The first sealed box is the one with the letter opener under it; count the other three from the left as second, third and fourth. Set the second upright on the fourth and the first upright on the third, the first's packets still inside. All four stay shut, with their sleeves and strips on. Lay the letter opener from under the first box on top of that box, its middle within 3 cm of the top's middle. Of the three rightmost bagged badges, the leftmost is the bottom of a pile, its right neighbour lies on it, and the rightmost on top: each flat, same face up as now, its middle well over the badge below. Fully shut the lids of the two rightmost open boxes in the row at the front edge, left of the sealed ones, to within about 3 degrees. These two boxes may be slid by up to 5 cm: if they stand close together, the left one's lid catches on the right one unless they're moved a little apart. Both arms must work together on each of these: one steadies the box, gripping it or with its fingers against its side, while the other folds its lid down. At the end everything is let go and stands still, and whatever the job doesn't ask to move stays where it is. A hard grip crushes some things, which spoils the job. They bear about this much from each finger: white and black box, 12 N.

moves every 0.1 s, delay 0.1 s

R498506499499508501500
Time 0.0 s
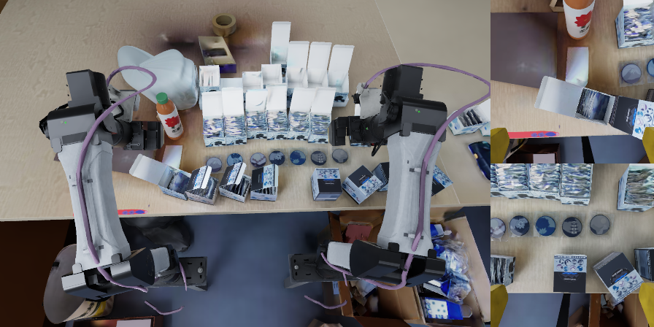C563 R569645346501589545600497503094 L433645341500587549600500500095

R497513498499516501500
R496519496499523502500
R497518494500527501500
R499513495501530501500
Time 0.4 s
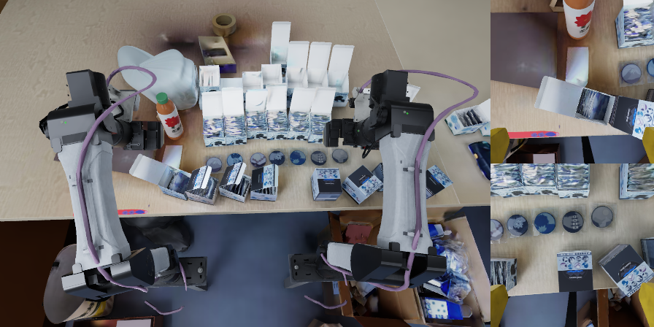C563 R567651346505591541600499492094 L433645341500587549600500500095

R500512496502531501500
R501514497502532501500
R502516495501532501500
R502515495502533501500
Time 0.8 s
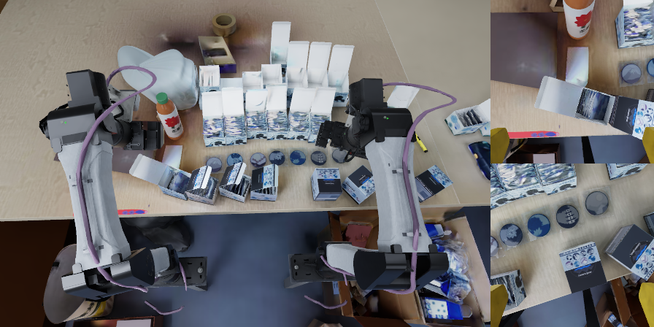C563 R566657345514592537594499467094 L433645341500587549600500500095

R502515495502533500500
R502517495501533500500
R502518495500533500500
R502520495499533500500
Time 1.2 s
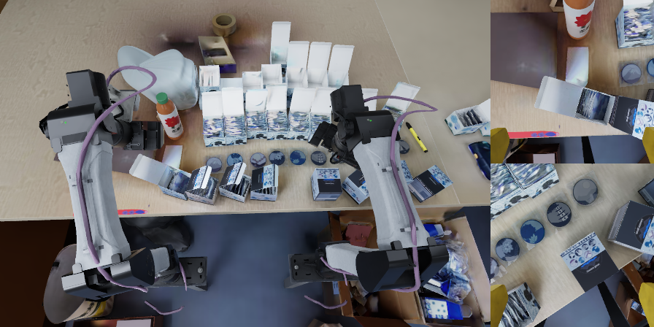C563 R565661344521592532583501445094 L433645341500587549600500500095

R502521494499532499500
R502521492498532499500
R502521491498532499500
R503521490497532499500
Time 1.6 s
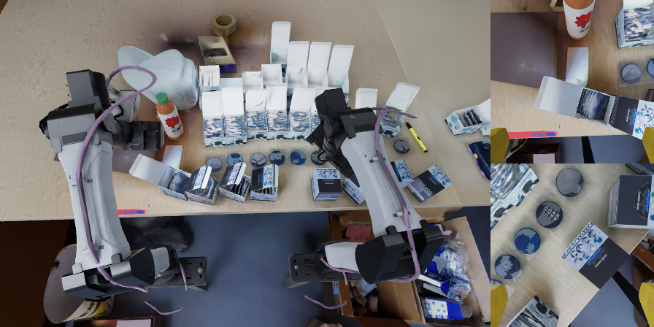C563 R564668343527593524562502421094 L433645341500587549600500500095

R502522488497531498500
R502522488497531498500
R502521487496530498500
R503521487496531498500
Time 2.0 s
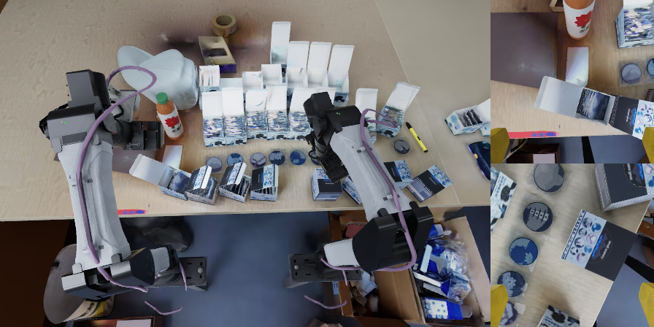C563 R562675343530594515537503407094 L433645341500587549600500500095

R503521486495530498500
R504521485495524497500
R505519485495518497500
R506517486496513497500
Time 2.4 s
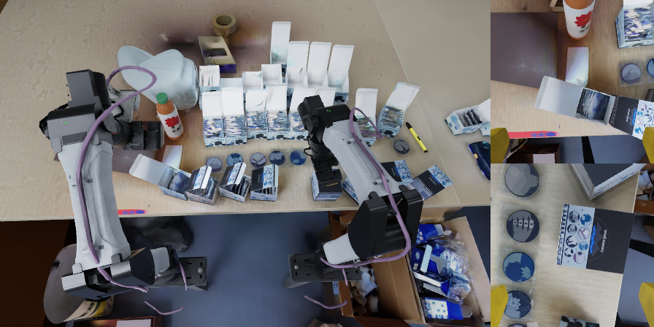C563 R562681341531595505512501401094 L433645341500587549600500500095

R505514490497509497500
R505512492497507498500
R505511493496506498500
R506511492496506498500
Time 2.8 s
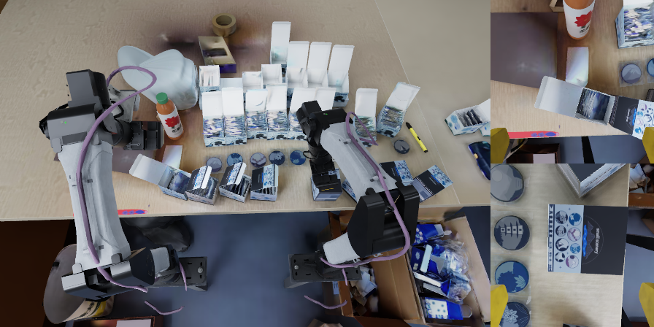C563 R563685340532595502504501400094 L433645341500587549600500500095

R505512491495506498500
R506510490495505498500
R505507491496504498500
R505505491496503498500
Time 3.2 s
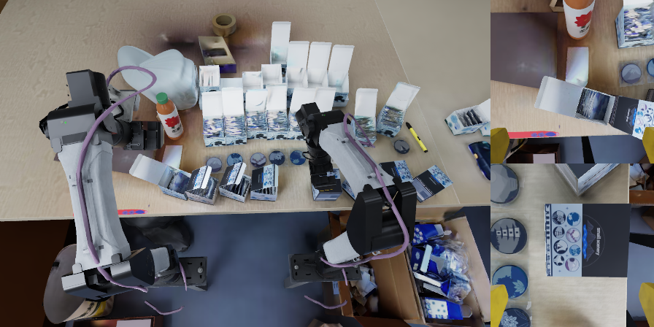C563 R563687340532595501500501400094 L433645341500587549600500500095

R505504491496502498500
R505503490495502498500
R505503490495502498500
R504502490495501498500
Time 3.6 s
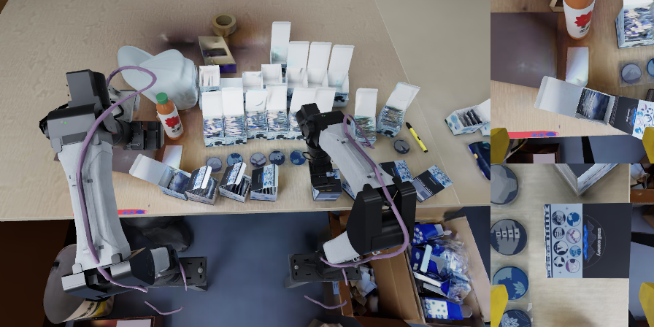C563 R563688340532595501499501400094 L433645341500587549600500500095

R504501491496501498500
R503500493497500498500
R502500496
R501500498
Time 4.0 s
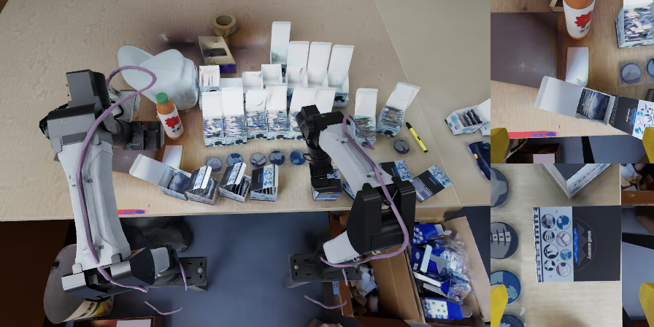C563 R563689338532595498498498400094 L433645341500587549600500500095

R501499500
hold
hold
hold
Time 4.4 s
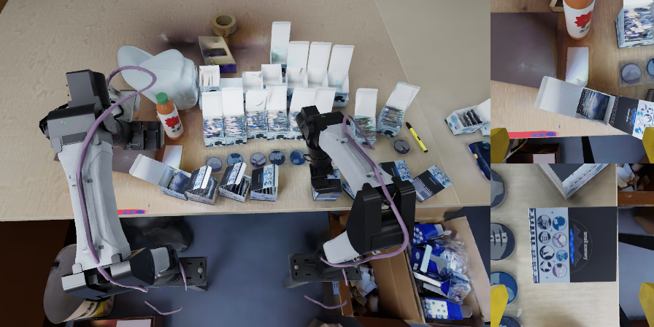C563 R564689337533594496498497400094 L433645341500587549600500500095

hold
hold
hold
R503506500
R506513499
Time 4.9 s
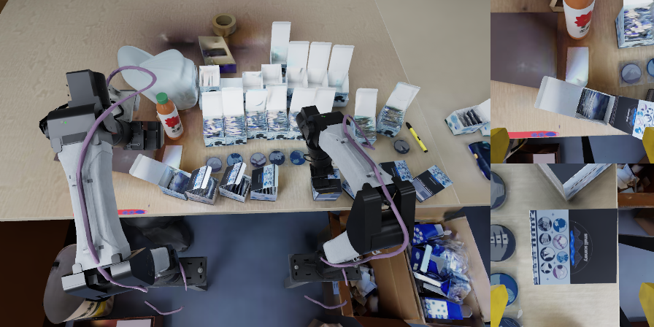C563 R564689337534594496498497400094 L433645341500587549600500500095

R508521499
R509524502
R508524506503498502500
R507523509504498502500
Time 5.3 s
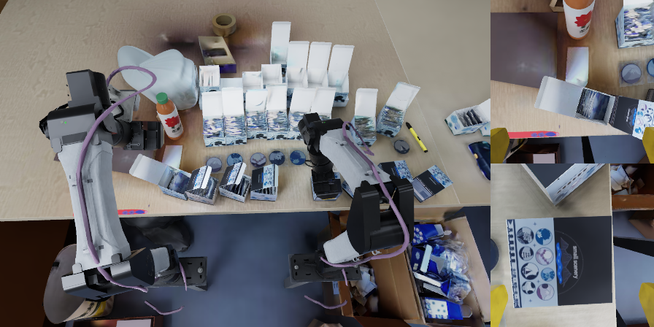C563 R567695335534594493496494400094 L433645341500587549600500500095

R505516509504498502500
R503515509504497502500
R504518504501498501500
R504520500
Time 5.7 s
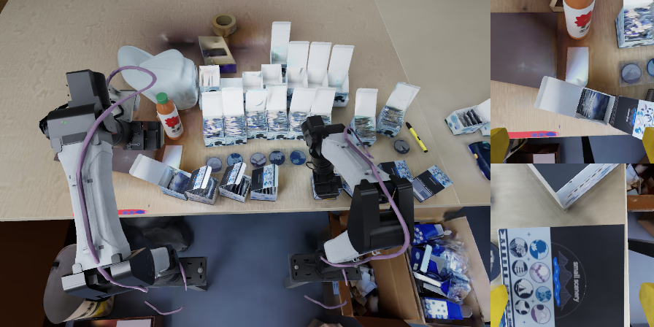C563 R569699338534594498497499400094 L433645341500587549600500500095

R504521495497498502500
R504519490494498502500
R504520485492498502500
R504520481490499502500
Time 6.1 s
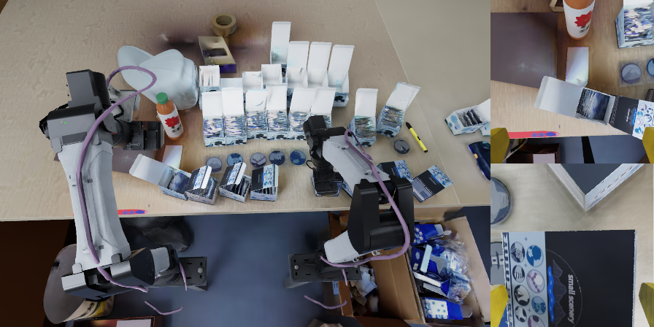C563 R570701342535594506497507400094 L433645341500587549600500500095

R504522479489499502500
R505524478488499502500
R504524478488499502500
R504523478488499501495
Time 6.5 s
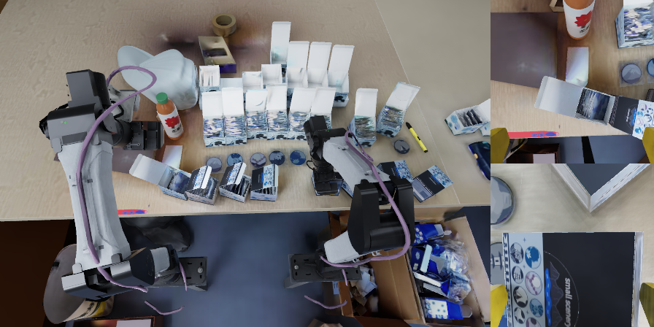C563 R570701342534594507498508400095 L433645341500587549600500500095

R504523478488499501495
R504523478488499501495
R504523478487499502508
R504523478487499501500
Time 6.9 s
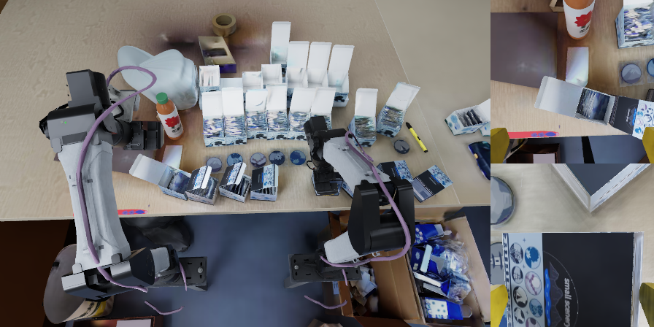C563 R570701342534594507498509400094 L433645341500587549600500500095

R504523478487499501500
R504523478487499501500
R504523478487499501500
R504523478487499501500
R504523478487499501500
R504523478487499501500
R504523479487499501500
R504523478487499502500
R504523478487499501500
R504523478487499501500
R504523478487499501500
R504523478487499502500
R504523478487499501500
R500500500500500500500
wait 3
R500482499499500500514
R499463498
R494462494497500501500
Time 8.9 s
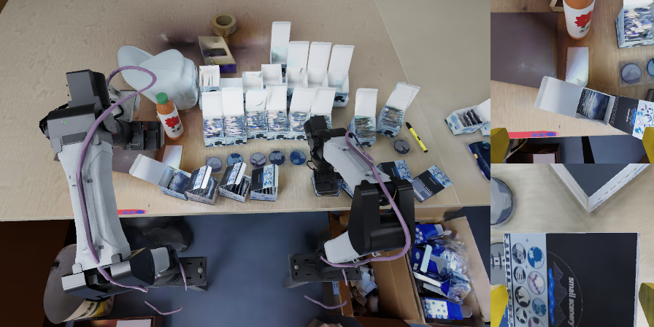C563 R570699342535594506498507400094 L433645341500587549600500500095

R491470493497500501500
R490483487495500501500
R489488486495499501500
R489489490497500502500
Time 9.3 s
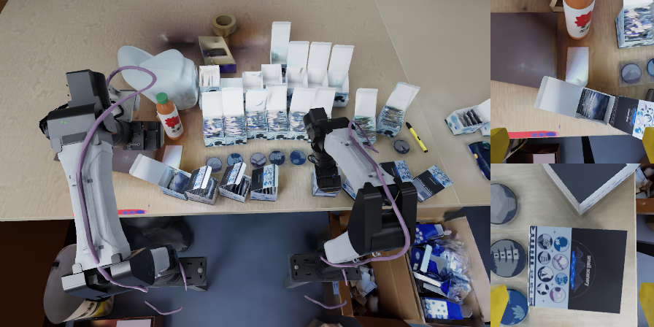C563 R569692340535594501498502400094 L433645341500587549600500500095

R489490493498500503500
R489491494498500503500
R488491495498500503500
R488493496498500504500
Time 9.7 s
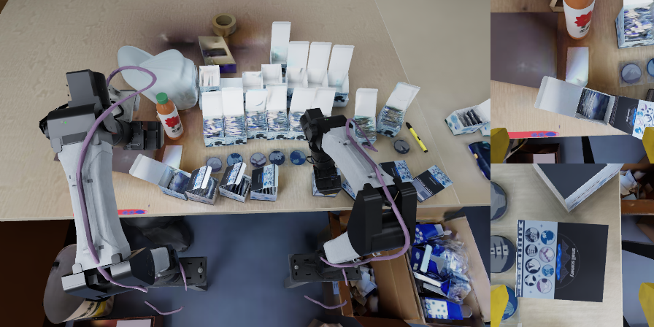C563 R567690337536593498499498400094 L433645341500587549600500500095

R490495497499500504500
R492497498499501504500
R492497500500500504500
R492497501500500504500
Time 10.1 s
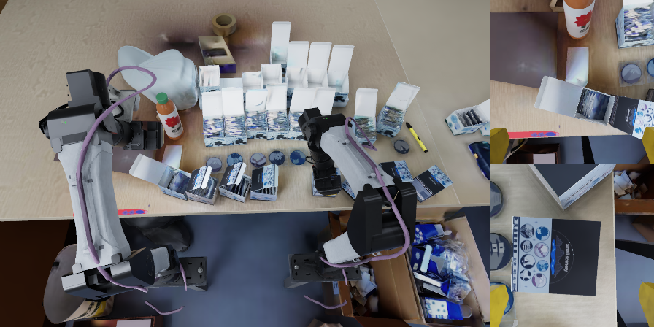C563 R566689336536593496498496400094 L433645341500587549600500500095

R492497502501500504500
R492498502501500504500
R493498502501500503500
R495499501
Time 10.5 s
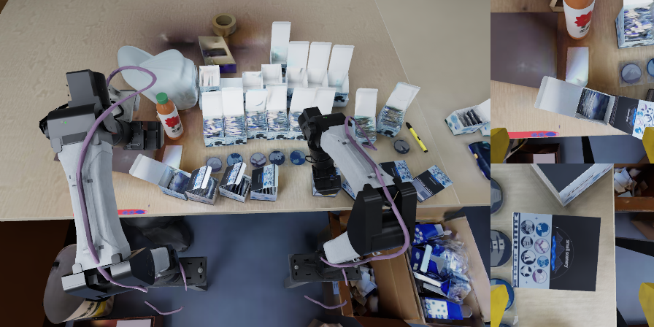C563 R565689336534594496498496400094 L433645341500587549600500500095

R497499500
hold
hold
hold
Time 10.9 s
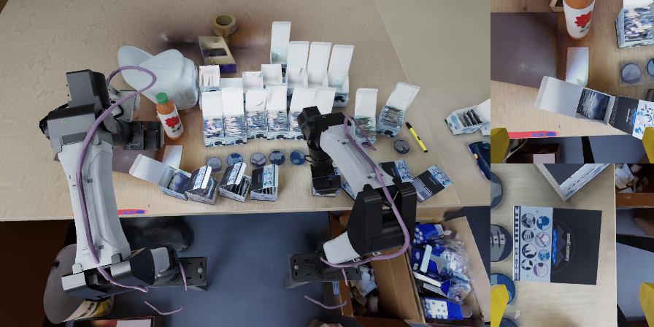C563 R564689337533594496498496400094 L433645341500587549600500500095

hold
R504507508500504500500
R507514517501508500500
R507514516501508500500
R505509513502506500500
R502502509503503500500
R501500507503502500500
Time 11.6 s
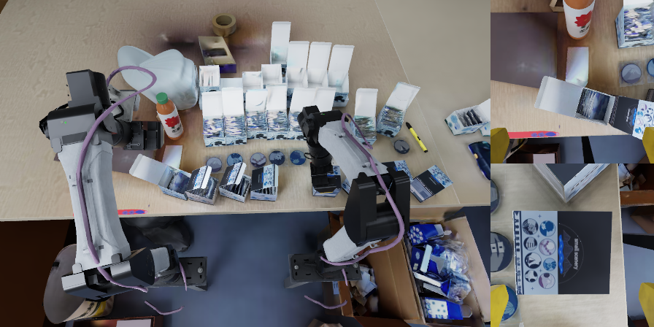C563 R565692339533594492493494400094 L433645341500587549600500500095

R505509506
R508518505
R511526503
R511530500
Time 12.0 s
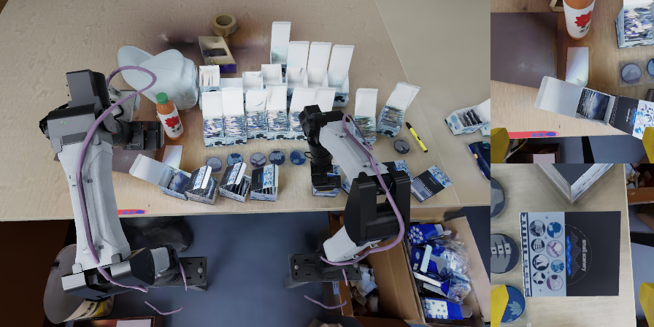C563 R566694340533594494491497400094 L433645341500587549600500500095

R508523501
R507519503
R507517503
R509520501
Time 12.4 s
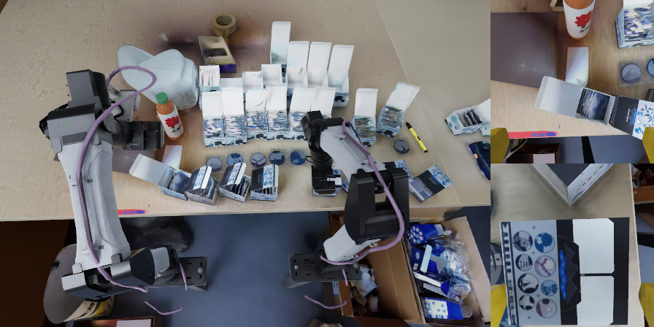C563 R568699341532594495489498401094 L433645341500587549600500500095

R509521496497498499500
R507515498498498499500
R505512500
R506512499
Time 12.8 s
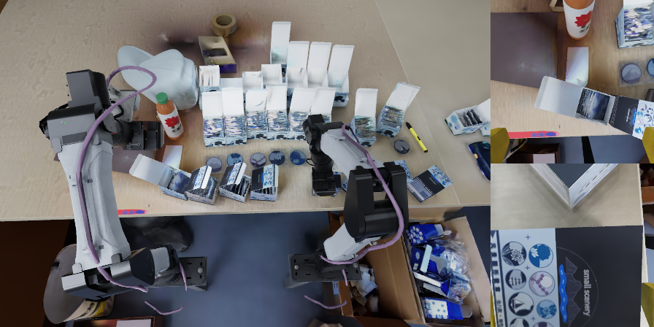C563 R569703340532594494490498401094 L433645341500587549600500500095

R507513498
R507514498
R506511498
R505509498499498499495
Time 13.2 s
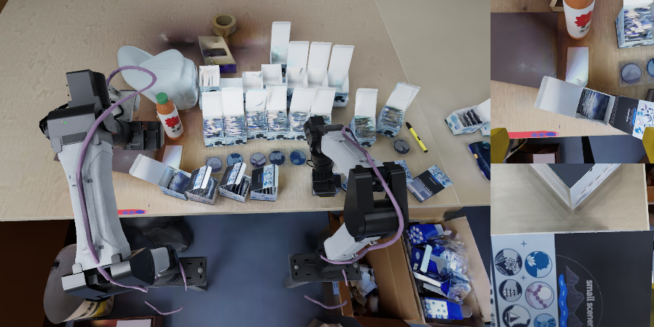C563 R570706340532595495490498401094 L433645341500587549600500500095

R505507498499498499495
R505506498
R505505498
R504505497
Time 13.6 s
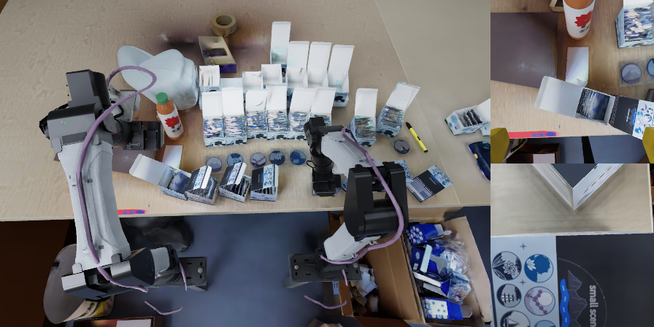C563 R570706341532595495490498400090 L433645341500587549600500500095

R504504497
R503503498
R502501498
R502501499
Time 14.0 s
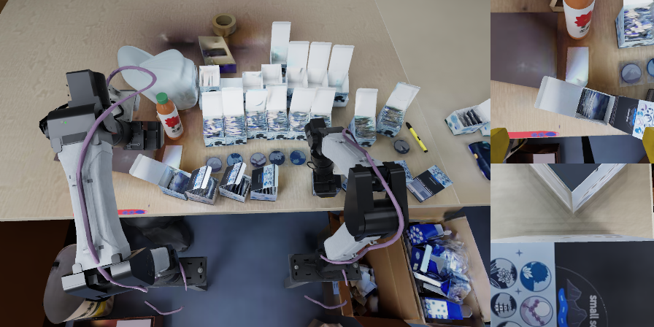C563 R571707340532595495491498400090 L433645341500587549600500500095

R501500499
hold
hold
hold
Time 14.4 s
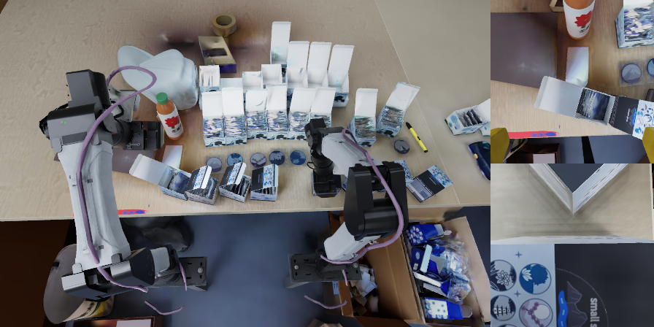C563 R571708340533594495492497400090 L433645341500587549600500500095

hold
R500499499499500500495
R500499499499500500495
R500500499499500500495
R500499499500500500495
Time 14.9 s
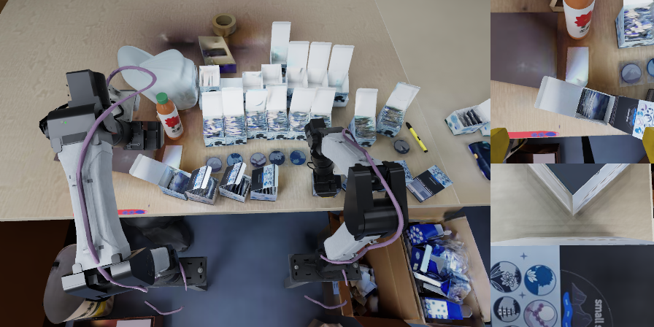C563 R571708340533594495492497400085 L433645341500587549600500500095

R500499499500500500495
R500499499500500500495
R500499499500500500508
hold
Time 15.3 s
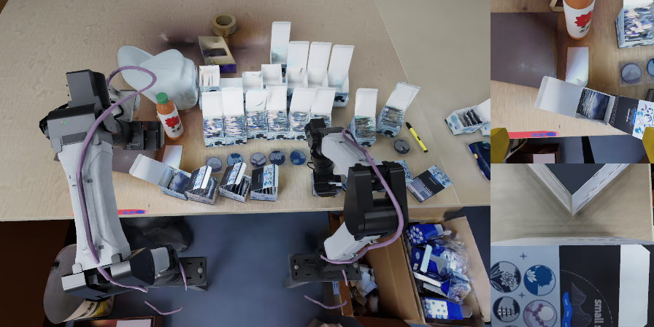C563 R571708340533594495492497400085 L433645341500587549600500500095

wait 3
R500496499
R500493499
R500481499
R500469500
R499458503
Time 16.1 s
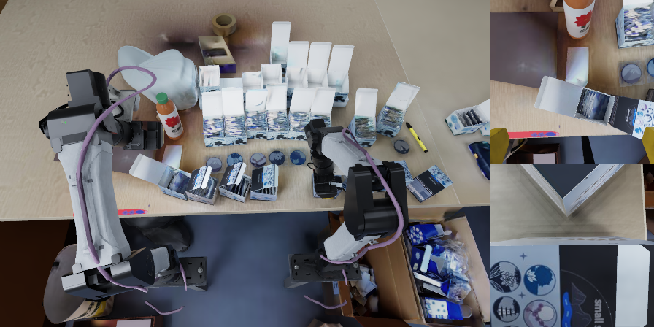C563 R571706339533594492492494401085 L433645341500587549600500500095

R499453507504500501500
R499465504504500501500
R500479501
R500490500
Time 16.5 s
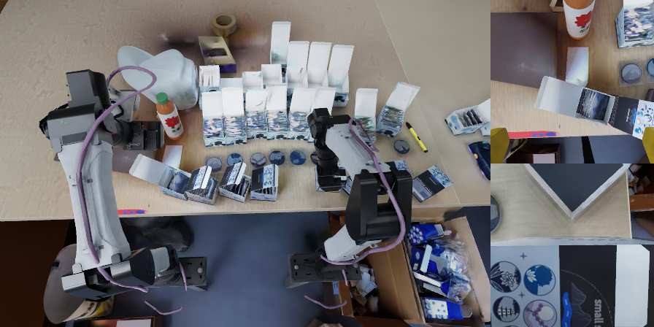C563 R571696340533594492492495400085 L433645341500587549600500500095

R499492503
R499492506504500501500
R499492507504500501500
R499493507505500501500
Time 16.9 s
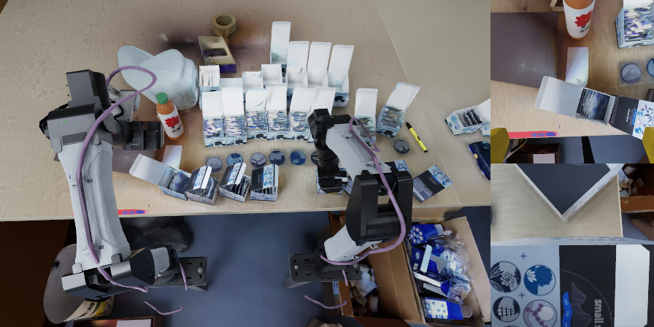C563 R572696338533594490492493401085 L433645341500587549600500500095

R499494506504500501500
R499496504
R499499504
R499500503
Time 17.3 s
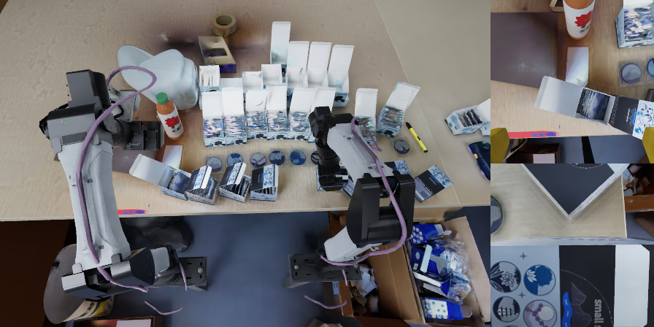C563 R571694340533594494492496400085 L433645341500587549600500500095

R500501502
R500501502
R499502501
R499501501
R499501501
hold
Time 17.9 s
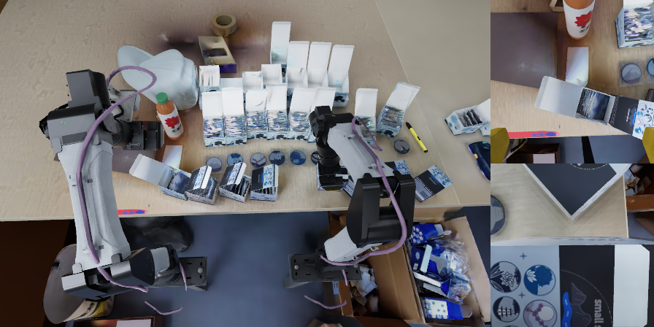C563 R572693340533594494491497400085 L433645341500587549600500500095

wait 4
R505480495500497500500
R511459490500493500500
R522442485500491500500
R530435479499489499500
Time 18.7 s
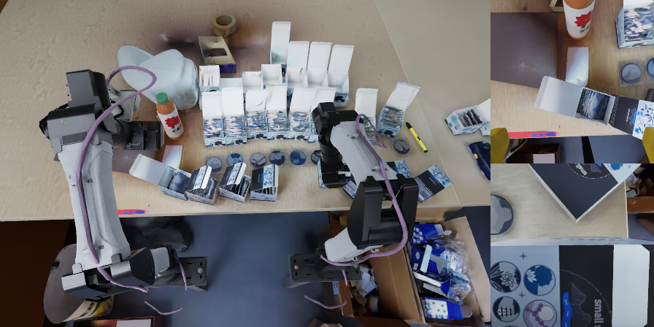C563 R573687341532595497495499400085 L433645341500587549600500500095

R540444475496487499500
R546455474493485499500
R547469479492485499500
R542478485493485499500
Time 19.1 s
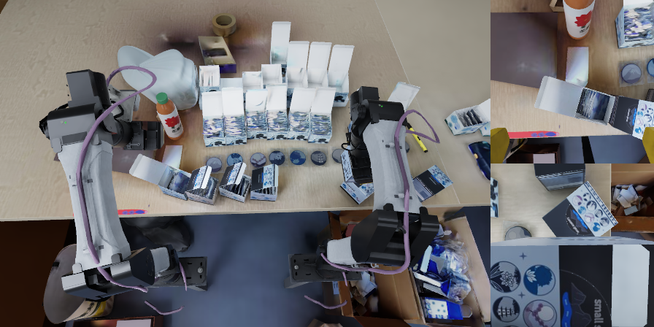C563 R587669336533594502501502400085 L433645341500587549600500500095

R535485491495485500500
R536490495497485500500
R538492498498486500500
R540494502499487500500
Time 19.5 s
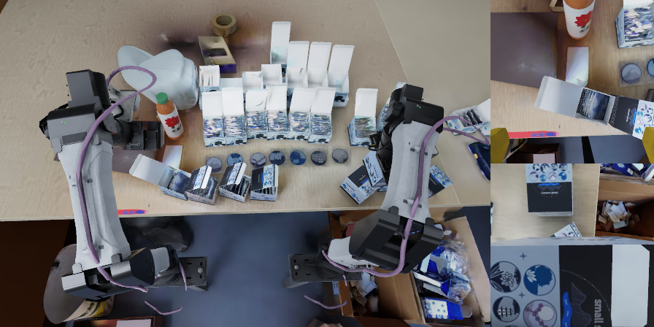C563 R600664331533595501510497401085 L433645341500587549600500500095

R542498508500487500500
R544502512501486500500
R545505513501486500500
R546507514502486500500
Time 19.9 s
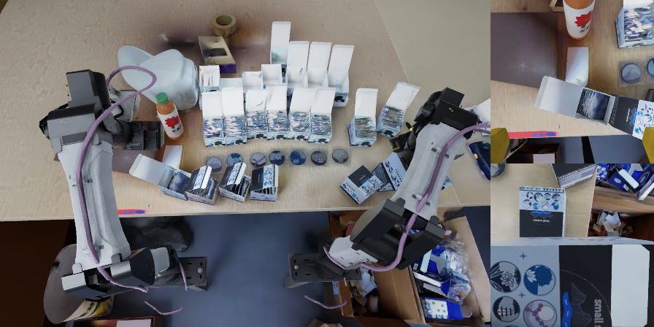C563 R614663329531595501518495402085 L433645341500587549600500500095

R546508516503487499500
R546510517503487499500
R546513518504487498500
R546515519504487498500
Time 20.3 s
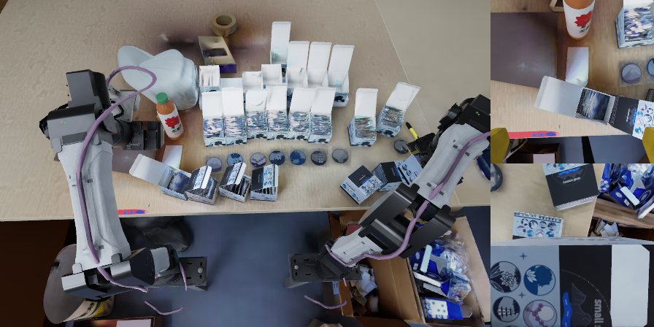C563 R627667330529596503527495404085 L433645341500587549600500500095

R546516519504488498500
R546518521505488497500
R546520522505488497500
R544521521505489497500
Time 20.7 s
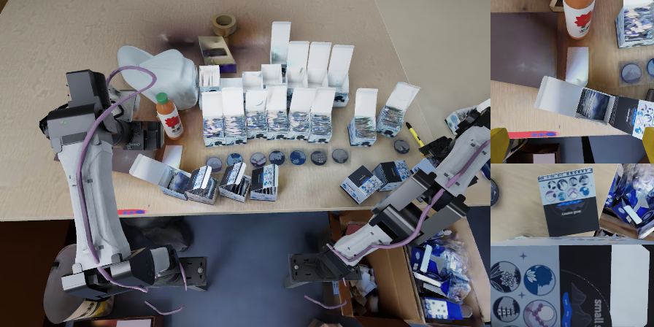C563 R640673332527596506536495407085 L433645341500587549600500500095

R532513519505491497500
R528513518505493497500
R524512517505493497500
R525514516505494497500
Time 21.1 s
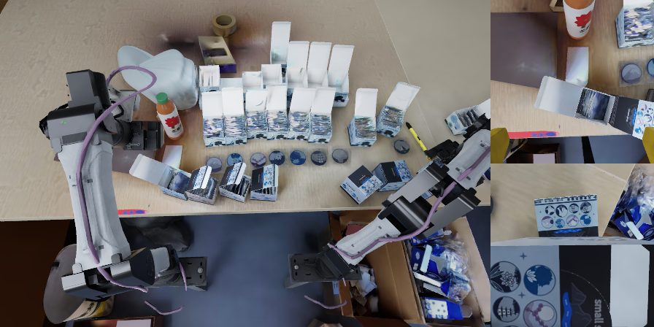C563 R648679334527596508543496410085 L433645341500587549600500500095

R524516514504495497500
R521513513504496497500
R516509512504497497500
R513508511504498498500
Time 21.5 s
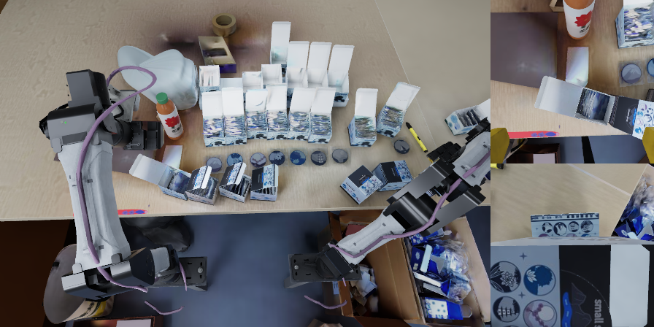C563 R653684336527596509546496411085 L433645341500587549600500500095

R510508510504499498500
R509511509504499498500
R508513508504499499500
R506517507503499499500
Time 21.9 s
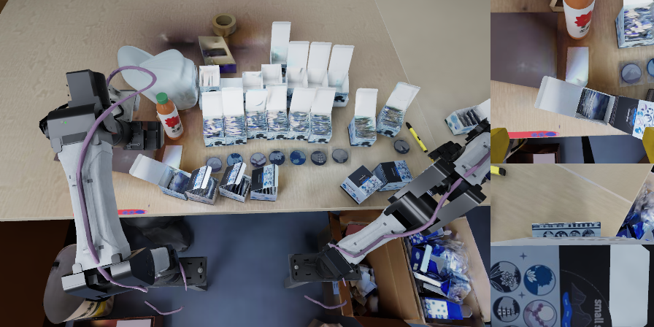C563 R654684337528595511547496412085 L433645341500587549600500500095

R505516506
R505513506
R505509506
R505508506
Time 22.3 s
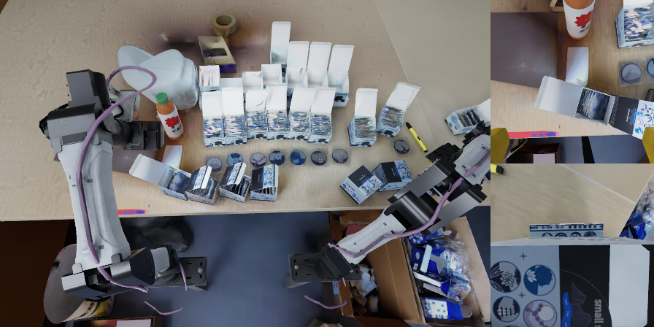C563 R655686337529595511547496412085 L433645341500587549600500500095

R504508505
R503508505
R503508504
R502506503
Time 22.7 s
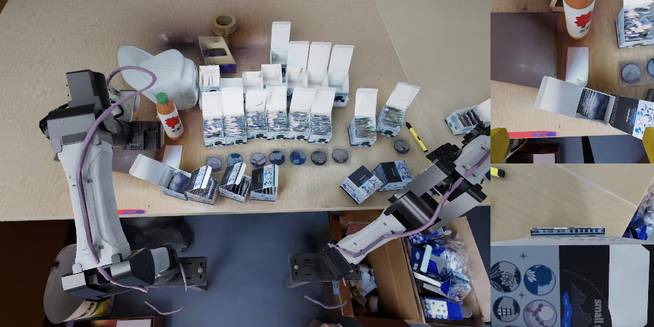C563 R655687338529595512548497412085 L433645341500587549600500500095

R502503502
hold
hold
hold
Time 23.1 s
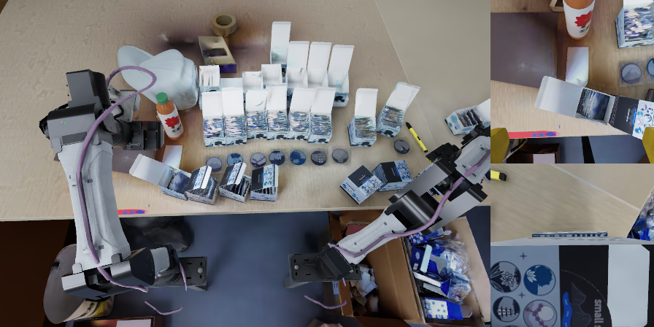C563 R656688338530595513548498412085 L433645341500587549600500500095

hold
R499501500500500501514
R499501500500500501510
R499501499500500501506
hold
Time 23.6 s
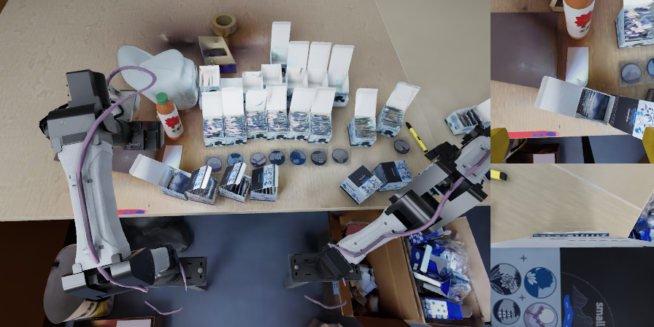C563 R656688339529595514548498412094 L433645341500587549600500500095

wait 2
R496482497
R492465495
R480455494
R468452492
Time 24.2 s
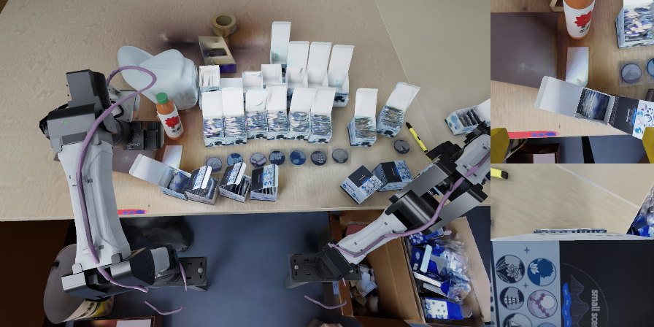C563 R656685338528595513548498412094 L433645341500587549600500500095

R454467489500498500500
R447479491
R445493492500498500500
R460498495
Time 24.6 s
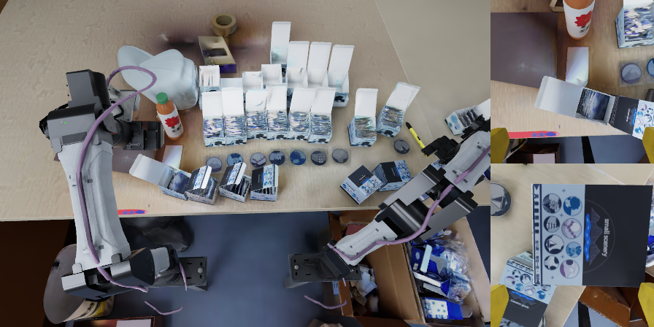C563 R644677336527595515551499414094 L433645341500587549600500500095

R465499496500500498500
R465498497501501497500
R458499495502500496500
R468494497502501496500
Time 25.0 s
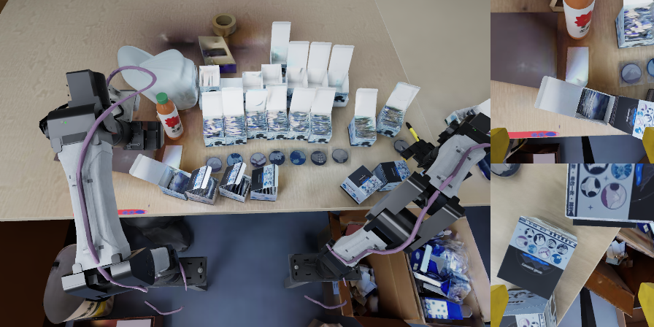C563 R630681335523596513554499416094 L433645341500587549600500500095

R470495496503502495500
R469498497502502495500
R460503494501501496500
R469499495502501496500
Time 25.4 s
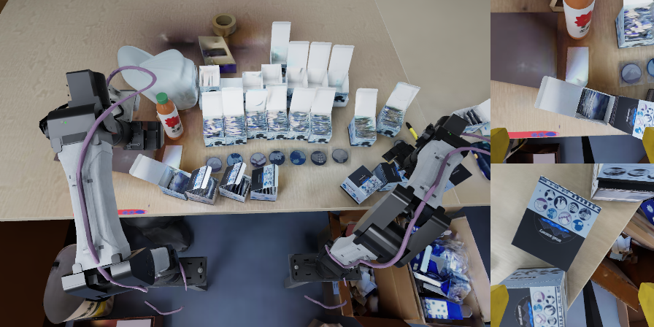C563 R618683335524596515557499418094 L433645341500587549600500500095

R471498495503502496500
R471500495502503496500
R466502496502502496500
R471501496502502496500
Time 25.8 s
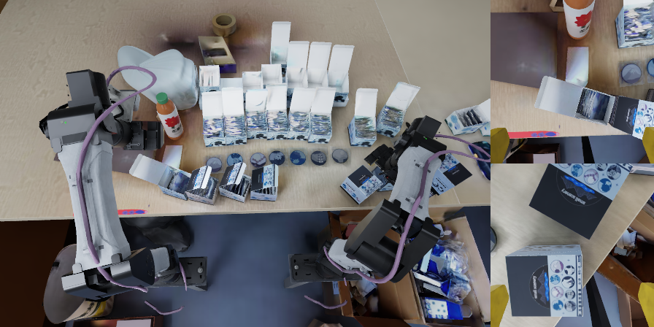C563 R606685335523596516559499419094 L433645341500587549600500500095

R480504496502503496500
R488506497502504496500
R491508498502504496500
R494505499502504496500
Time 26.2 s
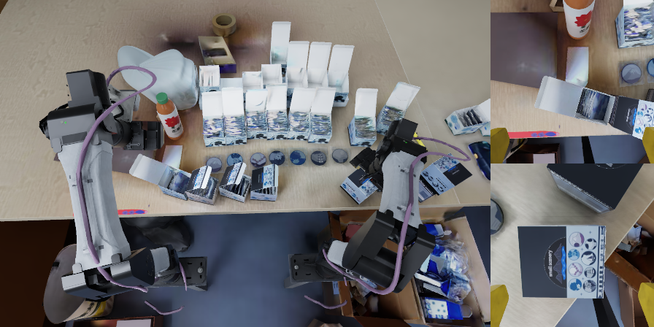C563 R598688334523596515560498420094 L433645341500587549600500500095

R495502500503503496500
R497500500503503495500
R497500500503502495500
R497500499503502496500
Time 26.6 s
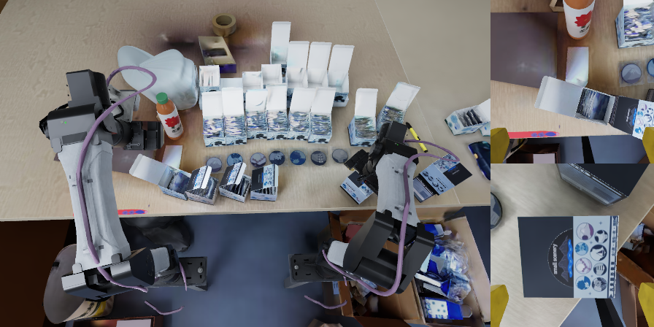C563 R595691335523596515560498420094 L433645341500587549600500500095

R497501499503502496500
R498499499503503496500
R500497499502503496500
R502494499502503496500
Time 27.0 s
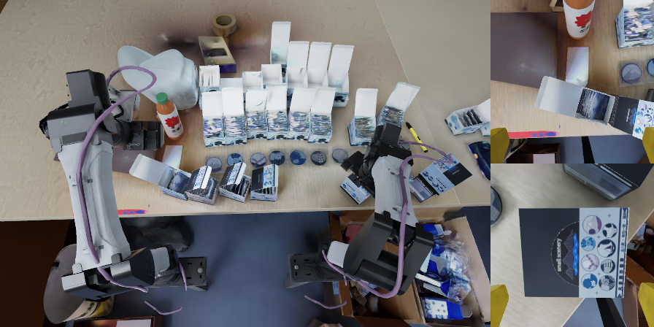C563 R594693335523596515560498420094 L433645341500587549600500500095

R503494499502502496500
R502494499502502496500
R502494499502502496500
R502495498502502497500
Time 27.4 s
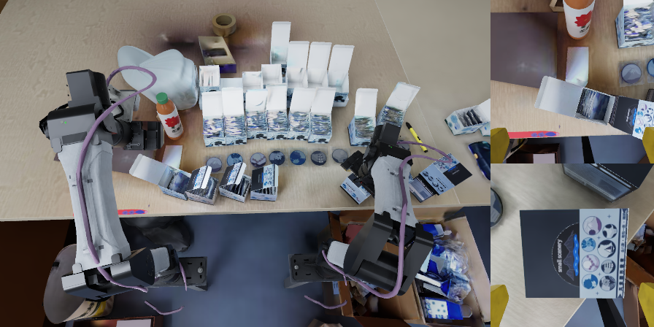C563 R594693335525596516560498420094 L433645341500587549600500500095

R502497498
hold
hold
hold
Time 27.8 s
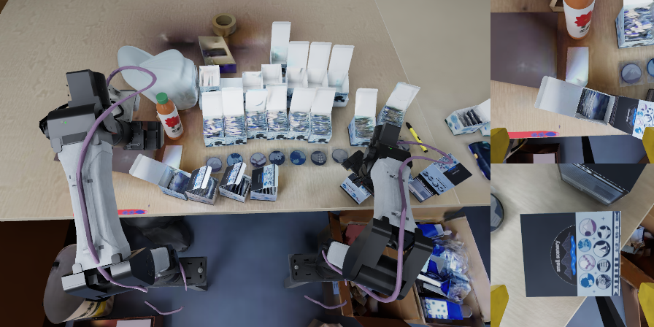C563 R594692334527595517558498419094 L433645341500587549600500500095

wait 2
R501505503
R503510505
R505516506
R506520506
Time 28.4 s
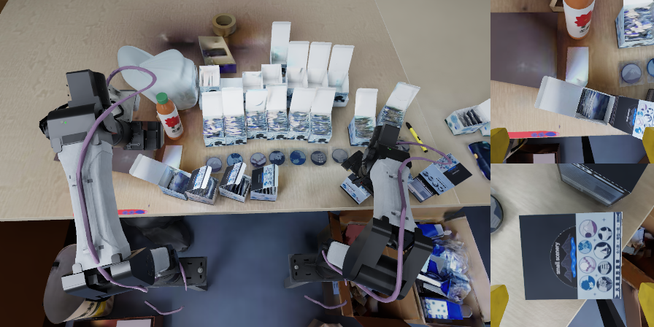C563 R595693335527595517558498419094 L433645341500587549600500500095

R506522506
R507521507
R506514507
R506513507
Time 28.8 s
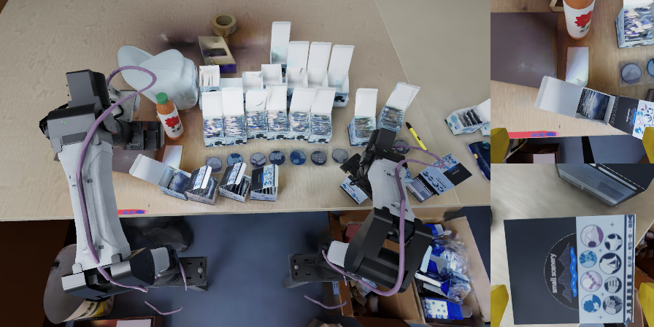C563 R596699336527595516557498418094 L433645341500587549600500500095

R505512506
R505514505
R503512503499497501500
R503511503
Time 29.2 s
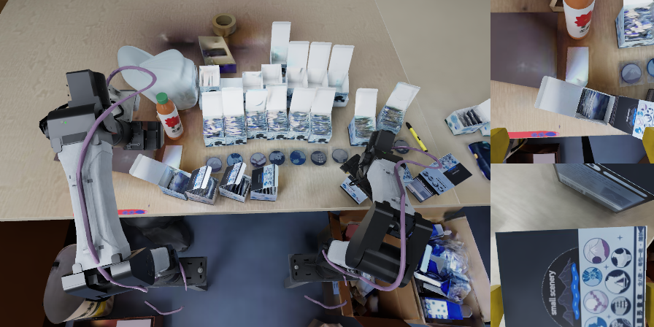C563 R597702337528594517557498418094 L433645341500587549600500500095

R503511503
R503512503
R503513503
R502510503499498502495
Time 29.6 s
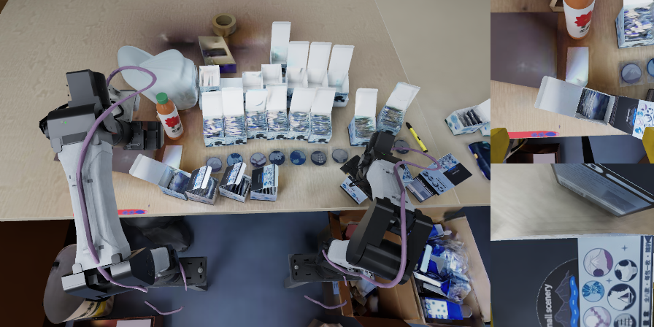C563 R598704337528594517558498418094 L433645341500587549600500500095

R500508503499498502495
R499506502
R499505501
R499505501498498502500
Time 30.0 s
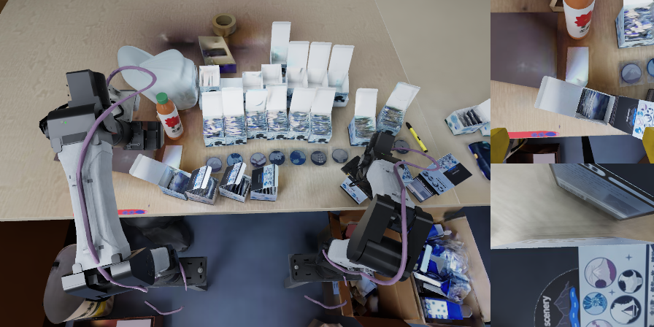C563 R599705338529594518558498418089 L433645341500587549600500500095

R498505500498498502500
R499504500
hold
hold
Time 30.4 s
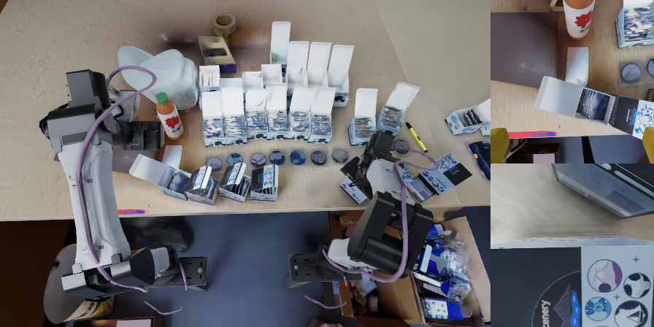C563 R598706338527595517559497419089 L433645341500587549600500500095

hold
hold
hold
hold
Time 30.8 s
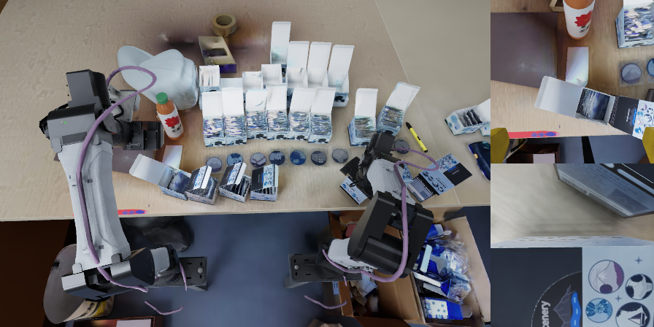C563 R598707338527595517559497420089 L433645341500587549600500500095

R500499501500500500495
R500499501500500500495
R500499501501500500495
R500499501501500500495
hold
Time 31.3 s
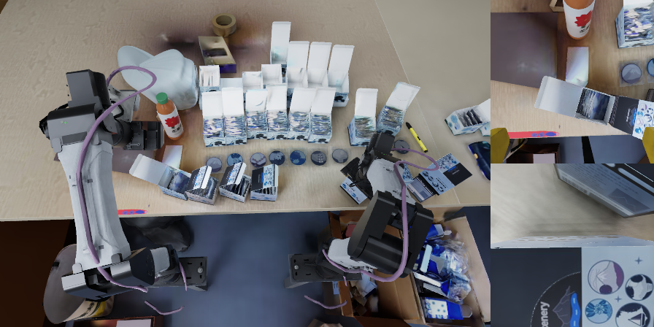C563 R598707338526595517559497420084 L433645341500587549600500500095

hold
R500499501501500500508
hold
hold
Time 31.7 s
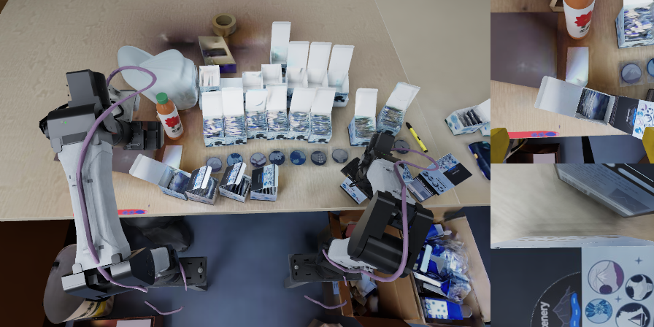C563 R598707338526595517559498420084 L433645341500587549600500500095

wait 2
R500495501
R500492501
R500480501
R500468501
R501458501
R501455499
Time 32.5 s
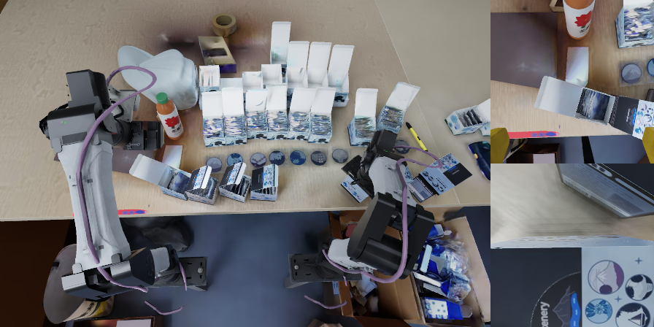C563 R598702339526595517559499420084 L433645341500587549600500500095

R499470495
R498485492497501500500
R498496491496501500500
R499497493497501500500
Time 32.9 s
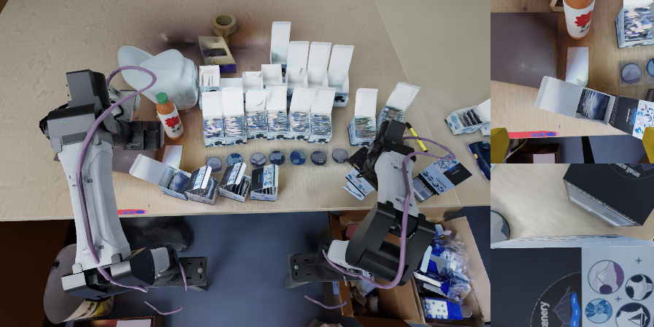C563 R599693340527594519559500420084 L433645341500587549600500500095

R500496497
R501496498
R501495500
R502496500
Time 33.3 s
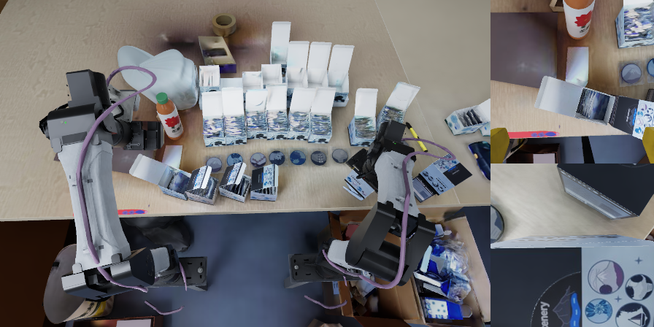C563 R598694338525595517559498420084 L433645341500587549600500500095

R502497500
R502498500
R501498500
R501498500
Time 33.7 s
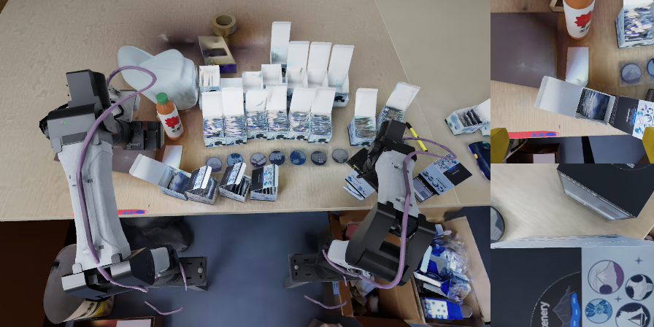C563 R598693338526595516559498419084 L433645341500587549600500500095

hold
hold
hold
hold
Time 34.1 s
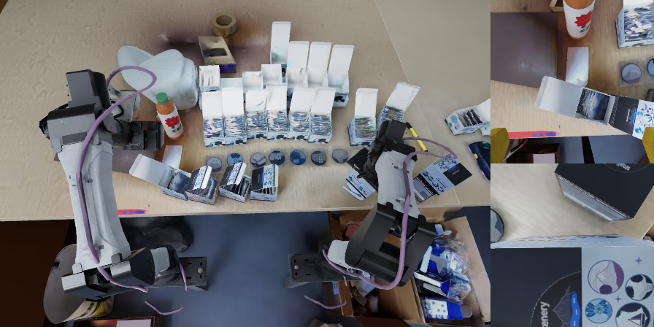C563 R599693338527595517559498419084 L433645341500587549600500500095

hold
R506478494500508500500
R511456488500515500500
R527447487500522500500
R539452484499526500500
R541485488495524502500
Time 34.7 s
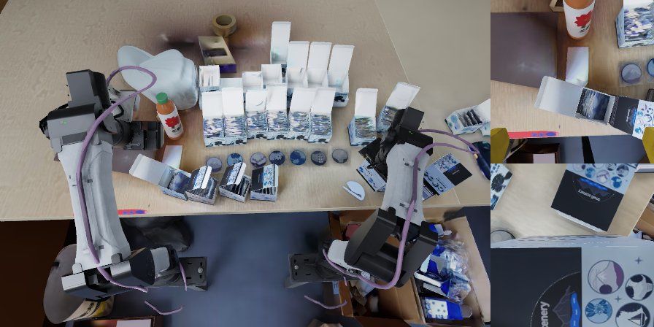C563 R605677338531593518546502411084 L433645341500587549600500500095

R537514497492520504500
R533533506492517505500
R523528507494512504500
R522518515498511501500
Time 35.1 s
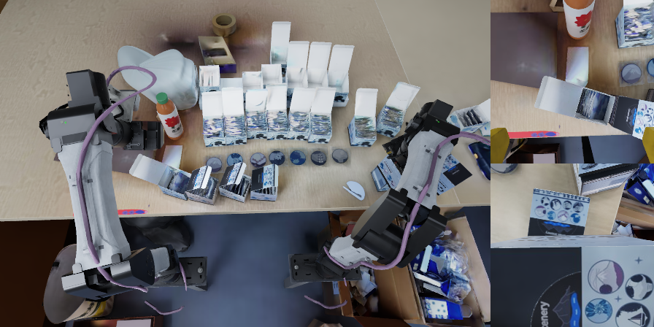C563 R617677336532595506526498404084 L433645341500587549600500500095

R521512521501511499500
R521513523501511499500
R518516520500510500500
R514516515499509500500
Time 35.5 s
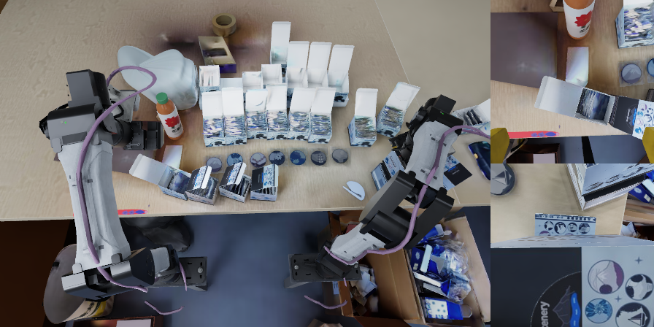C563 R623680342532595504516498401084 L433645341500587549600500500095

R511513511499507500500
R508514507498504500500
R505516504498502500500
R504518502
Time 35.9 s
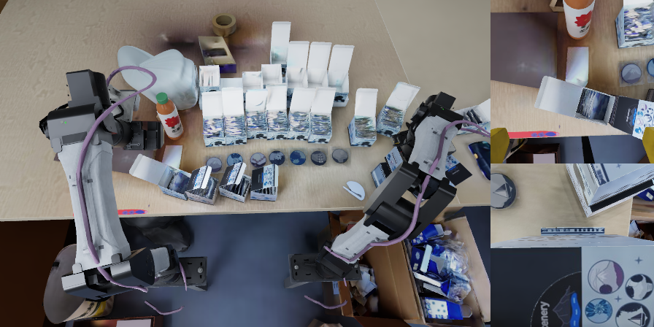C563 R626682344532595502510499401084 L433645341500587549600500500095

R503520502
R502524500497501501500
R501526499496501502500
R501523498496501502500
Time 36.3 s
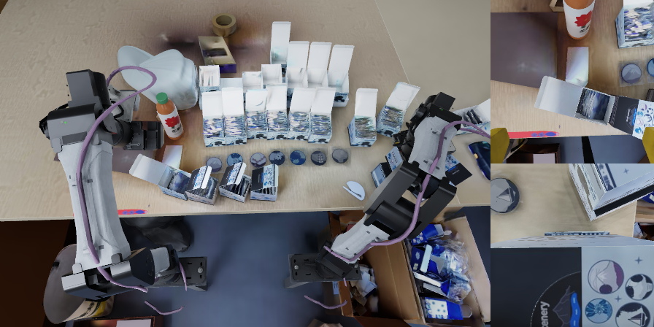C563 R627683345534594503509500400084 L433645341500587549600500500095

R501520498496500502500
R500518498496500502500
R499518498496500502500
R499518497496500502500
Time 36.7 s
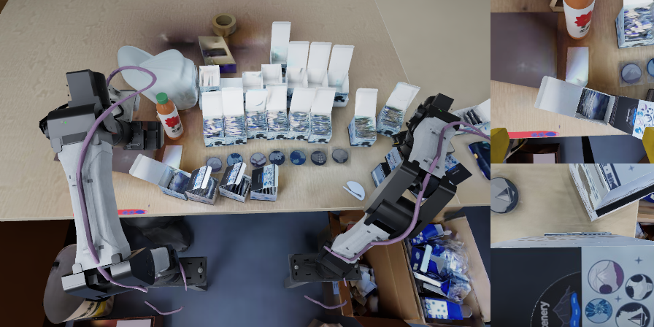C563 R627684346534594503509500400084 L433645341500587549600500500095

R499518497496500502500
R499516497496500502500
R500510499
R501503500
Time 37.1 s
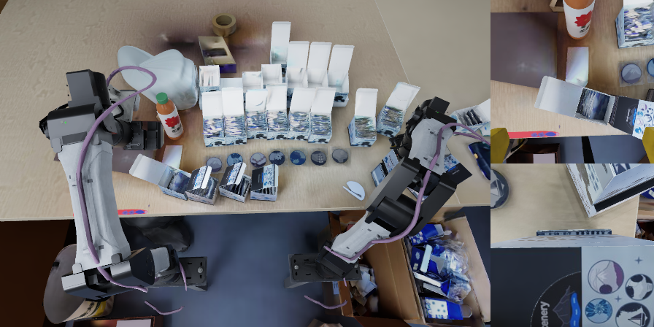C563 R626688345532595500509497400084 L433645341500587549600500500095

hold
hold
hold
hold
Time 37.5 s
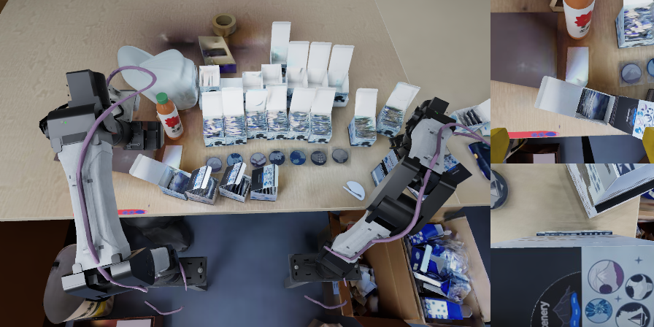C563 R627688345532595500509497400084 L433645341500587549600500500095

R499500499500500500514
R499500499500500500510
R499500499500500500507
hold
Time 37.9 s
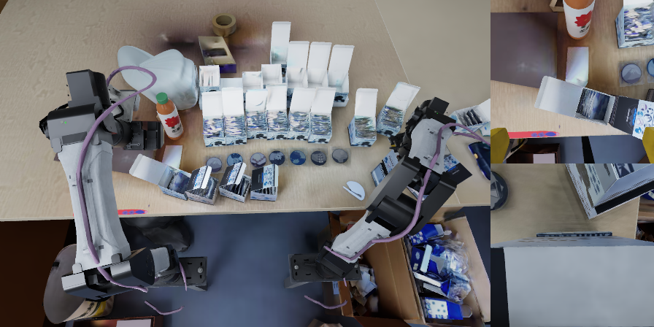C563 R627688345532595500509497400093 L433645341500587549600500500095

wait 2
R495482499
R491465499
R487450500500496500500
R482443502499491500500
R477455501497484501500
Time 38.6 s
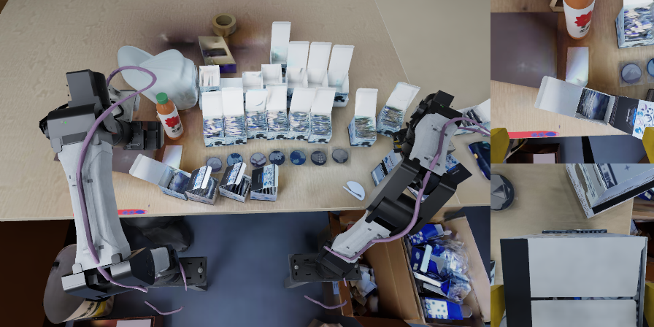C563 R626683345532595500509497400094 L433645341500587549600500500095

R474468500494478502500
R473481499493474503500
R472486501493472503500
R472488502495471503495
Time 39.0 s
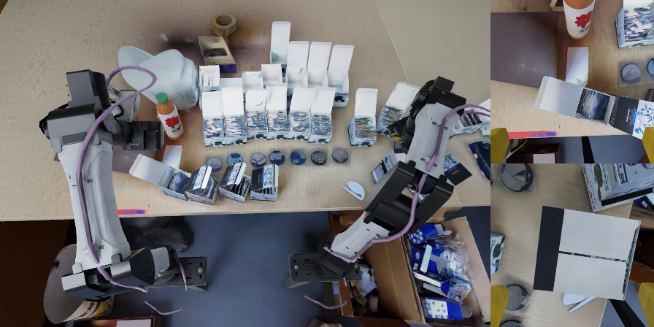C563 R620673348531595501528492404094 L433645341500587549600500500095

R471489503497470503495
R472493502498470504495
R472499499497470504500
R473506498496470505500
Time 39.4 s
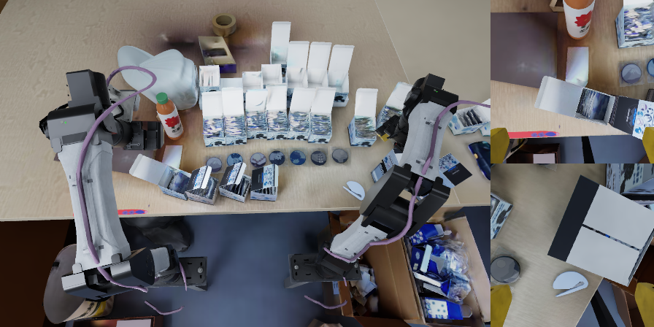C563 R613672349529596504552488415088 L433645341500587549600500500095

R474508499496469504500
R477509501498469504495
R478509502499469504495
R480509502499469504500
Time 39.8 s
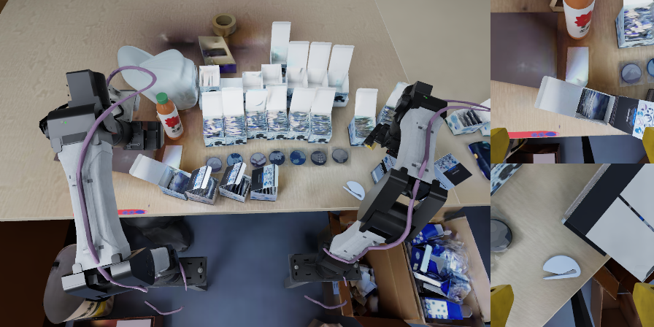C563 R607677347524597503573484433085 L433645341500587549600500500095

R481510502499469504500
R483512502499468504500
R484512501499468504500
R484512501500468504495
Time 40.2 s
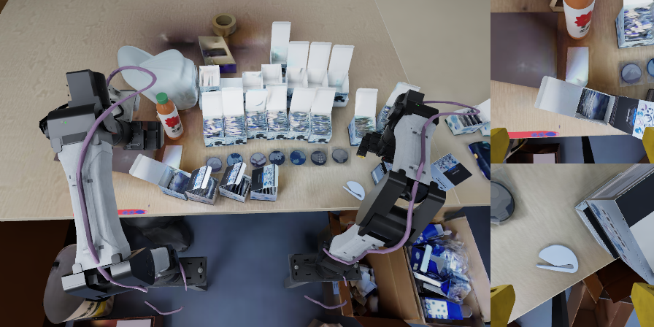C563 R602683346520598503588484456083 L433645341500587549600500500095

R485512501500468504495
R486513501500468504495
R487513501500469504500
R488514501500469504495
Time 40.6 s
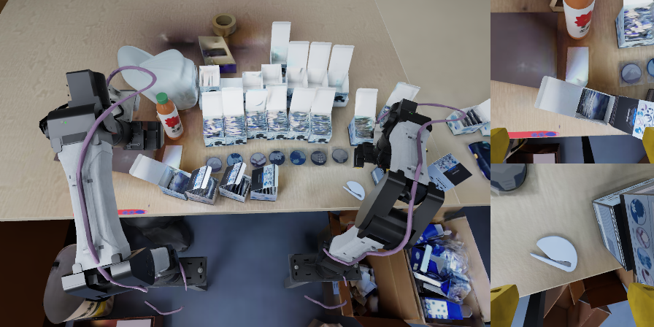C563 R599689344516599503597485482078 L433645341500587549600500500095

R489514501500469505495
R490514500500469505495
R490514500499469505495
R491516499499469505495
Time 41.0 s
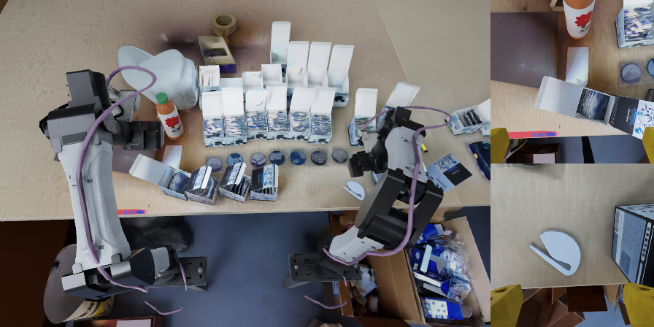C563 R597696342513599503599487510071 L433645341500587549600500500095

R492517499498469506500
R493520498498469506500
R493521498497469506500
R493524497496469507500
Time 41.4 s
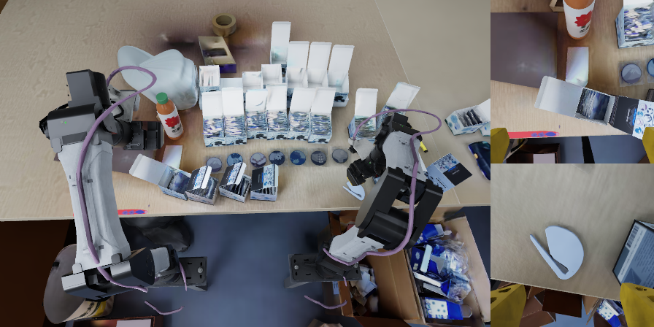C563 R596701340511599502592489537067 L433645341500587549600500500095

R493525497495469507500
R494524498497475507500
R494522499498481506500
R494519500499486506500
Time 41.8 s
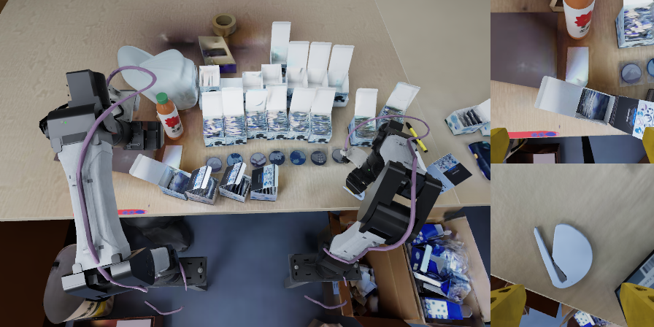C563 R595707339508600499581494558067 L433645341500587549600500500095

R494516501500489506500
R494514501500492506500
R493512500500493506500
R493512500500494506500
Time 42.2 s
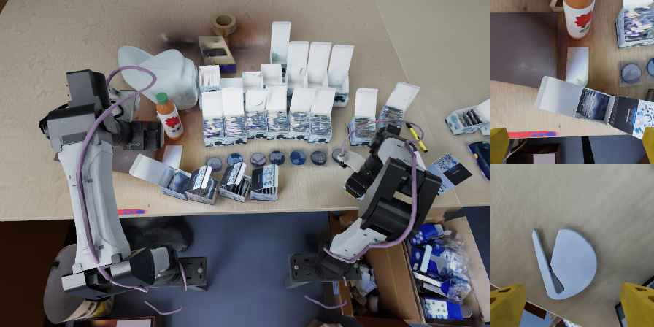C563 R595712338508600499574495567067 L433645341500587549600500500095

R492513499499494506500
R492511499499495506500
R492509499499496506500
R492505500500497506500
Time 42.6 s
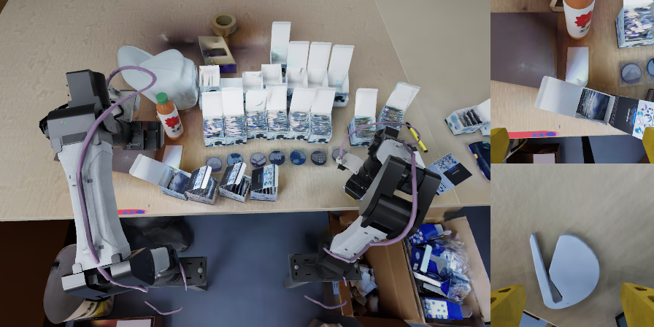C563 R595715338508600499571496570067 L433645341500587549600500500095

R492504500500498506500
R492504499500498506500
R491504498499498506500
R492504498499499505500
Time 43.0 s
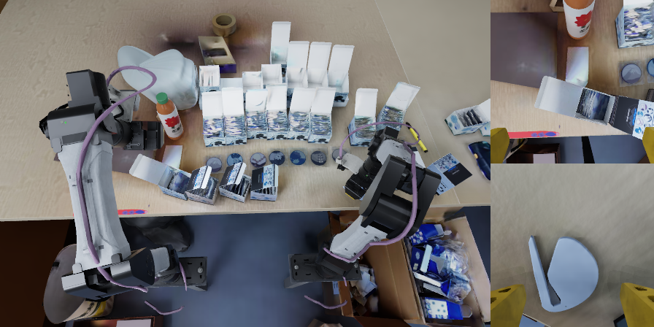C563 R595715338507600499570496571067 L433645341500587549600500500095

R494502498499499504500
R496501498
R498500497
R499500497
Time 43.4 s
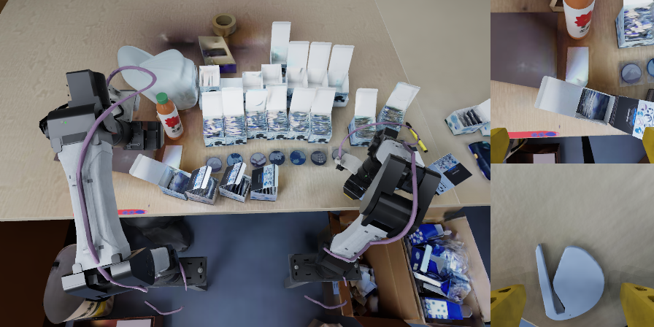C563 R593716338503600500569498572067 L433645341500587549600500500095

R500500498
hold
hold
hold
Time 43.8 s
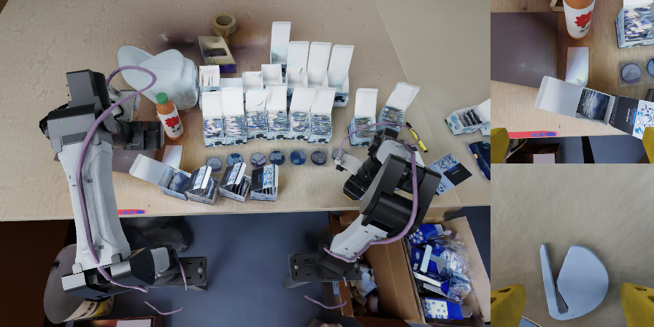C563 R593716338502600499569499572067 L433645341500587549600500500095

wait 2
R501502500
R501505499
R502508499
R502510500
R503507502
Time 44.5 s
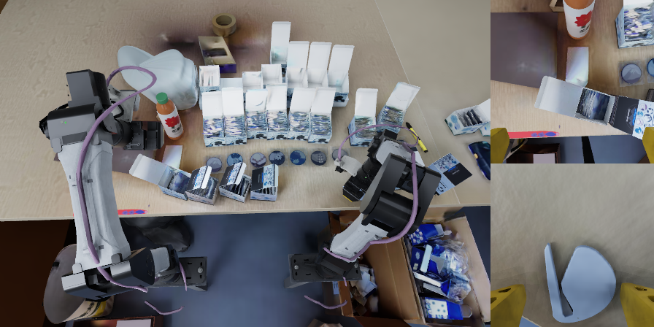C563 R593717337501600497570501572067 L433645341500587549600500500095

R503504504
R503503504
R503502504
R503503504
R503503504
R503503504
R503502504
R503502504
R503502504
R503502504
R503502504
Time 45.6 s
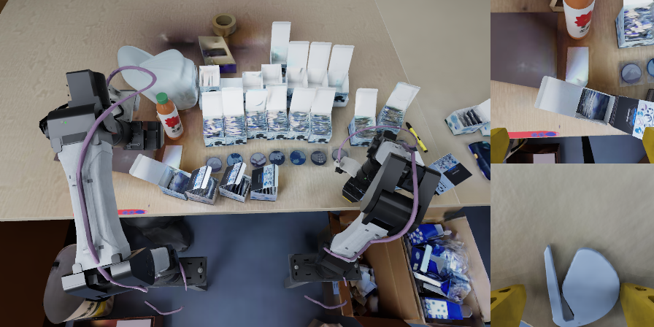C563 R593718336501600497570501572067 L433645341500587549600500500095

R502502503
R502502501
R501502501
R501502501
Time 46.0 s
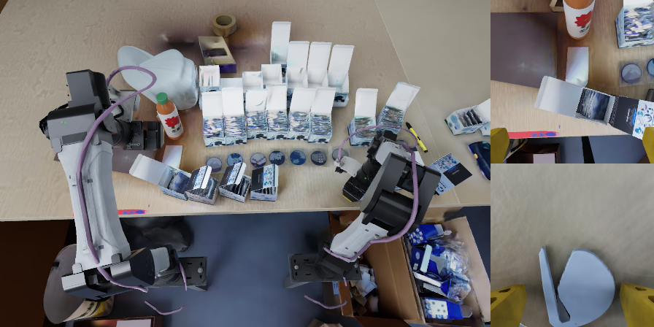C563 R593718337502600498569500572067 L433645341500587549600500500095

R501502500
hold
hold
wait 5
R500502499499500499495
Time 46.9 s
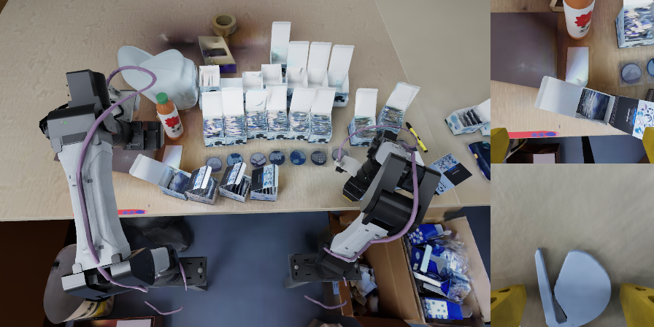C563 R593718338502600499569499572067 L433645341500587549600500500095

R500502499499500499495
R500501498499500500494
R499501497499500500494
R498501497498500500494
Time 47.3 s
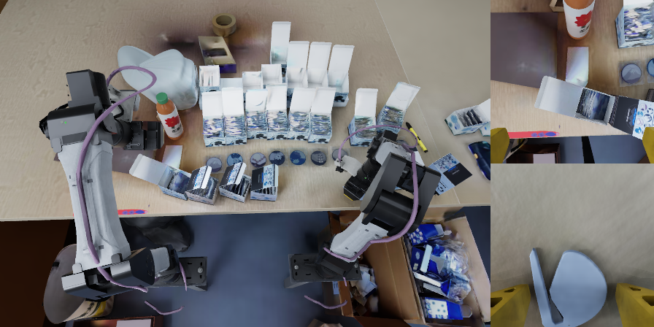C563 R594718338503600500569498572060 L433645341500587549600500500095

R498501497498500500494
R498501497498500500494
R499501497498501500494
R499501497498501500494
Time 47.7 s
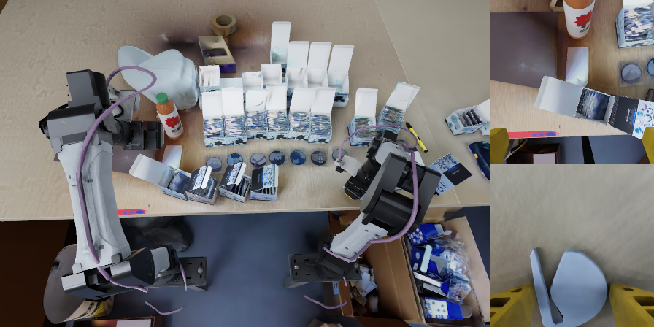C563 R594718338503600500569498572053 L433645341500587549600500500095

R499501497498501501494
R499501497499500500494
R499501497499500501494
R498501497498500501494
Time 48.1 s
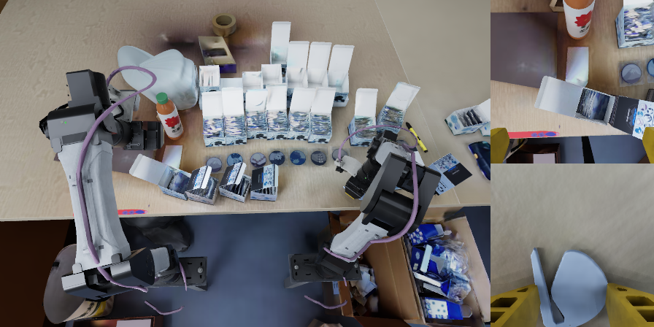C563 R594718338503600500569498572045 L433645341500587549600500500095

R498501497498500501495
R498501497499500500495
R498498497499500500507
R499494497
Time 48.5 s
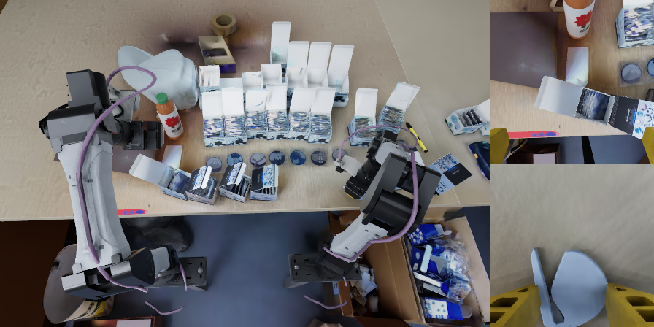C563 R594718338503600500569498572045 L433645341500587549600500500095

R498483496
R496471494
R496472494
R499473499
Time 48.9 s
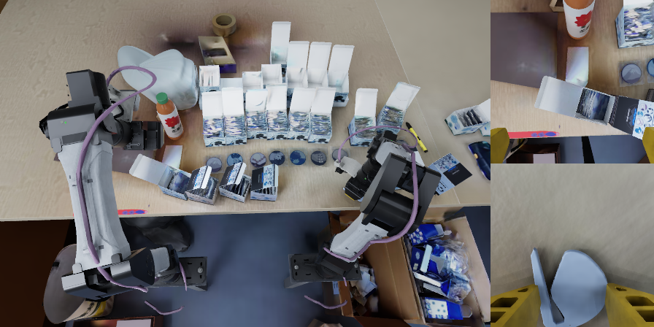C563 R593718336502600497569501572045 L433645341500587549600500500095

R502477505503501498500
R503480507504501498500
R504481509504501498500
R504482509505501498500
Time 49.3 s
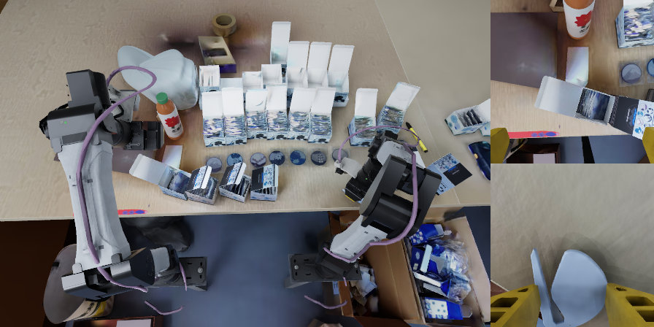C563 R592716334501600494569504572045 L433645341500587549600500500095

R504484508505501498500
R502490505503501498500
R500496501
hold
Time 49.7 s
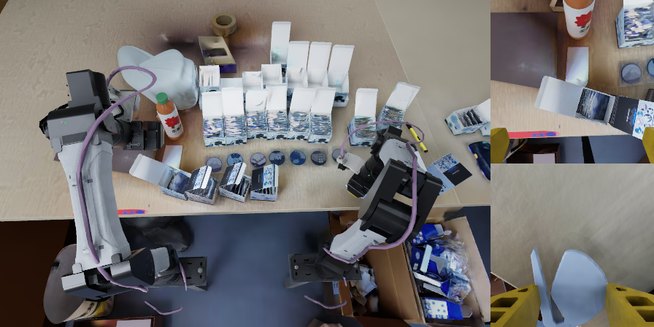C563 R593711336503600499570499571045 L433645341500587549600500500095

hold
hold
hold
R499489508502507500500
R498478516504515499500
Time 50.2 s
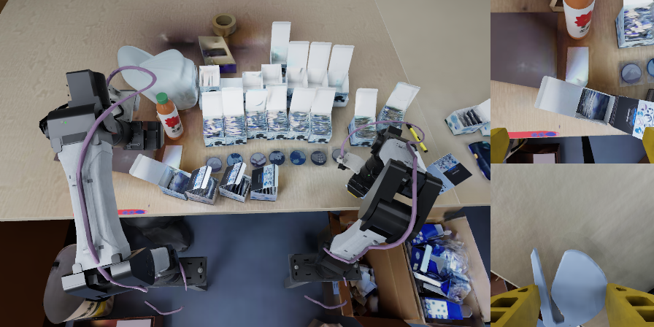C563 R593711336503600498571499571045 L433645341500587549600500500095

R497466523505521499500
R496462524506525499500
R496457522505527500500
R497455521504528501500
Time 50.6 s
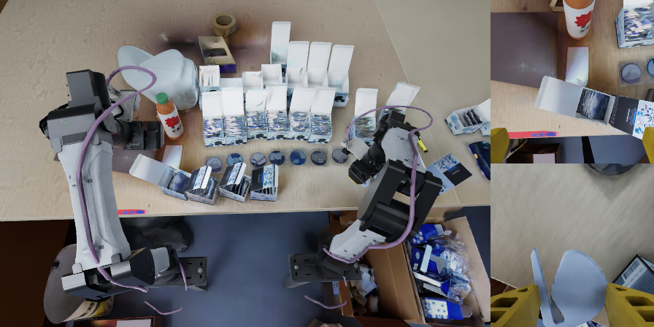C563 R594701345506600504582492557045 L433645341500587549600500500095

R503449524504529501500
R509448525503529501500
R521455520500528502500
R530461513499527502500
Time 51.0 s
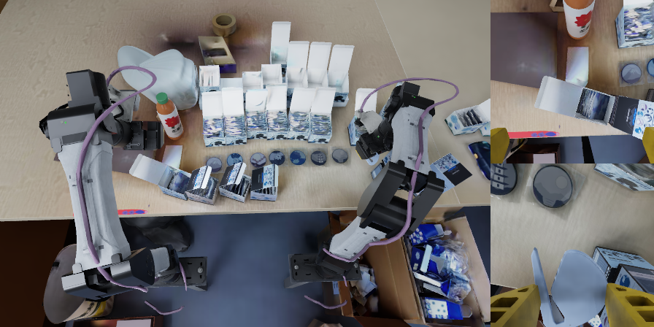C563 R597680356510599513594486532045 L433645341500587549600500500095

R537478497497523503500
R543492485497521503500
R543502478497518503500
R529506486497511502500
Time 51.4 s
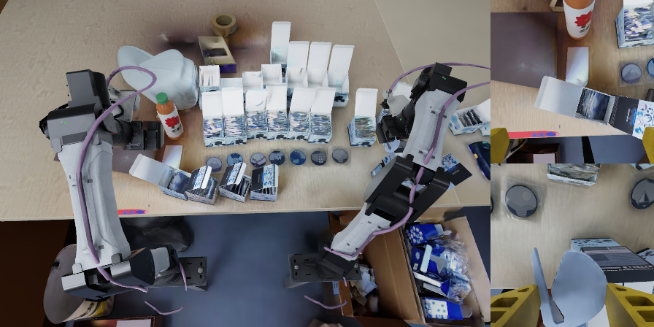C563 R609670357513598513599486509045 L433645341500587549600500500095

R525511489499508501500
R523514490500507501500
R523517488500507501500
R524516488501507500500
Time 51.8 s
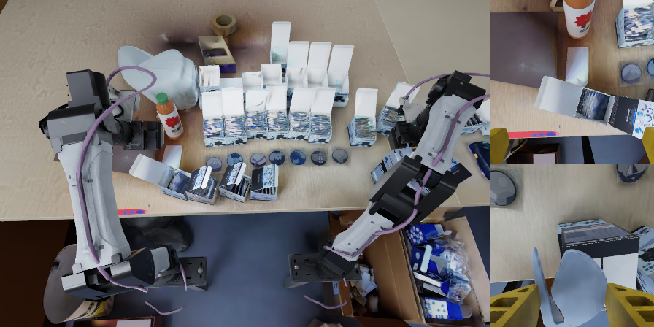C563 R616671351512599509599488499045 L433645341500587549600500500095

R520512493503505499500
R515508497503503499500
R512507501503501499500
R509507503502501500500
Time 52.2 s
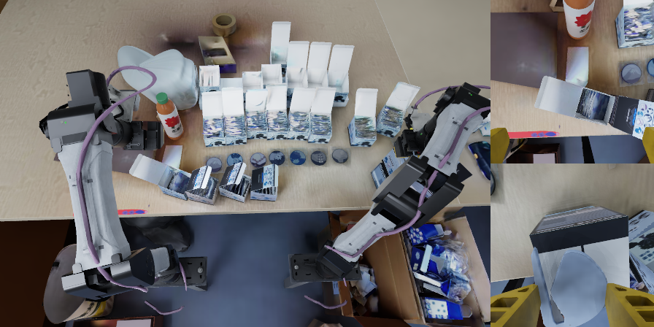C563 R621675347512599506599489493045 L433645341500587549600500500095

R508510503
R508512503500500502500
R508515503
R508517503498500503500
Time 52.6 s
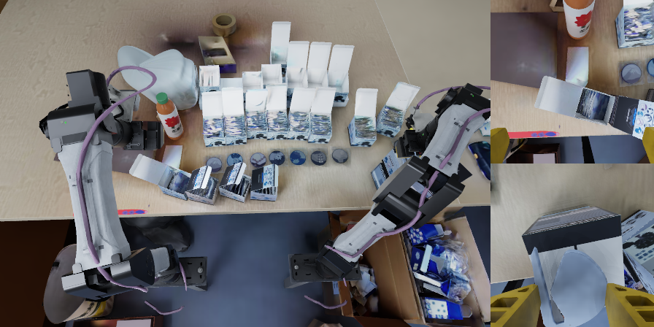C563 R622675347512599507599488492045 L433645341500587549600500500095

R507516504499499503500
R506514504
R506510505
R506508505
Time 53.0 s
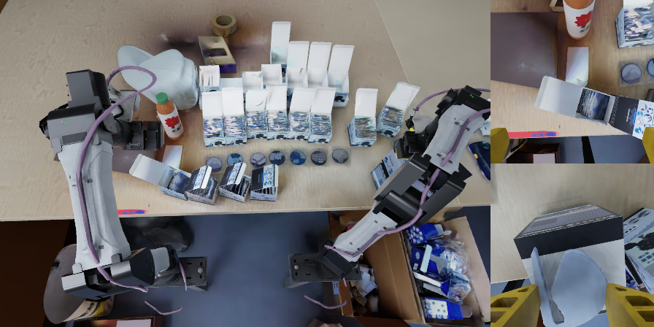C563 R623677347511599505599490492045 L433645341500587549600500500095

R506508505
R506508505
R505507505
R503505504
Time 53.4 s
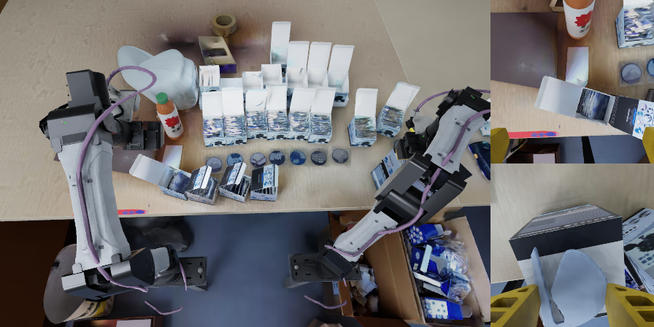C563 R623678347510599505599491492045 L433645341500587549600500500095

R501502503
hold
hold
hold
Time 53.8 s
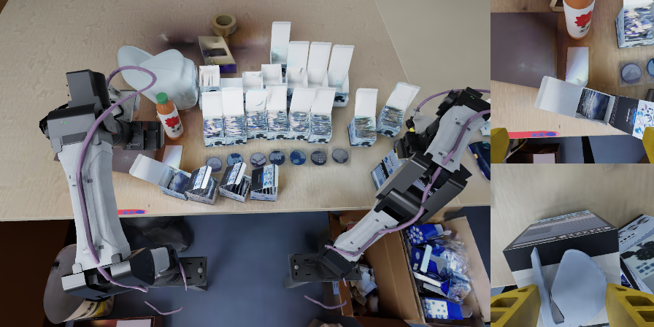C563 R624679348510599506599491493045 L433645341500587549600500500095

hold
R499500499499501500520 L512504500499508501495
R499500499499501500520 L524508500498516502495
R492488494500500499511 L534512500497522503495
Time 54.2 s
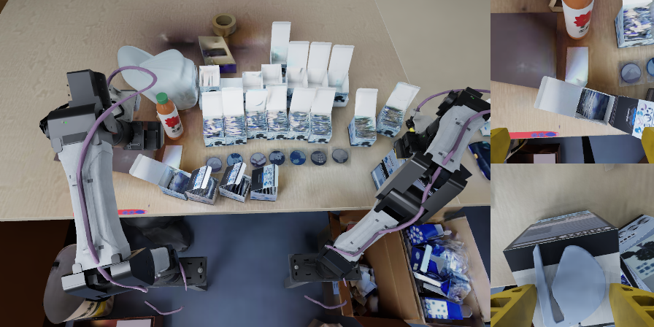C563 R624679348510599507599491493058 L434645341501587549600501497092

R485476489501499499500 L537514499497524503495
R484475489 L527509499498518502495
R475480482503499497500 L525507499499518502495
R466488479505498496500 L525507500500518502495
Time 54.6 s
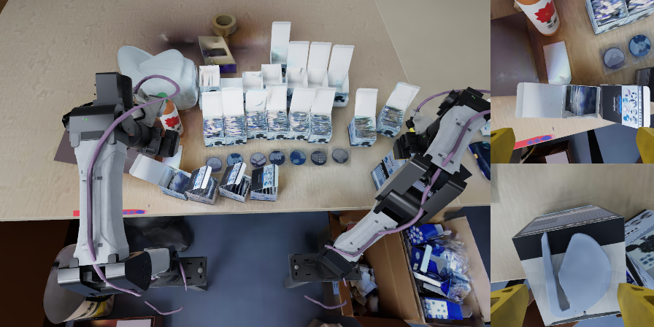C563 R623678347509599506599492493064 L443649341508590544597503477086

R464495479505497497500 L526508499499518502495
R465498484507497495495 L526509500499518502495
R467501488509497494495 L526508500499518502495
R464504487510496494500 L526511501498518501495
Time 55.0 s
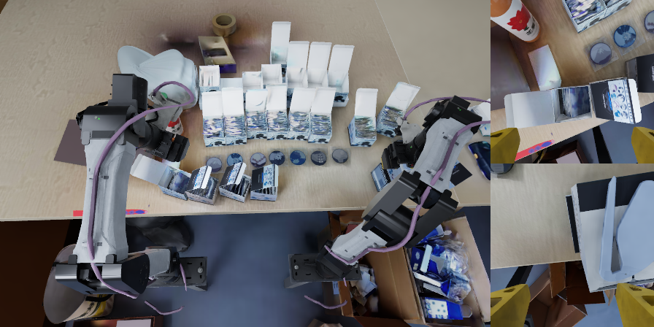C563 R610677339510599508599490497060 L451651340513590541591505460078

R463503487511496493495 L526512501498518501495
R465502489513496493495 L525513502497518501495
R464503490513496493495 L526514502497518501495
R474501494511497494500 L521511502498514501495
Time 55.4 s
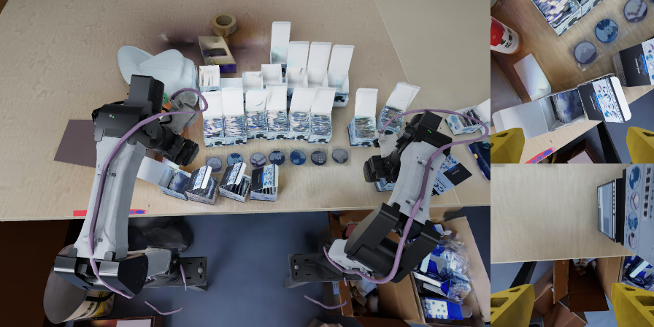C563 R597680332514598516599486503054 L458654340517592536583506445071

R474502494511497494495 L520511501498514501495
R472505494512497493495 L521511501498515501495
R465509490512496493495 L524513501497517501495
R474504492510498493500 L521512500497514500500
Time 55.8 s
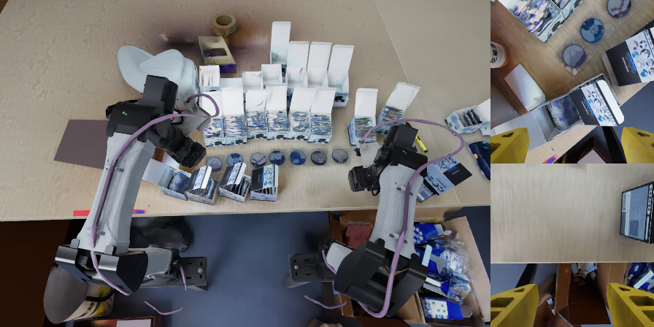C563 R587682330516596524598482508049 L463655340520592533576507435065

R477503494511499493495 L522513500497515501495
R476505494512499492495 L524514500497516501495
R472508492512499493495 L526515500497517501495
R471507491514499493495 L530518500496520501495
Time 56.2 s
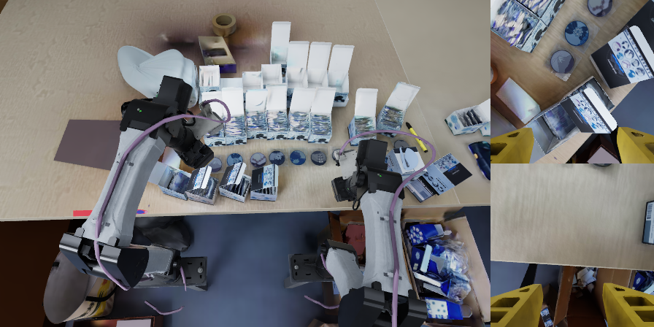C563 R573686326517592535595475517042 L470659340522594528564507424058

R472507494515500492495 L534519499495523502495
R473508495515501492495 L538521499495526502495
R476508496516503493495 L539521499495527502495
R480506498517505494495 L538518500496527501495
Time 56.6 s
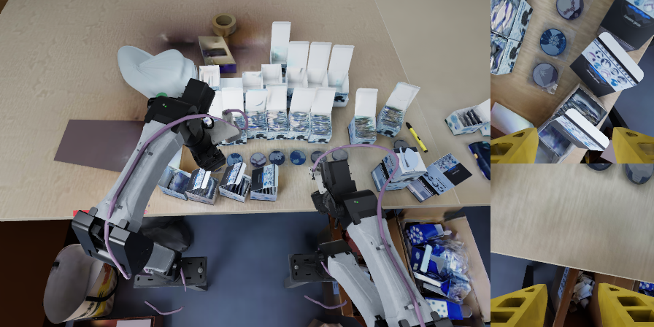C563 R559690322518587545591467527035 L480665340524596517546505411051

R480506500518506494495 L538515500497528501495
R478505501519505495495 L538514500498528501495
R475506502521504495495 L538515499497528501495
R473508503522504496495 L535515498497526501495
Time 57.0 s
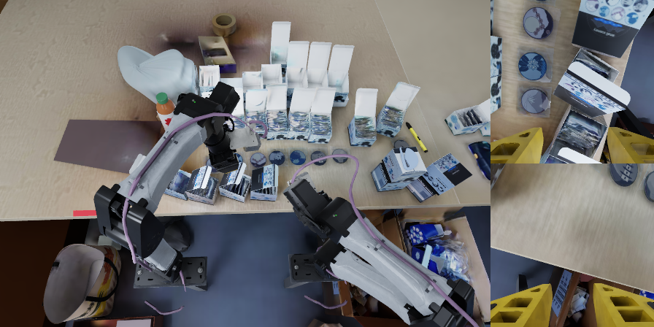C563 R548695318520581555585458532028 L491671340523597507520502402045

R471507504523503497495 L532515498496524501495
R474504506523503499495 L526512497497521500495
R471503507524501501495 L517506497497514499495
R468505507524499501495 L509502495497508499495
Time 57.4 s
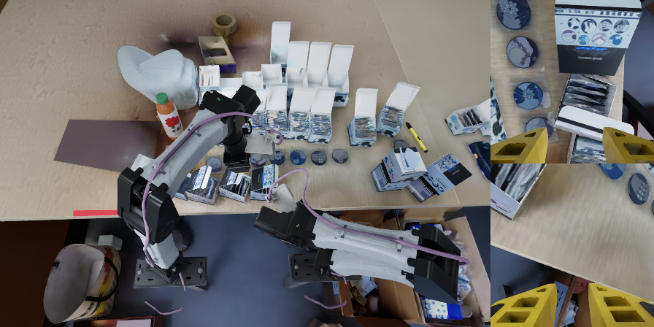C563 R538701317524572565578446532021 L500676341521598500498500400038

R468504507523498501495 L506499496498505499495
R468505507522496502495 L505499495497503499495
R468501507522495504495 L504500494497503499495
R468499507520495504495 L504501494497502499500
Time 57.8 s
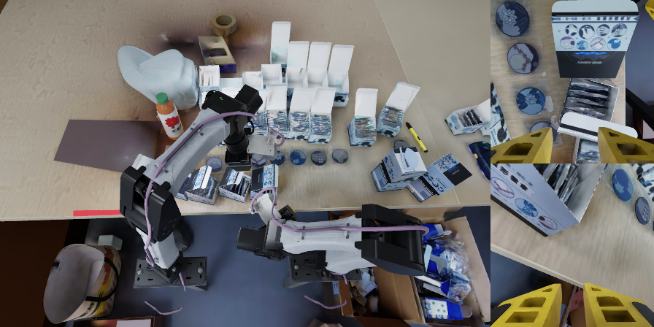C563 R529707316524561575571436529015 L501676341522598500495501400031

R470497507518495504495 L503502494497502499500
R477492508515497505495 L502501496497501500500
R481491509514497505495 L501501497
R484492510513497504495
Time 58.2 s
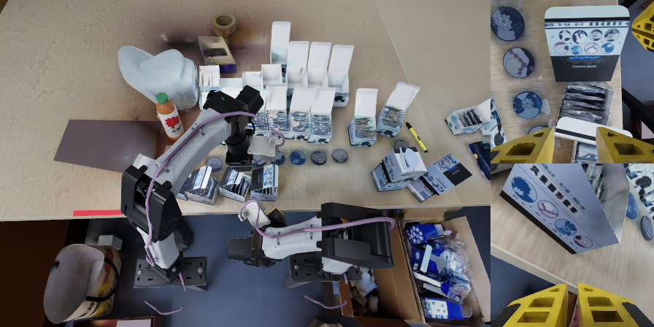C563 R522710317522554581569432526004 L502676340523597497493499400029

R485493510512496503500
R485493510511496502500
R487493510511496501500
R489494509510497500500
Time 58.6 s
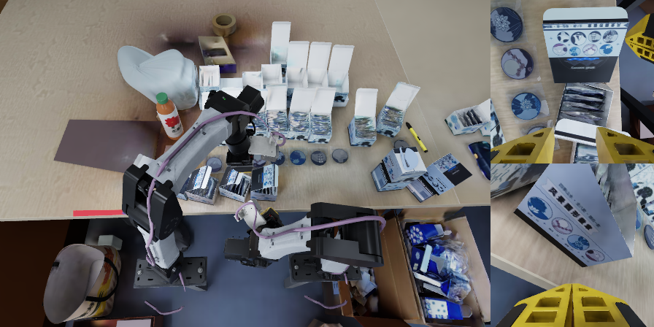C563 R519711318519551584570433525000 L502677340523597497493498400029

R490494509510497499500
R491492508510497500500
R493490508509498500500
R495489507508498501500
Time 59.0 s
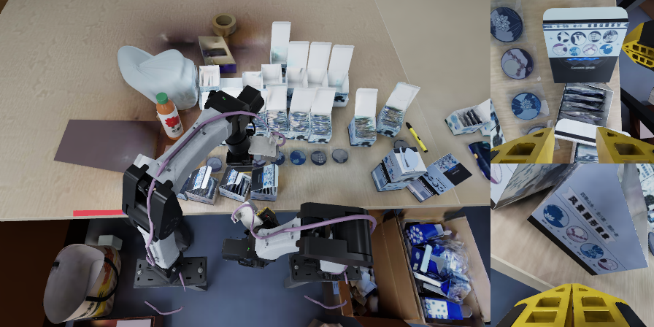C563 R516713319517548586568431525000 L502677340523597497493498400029

R497489506508499501500
R498489506508499500500
R500489505508500500500
R500490504506500500500
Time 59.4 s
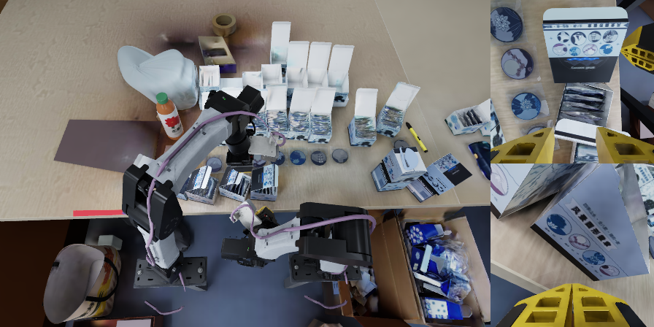C563 R515712320516546587568431524000 L502677340523597497493498400029

R500492503505500500500
R500495502
R500497501
hold
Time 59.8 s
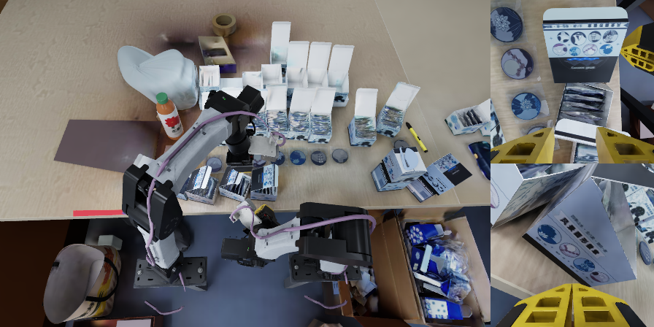C563 R515710321516542589568429521000 L502677340523597497493498400029

hold
hold
hold
R501500506 L510510500
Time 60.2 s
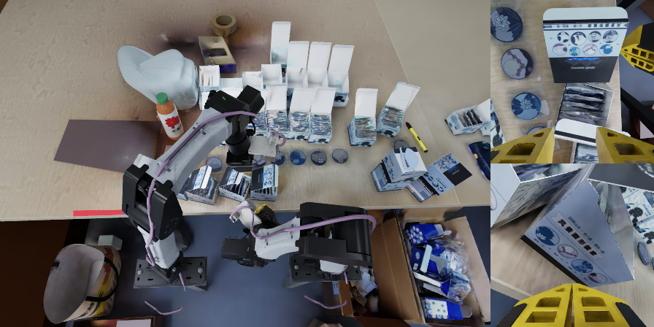C563 R515710321516541590568429520000 L502677340523597497493498400029

R501500513 L521521500
R501500512 L519521499
R499500510 L521527502
R497500509 L522531506
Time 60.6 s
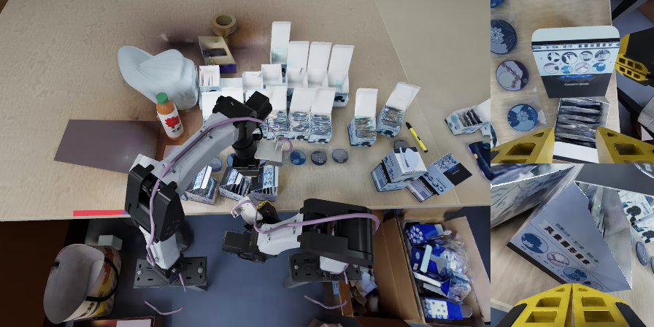C563 R516710324518541589568429519000 L507679338523597496490498400029

R498500510 L523533506
R499500510 L523534505
R497500507 L520531506
R496500504499498501500 L519528507502497500500
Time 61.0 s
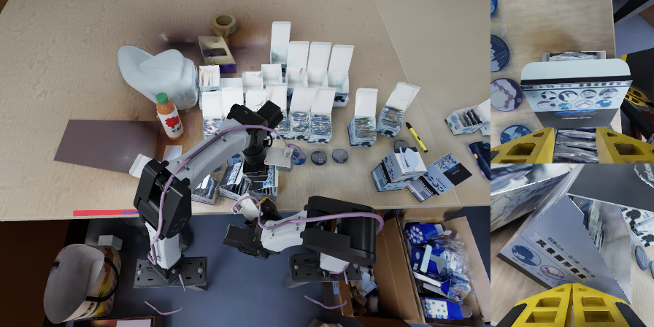C563 R517710327518541589567428519000 L514687337523597495490497401029

R497501502499498502500 L516528507502497501500
R498501501499498502500 L514528506
R498501501 L511528506
R498501501 L509528506
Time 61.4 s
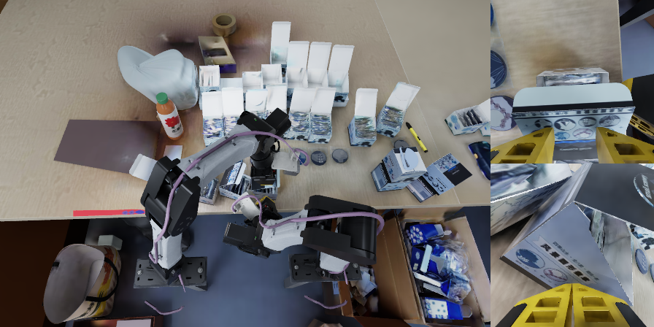C563 R516710327517541590567428520000 L519693337524597496491498400029

R498501501 L505525506
R499501501 L503523506
R499502501 L501519505
R499502501 L500517504
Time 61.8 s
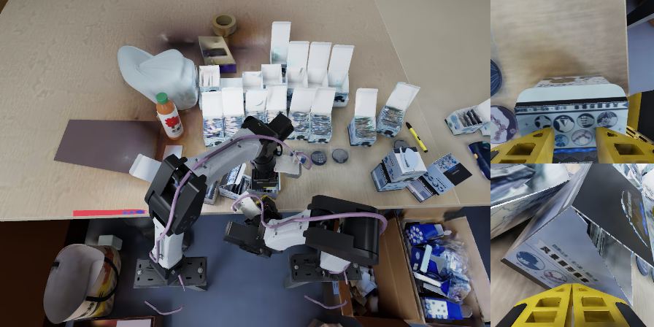C563 R516710328516541590567429520000 L521697337524597496492498400029

R499502501 L500515504
L499514503
L499513503
L499513503
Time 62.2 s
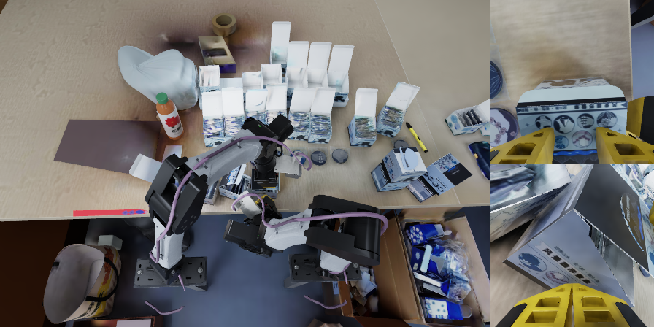C563 R516710328516541590568429521000 L521698338524597497492499400029

L498504502
L498498502
L499492502
L500491502
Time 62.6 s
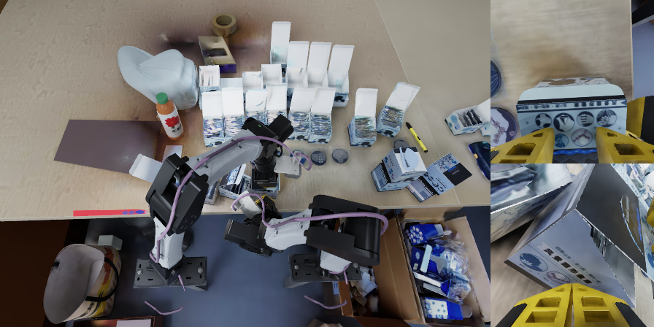C563 R516710328516542590568430521000 L521698338523597497492499400029

L500490502
L498492501
L498491501
L499490502
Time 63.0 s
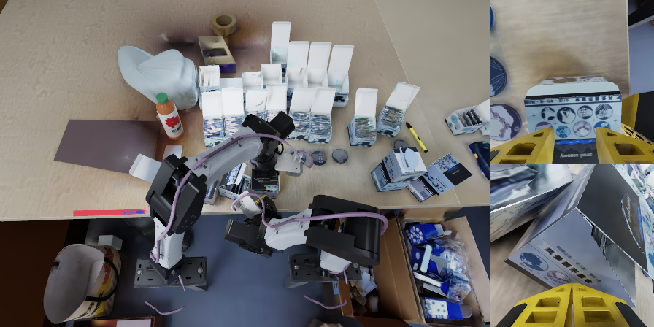C563 R516710328516542589568430521000 L521695338523597497492499400029

L499490502
L498490501
L498493501
L498495501
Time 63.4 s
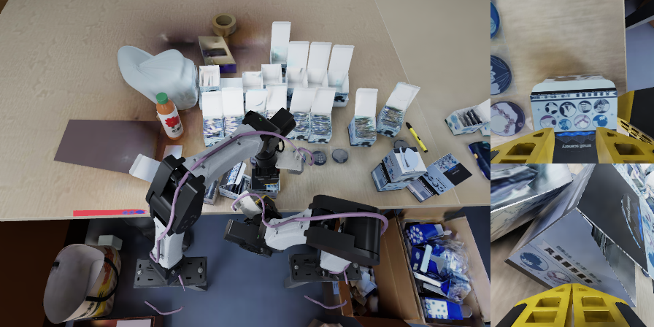C563 R516710328516542589568430521000 L521692338523597497492499400029

L499497502
L499497502
L500498503
L500498503
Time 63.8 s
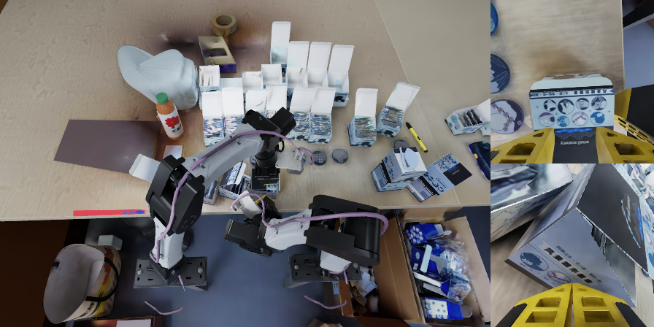C563 R516710328516542589568430521000 L521692338523597496492498400029

L500499503
hold
L499502500
L499502500
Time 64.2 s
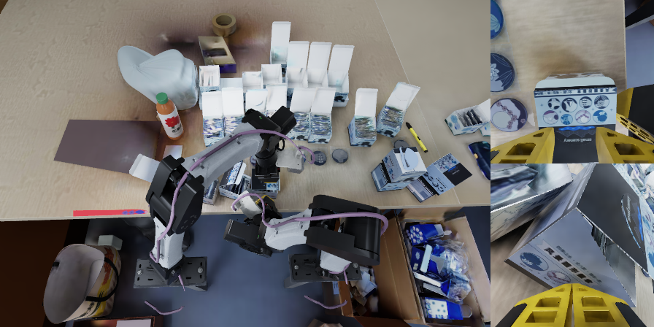C563 R516710328516542589568430521000 L521691338523597498493499400029

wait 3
L500508503499499500500
L500515505499498500500
L500522507500497499500
L500526508500496499500
L500525507500496499500
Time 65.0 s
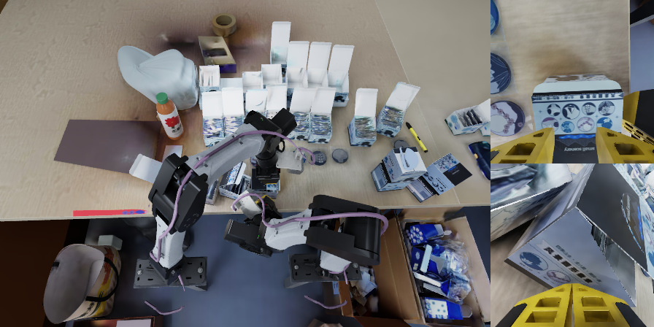C563 R516710328516542589568430521000 L521695339521598497494498400029

L501521507501497499500
L500515506
L499511505
L498508504
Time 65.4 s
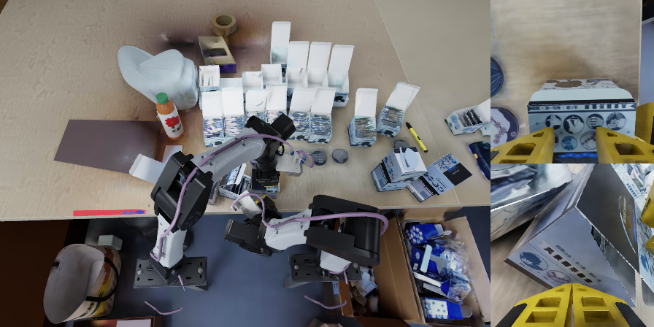C563 R516710328516542589568430521000 L522700339522598497496498400029

L497508502
L496508501
L496508501
L495498501
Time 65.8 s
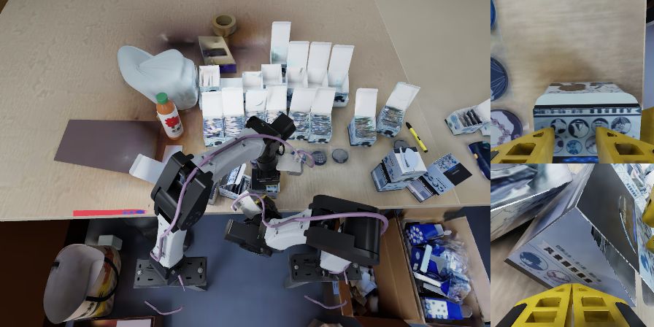C563 R516710328516542589568430521000 L522700340523597498496499400029

L495487500
L496477500
L496466501
L498469502
L498479500
L496489497
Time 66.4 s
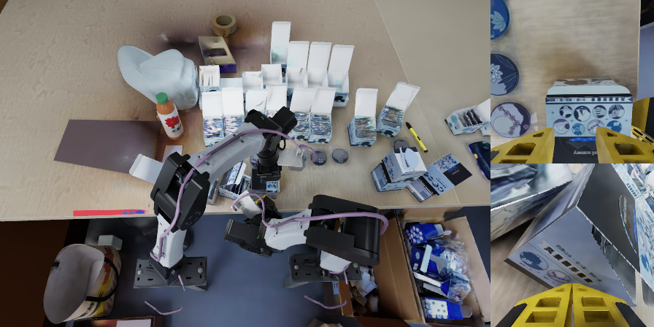C563 R516710328516542589568430521000 L522694341523597498496499400029

L496491498
L498491500
L499490501
L500490501
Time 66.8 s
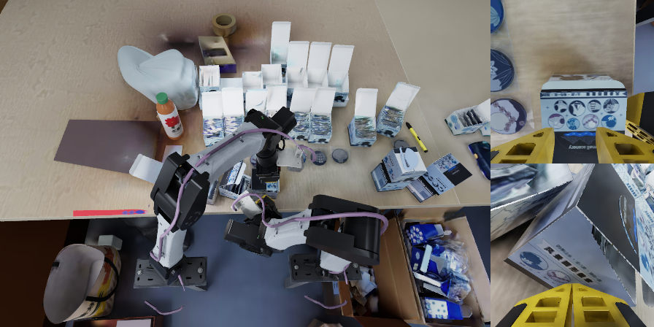C563 R516710328516542589568430521000 L521694340521598497497497400029

L501491501
L500494501
L500495500
L500495501
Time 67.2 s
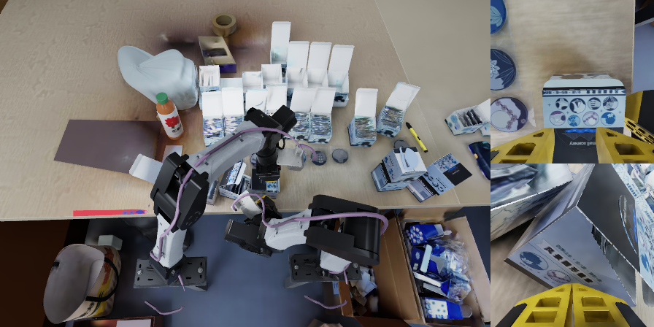C563 R516710328516542589568430521000 L521693340521598497497497400029

L501496501
L501496501
L501497500
L500498500
hold
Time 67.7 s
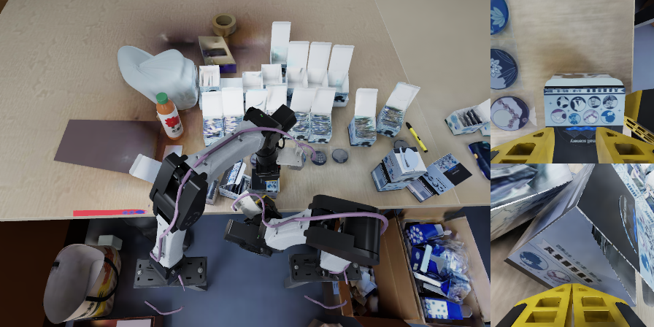C563 R516710328516542589568429521000 L521692340522598498497498400029

hold
hold
hold
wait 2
R500500490 L501500500500500500519
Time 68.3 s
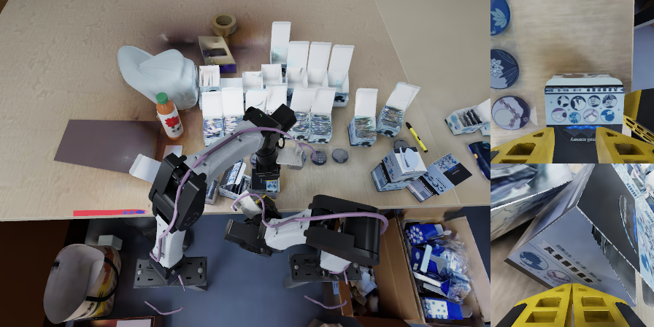C563 R516710328516542589568430521000 L521691340522598498497499400029

R499500479 L500499500500500500519
R493499472500498500500 L498504498500500503534
R486496472502496501500 L495509496499500506524
R479494484504493502500 L492514493499500508536
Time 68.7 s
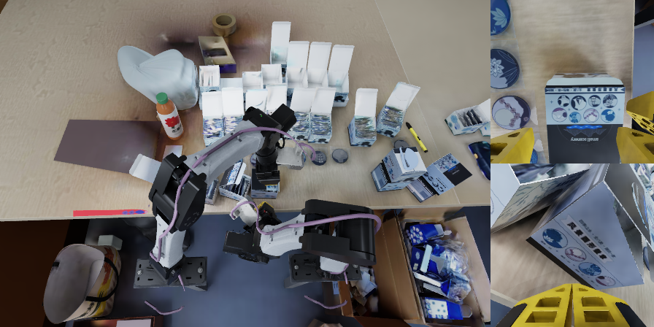C563 R514711322513543589567430524000 L521691341522598498497499400064

R474494495506490501500 L490518490499500511525
R468493503507488502500 L491528490498500510513
R464493505508486501500 L495534491498500507500
R463494505508485500500 L497539493498500505500
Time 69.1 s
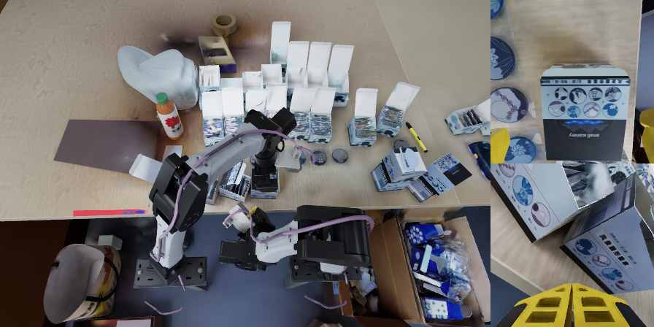C563 R507712319504542591565430529000 L518694340515599499497500400094

R462493505508485501500 L500540497499500503500
R460491505508485502500 L503534499499500502495
R459490504508485503500 L504530499499500501495
R457489504507484503500 L504524499499500502495
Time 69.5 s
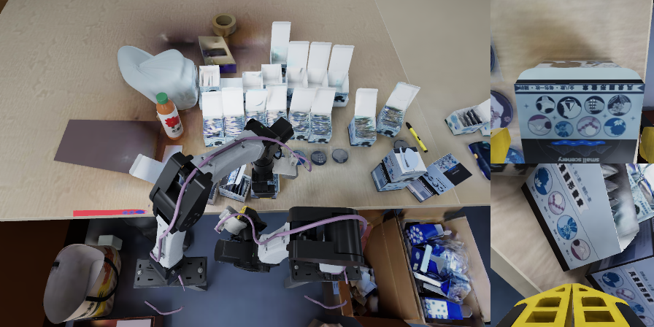C563 R498713320491537592559427535000 L517702339514599499498500400091

R456490504506483504500 L502522497498500502495
R465490503504487504500 L501519496497500503495
R475490501503491505500 L500518494497501503495
R483490500502494505500 L500517494497501504495
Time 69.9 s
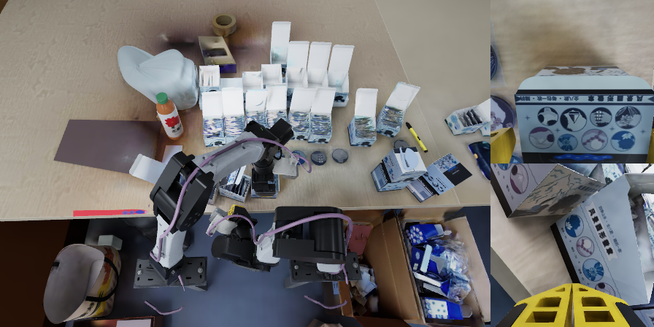C563 R490713321481534592554425539000 L518704340515599501498501400085

R489492500501496504500 L500517494497501504495
R492495500500497503500 L500515495497500503495
R493496500500498502500 L499510496498500502495
R494496500 L499503498499500501495
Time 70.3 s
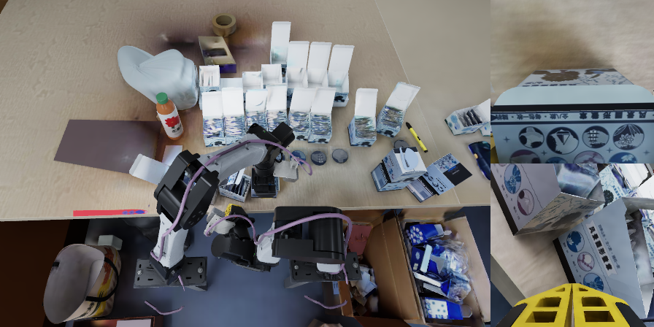C563 R487711321476532592554425540000 L518708339513599499498499400078

R496497500 L500499500500500500495
R497498500
R497498500
R498498500
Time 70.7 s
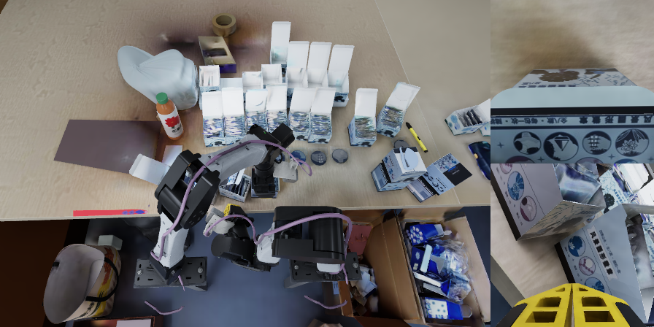C563 R486711321475531592554426540000 L518708339512599498498499400075

R498499500 L500499499499500500495
R498499500 L500499499499500500508
hold
hold
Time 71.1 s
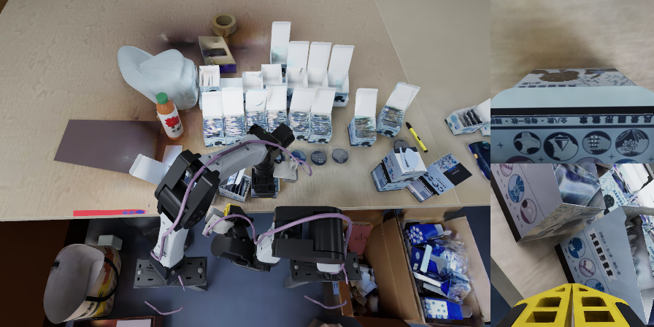C563 R486710321475531592554426540000 L518708339512599499498499400075

hold
L508499498
L516498497
L522498495
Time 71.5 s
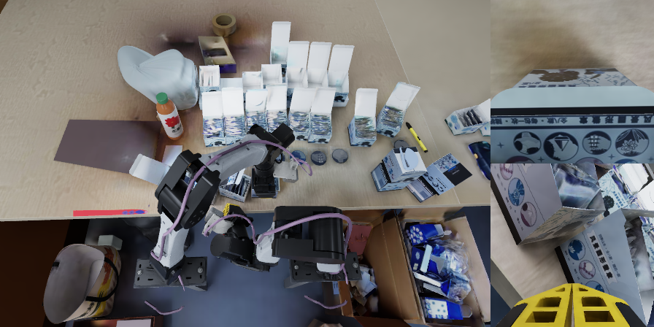C563 R486710321475531592554426540000 L518708338512599498498498400075

L525498494
L516498497
L508498499
L502498501
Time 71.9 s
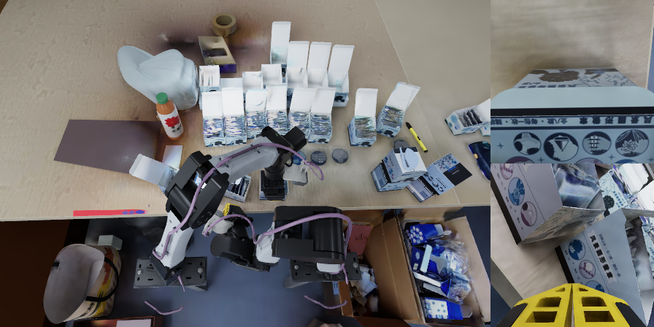C563 R486710321475531592554426540000 L525708336512599498497498400075

L501497502
L501497502
L501497502
L501497502501500499518
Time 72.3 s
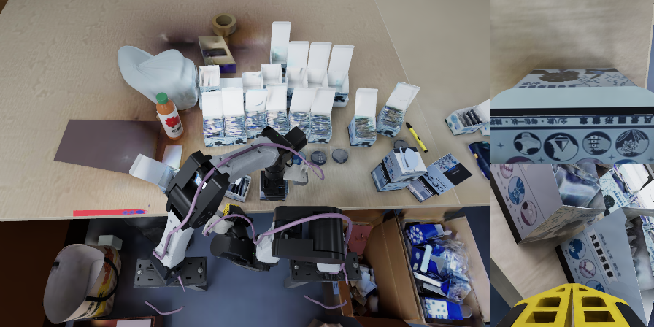C563 R486710321475531592554426540000 L525708336512599498497498400075

L501497502501500499518
L501498501501500499510
hold
hold
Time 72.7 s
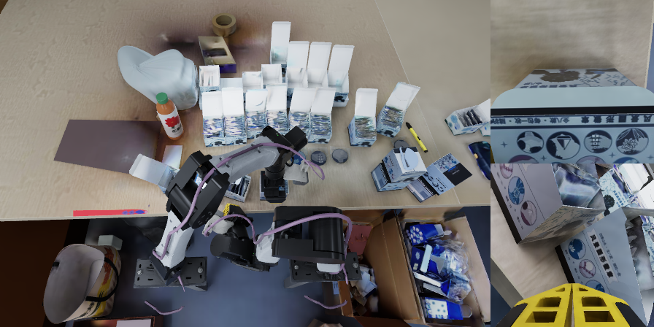C563 R486710321475531592554426540000 L525708336512599498497498400092

hold
L500484500
L499469500
L500467501
L494461499
L487458497500502500500
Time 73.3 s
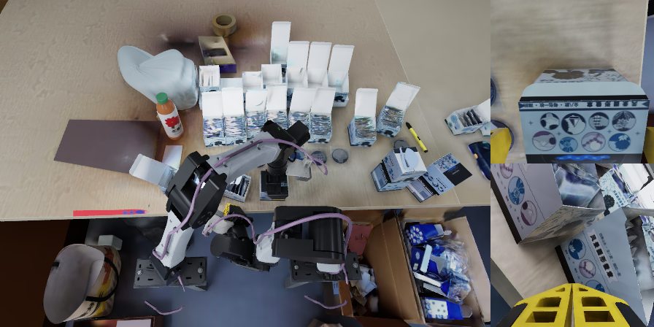C563 R486710321475531592554426540000 L527702338513599499497499400092

L485458496
L477457498502505498495
L470460499502507498495
L464461499503509498495
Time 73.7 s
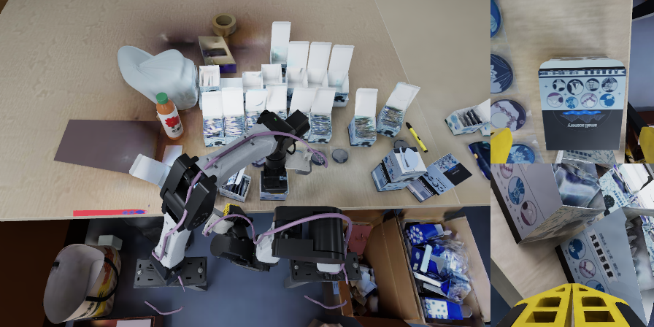C563 R486710321475531592554426540000 L523691338514599500496500400089

L472472497502508499495
L472476496502509498495
L469478496501510498495
L462476497502511497495
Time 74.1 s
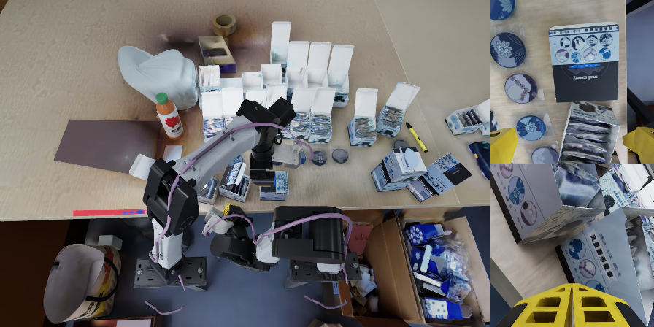C563 R486710321475531592554426540000 L515681339516599502491503400082

L469482497501508498495
L468485496501509498495
L466488495501511498495
L460489495501512498495
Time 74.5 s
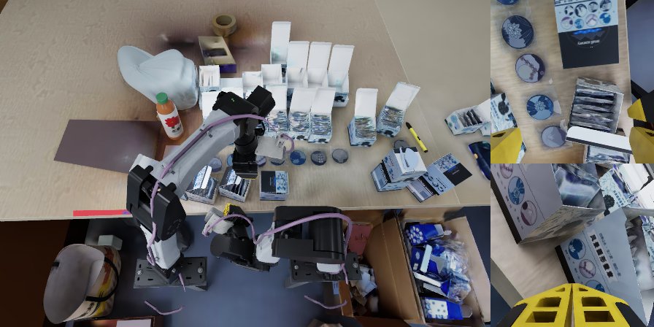C563 R486710321475531592554426540000 L505675341519598503486506401075

L468490496501509498495
L469494495502510497495
L467499495502512497495
L463502495501512497495
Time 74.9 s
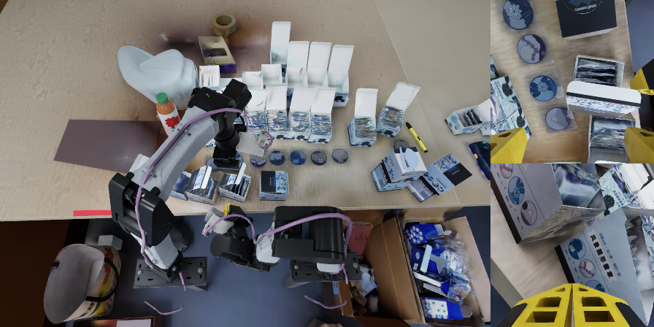C563 R486710321475531592554426540000 L495672343521598504482508402069

L470500499502510497495
L478503497503510497495
L483506495502510497495
L484508495502509497495
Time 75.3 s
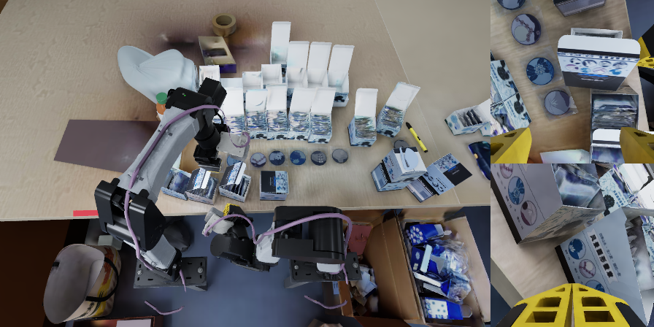C563 R486710321475531592554426540000 L483673343523597504476509403061

L485505499503508497495
L489504499503507497495
L492503499503507497495
L493503499502506497495
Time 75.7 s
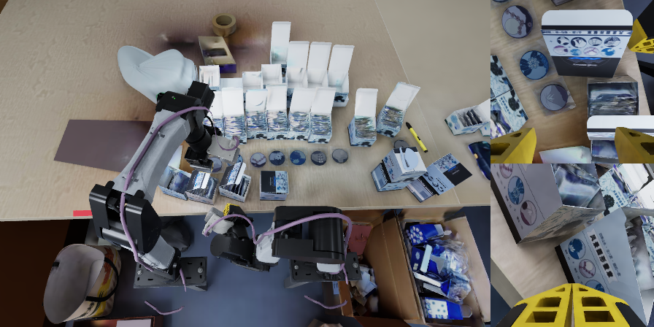C563 R486710321475531592554426540000 L478675343524597503472510405055

L493503498502505497495
L493503498502505497495
L493503497502504497495
L496502497502504497495
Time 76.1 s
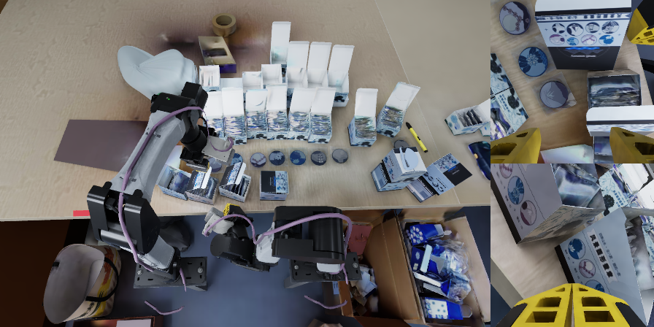C563 R486710321475531592554426540000 L475676344525597503469511405048

L499501497501503498495
L501500497501503498495
L501500497501503498495
L501500497501502498495
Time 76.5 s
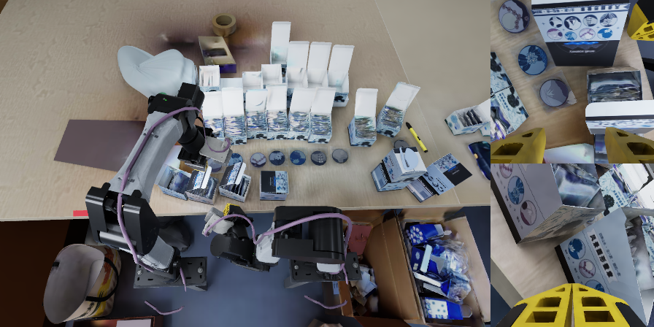C563 R486710321475531592554426540000 L474676344526597504468512406042

L501500497501502498495
L501500497500501498495
L501499499500501499495
L500500499500501499495
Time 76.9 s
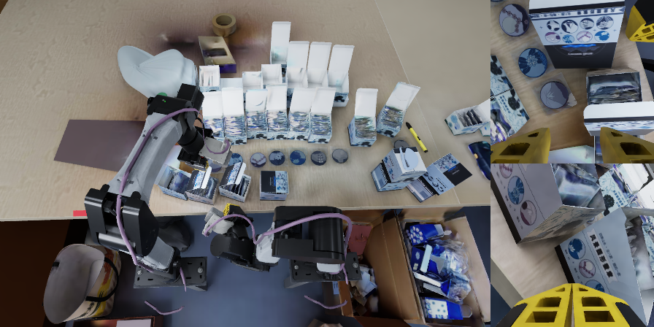C563 R486710321475531592554426540000 L475676343527596504467513406034

L500500500
hold
hold
hold
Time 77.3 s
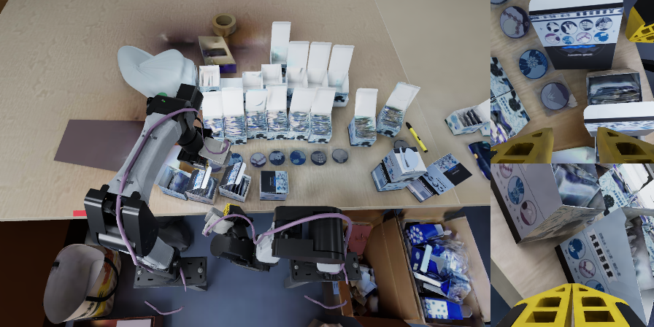C563 R486710321475531592554426540000 L475676343528596504466513407031

R502500506
R503499512
R503500515 L511510500495499502500
R503501512 L523519501491499504500
R501503506499496500500 L523520501491498504500
R500503503499496499500 L527524503490497505500
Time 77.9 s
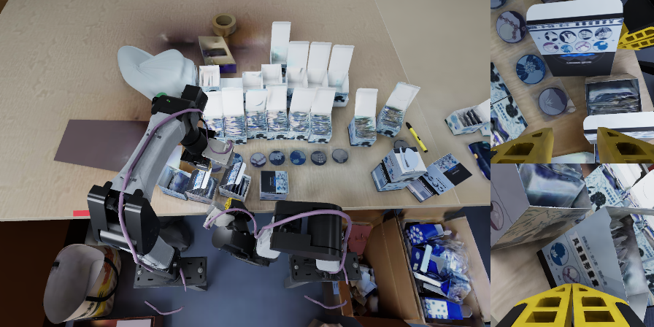C563 R487709326478530593556426537000 L478679342527596499465509407031

R500503504499496500500 L526523504491496506500
R500503505499496500500 L527523503494496505500
R501503506499496500500 L526523501496497505500
R501503504499496499500 L521520499499496504500
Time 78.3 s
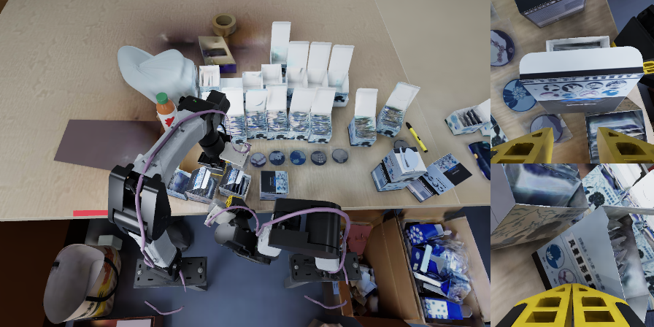C563 R488710328478530593556426537000 L487685342525596491465500406031

R500502501499497499500 L519521498499496504500
R499502500498497499500 L516524497498497504500
R500503499498497500500 L515523499499497504500
R500503499498497500500 L512525500499497504500
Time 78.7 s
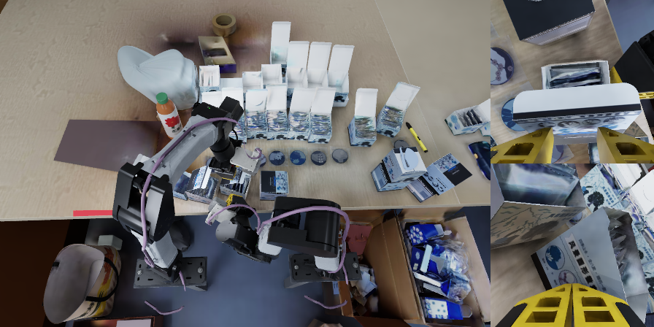C563 R488710329477530593556426537000 L494689340525596491465500406031

R500502500499497500500 L511526500499497504500
L509527501499497504500
L507527501500498504500
L505524502500498504500
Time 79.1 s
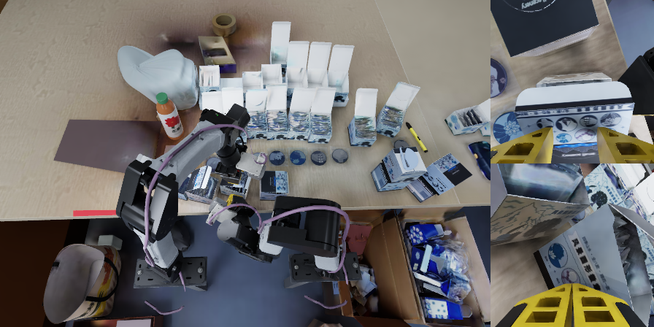C563 R488710329476531592555426539000 L497695338524596490466499406031

R500500501 L503522502500498504500
L502519503500498504500
L500518502500499504500
R501500501 L500515501499499504500
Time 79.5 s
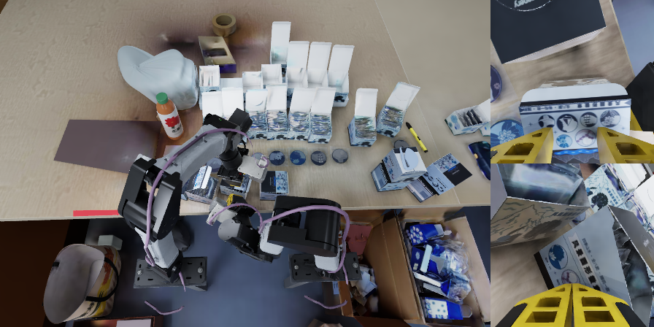C563 R488710329474531592555427540000 L498698338525597491467499406031

L499512501499499504500
R501501502 L499511501499499504500
R501501502 L499510500499499504500
L499502500499499504500
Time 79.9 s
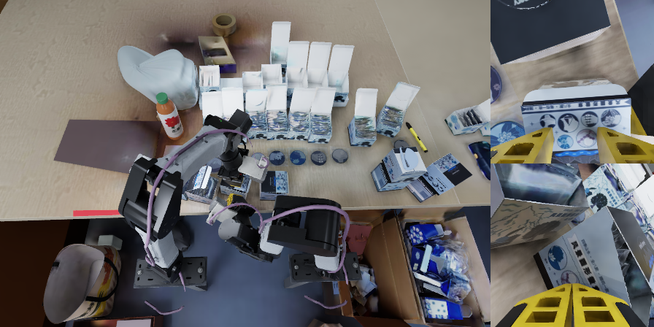C563 R488710329475530592555427540000 L498699339525596491467500406031

L499495499499499504500
L499489500499499504500
L500489501500500503500
L499488501
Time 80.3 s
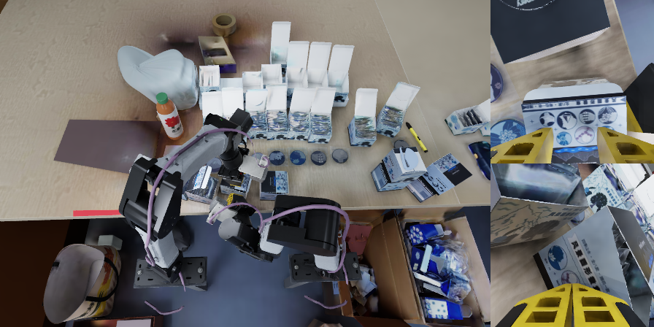C563 R488710329475531592555426540000 L498698339524597491468500405031

L498490499499500503500
L499489499499500503500
L499488500
L499489499
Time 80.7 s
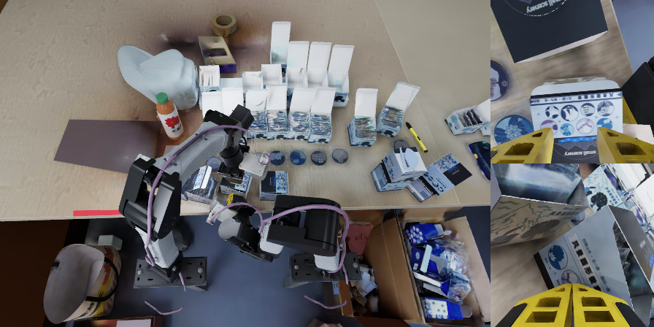C563 R488710329475531592555426540000 L498695339524597491468499405031

L499489499
L499490499
L499493500
L499496499
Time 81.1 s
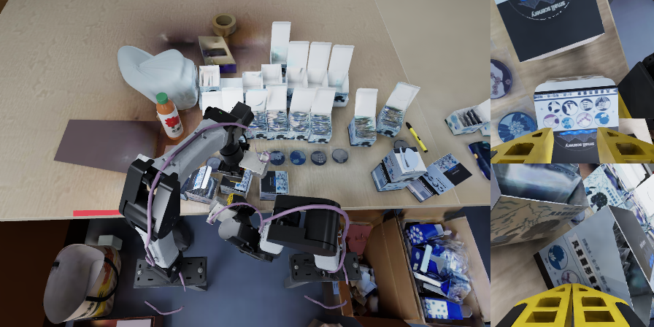C563 R488710329475531592555426540000 L498692339523597491468499405031

L499497500
L499497500
L500497501
L500497501
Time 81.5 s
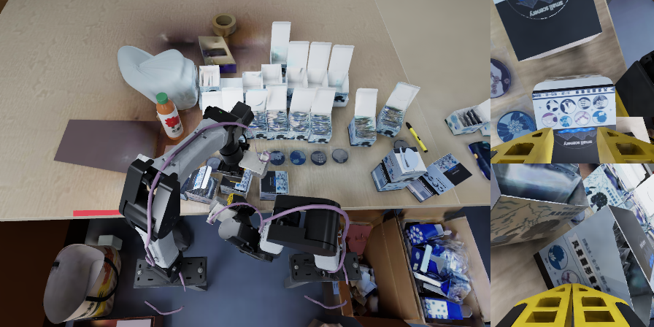C563 R488710329475531592555426540000 L498692339523597490467498405031

hold
hold
hold
hold
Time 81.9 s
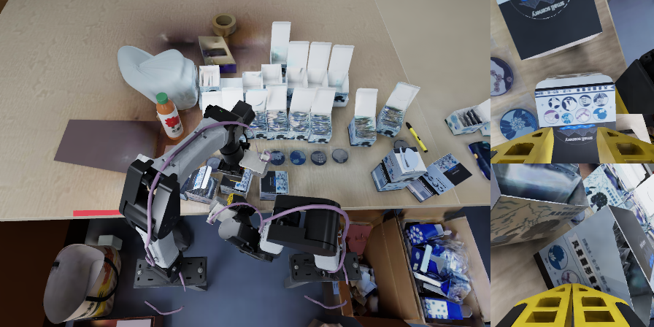C563 R488710329475531592555426540000 L498691339522597491467499405031

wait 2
R497498485 L500487500
R493496471 L499472499
R493494468 L499468499
R500485476498504503507 L487469490502500498519
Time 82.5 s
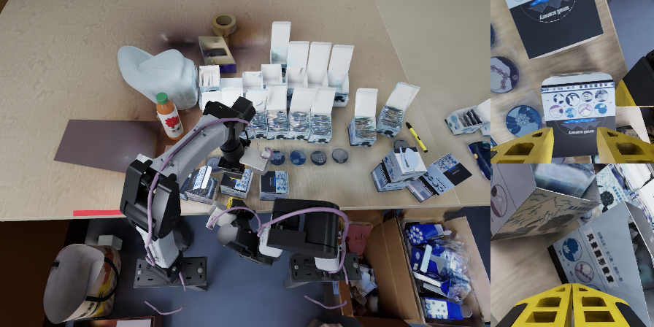C563 R487712324473532591552425542000 L499686340522597492468500405031

R512480488497509505507 L475475481502500497519
R517480494497510505506 L471476477503500496511
R521481496497510504505 L466474476506501494524
R524483496496509503506 L465478475507502492523
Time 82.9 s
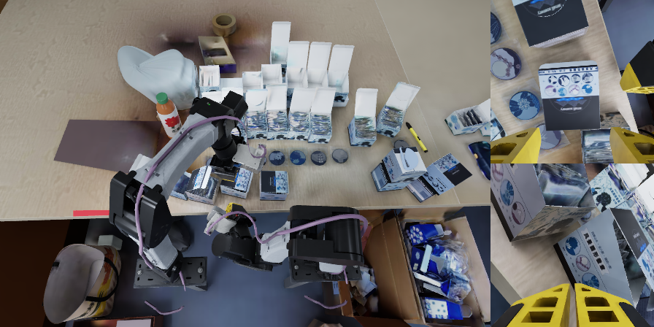C563 R488707320476535591557429542003 L493678337524597496469503405054

R524482497496509503505 L466484475506502492512
R526480498495509504505 L466488475506503491523
R528480498495509504500 L468491474507504490523
R527481498495509504500 L470494474507505491513
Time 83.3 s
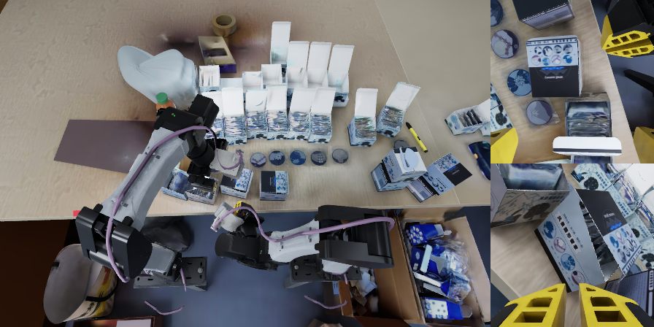C563 R495703319481539590562434542010 L481673331529596503472512405088

R532479499493510504506 L483496481505505493500
R538479499491511504506 L496497489503506494500
R533482499492509504500 L503501495501505495500
R537485501491510504508 L503502496500504496500
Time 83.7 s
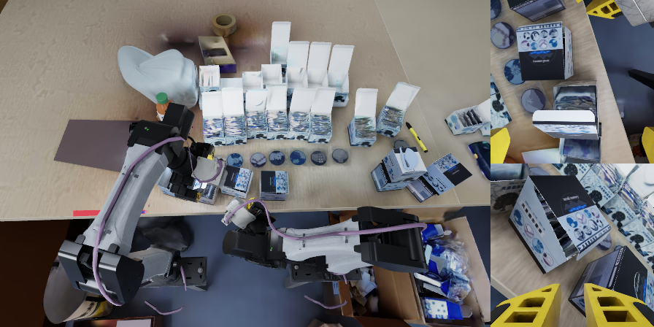C563 R504696319486543589570440540016 L474671327533594507471517406094

R540489502490510503508 L503502496500503497500
R545486503489511504505 L502502496500502497500
R547487504488511505509 L502501497500501497500
R548490505488511504508
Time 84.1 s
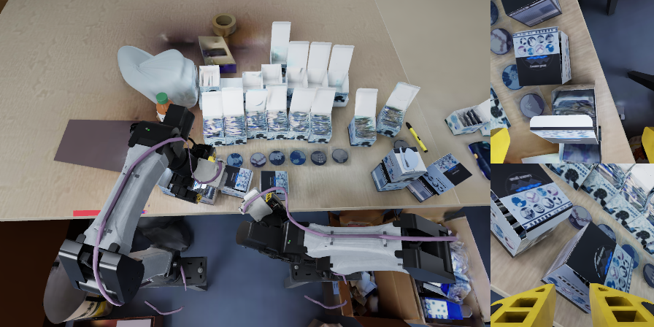C563 R516692321493550586578449536026 L474672326535594505469516406094

R548493505487510504500 L501498501
R534497501490506502500 L501498501
R533500502489504501506
R534502504488504501506
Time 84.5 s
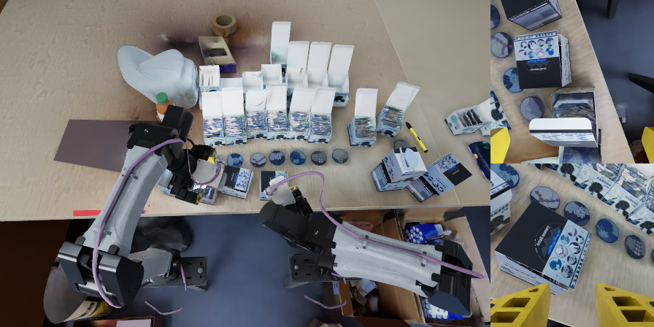C563 R530689324500558582587459529033 L475672325537593505469518407094

R531502505490504501500
R528501505490502502506
R525504506489500503506
R531506511488502504508
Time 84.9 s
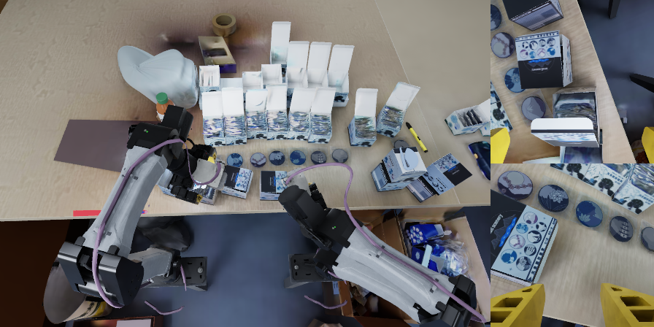C563 R542689328507565576591465522041 L475672326537593506469518407094

R527504512489501506505
R522503516490499507508
R519501521491498509506
R509495520496496508500
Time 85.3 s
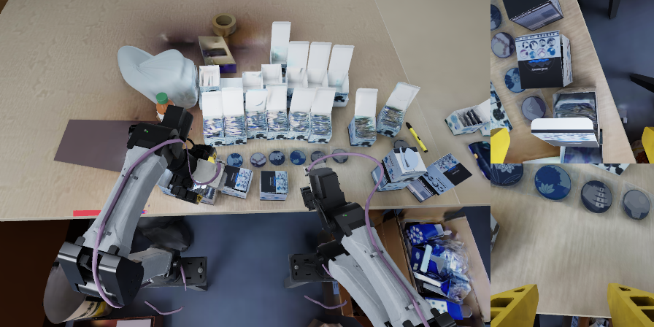C563 R557694331514576563595472513051 L475672326537593506469518407094

R508493524498496508508
R510493527498497508508
R520493533497502509505
R513492527499501507500
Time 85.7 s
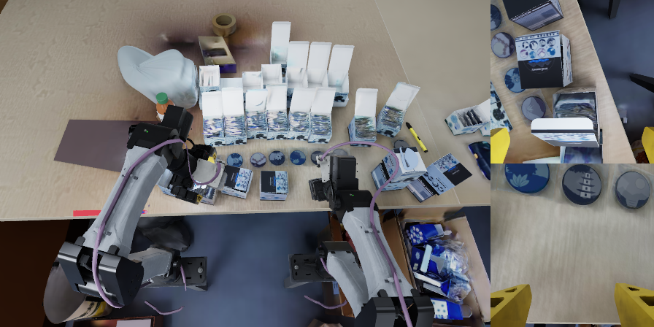C563 R566697337512584554597480510060 L475672326537593506469518407094

R511493528500500507508
R513493531499502506508
R521496537497505507505
R515495530498504505500
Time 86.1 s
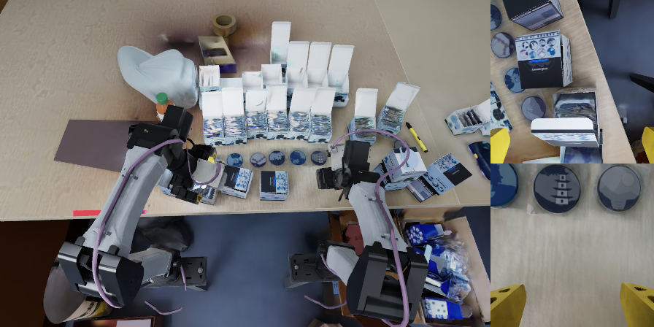C563 R573700344510588546599487504067 L475672326537593506469518407094

R514494529498504505513
R514494531497505506513
R518497535495507507507
R514499526495506507500
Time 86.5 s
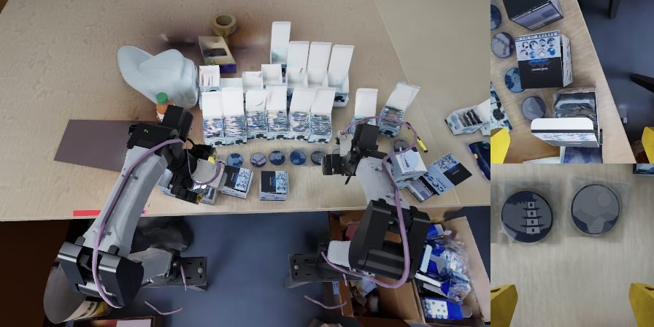C563 R581701354510591541600491498080 L475672326537593506469518407094

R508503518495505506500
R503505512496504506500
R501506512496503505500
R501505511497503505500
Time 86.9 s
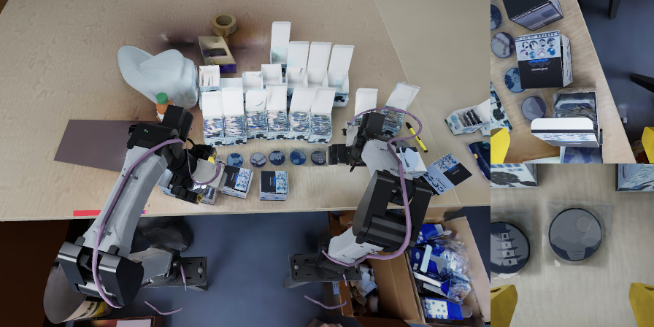C563 R586704361508593536600494493080 L475672326537593506469518407094

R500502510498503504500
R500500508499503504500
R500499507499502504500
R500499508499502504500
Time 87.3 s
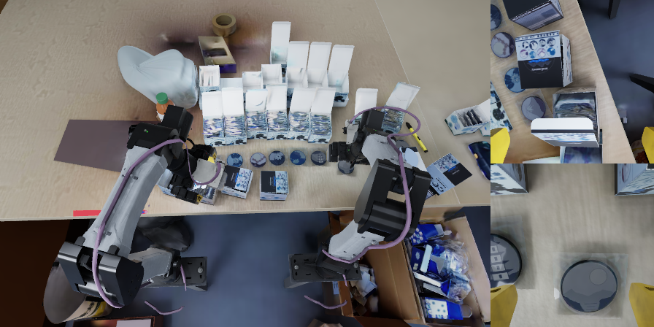C563 R587707364507594533599495491080 L475672326537593506469518407094

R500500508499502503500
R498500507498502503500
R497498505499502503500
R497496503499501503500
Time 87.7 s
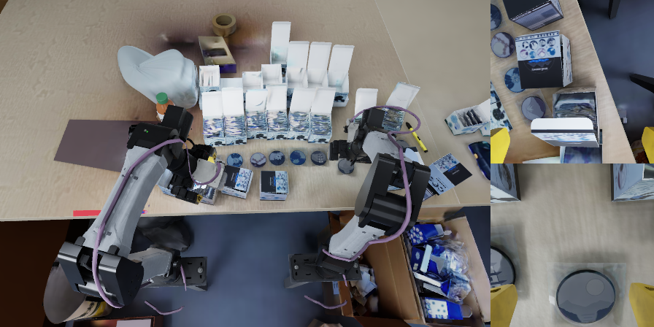C563 R589708366507595532599496489080 L475672326537593506469518407094

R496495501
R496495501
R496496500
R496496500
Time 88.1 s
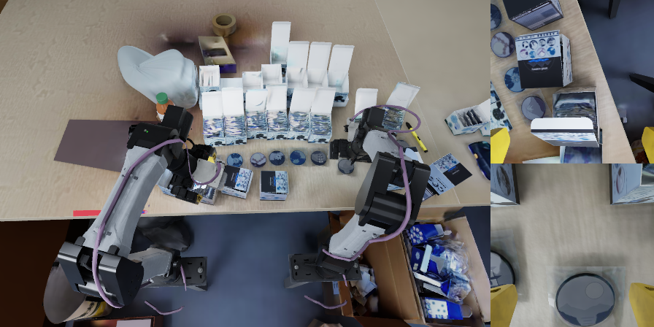C563 R589708367507595532599497488080 L475672326537593506469518407094

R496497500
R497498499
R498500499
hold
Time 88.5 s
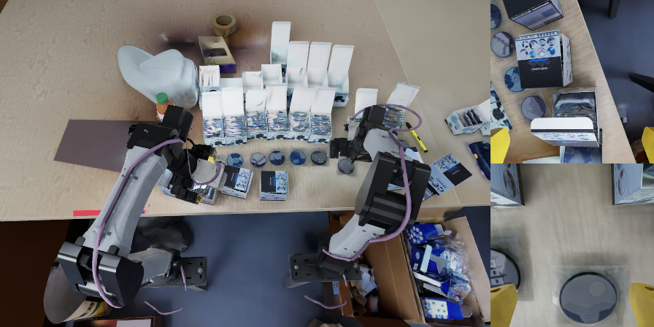C563 R588707367505595531599499488080 L475672326537593506469518407094

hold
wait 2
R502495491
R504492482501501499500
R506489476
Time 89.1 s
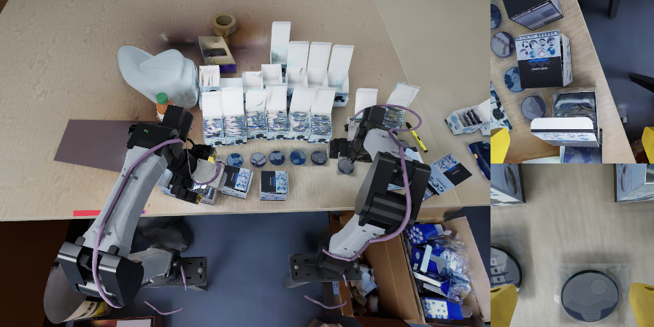C563 R588707366505595530599499488080 L475672326537593506469518407094

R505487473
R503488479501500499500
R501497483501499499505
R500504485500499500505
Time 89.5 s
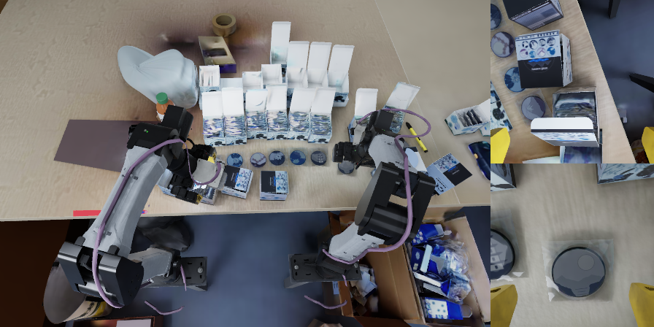C563 R590704361506595531599499484080 L475672326537593506469518407094

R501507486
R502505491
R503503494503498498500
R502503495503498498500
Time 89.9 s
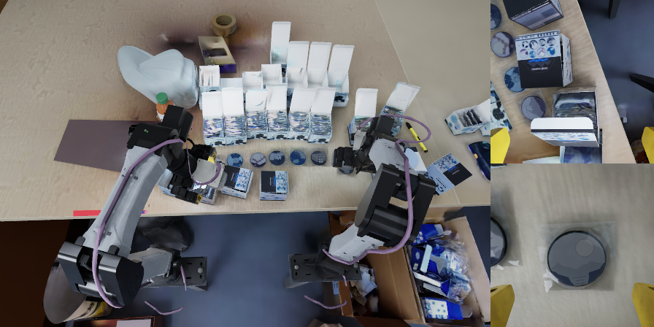C563 R590707357504596529599500483085 L475672326537593506469518407094

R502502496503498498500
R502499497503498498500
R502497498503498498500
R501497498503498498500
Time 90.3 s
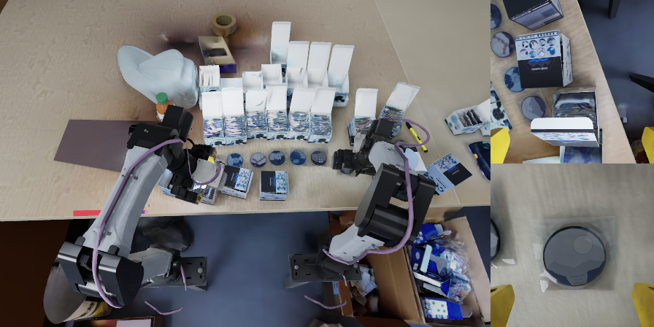C563 R590709356505596529599500483085 L475672326537593506469518407094

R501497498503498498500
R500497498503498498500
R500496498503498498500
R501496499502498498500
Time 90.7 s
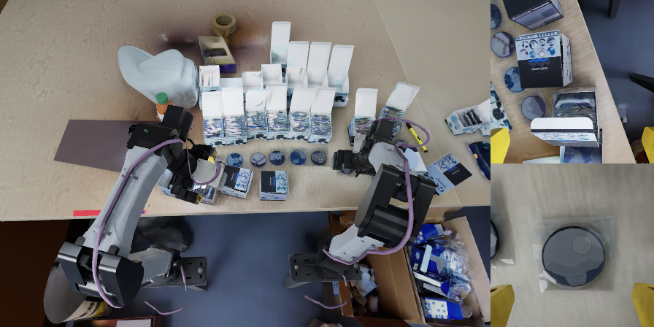C563 R590709356505595530599500484085 L475672326537593506469518407094

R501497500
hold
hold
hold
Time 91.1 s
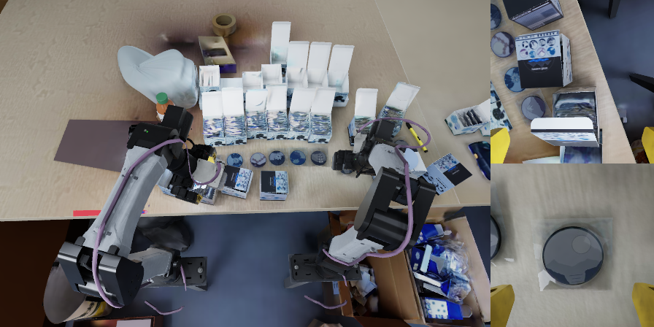C563 R591708356506595531599499485085 L475672326537593506469518407094

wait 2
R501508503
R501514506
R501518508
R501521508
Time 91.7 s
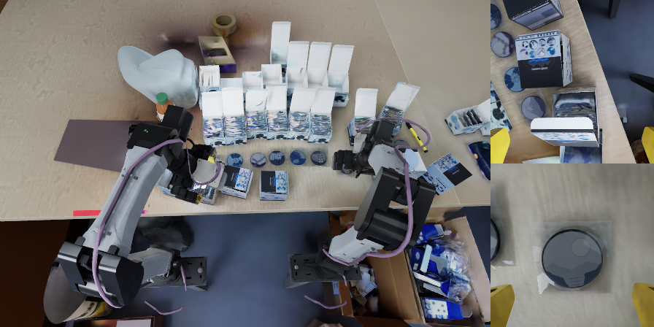C563 R591709357506594533599498486085 L475672326537593506469518407094

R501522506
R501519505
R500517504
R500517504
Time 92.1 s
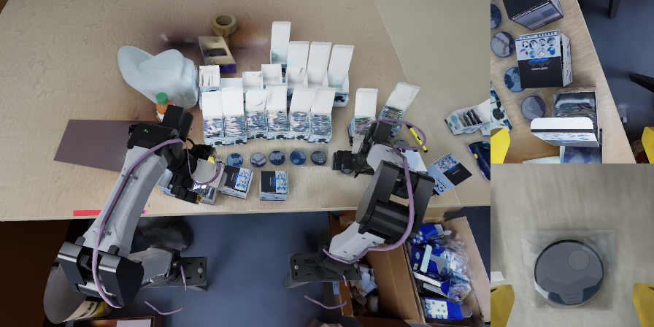C563 R592712358506594533599498486085 L475672326537593506469518407094

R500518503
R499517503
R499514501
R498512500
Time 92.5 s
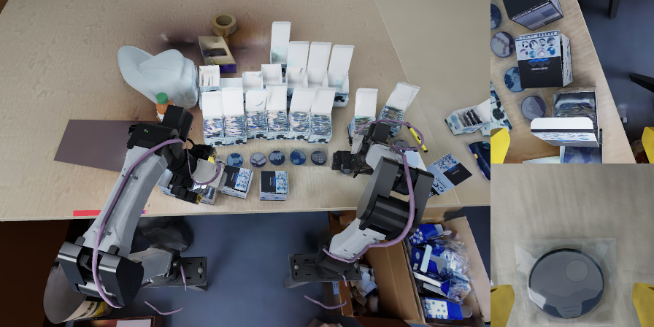C563 R592715360507594533599498486085 L475672326537593506469518407094

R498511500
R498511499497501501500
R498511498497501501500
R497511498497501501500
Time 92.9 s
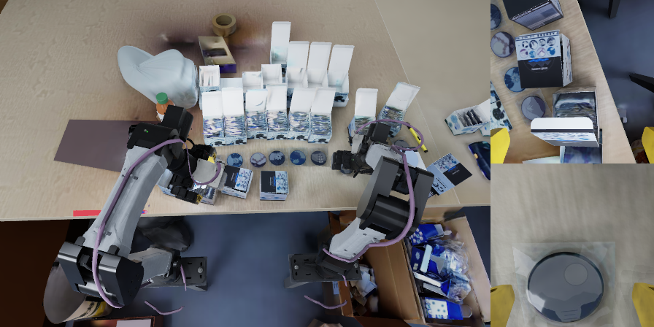C563 R593715360507594534599498486085 L475672326537593506469518407094

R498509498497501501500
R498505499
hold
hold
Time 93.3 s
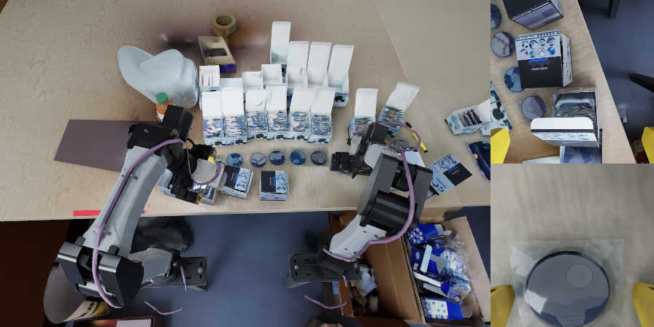C563 R592717360506595532599499485085 L475672326537593506469518407094

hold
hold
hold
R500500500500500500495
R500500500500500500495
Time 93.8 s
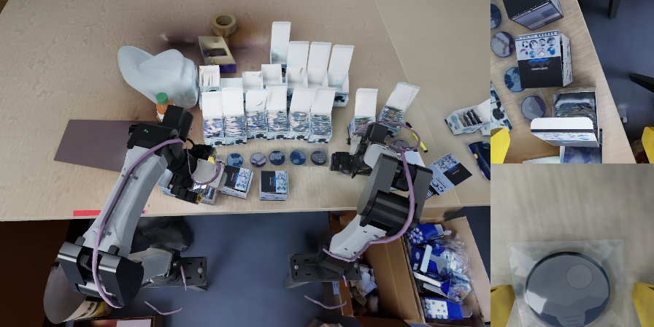C563 R592717360506595532599498485084 L475672326537593506469518407094

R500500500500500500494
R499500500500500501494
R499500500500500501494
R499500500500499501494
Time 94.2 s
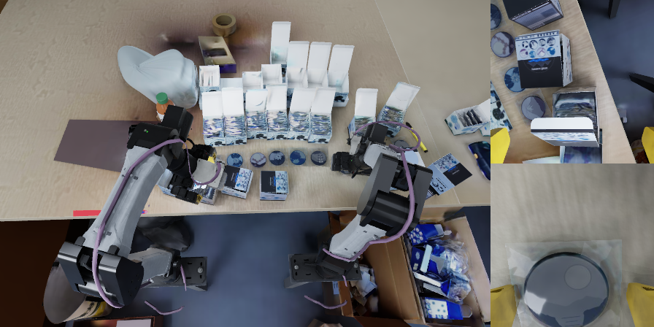C563 R592717360507595532599498484076 L475672326537593506469518407094

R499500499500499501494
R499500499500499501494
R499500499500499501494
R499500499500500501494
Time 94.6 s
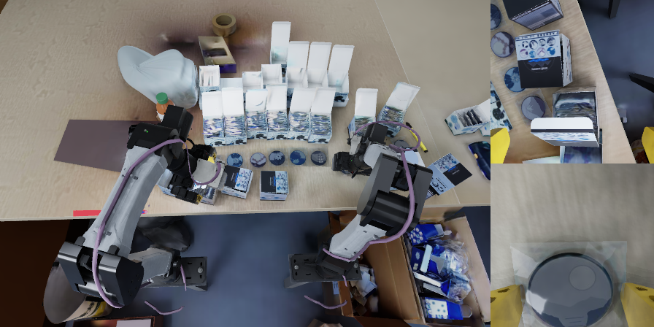C563 R592717360507595532599498484067 L475672326537593506469518407094

R499500499500500500494
R499500499499500500495
R499500499499500500495
R499497499499500500507
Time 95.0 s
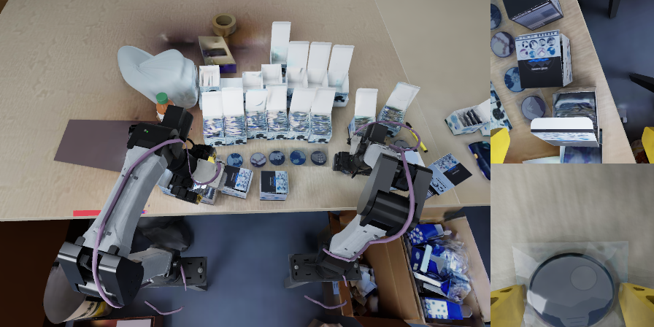C563 R592717360507595532599498484065 L475672326537593506469518407094

R499493499
R500482500
R500470501
R501472502
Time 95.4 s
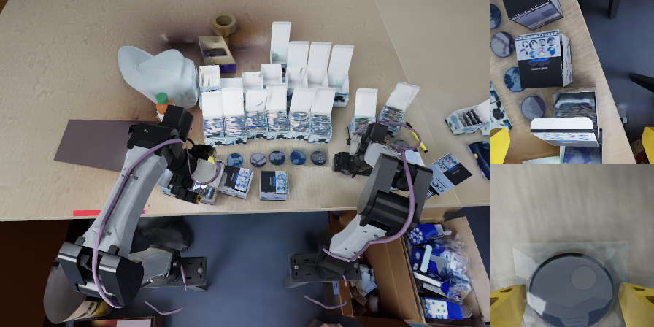C563 R591717359505596529599499484065 L475672326537593506469518407094

R502475505504500498500
R502481505505500498500
R502485505504500498500
R503486506505500498500
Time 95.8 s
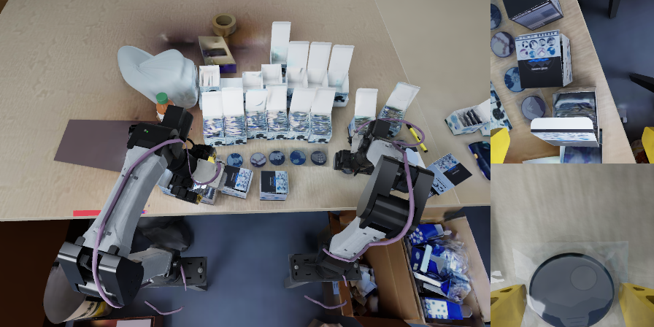C563 R591714358504596527599500485065 L475672326537593506469518407094

R504485507505500497500
R504486507505500497500
R504490506504500498500
R503495504
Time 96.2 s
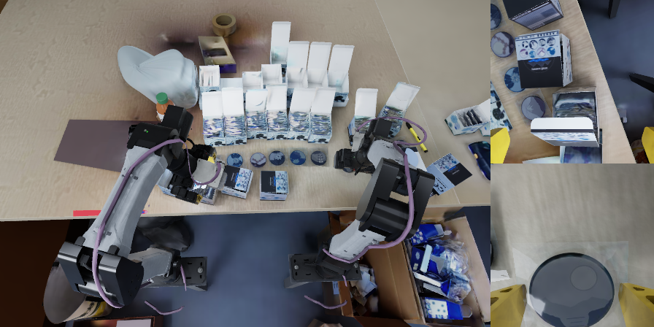C563 R591711359505595530599500485065 L475672326537593506469518407094

R502499503
R502500502
R502500502
R502500502
R502500501
hold
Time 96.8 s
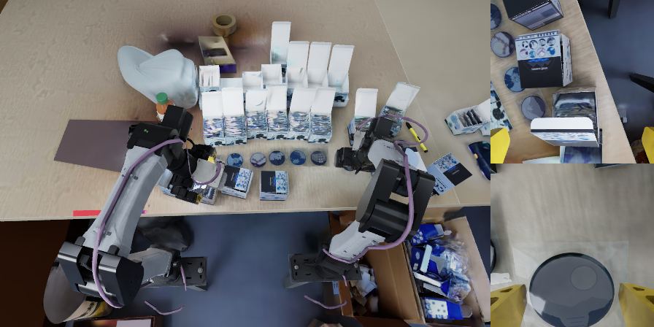C563 R592710359506595531599499485065 L475672326537593506469518407094

hold
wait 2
R486499505
R472498510
R460497515
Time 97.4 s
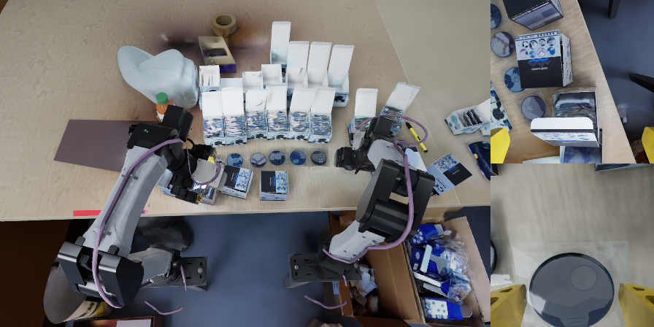C563 R590710360506595532599499486065 L475672326537593506469518407094

R468498511
R473501509499505500500
R477504506498506500500
R477506507498506500500
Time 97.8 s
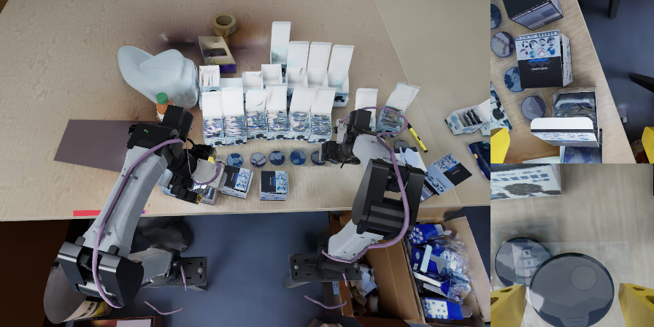C563 R579708366505594533599499489065 L475672326537593506469518407094

R476508507497504500500
R482510505497505500500
R488510502497505500500
R493512500497505500500
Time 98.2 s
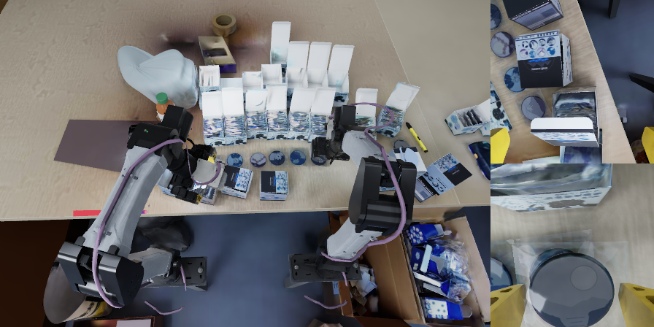C563 R571708369505594534599499489065 L475672326537593506469518407094

R496514500497504500500
R497517500497504500500
R497517500498503500500
R497518499498503500500
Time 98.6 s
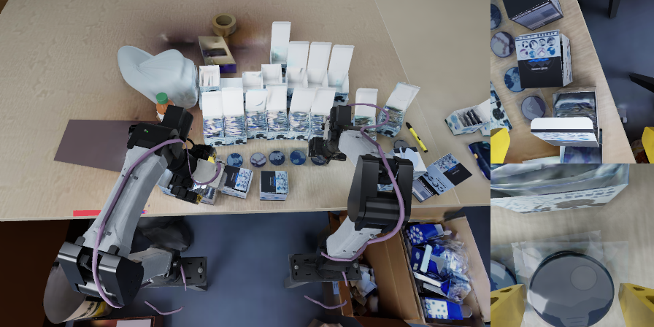C563 R570709370505594533599499487065 L475672326537593506469518407094

R497518498498502500500
R497518495496502499500
R498518492496502499500
R498517491495502500500
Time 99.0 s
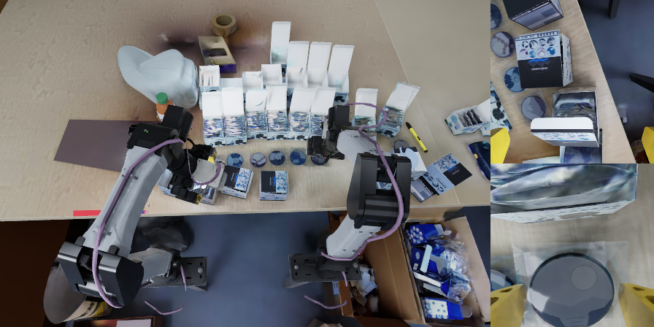C563 R569710372505593535599499487065 L475672326537593506469518407094

R499516491495502500500
R499515491495502500500
R500515491495502500500
R499513491496502500500
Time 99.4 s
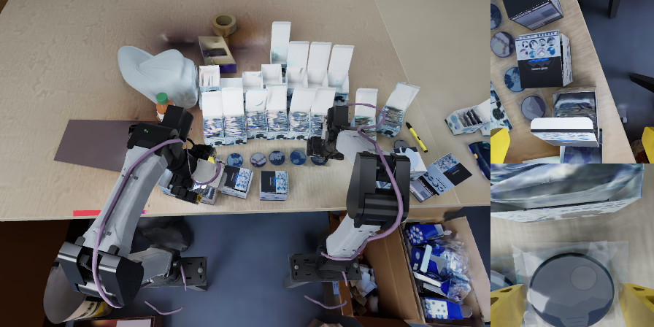C563 R569711371506594534599499486065 L475672326537593506469518407094

R499509493497502500500
R500503497
hold
hold
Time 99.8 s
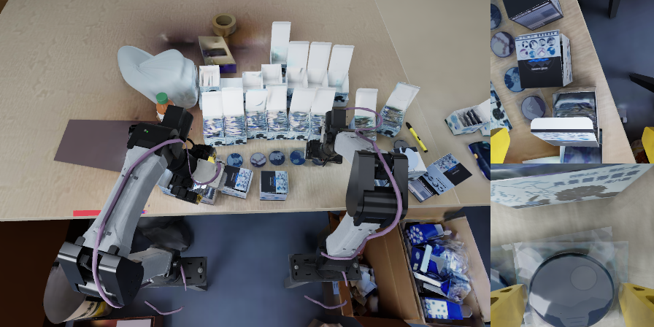C563 R568714369506595531599499485065 L475672326537593506469518407094

hold
R500500501500499500514
R500500501500499500512
R500500501500499500507
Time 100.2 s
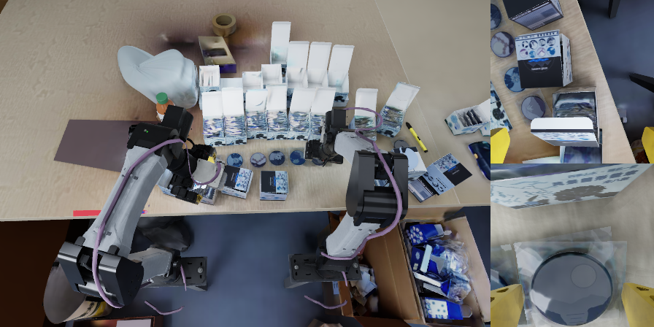C563 R569714369506595531599499485074 L475672326537593506469518407094

hold
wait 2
R503481500
R505464500
R517451511501497500508
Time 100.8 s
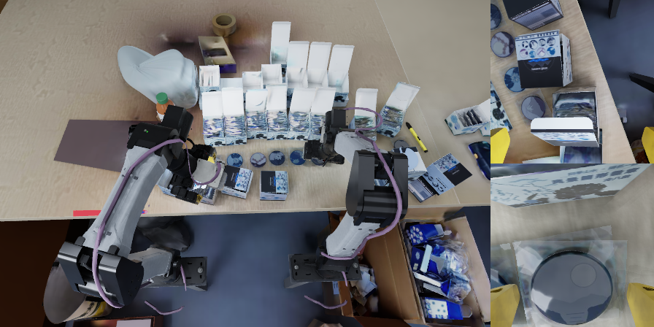C563 R569714369506595530599498485077 L475672326537593506469518407094

R529442521502495500508
R541445527501493500500
R543455525498491501500
R537477515494490502500
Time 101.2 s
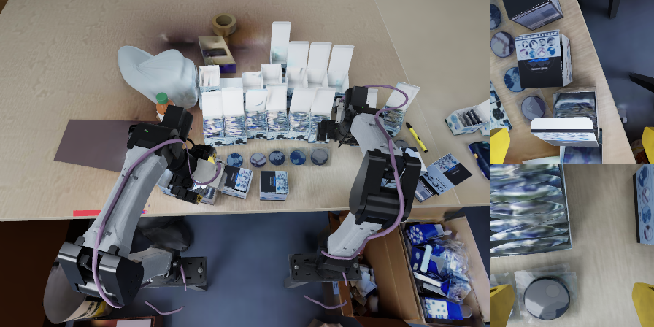C563 R580695379508593537599497486084 L475672326537593506469518407094

R532490506492489503500
R528493503493490503500
R530492505495490503500
R533492507497491503500
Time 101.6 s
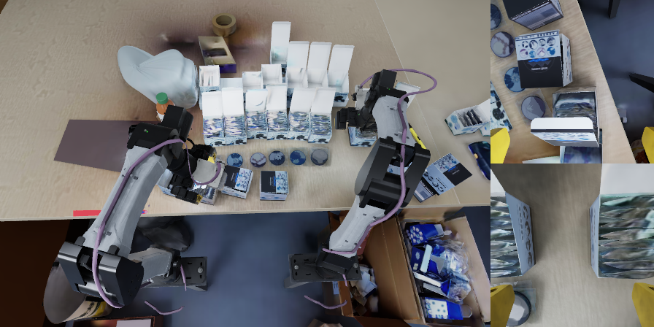C563 R594690385507594534600496492084 L475672326537593506469518407094

R534494506497491503500
R535498504497491503500
R535501502497491503500
R534503501497491504500
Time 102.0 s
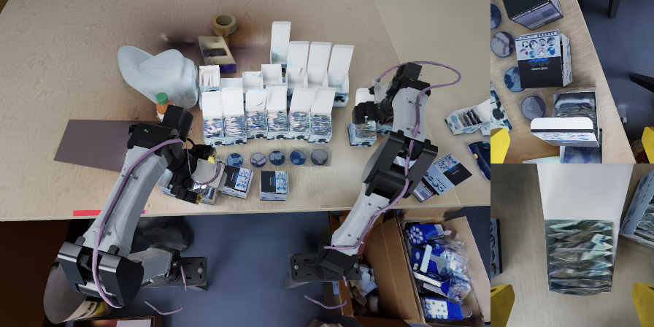C563 R608688389506594534600495496084 L475672326537593506469518407094

R535505499498491504500
R535507497498491504500
R534509494498491504500
R533511492498491504500
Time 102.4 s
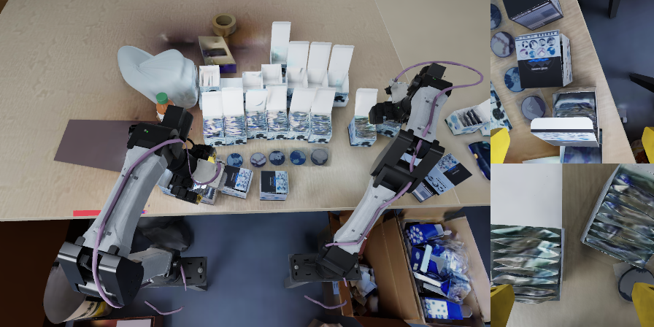C563 R623690391504594533600495501084 L475672326537593506469518407094

R532514489498491505500
R531515486498491505500
R528517481498491505500
R523517476498492505500
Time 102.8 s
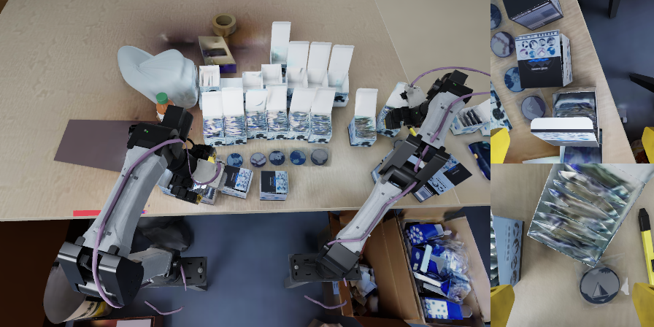C563 R637694388503594533600495506084 L475672326537593506469518407094

R517516476498492505500
R512512482500493505500
R505516487500493505500
R499518491500494505500
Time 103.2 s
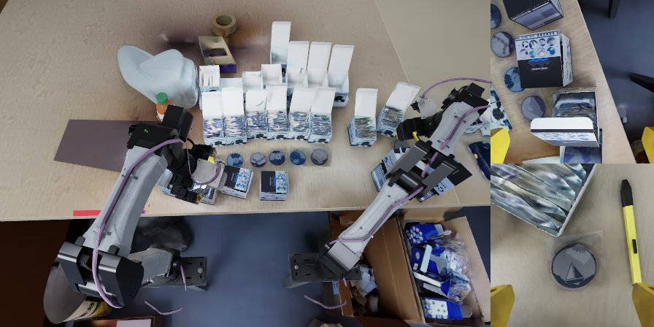C563 R646698381501595532599496510084 L475672326537593506469518407094

R496518493500495505500
R497514494501496504500
R499506497503497502500
R501503497503498502500
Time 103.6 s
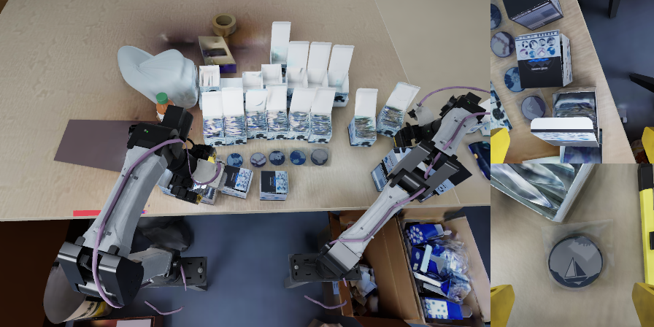C563 R646705379497596529599499514084 L475672326537593506469518407094

R501499497504498502500
R501495498504498501500
R499497497504498502500
R498493497503498502500
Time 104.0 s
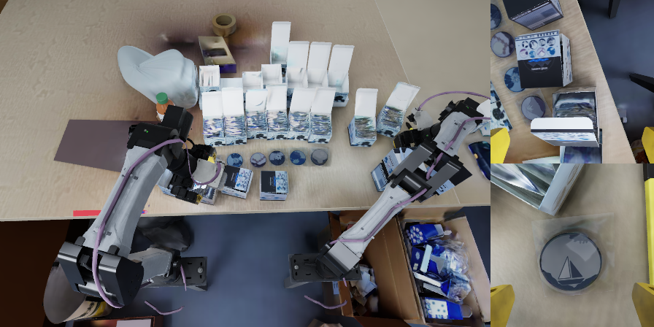C563 R647709378497596529599499515084 L475672326537593506469518407094

R497489499504498502500
R497486500504499501500
R496487500504499502500
R496487500504499502500
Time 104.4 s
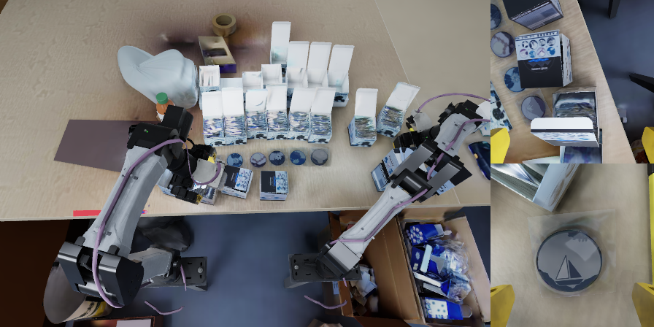C563 R647710377497596529599499516084 L475672326537593506469518407094

R496485500503499502500
R496486499503499501500
R498487499
R498489499
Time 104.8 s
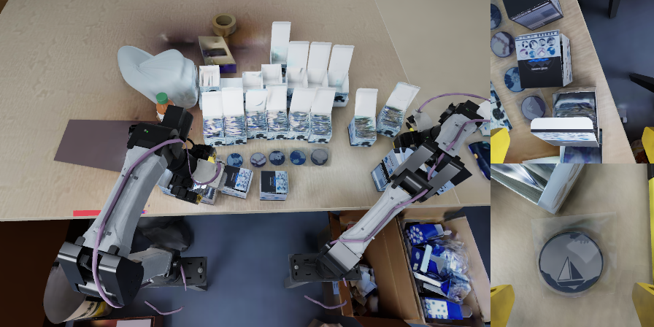C563 R647709377495595531599500516084 L475672326537593506469518407094

R500494500
hold
R499505499
R499505499
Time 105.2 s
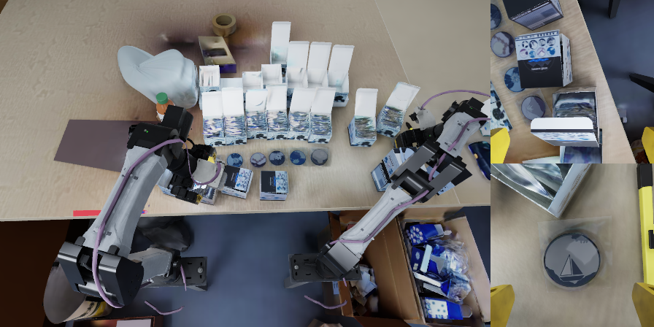C563 R646705377496594533599499517084 L475672326537593506469518407094

R500505499
R500505499
R500505499
R500504500
R500504500
R500504500
R500504500
R500504500
R502513503499498501500
R503520506499496501500
R503525508499495501500
R500521505499496502500
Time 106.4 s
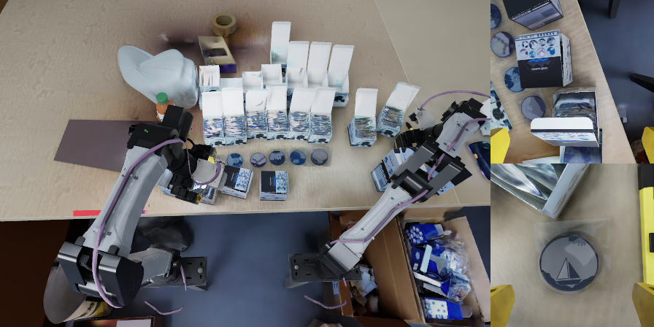C563 R647708378495594533598499518084 L475672326537593506469518407094

R498516505499497501500
R498510506
R498509507
R499511507
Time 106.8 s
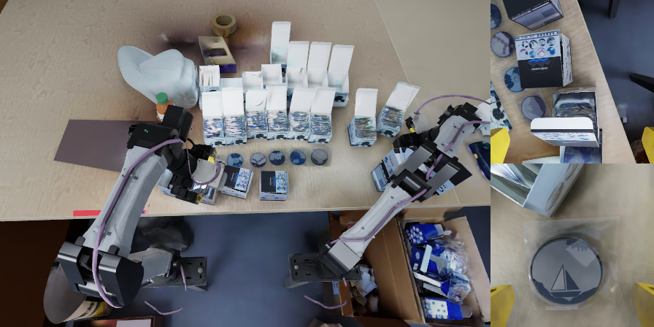C563 R647713378493595531598501520084 L475672326537593506469518407094

R499514507
R498516507
R497517507
R496515506
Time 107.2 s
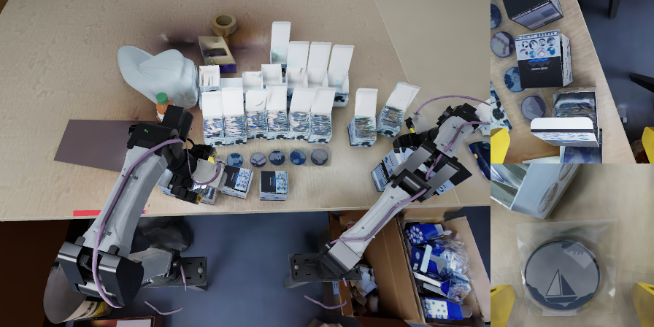C563 R648714379494595531598500520084 L475672326537593506469518407094

R495513505
R494512504
R494511504
R494511503
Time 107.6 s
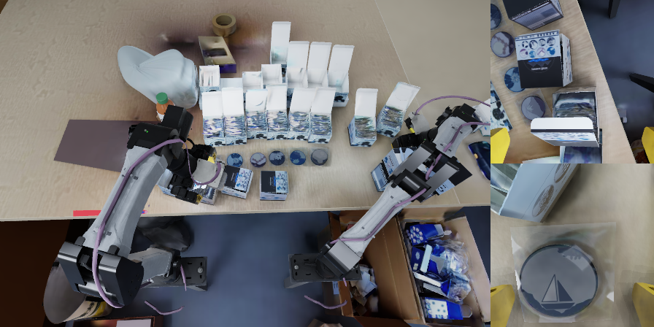C563 R648715380494595532598499520084 L475672326537593506469518407094

R495510503
R495509503
R497506502
R498504500
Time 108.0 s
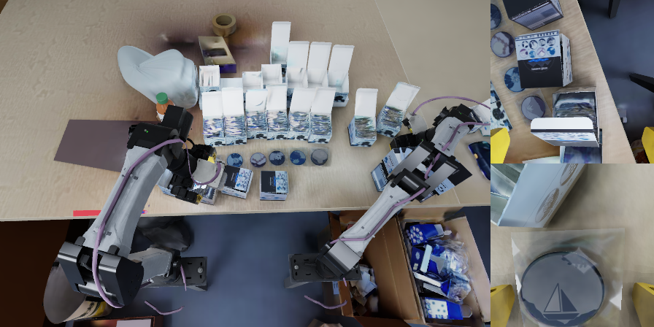C563 R647717381494595531598499521084 L475672326537593506469518407094

R499504499
R498504499
R498503498
R498503498
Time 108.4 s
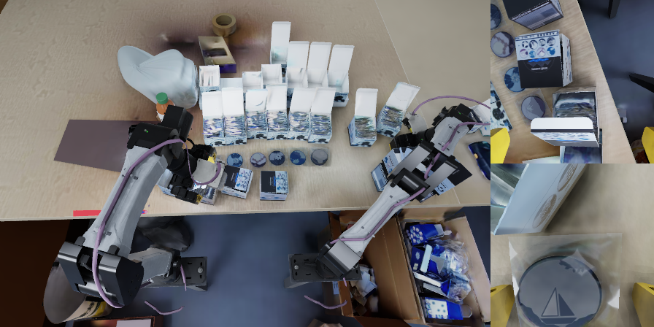C563 R648717381494594532598499521084 L475672326537593506469518407094

R498503498
R498503498
R498503498
R498503498
R498503498
R498503498499500501495
R498503498499500501495
R498503498499500502494
R497503497499500502494
R497503497499500502494
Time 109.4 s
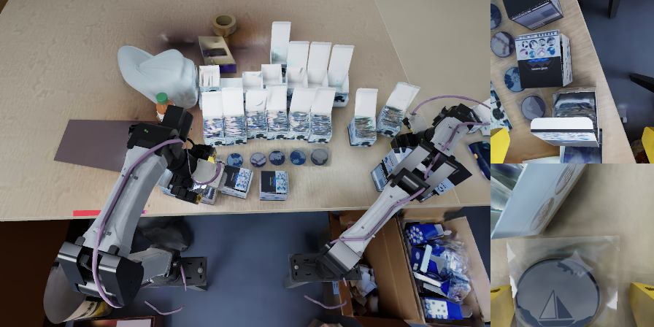C563 R648717382495594533598498521078 L475672326537593506469518407094

R498503496498500502494
R498503496498500501494
R498502496498500501494
R498502496498500501494
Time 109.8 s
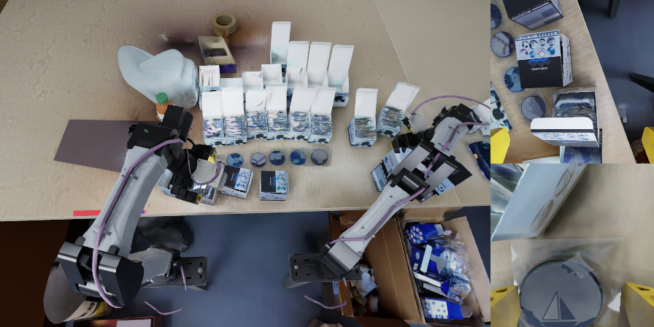C563 R648717382495594534598498521070 L475672326537593506469518407094

R498502496498500501494
R498502496498500501494
R498502496498500501494
R498503495498500501495
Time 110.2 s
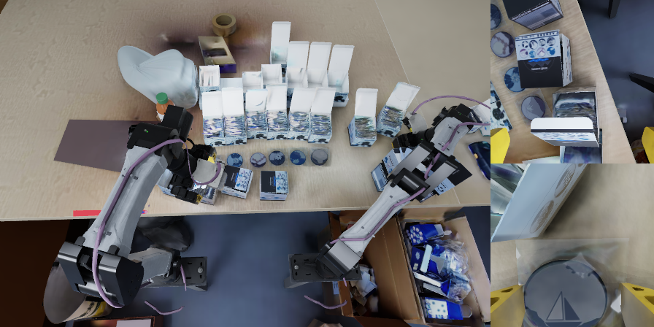C563 R648717382495594534598498521064 L475672326537593506469518407094

R498503495498500501495
R498499496498500501507
R498496496
R498484496
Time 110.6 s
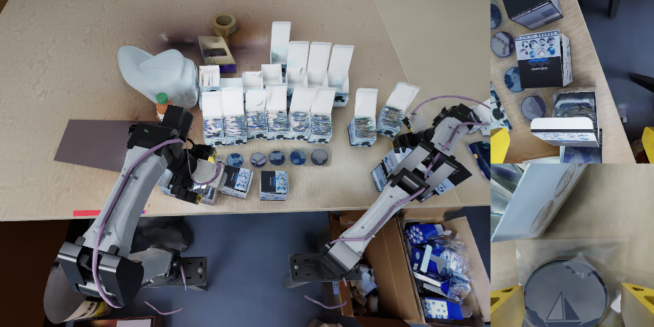C563 R648717382495594534598498521064 L475672326537593506469518407094

R498473496
R500473498
R504475502
R508476506504500495500
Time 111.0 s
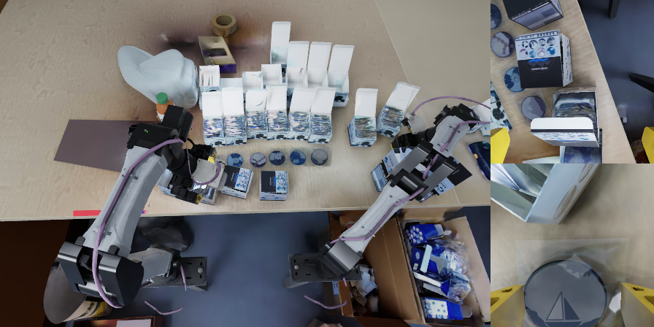C563 R645716379488595528598506521064 L475672326537593506469518407094

R511477509506500494500
R513477511506500493500
R514477512507500492500
R513479511507500493500
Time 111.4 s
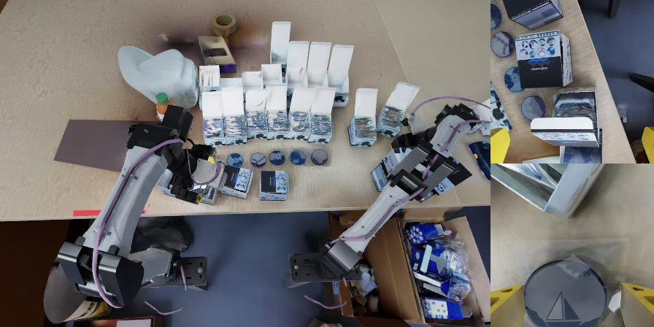C563 R644715379488595527598507521064 L475672326537593506469518407094

R509485508505500494500
R508486506504500495500
R507487505504500496500
R505487504503500497500
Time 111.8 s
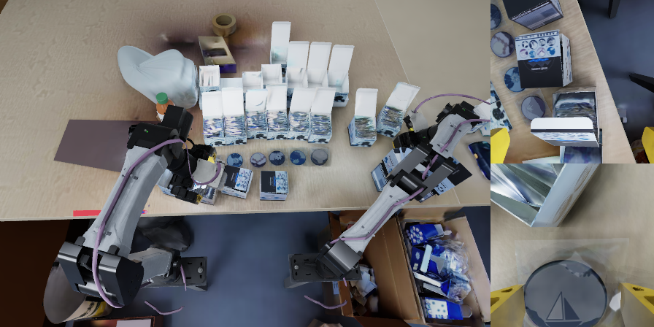C563 R646714380490595529598504521064 L475672326537593506469518407094

R504488503502500497500
R503489502
R501493500
R500495499
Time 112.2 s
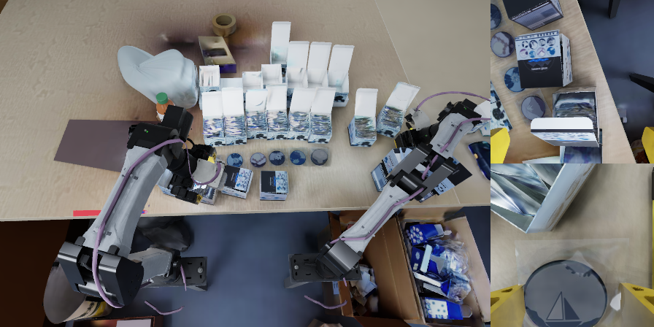C563 R647712381493595531598501521064 L475672326537593506469518407094

R499497499
hold
R499501499
R498504498
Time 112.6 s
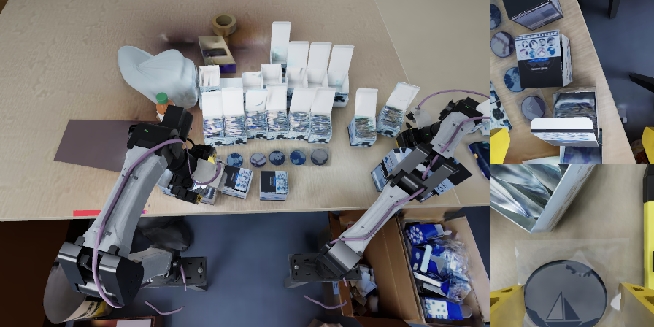C563 R648710381494595532598499521064 L475672326537593506469518407094

R498505498
R499505498
R499504499
R499502500
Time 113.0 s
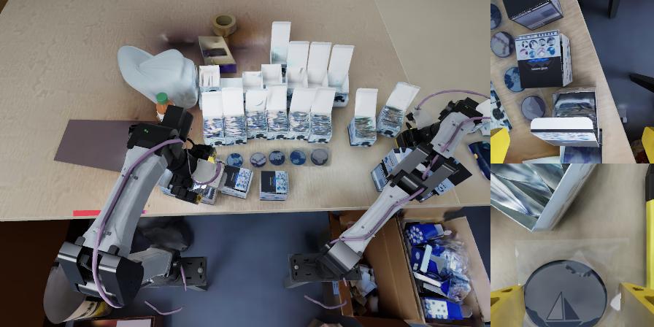C563 R647710381493595532598500521064 L475672326537593506469518407094

R500502500
R500502500
R500502500
R493479499
R487456498
R475440496500501500500
R463439494
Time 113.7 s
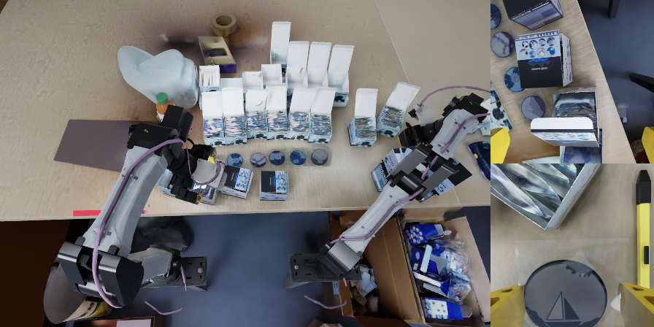C563 R647705381494595532598499521064 L475672326537593506469518407094

R451461488496501505500
R452469490497501504500
R463479493498502502500
R467485496
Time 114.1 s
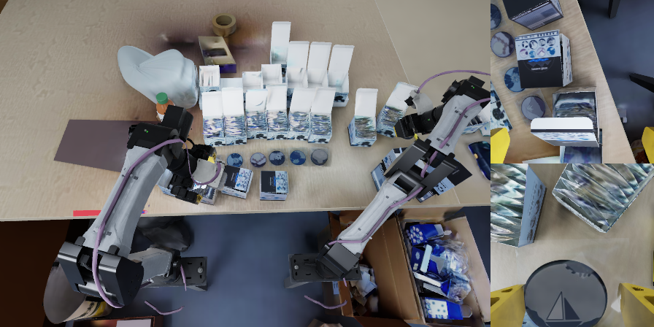C563 R632687379492595530597501522064 L475672326537593506469518407094

R467490498502503499500
R466492497502503499500
R465492500503502498500
R465493503505503497500
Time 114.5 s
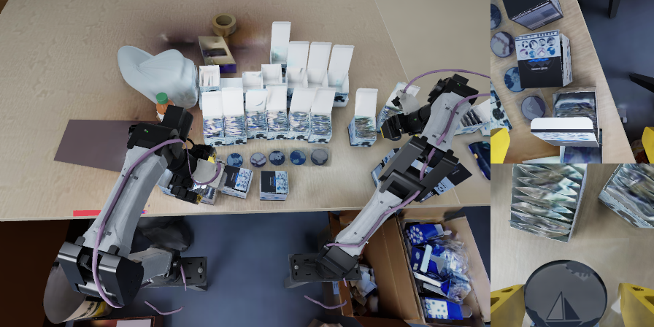C563 R620685375490596528598504522064 L475672326537593506469518407094

R462498501504503497500
R474499503503503498500
R476502504504503498500
R475506503504503498500
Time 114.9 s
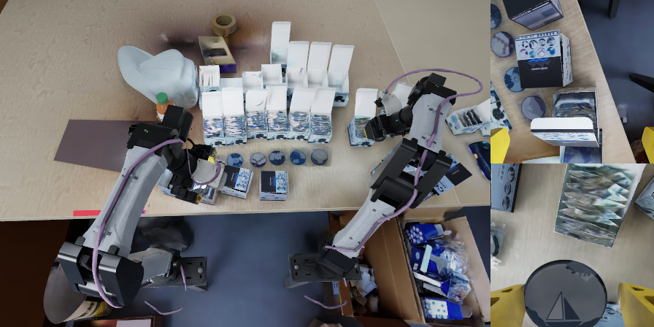C563 R607684374491595528598502522064 L475672326537593506469518407094

R466512497502503498500
R471506502503502498500
R473506505505503498500
R475510504505504498500
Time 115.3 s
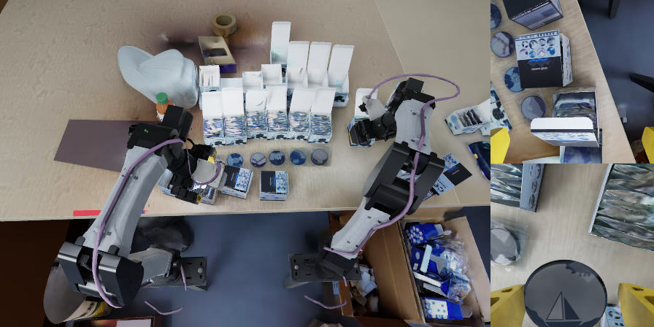C563 R596688372491596527598503522064 L475672326537593506469518407094

R469517500504504498500
R474512503503503498500
R476513505504503498500
R477516506505504498500
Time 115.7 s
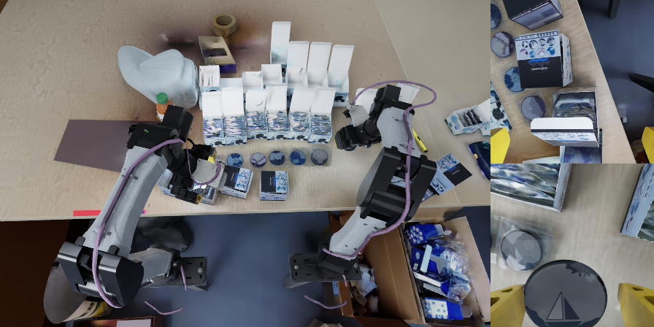C563 R585694371492596527598502521064 L475672326537593506469518407094

R472522502504504499500
R477516504504503499500
R481516507505503499500
R485515508506504498500
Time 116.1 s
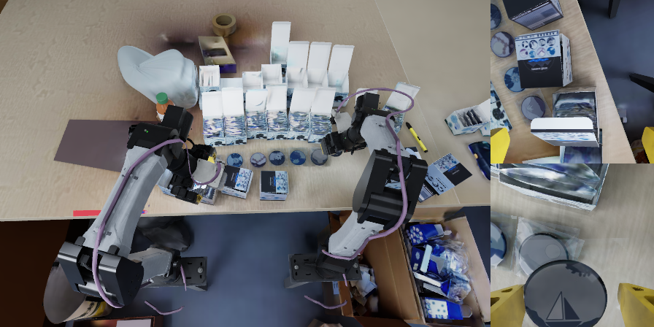C563 R576701369492596526598502521064 L475672326537593506469518407094

R483517505505503499500
R484515505504502499500
R488511507505503499500
R493507508505503499500
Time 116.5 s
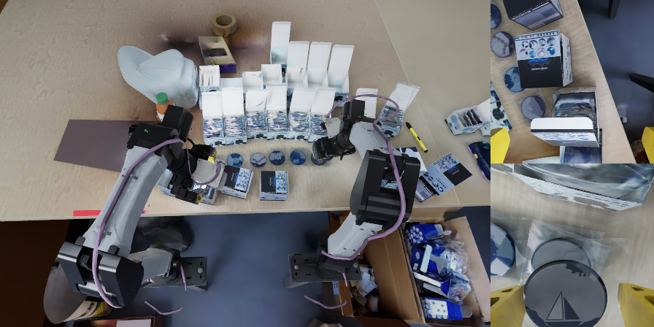C563 R571707368493596527598501520064 L475672326537593506469518407094

R496507507504502499500
R498506507504502499500
R499508506503501499500
R498510504
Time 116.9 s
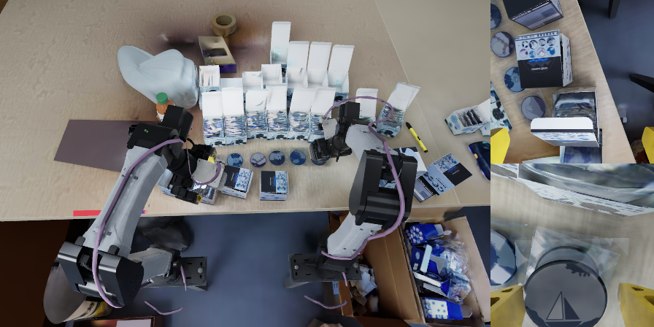C563 R569708369494595529598500519064 L475672326537593506469518407094

R498512504
R498513504
R498512503
R499510503
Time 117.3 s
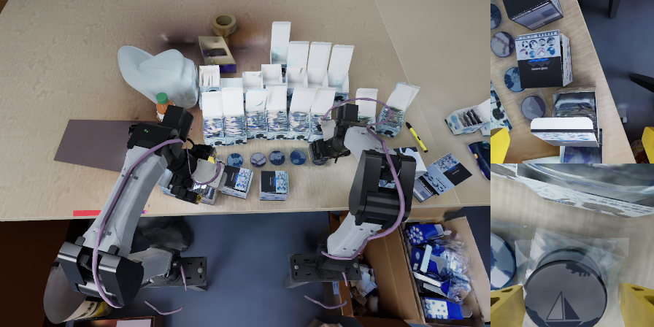C563 R569710369494595530598500519064 L475672326537593506469518407094

R499509503
R499509503
R499509502
R499509502
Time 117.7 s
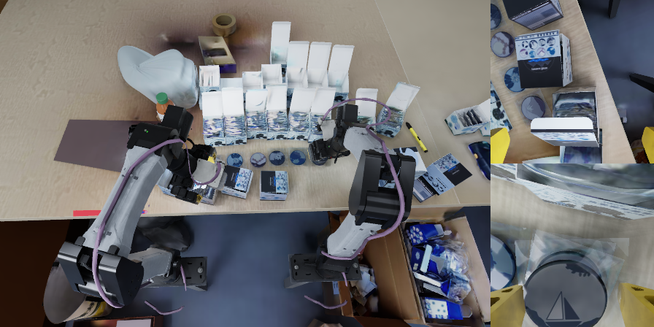C563 R569710370495595531598499519064 L475672326537593506469518407094

R499509501
R500507500
R500504500
hold
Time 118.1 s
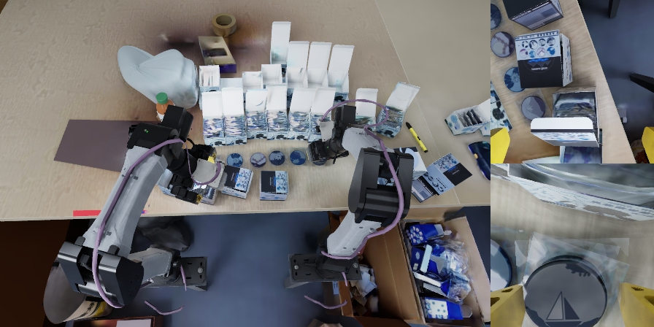C563 R568712370495595531598499518064 L475672326537593506469518407094

hold
hold
hold
hold
R500500499500500500514
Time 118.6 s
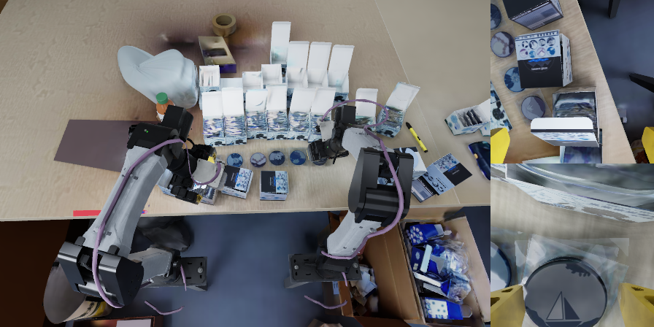C563 R569712370495595531598499518064 L475672326537593506469518407094

R500500499500500500514
R500500499500500500509
hold
hold
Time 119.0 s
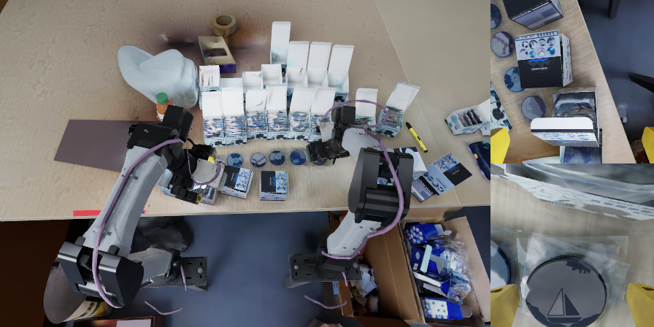C563 R568713370495595531598499518077 L475672326537593506469518407094

hold
R501485497
R501472494
R502455492501500500517
R503438494502500500517
R504429496503500500509
R504431492
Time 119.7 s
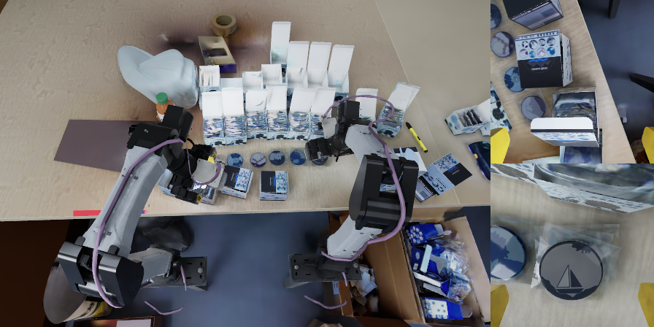C563 R568703369495595531598499518093 L475672326537593506469518407094

R502454488
R502475487
R502490488
R503492492
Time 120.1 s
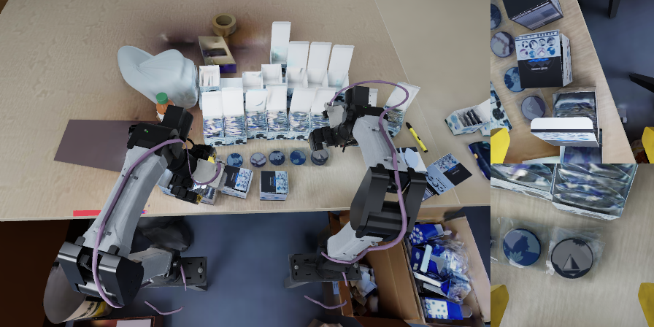C563 R568690368495595531598499518093 L475672326537593506469518407094

R503490496
R503490498
R502489500
R501490502503499500500
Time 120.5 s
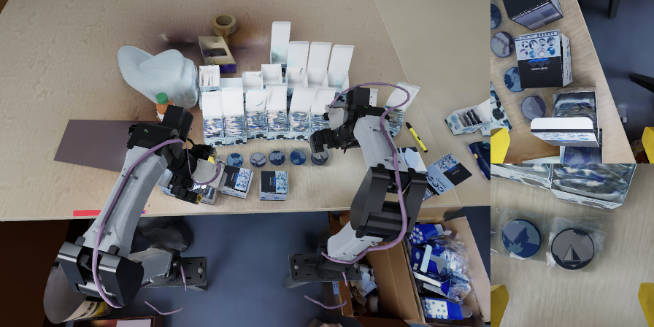C563 R569691366495596528598500517093 L475672326537593506469518407094

R500491502503499500500
R499496501
R499499501
hold
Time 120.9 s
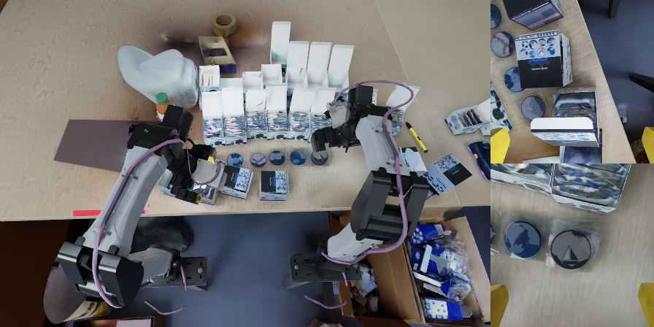C563 R569688366495595531598499518093 L475672326537593506469518407094

hold
hold
hold
hold
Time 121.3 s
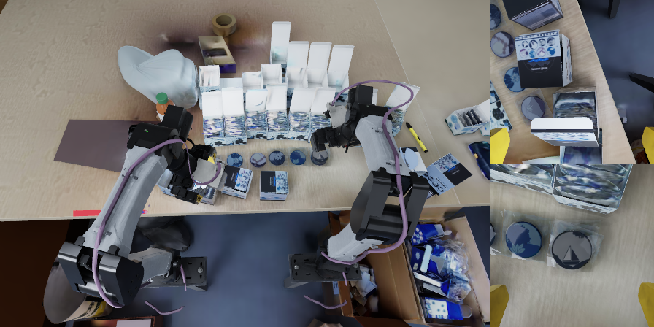C563 R569688366495595531598499518093 L475672326537593506469518407094

hold
hold
hold
hold
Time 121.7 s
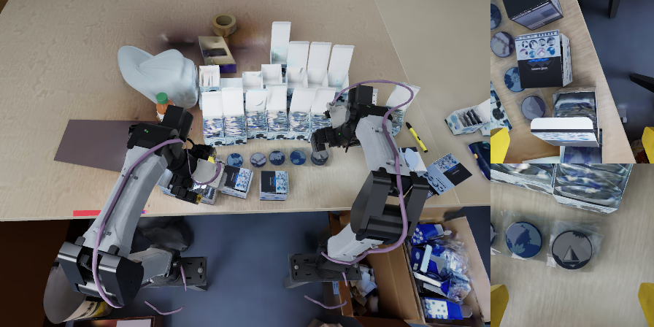C563 R569688366495595531598499518093 L475672326537593506469518407094

hold
hold
hold
hold
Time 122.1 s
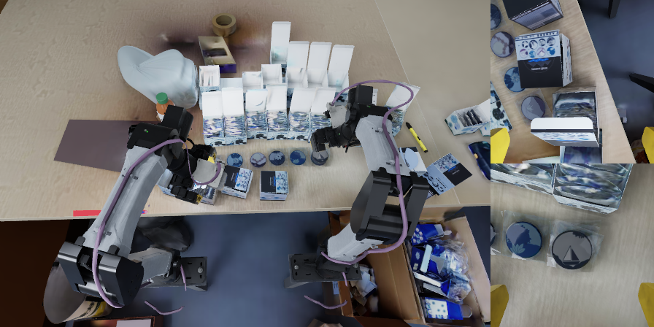C563 R569688366495595531598499518093 L475672326537593506469518407094

done
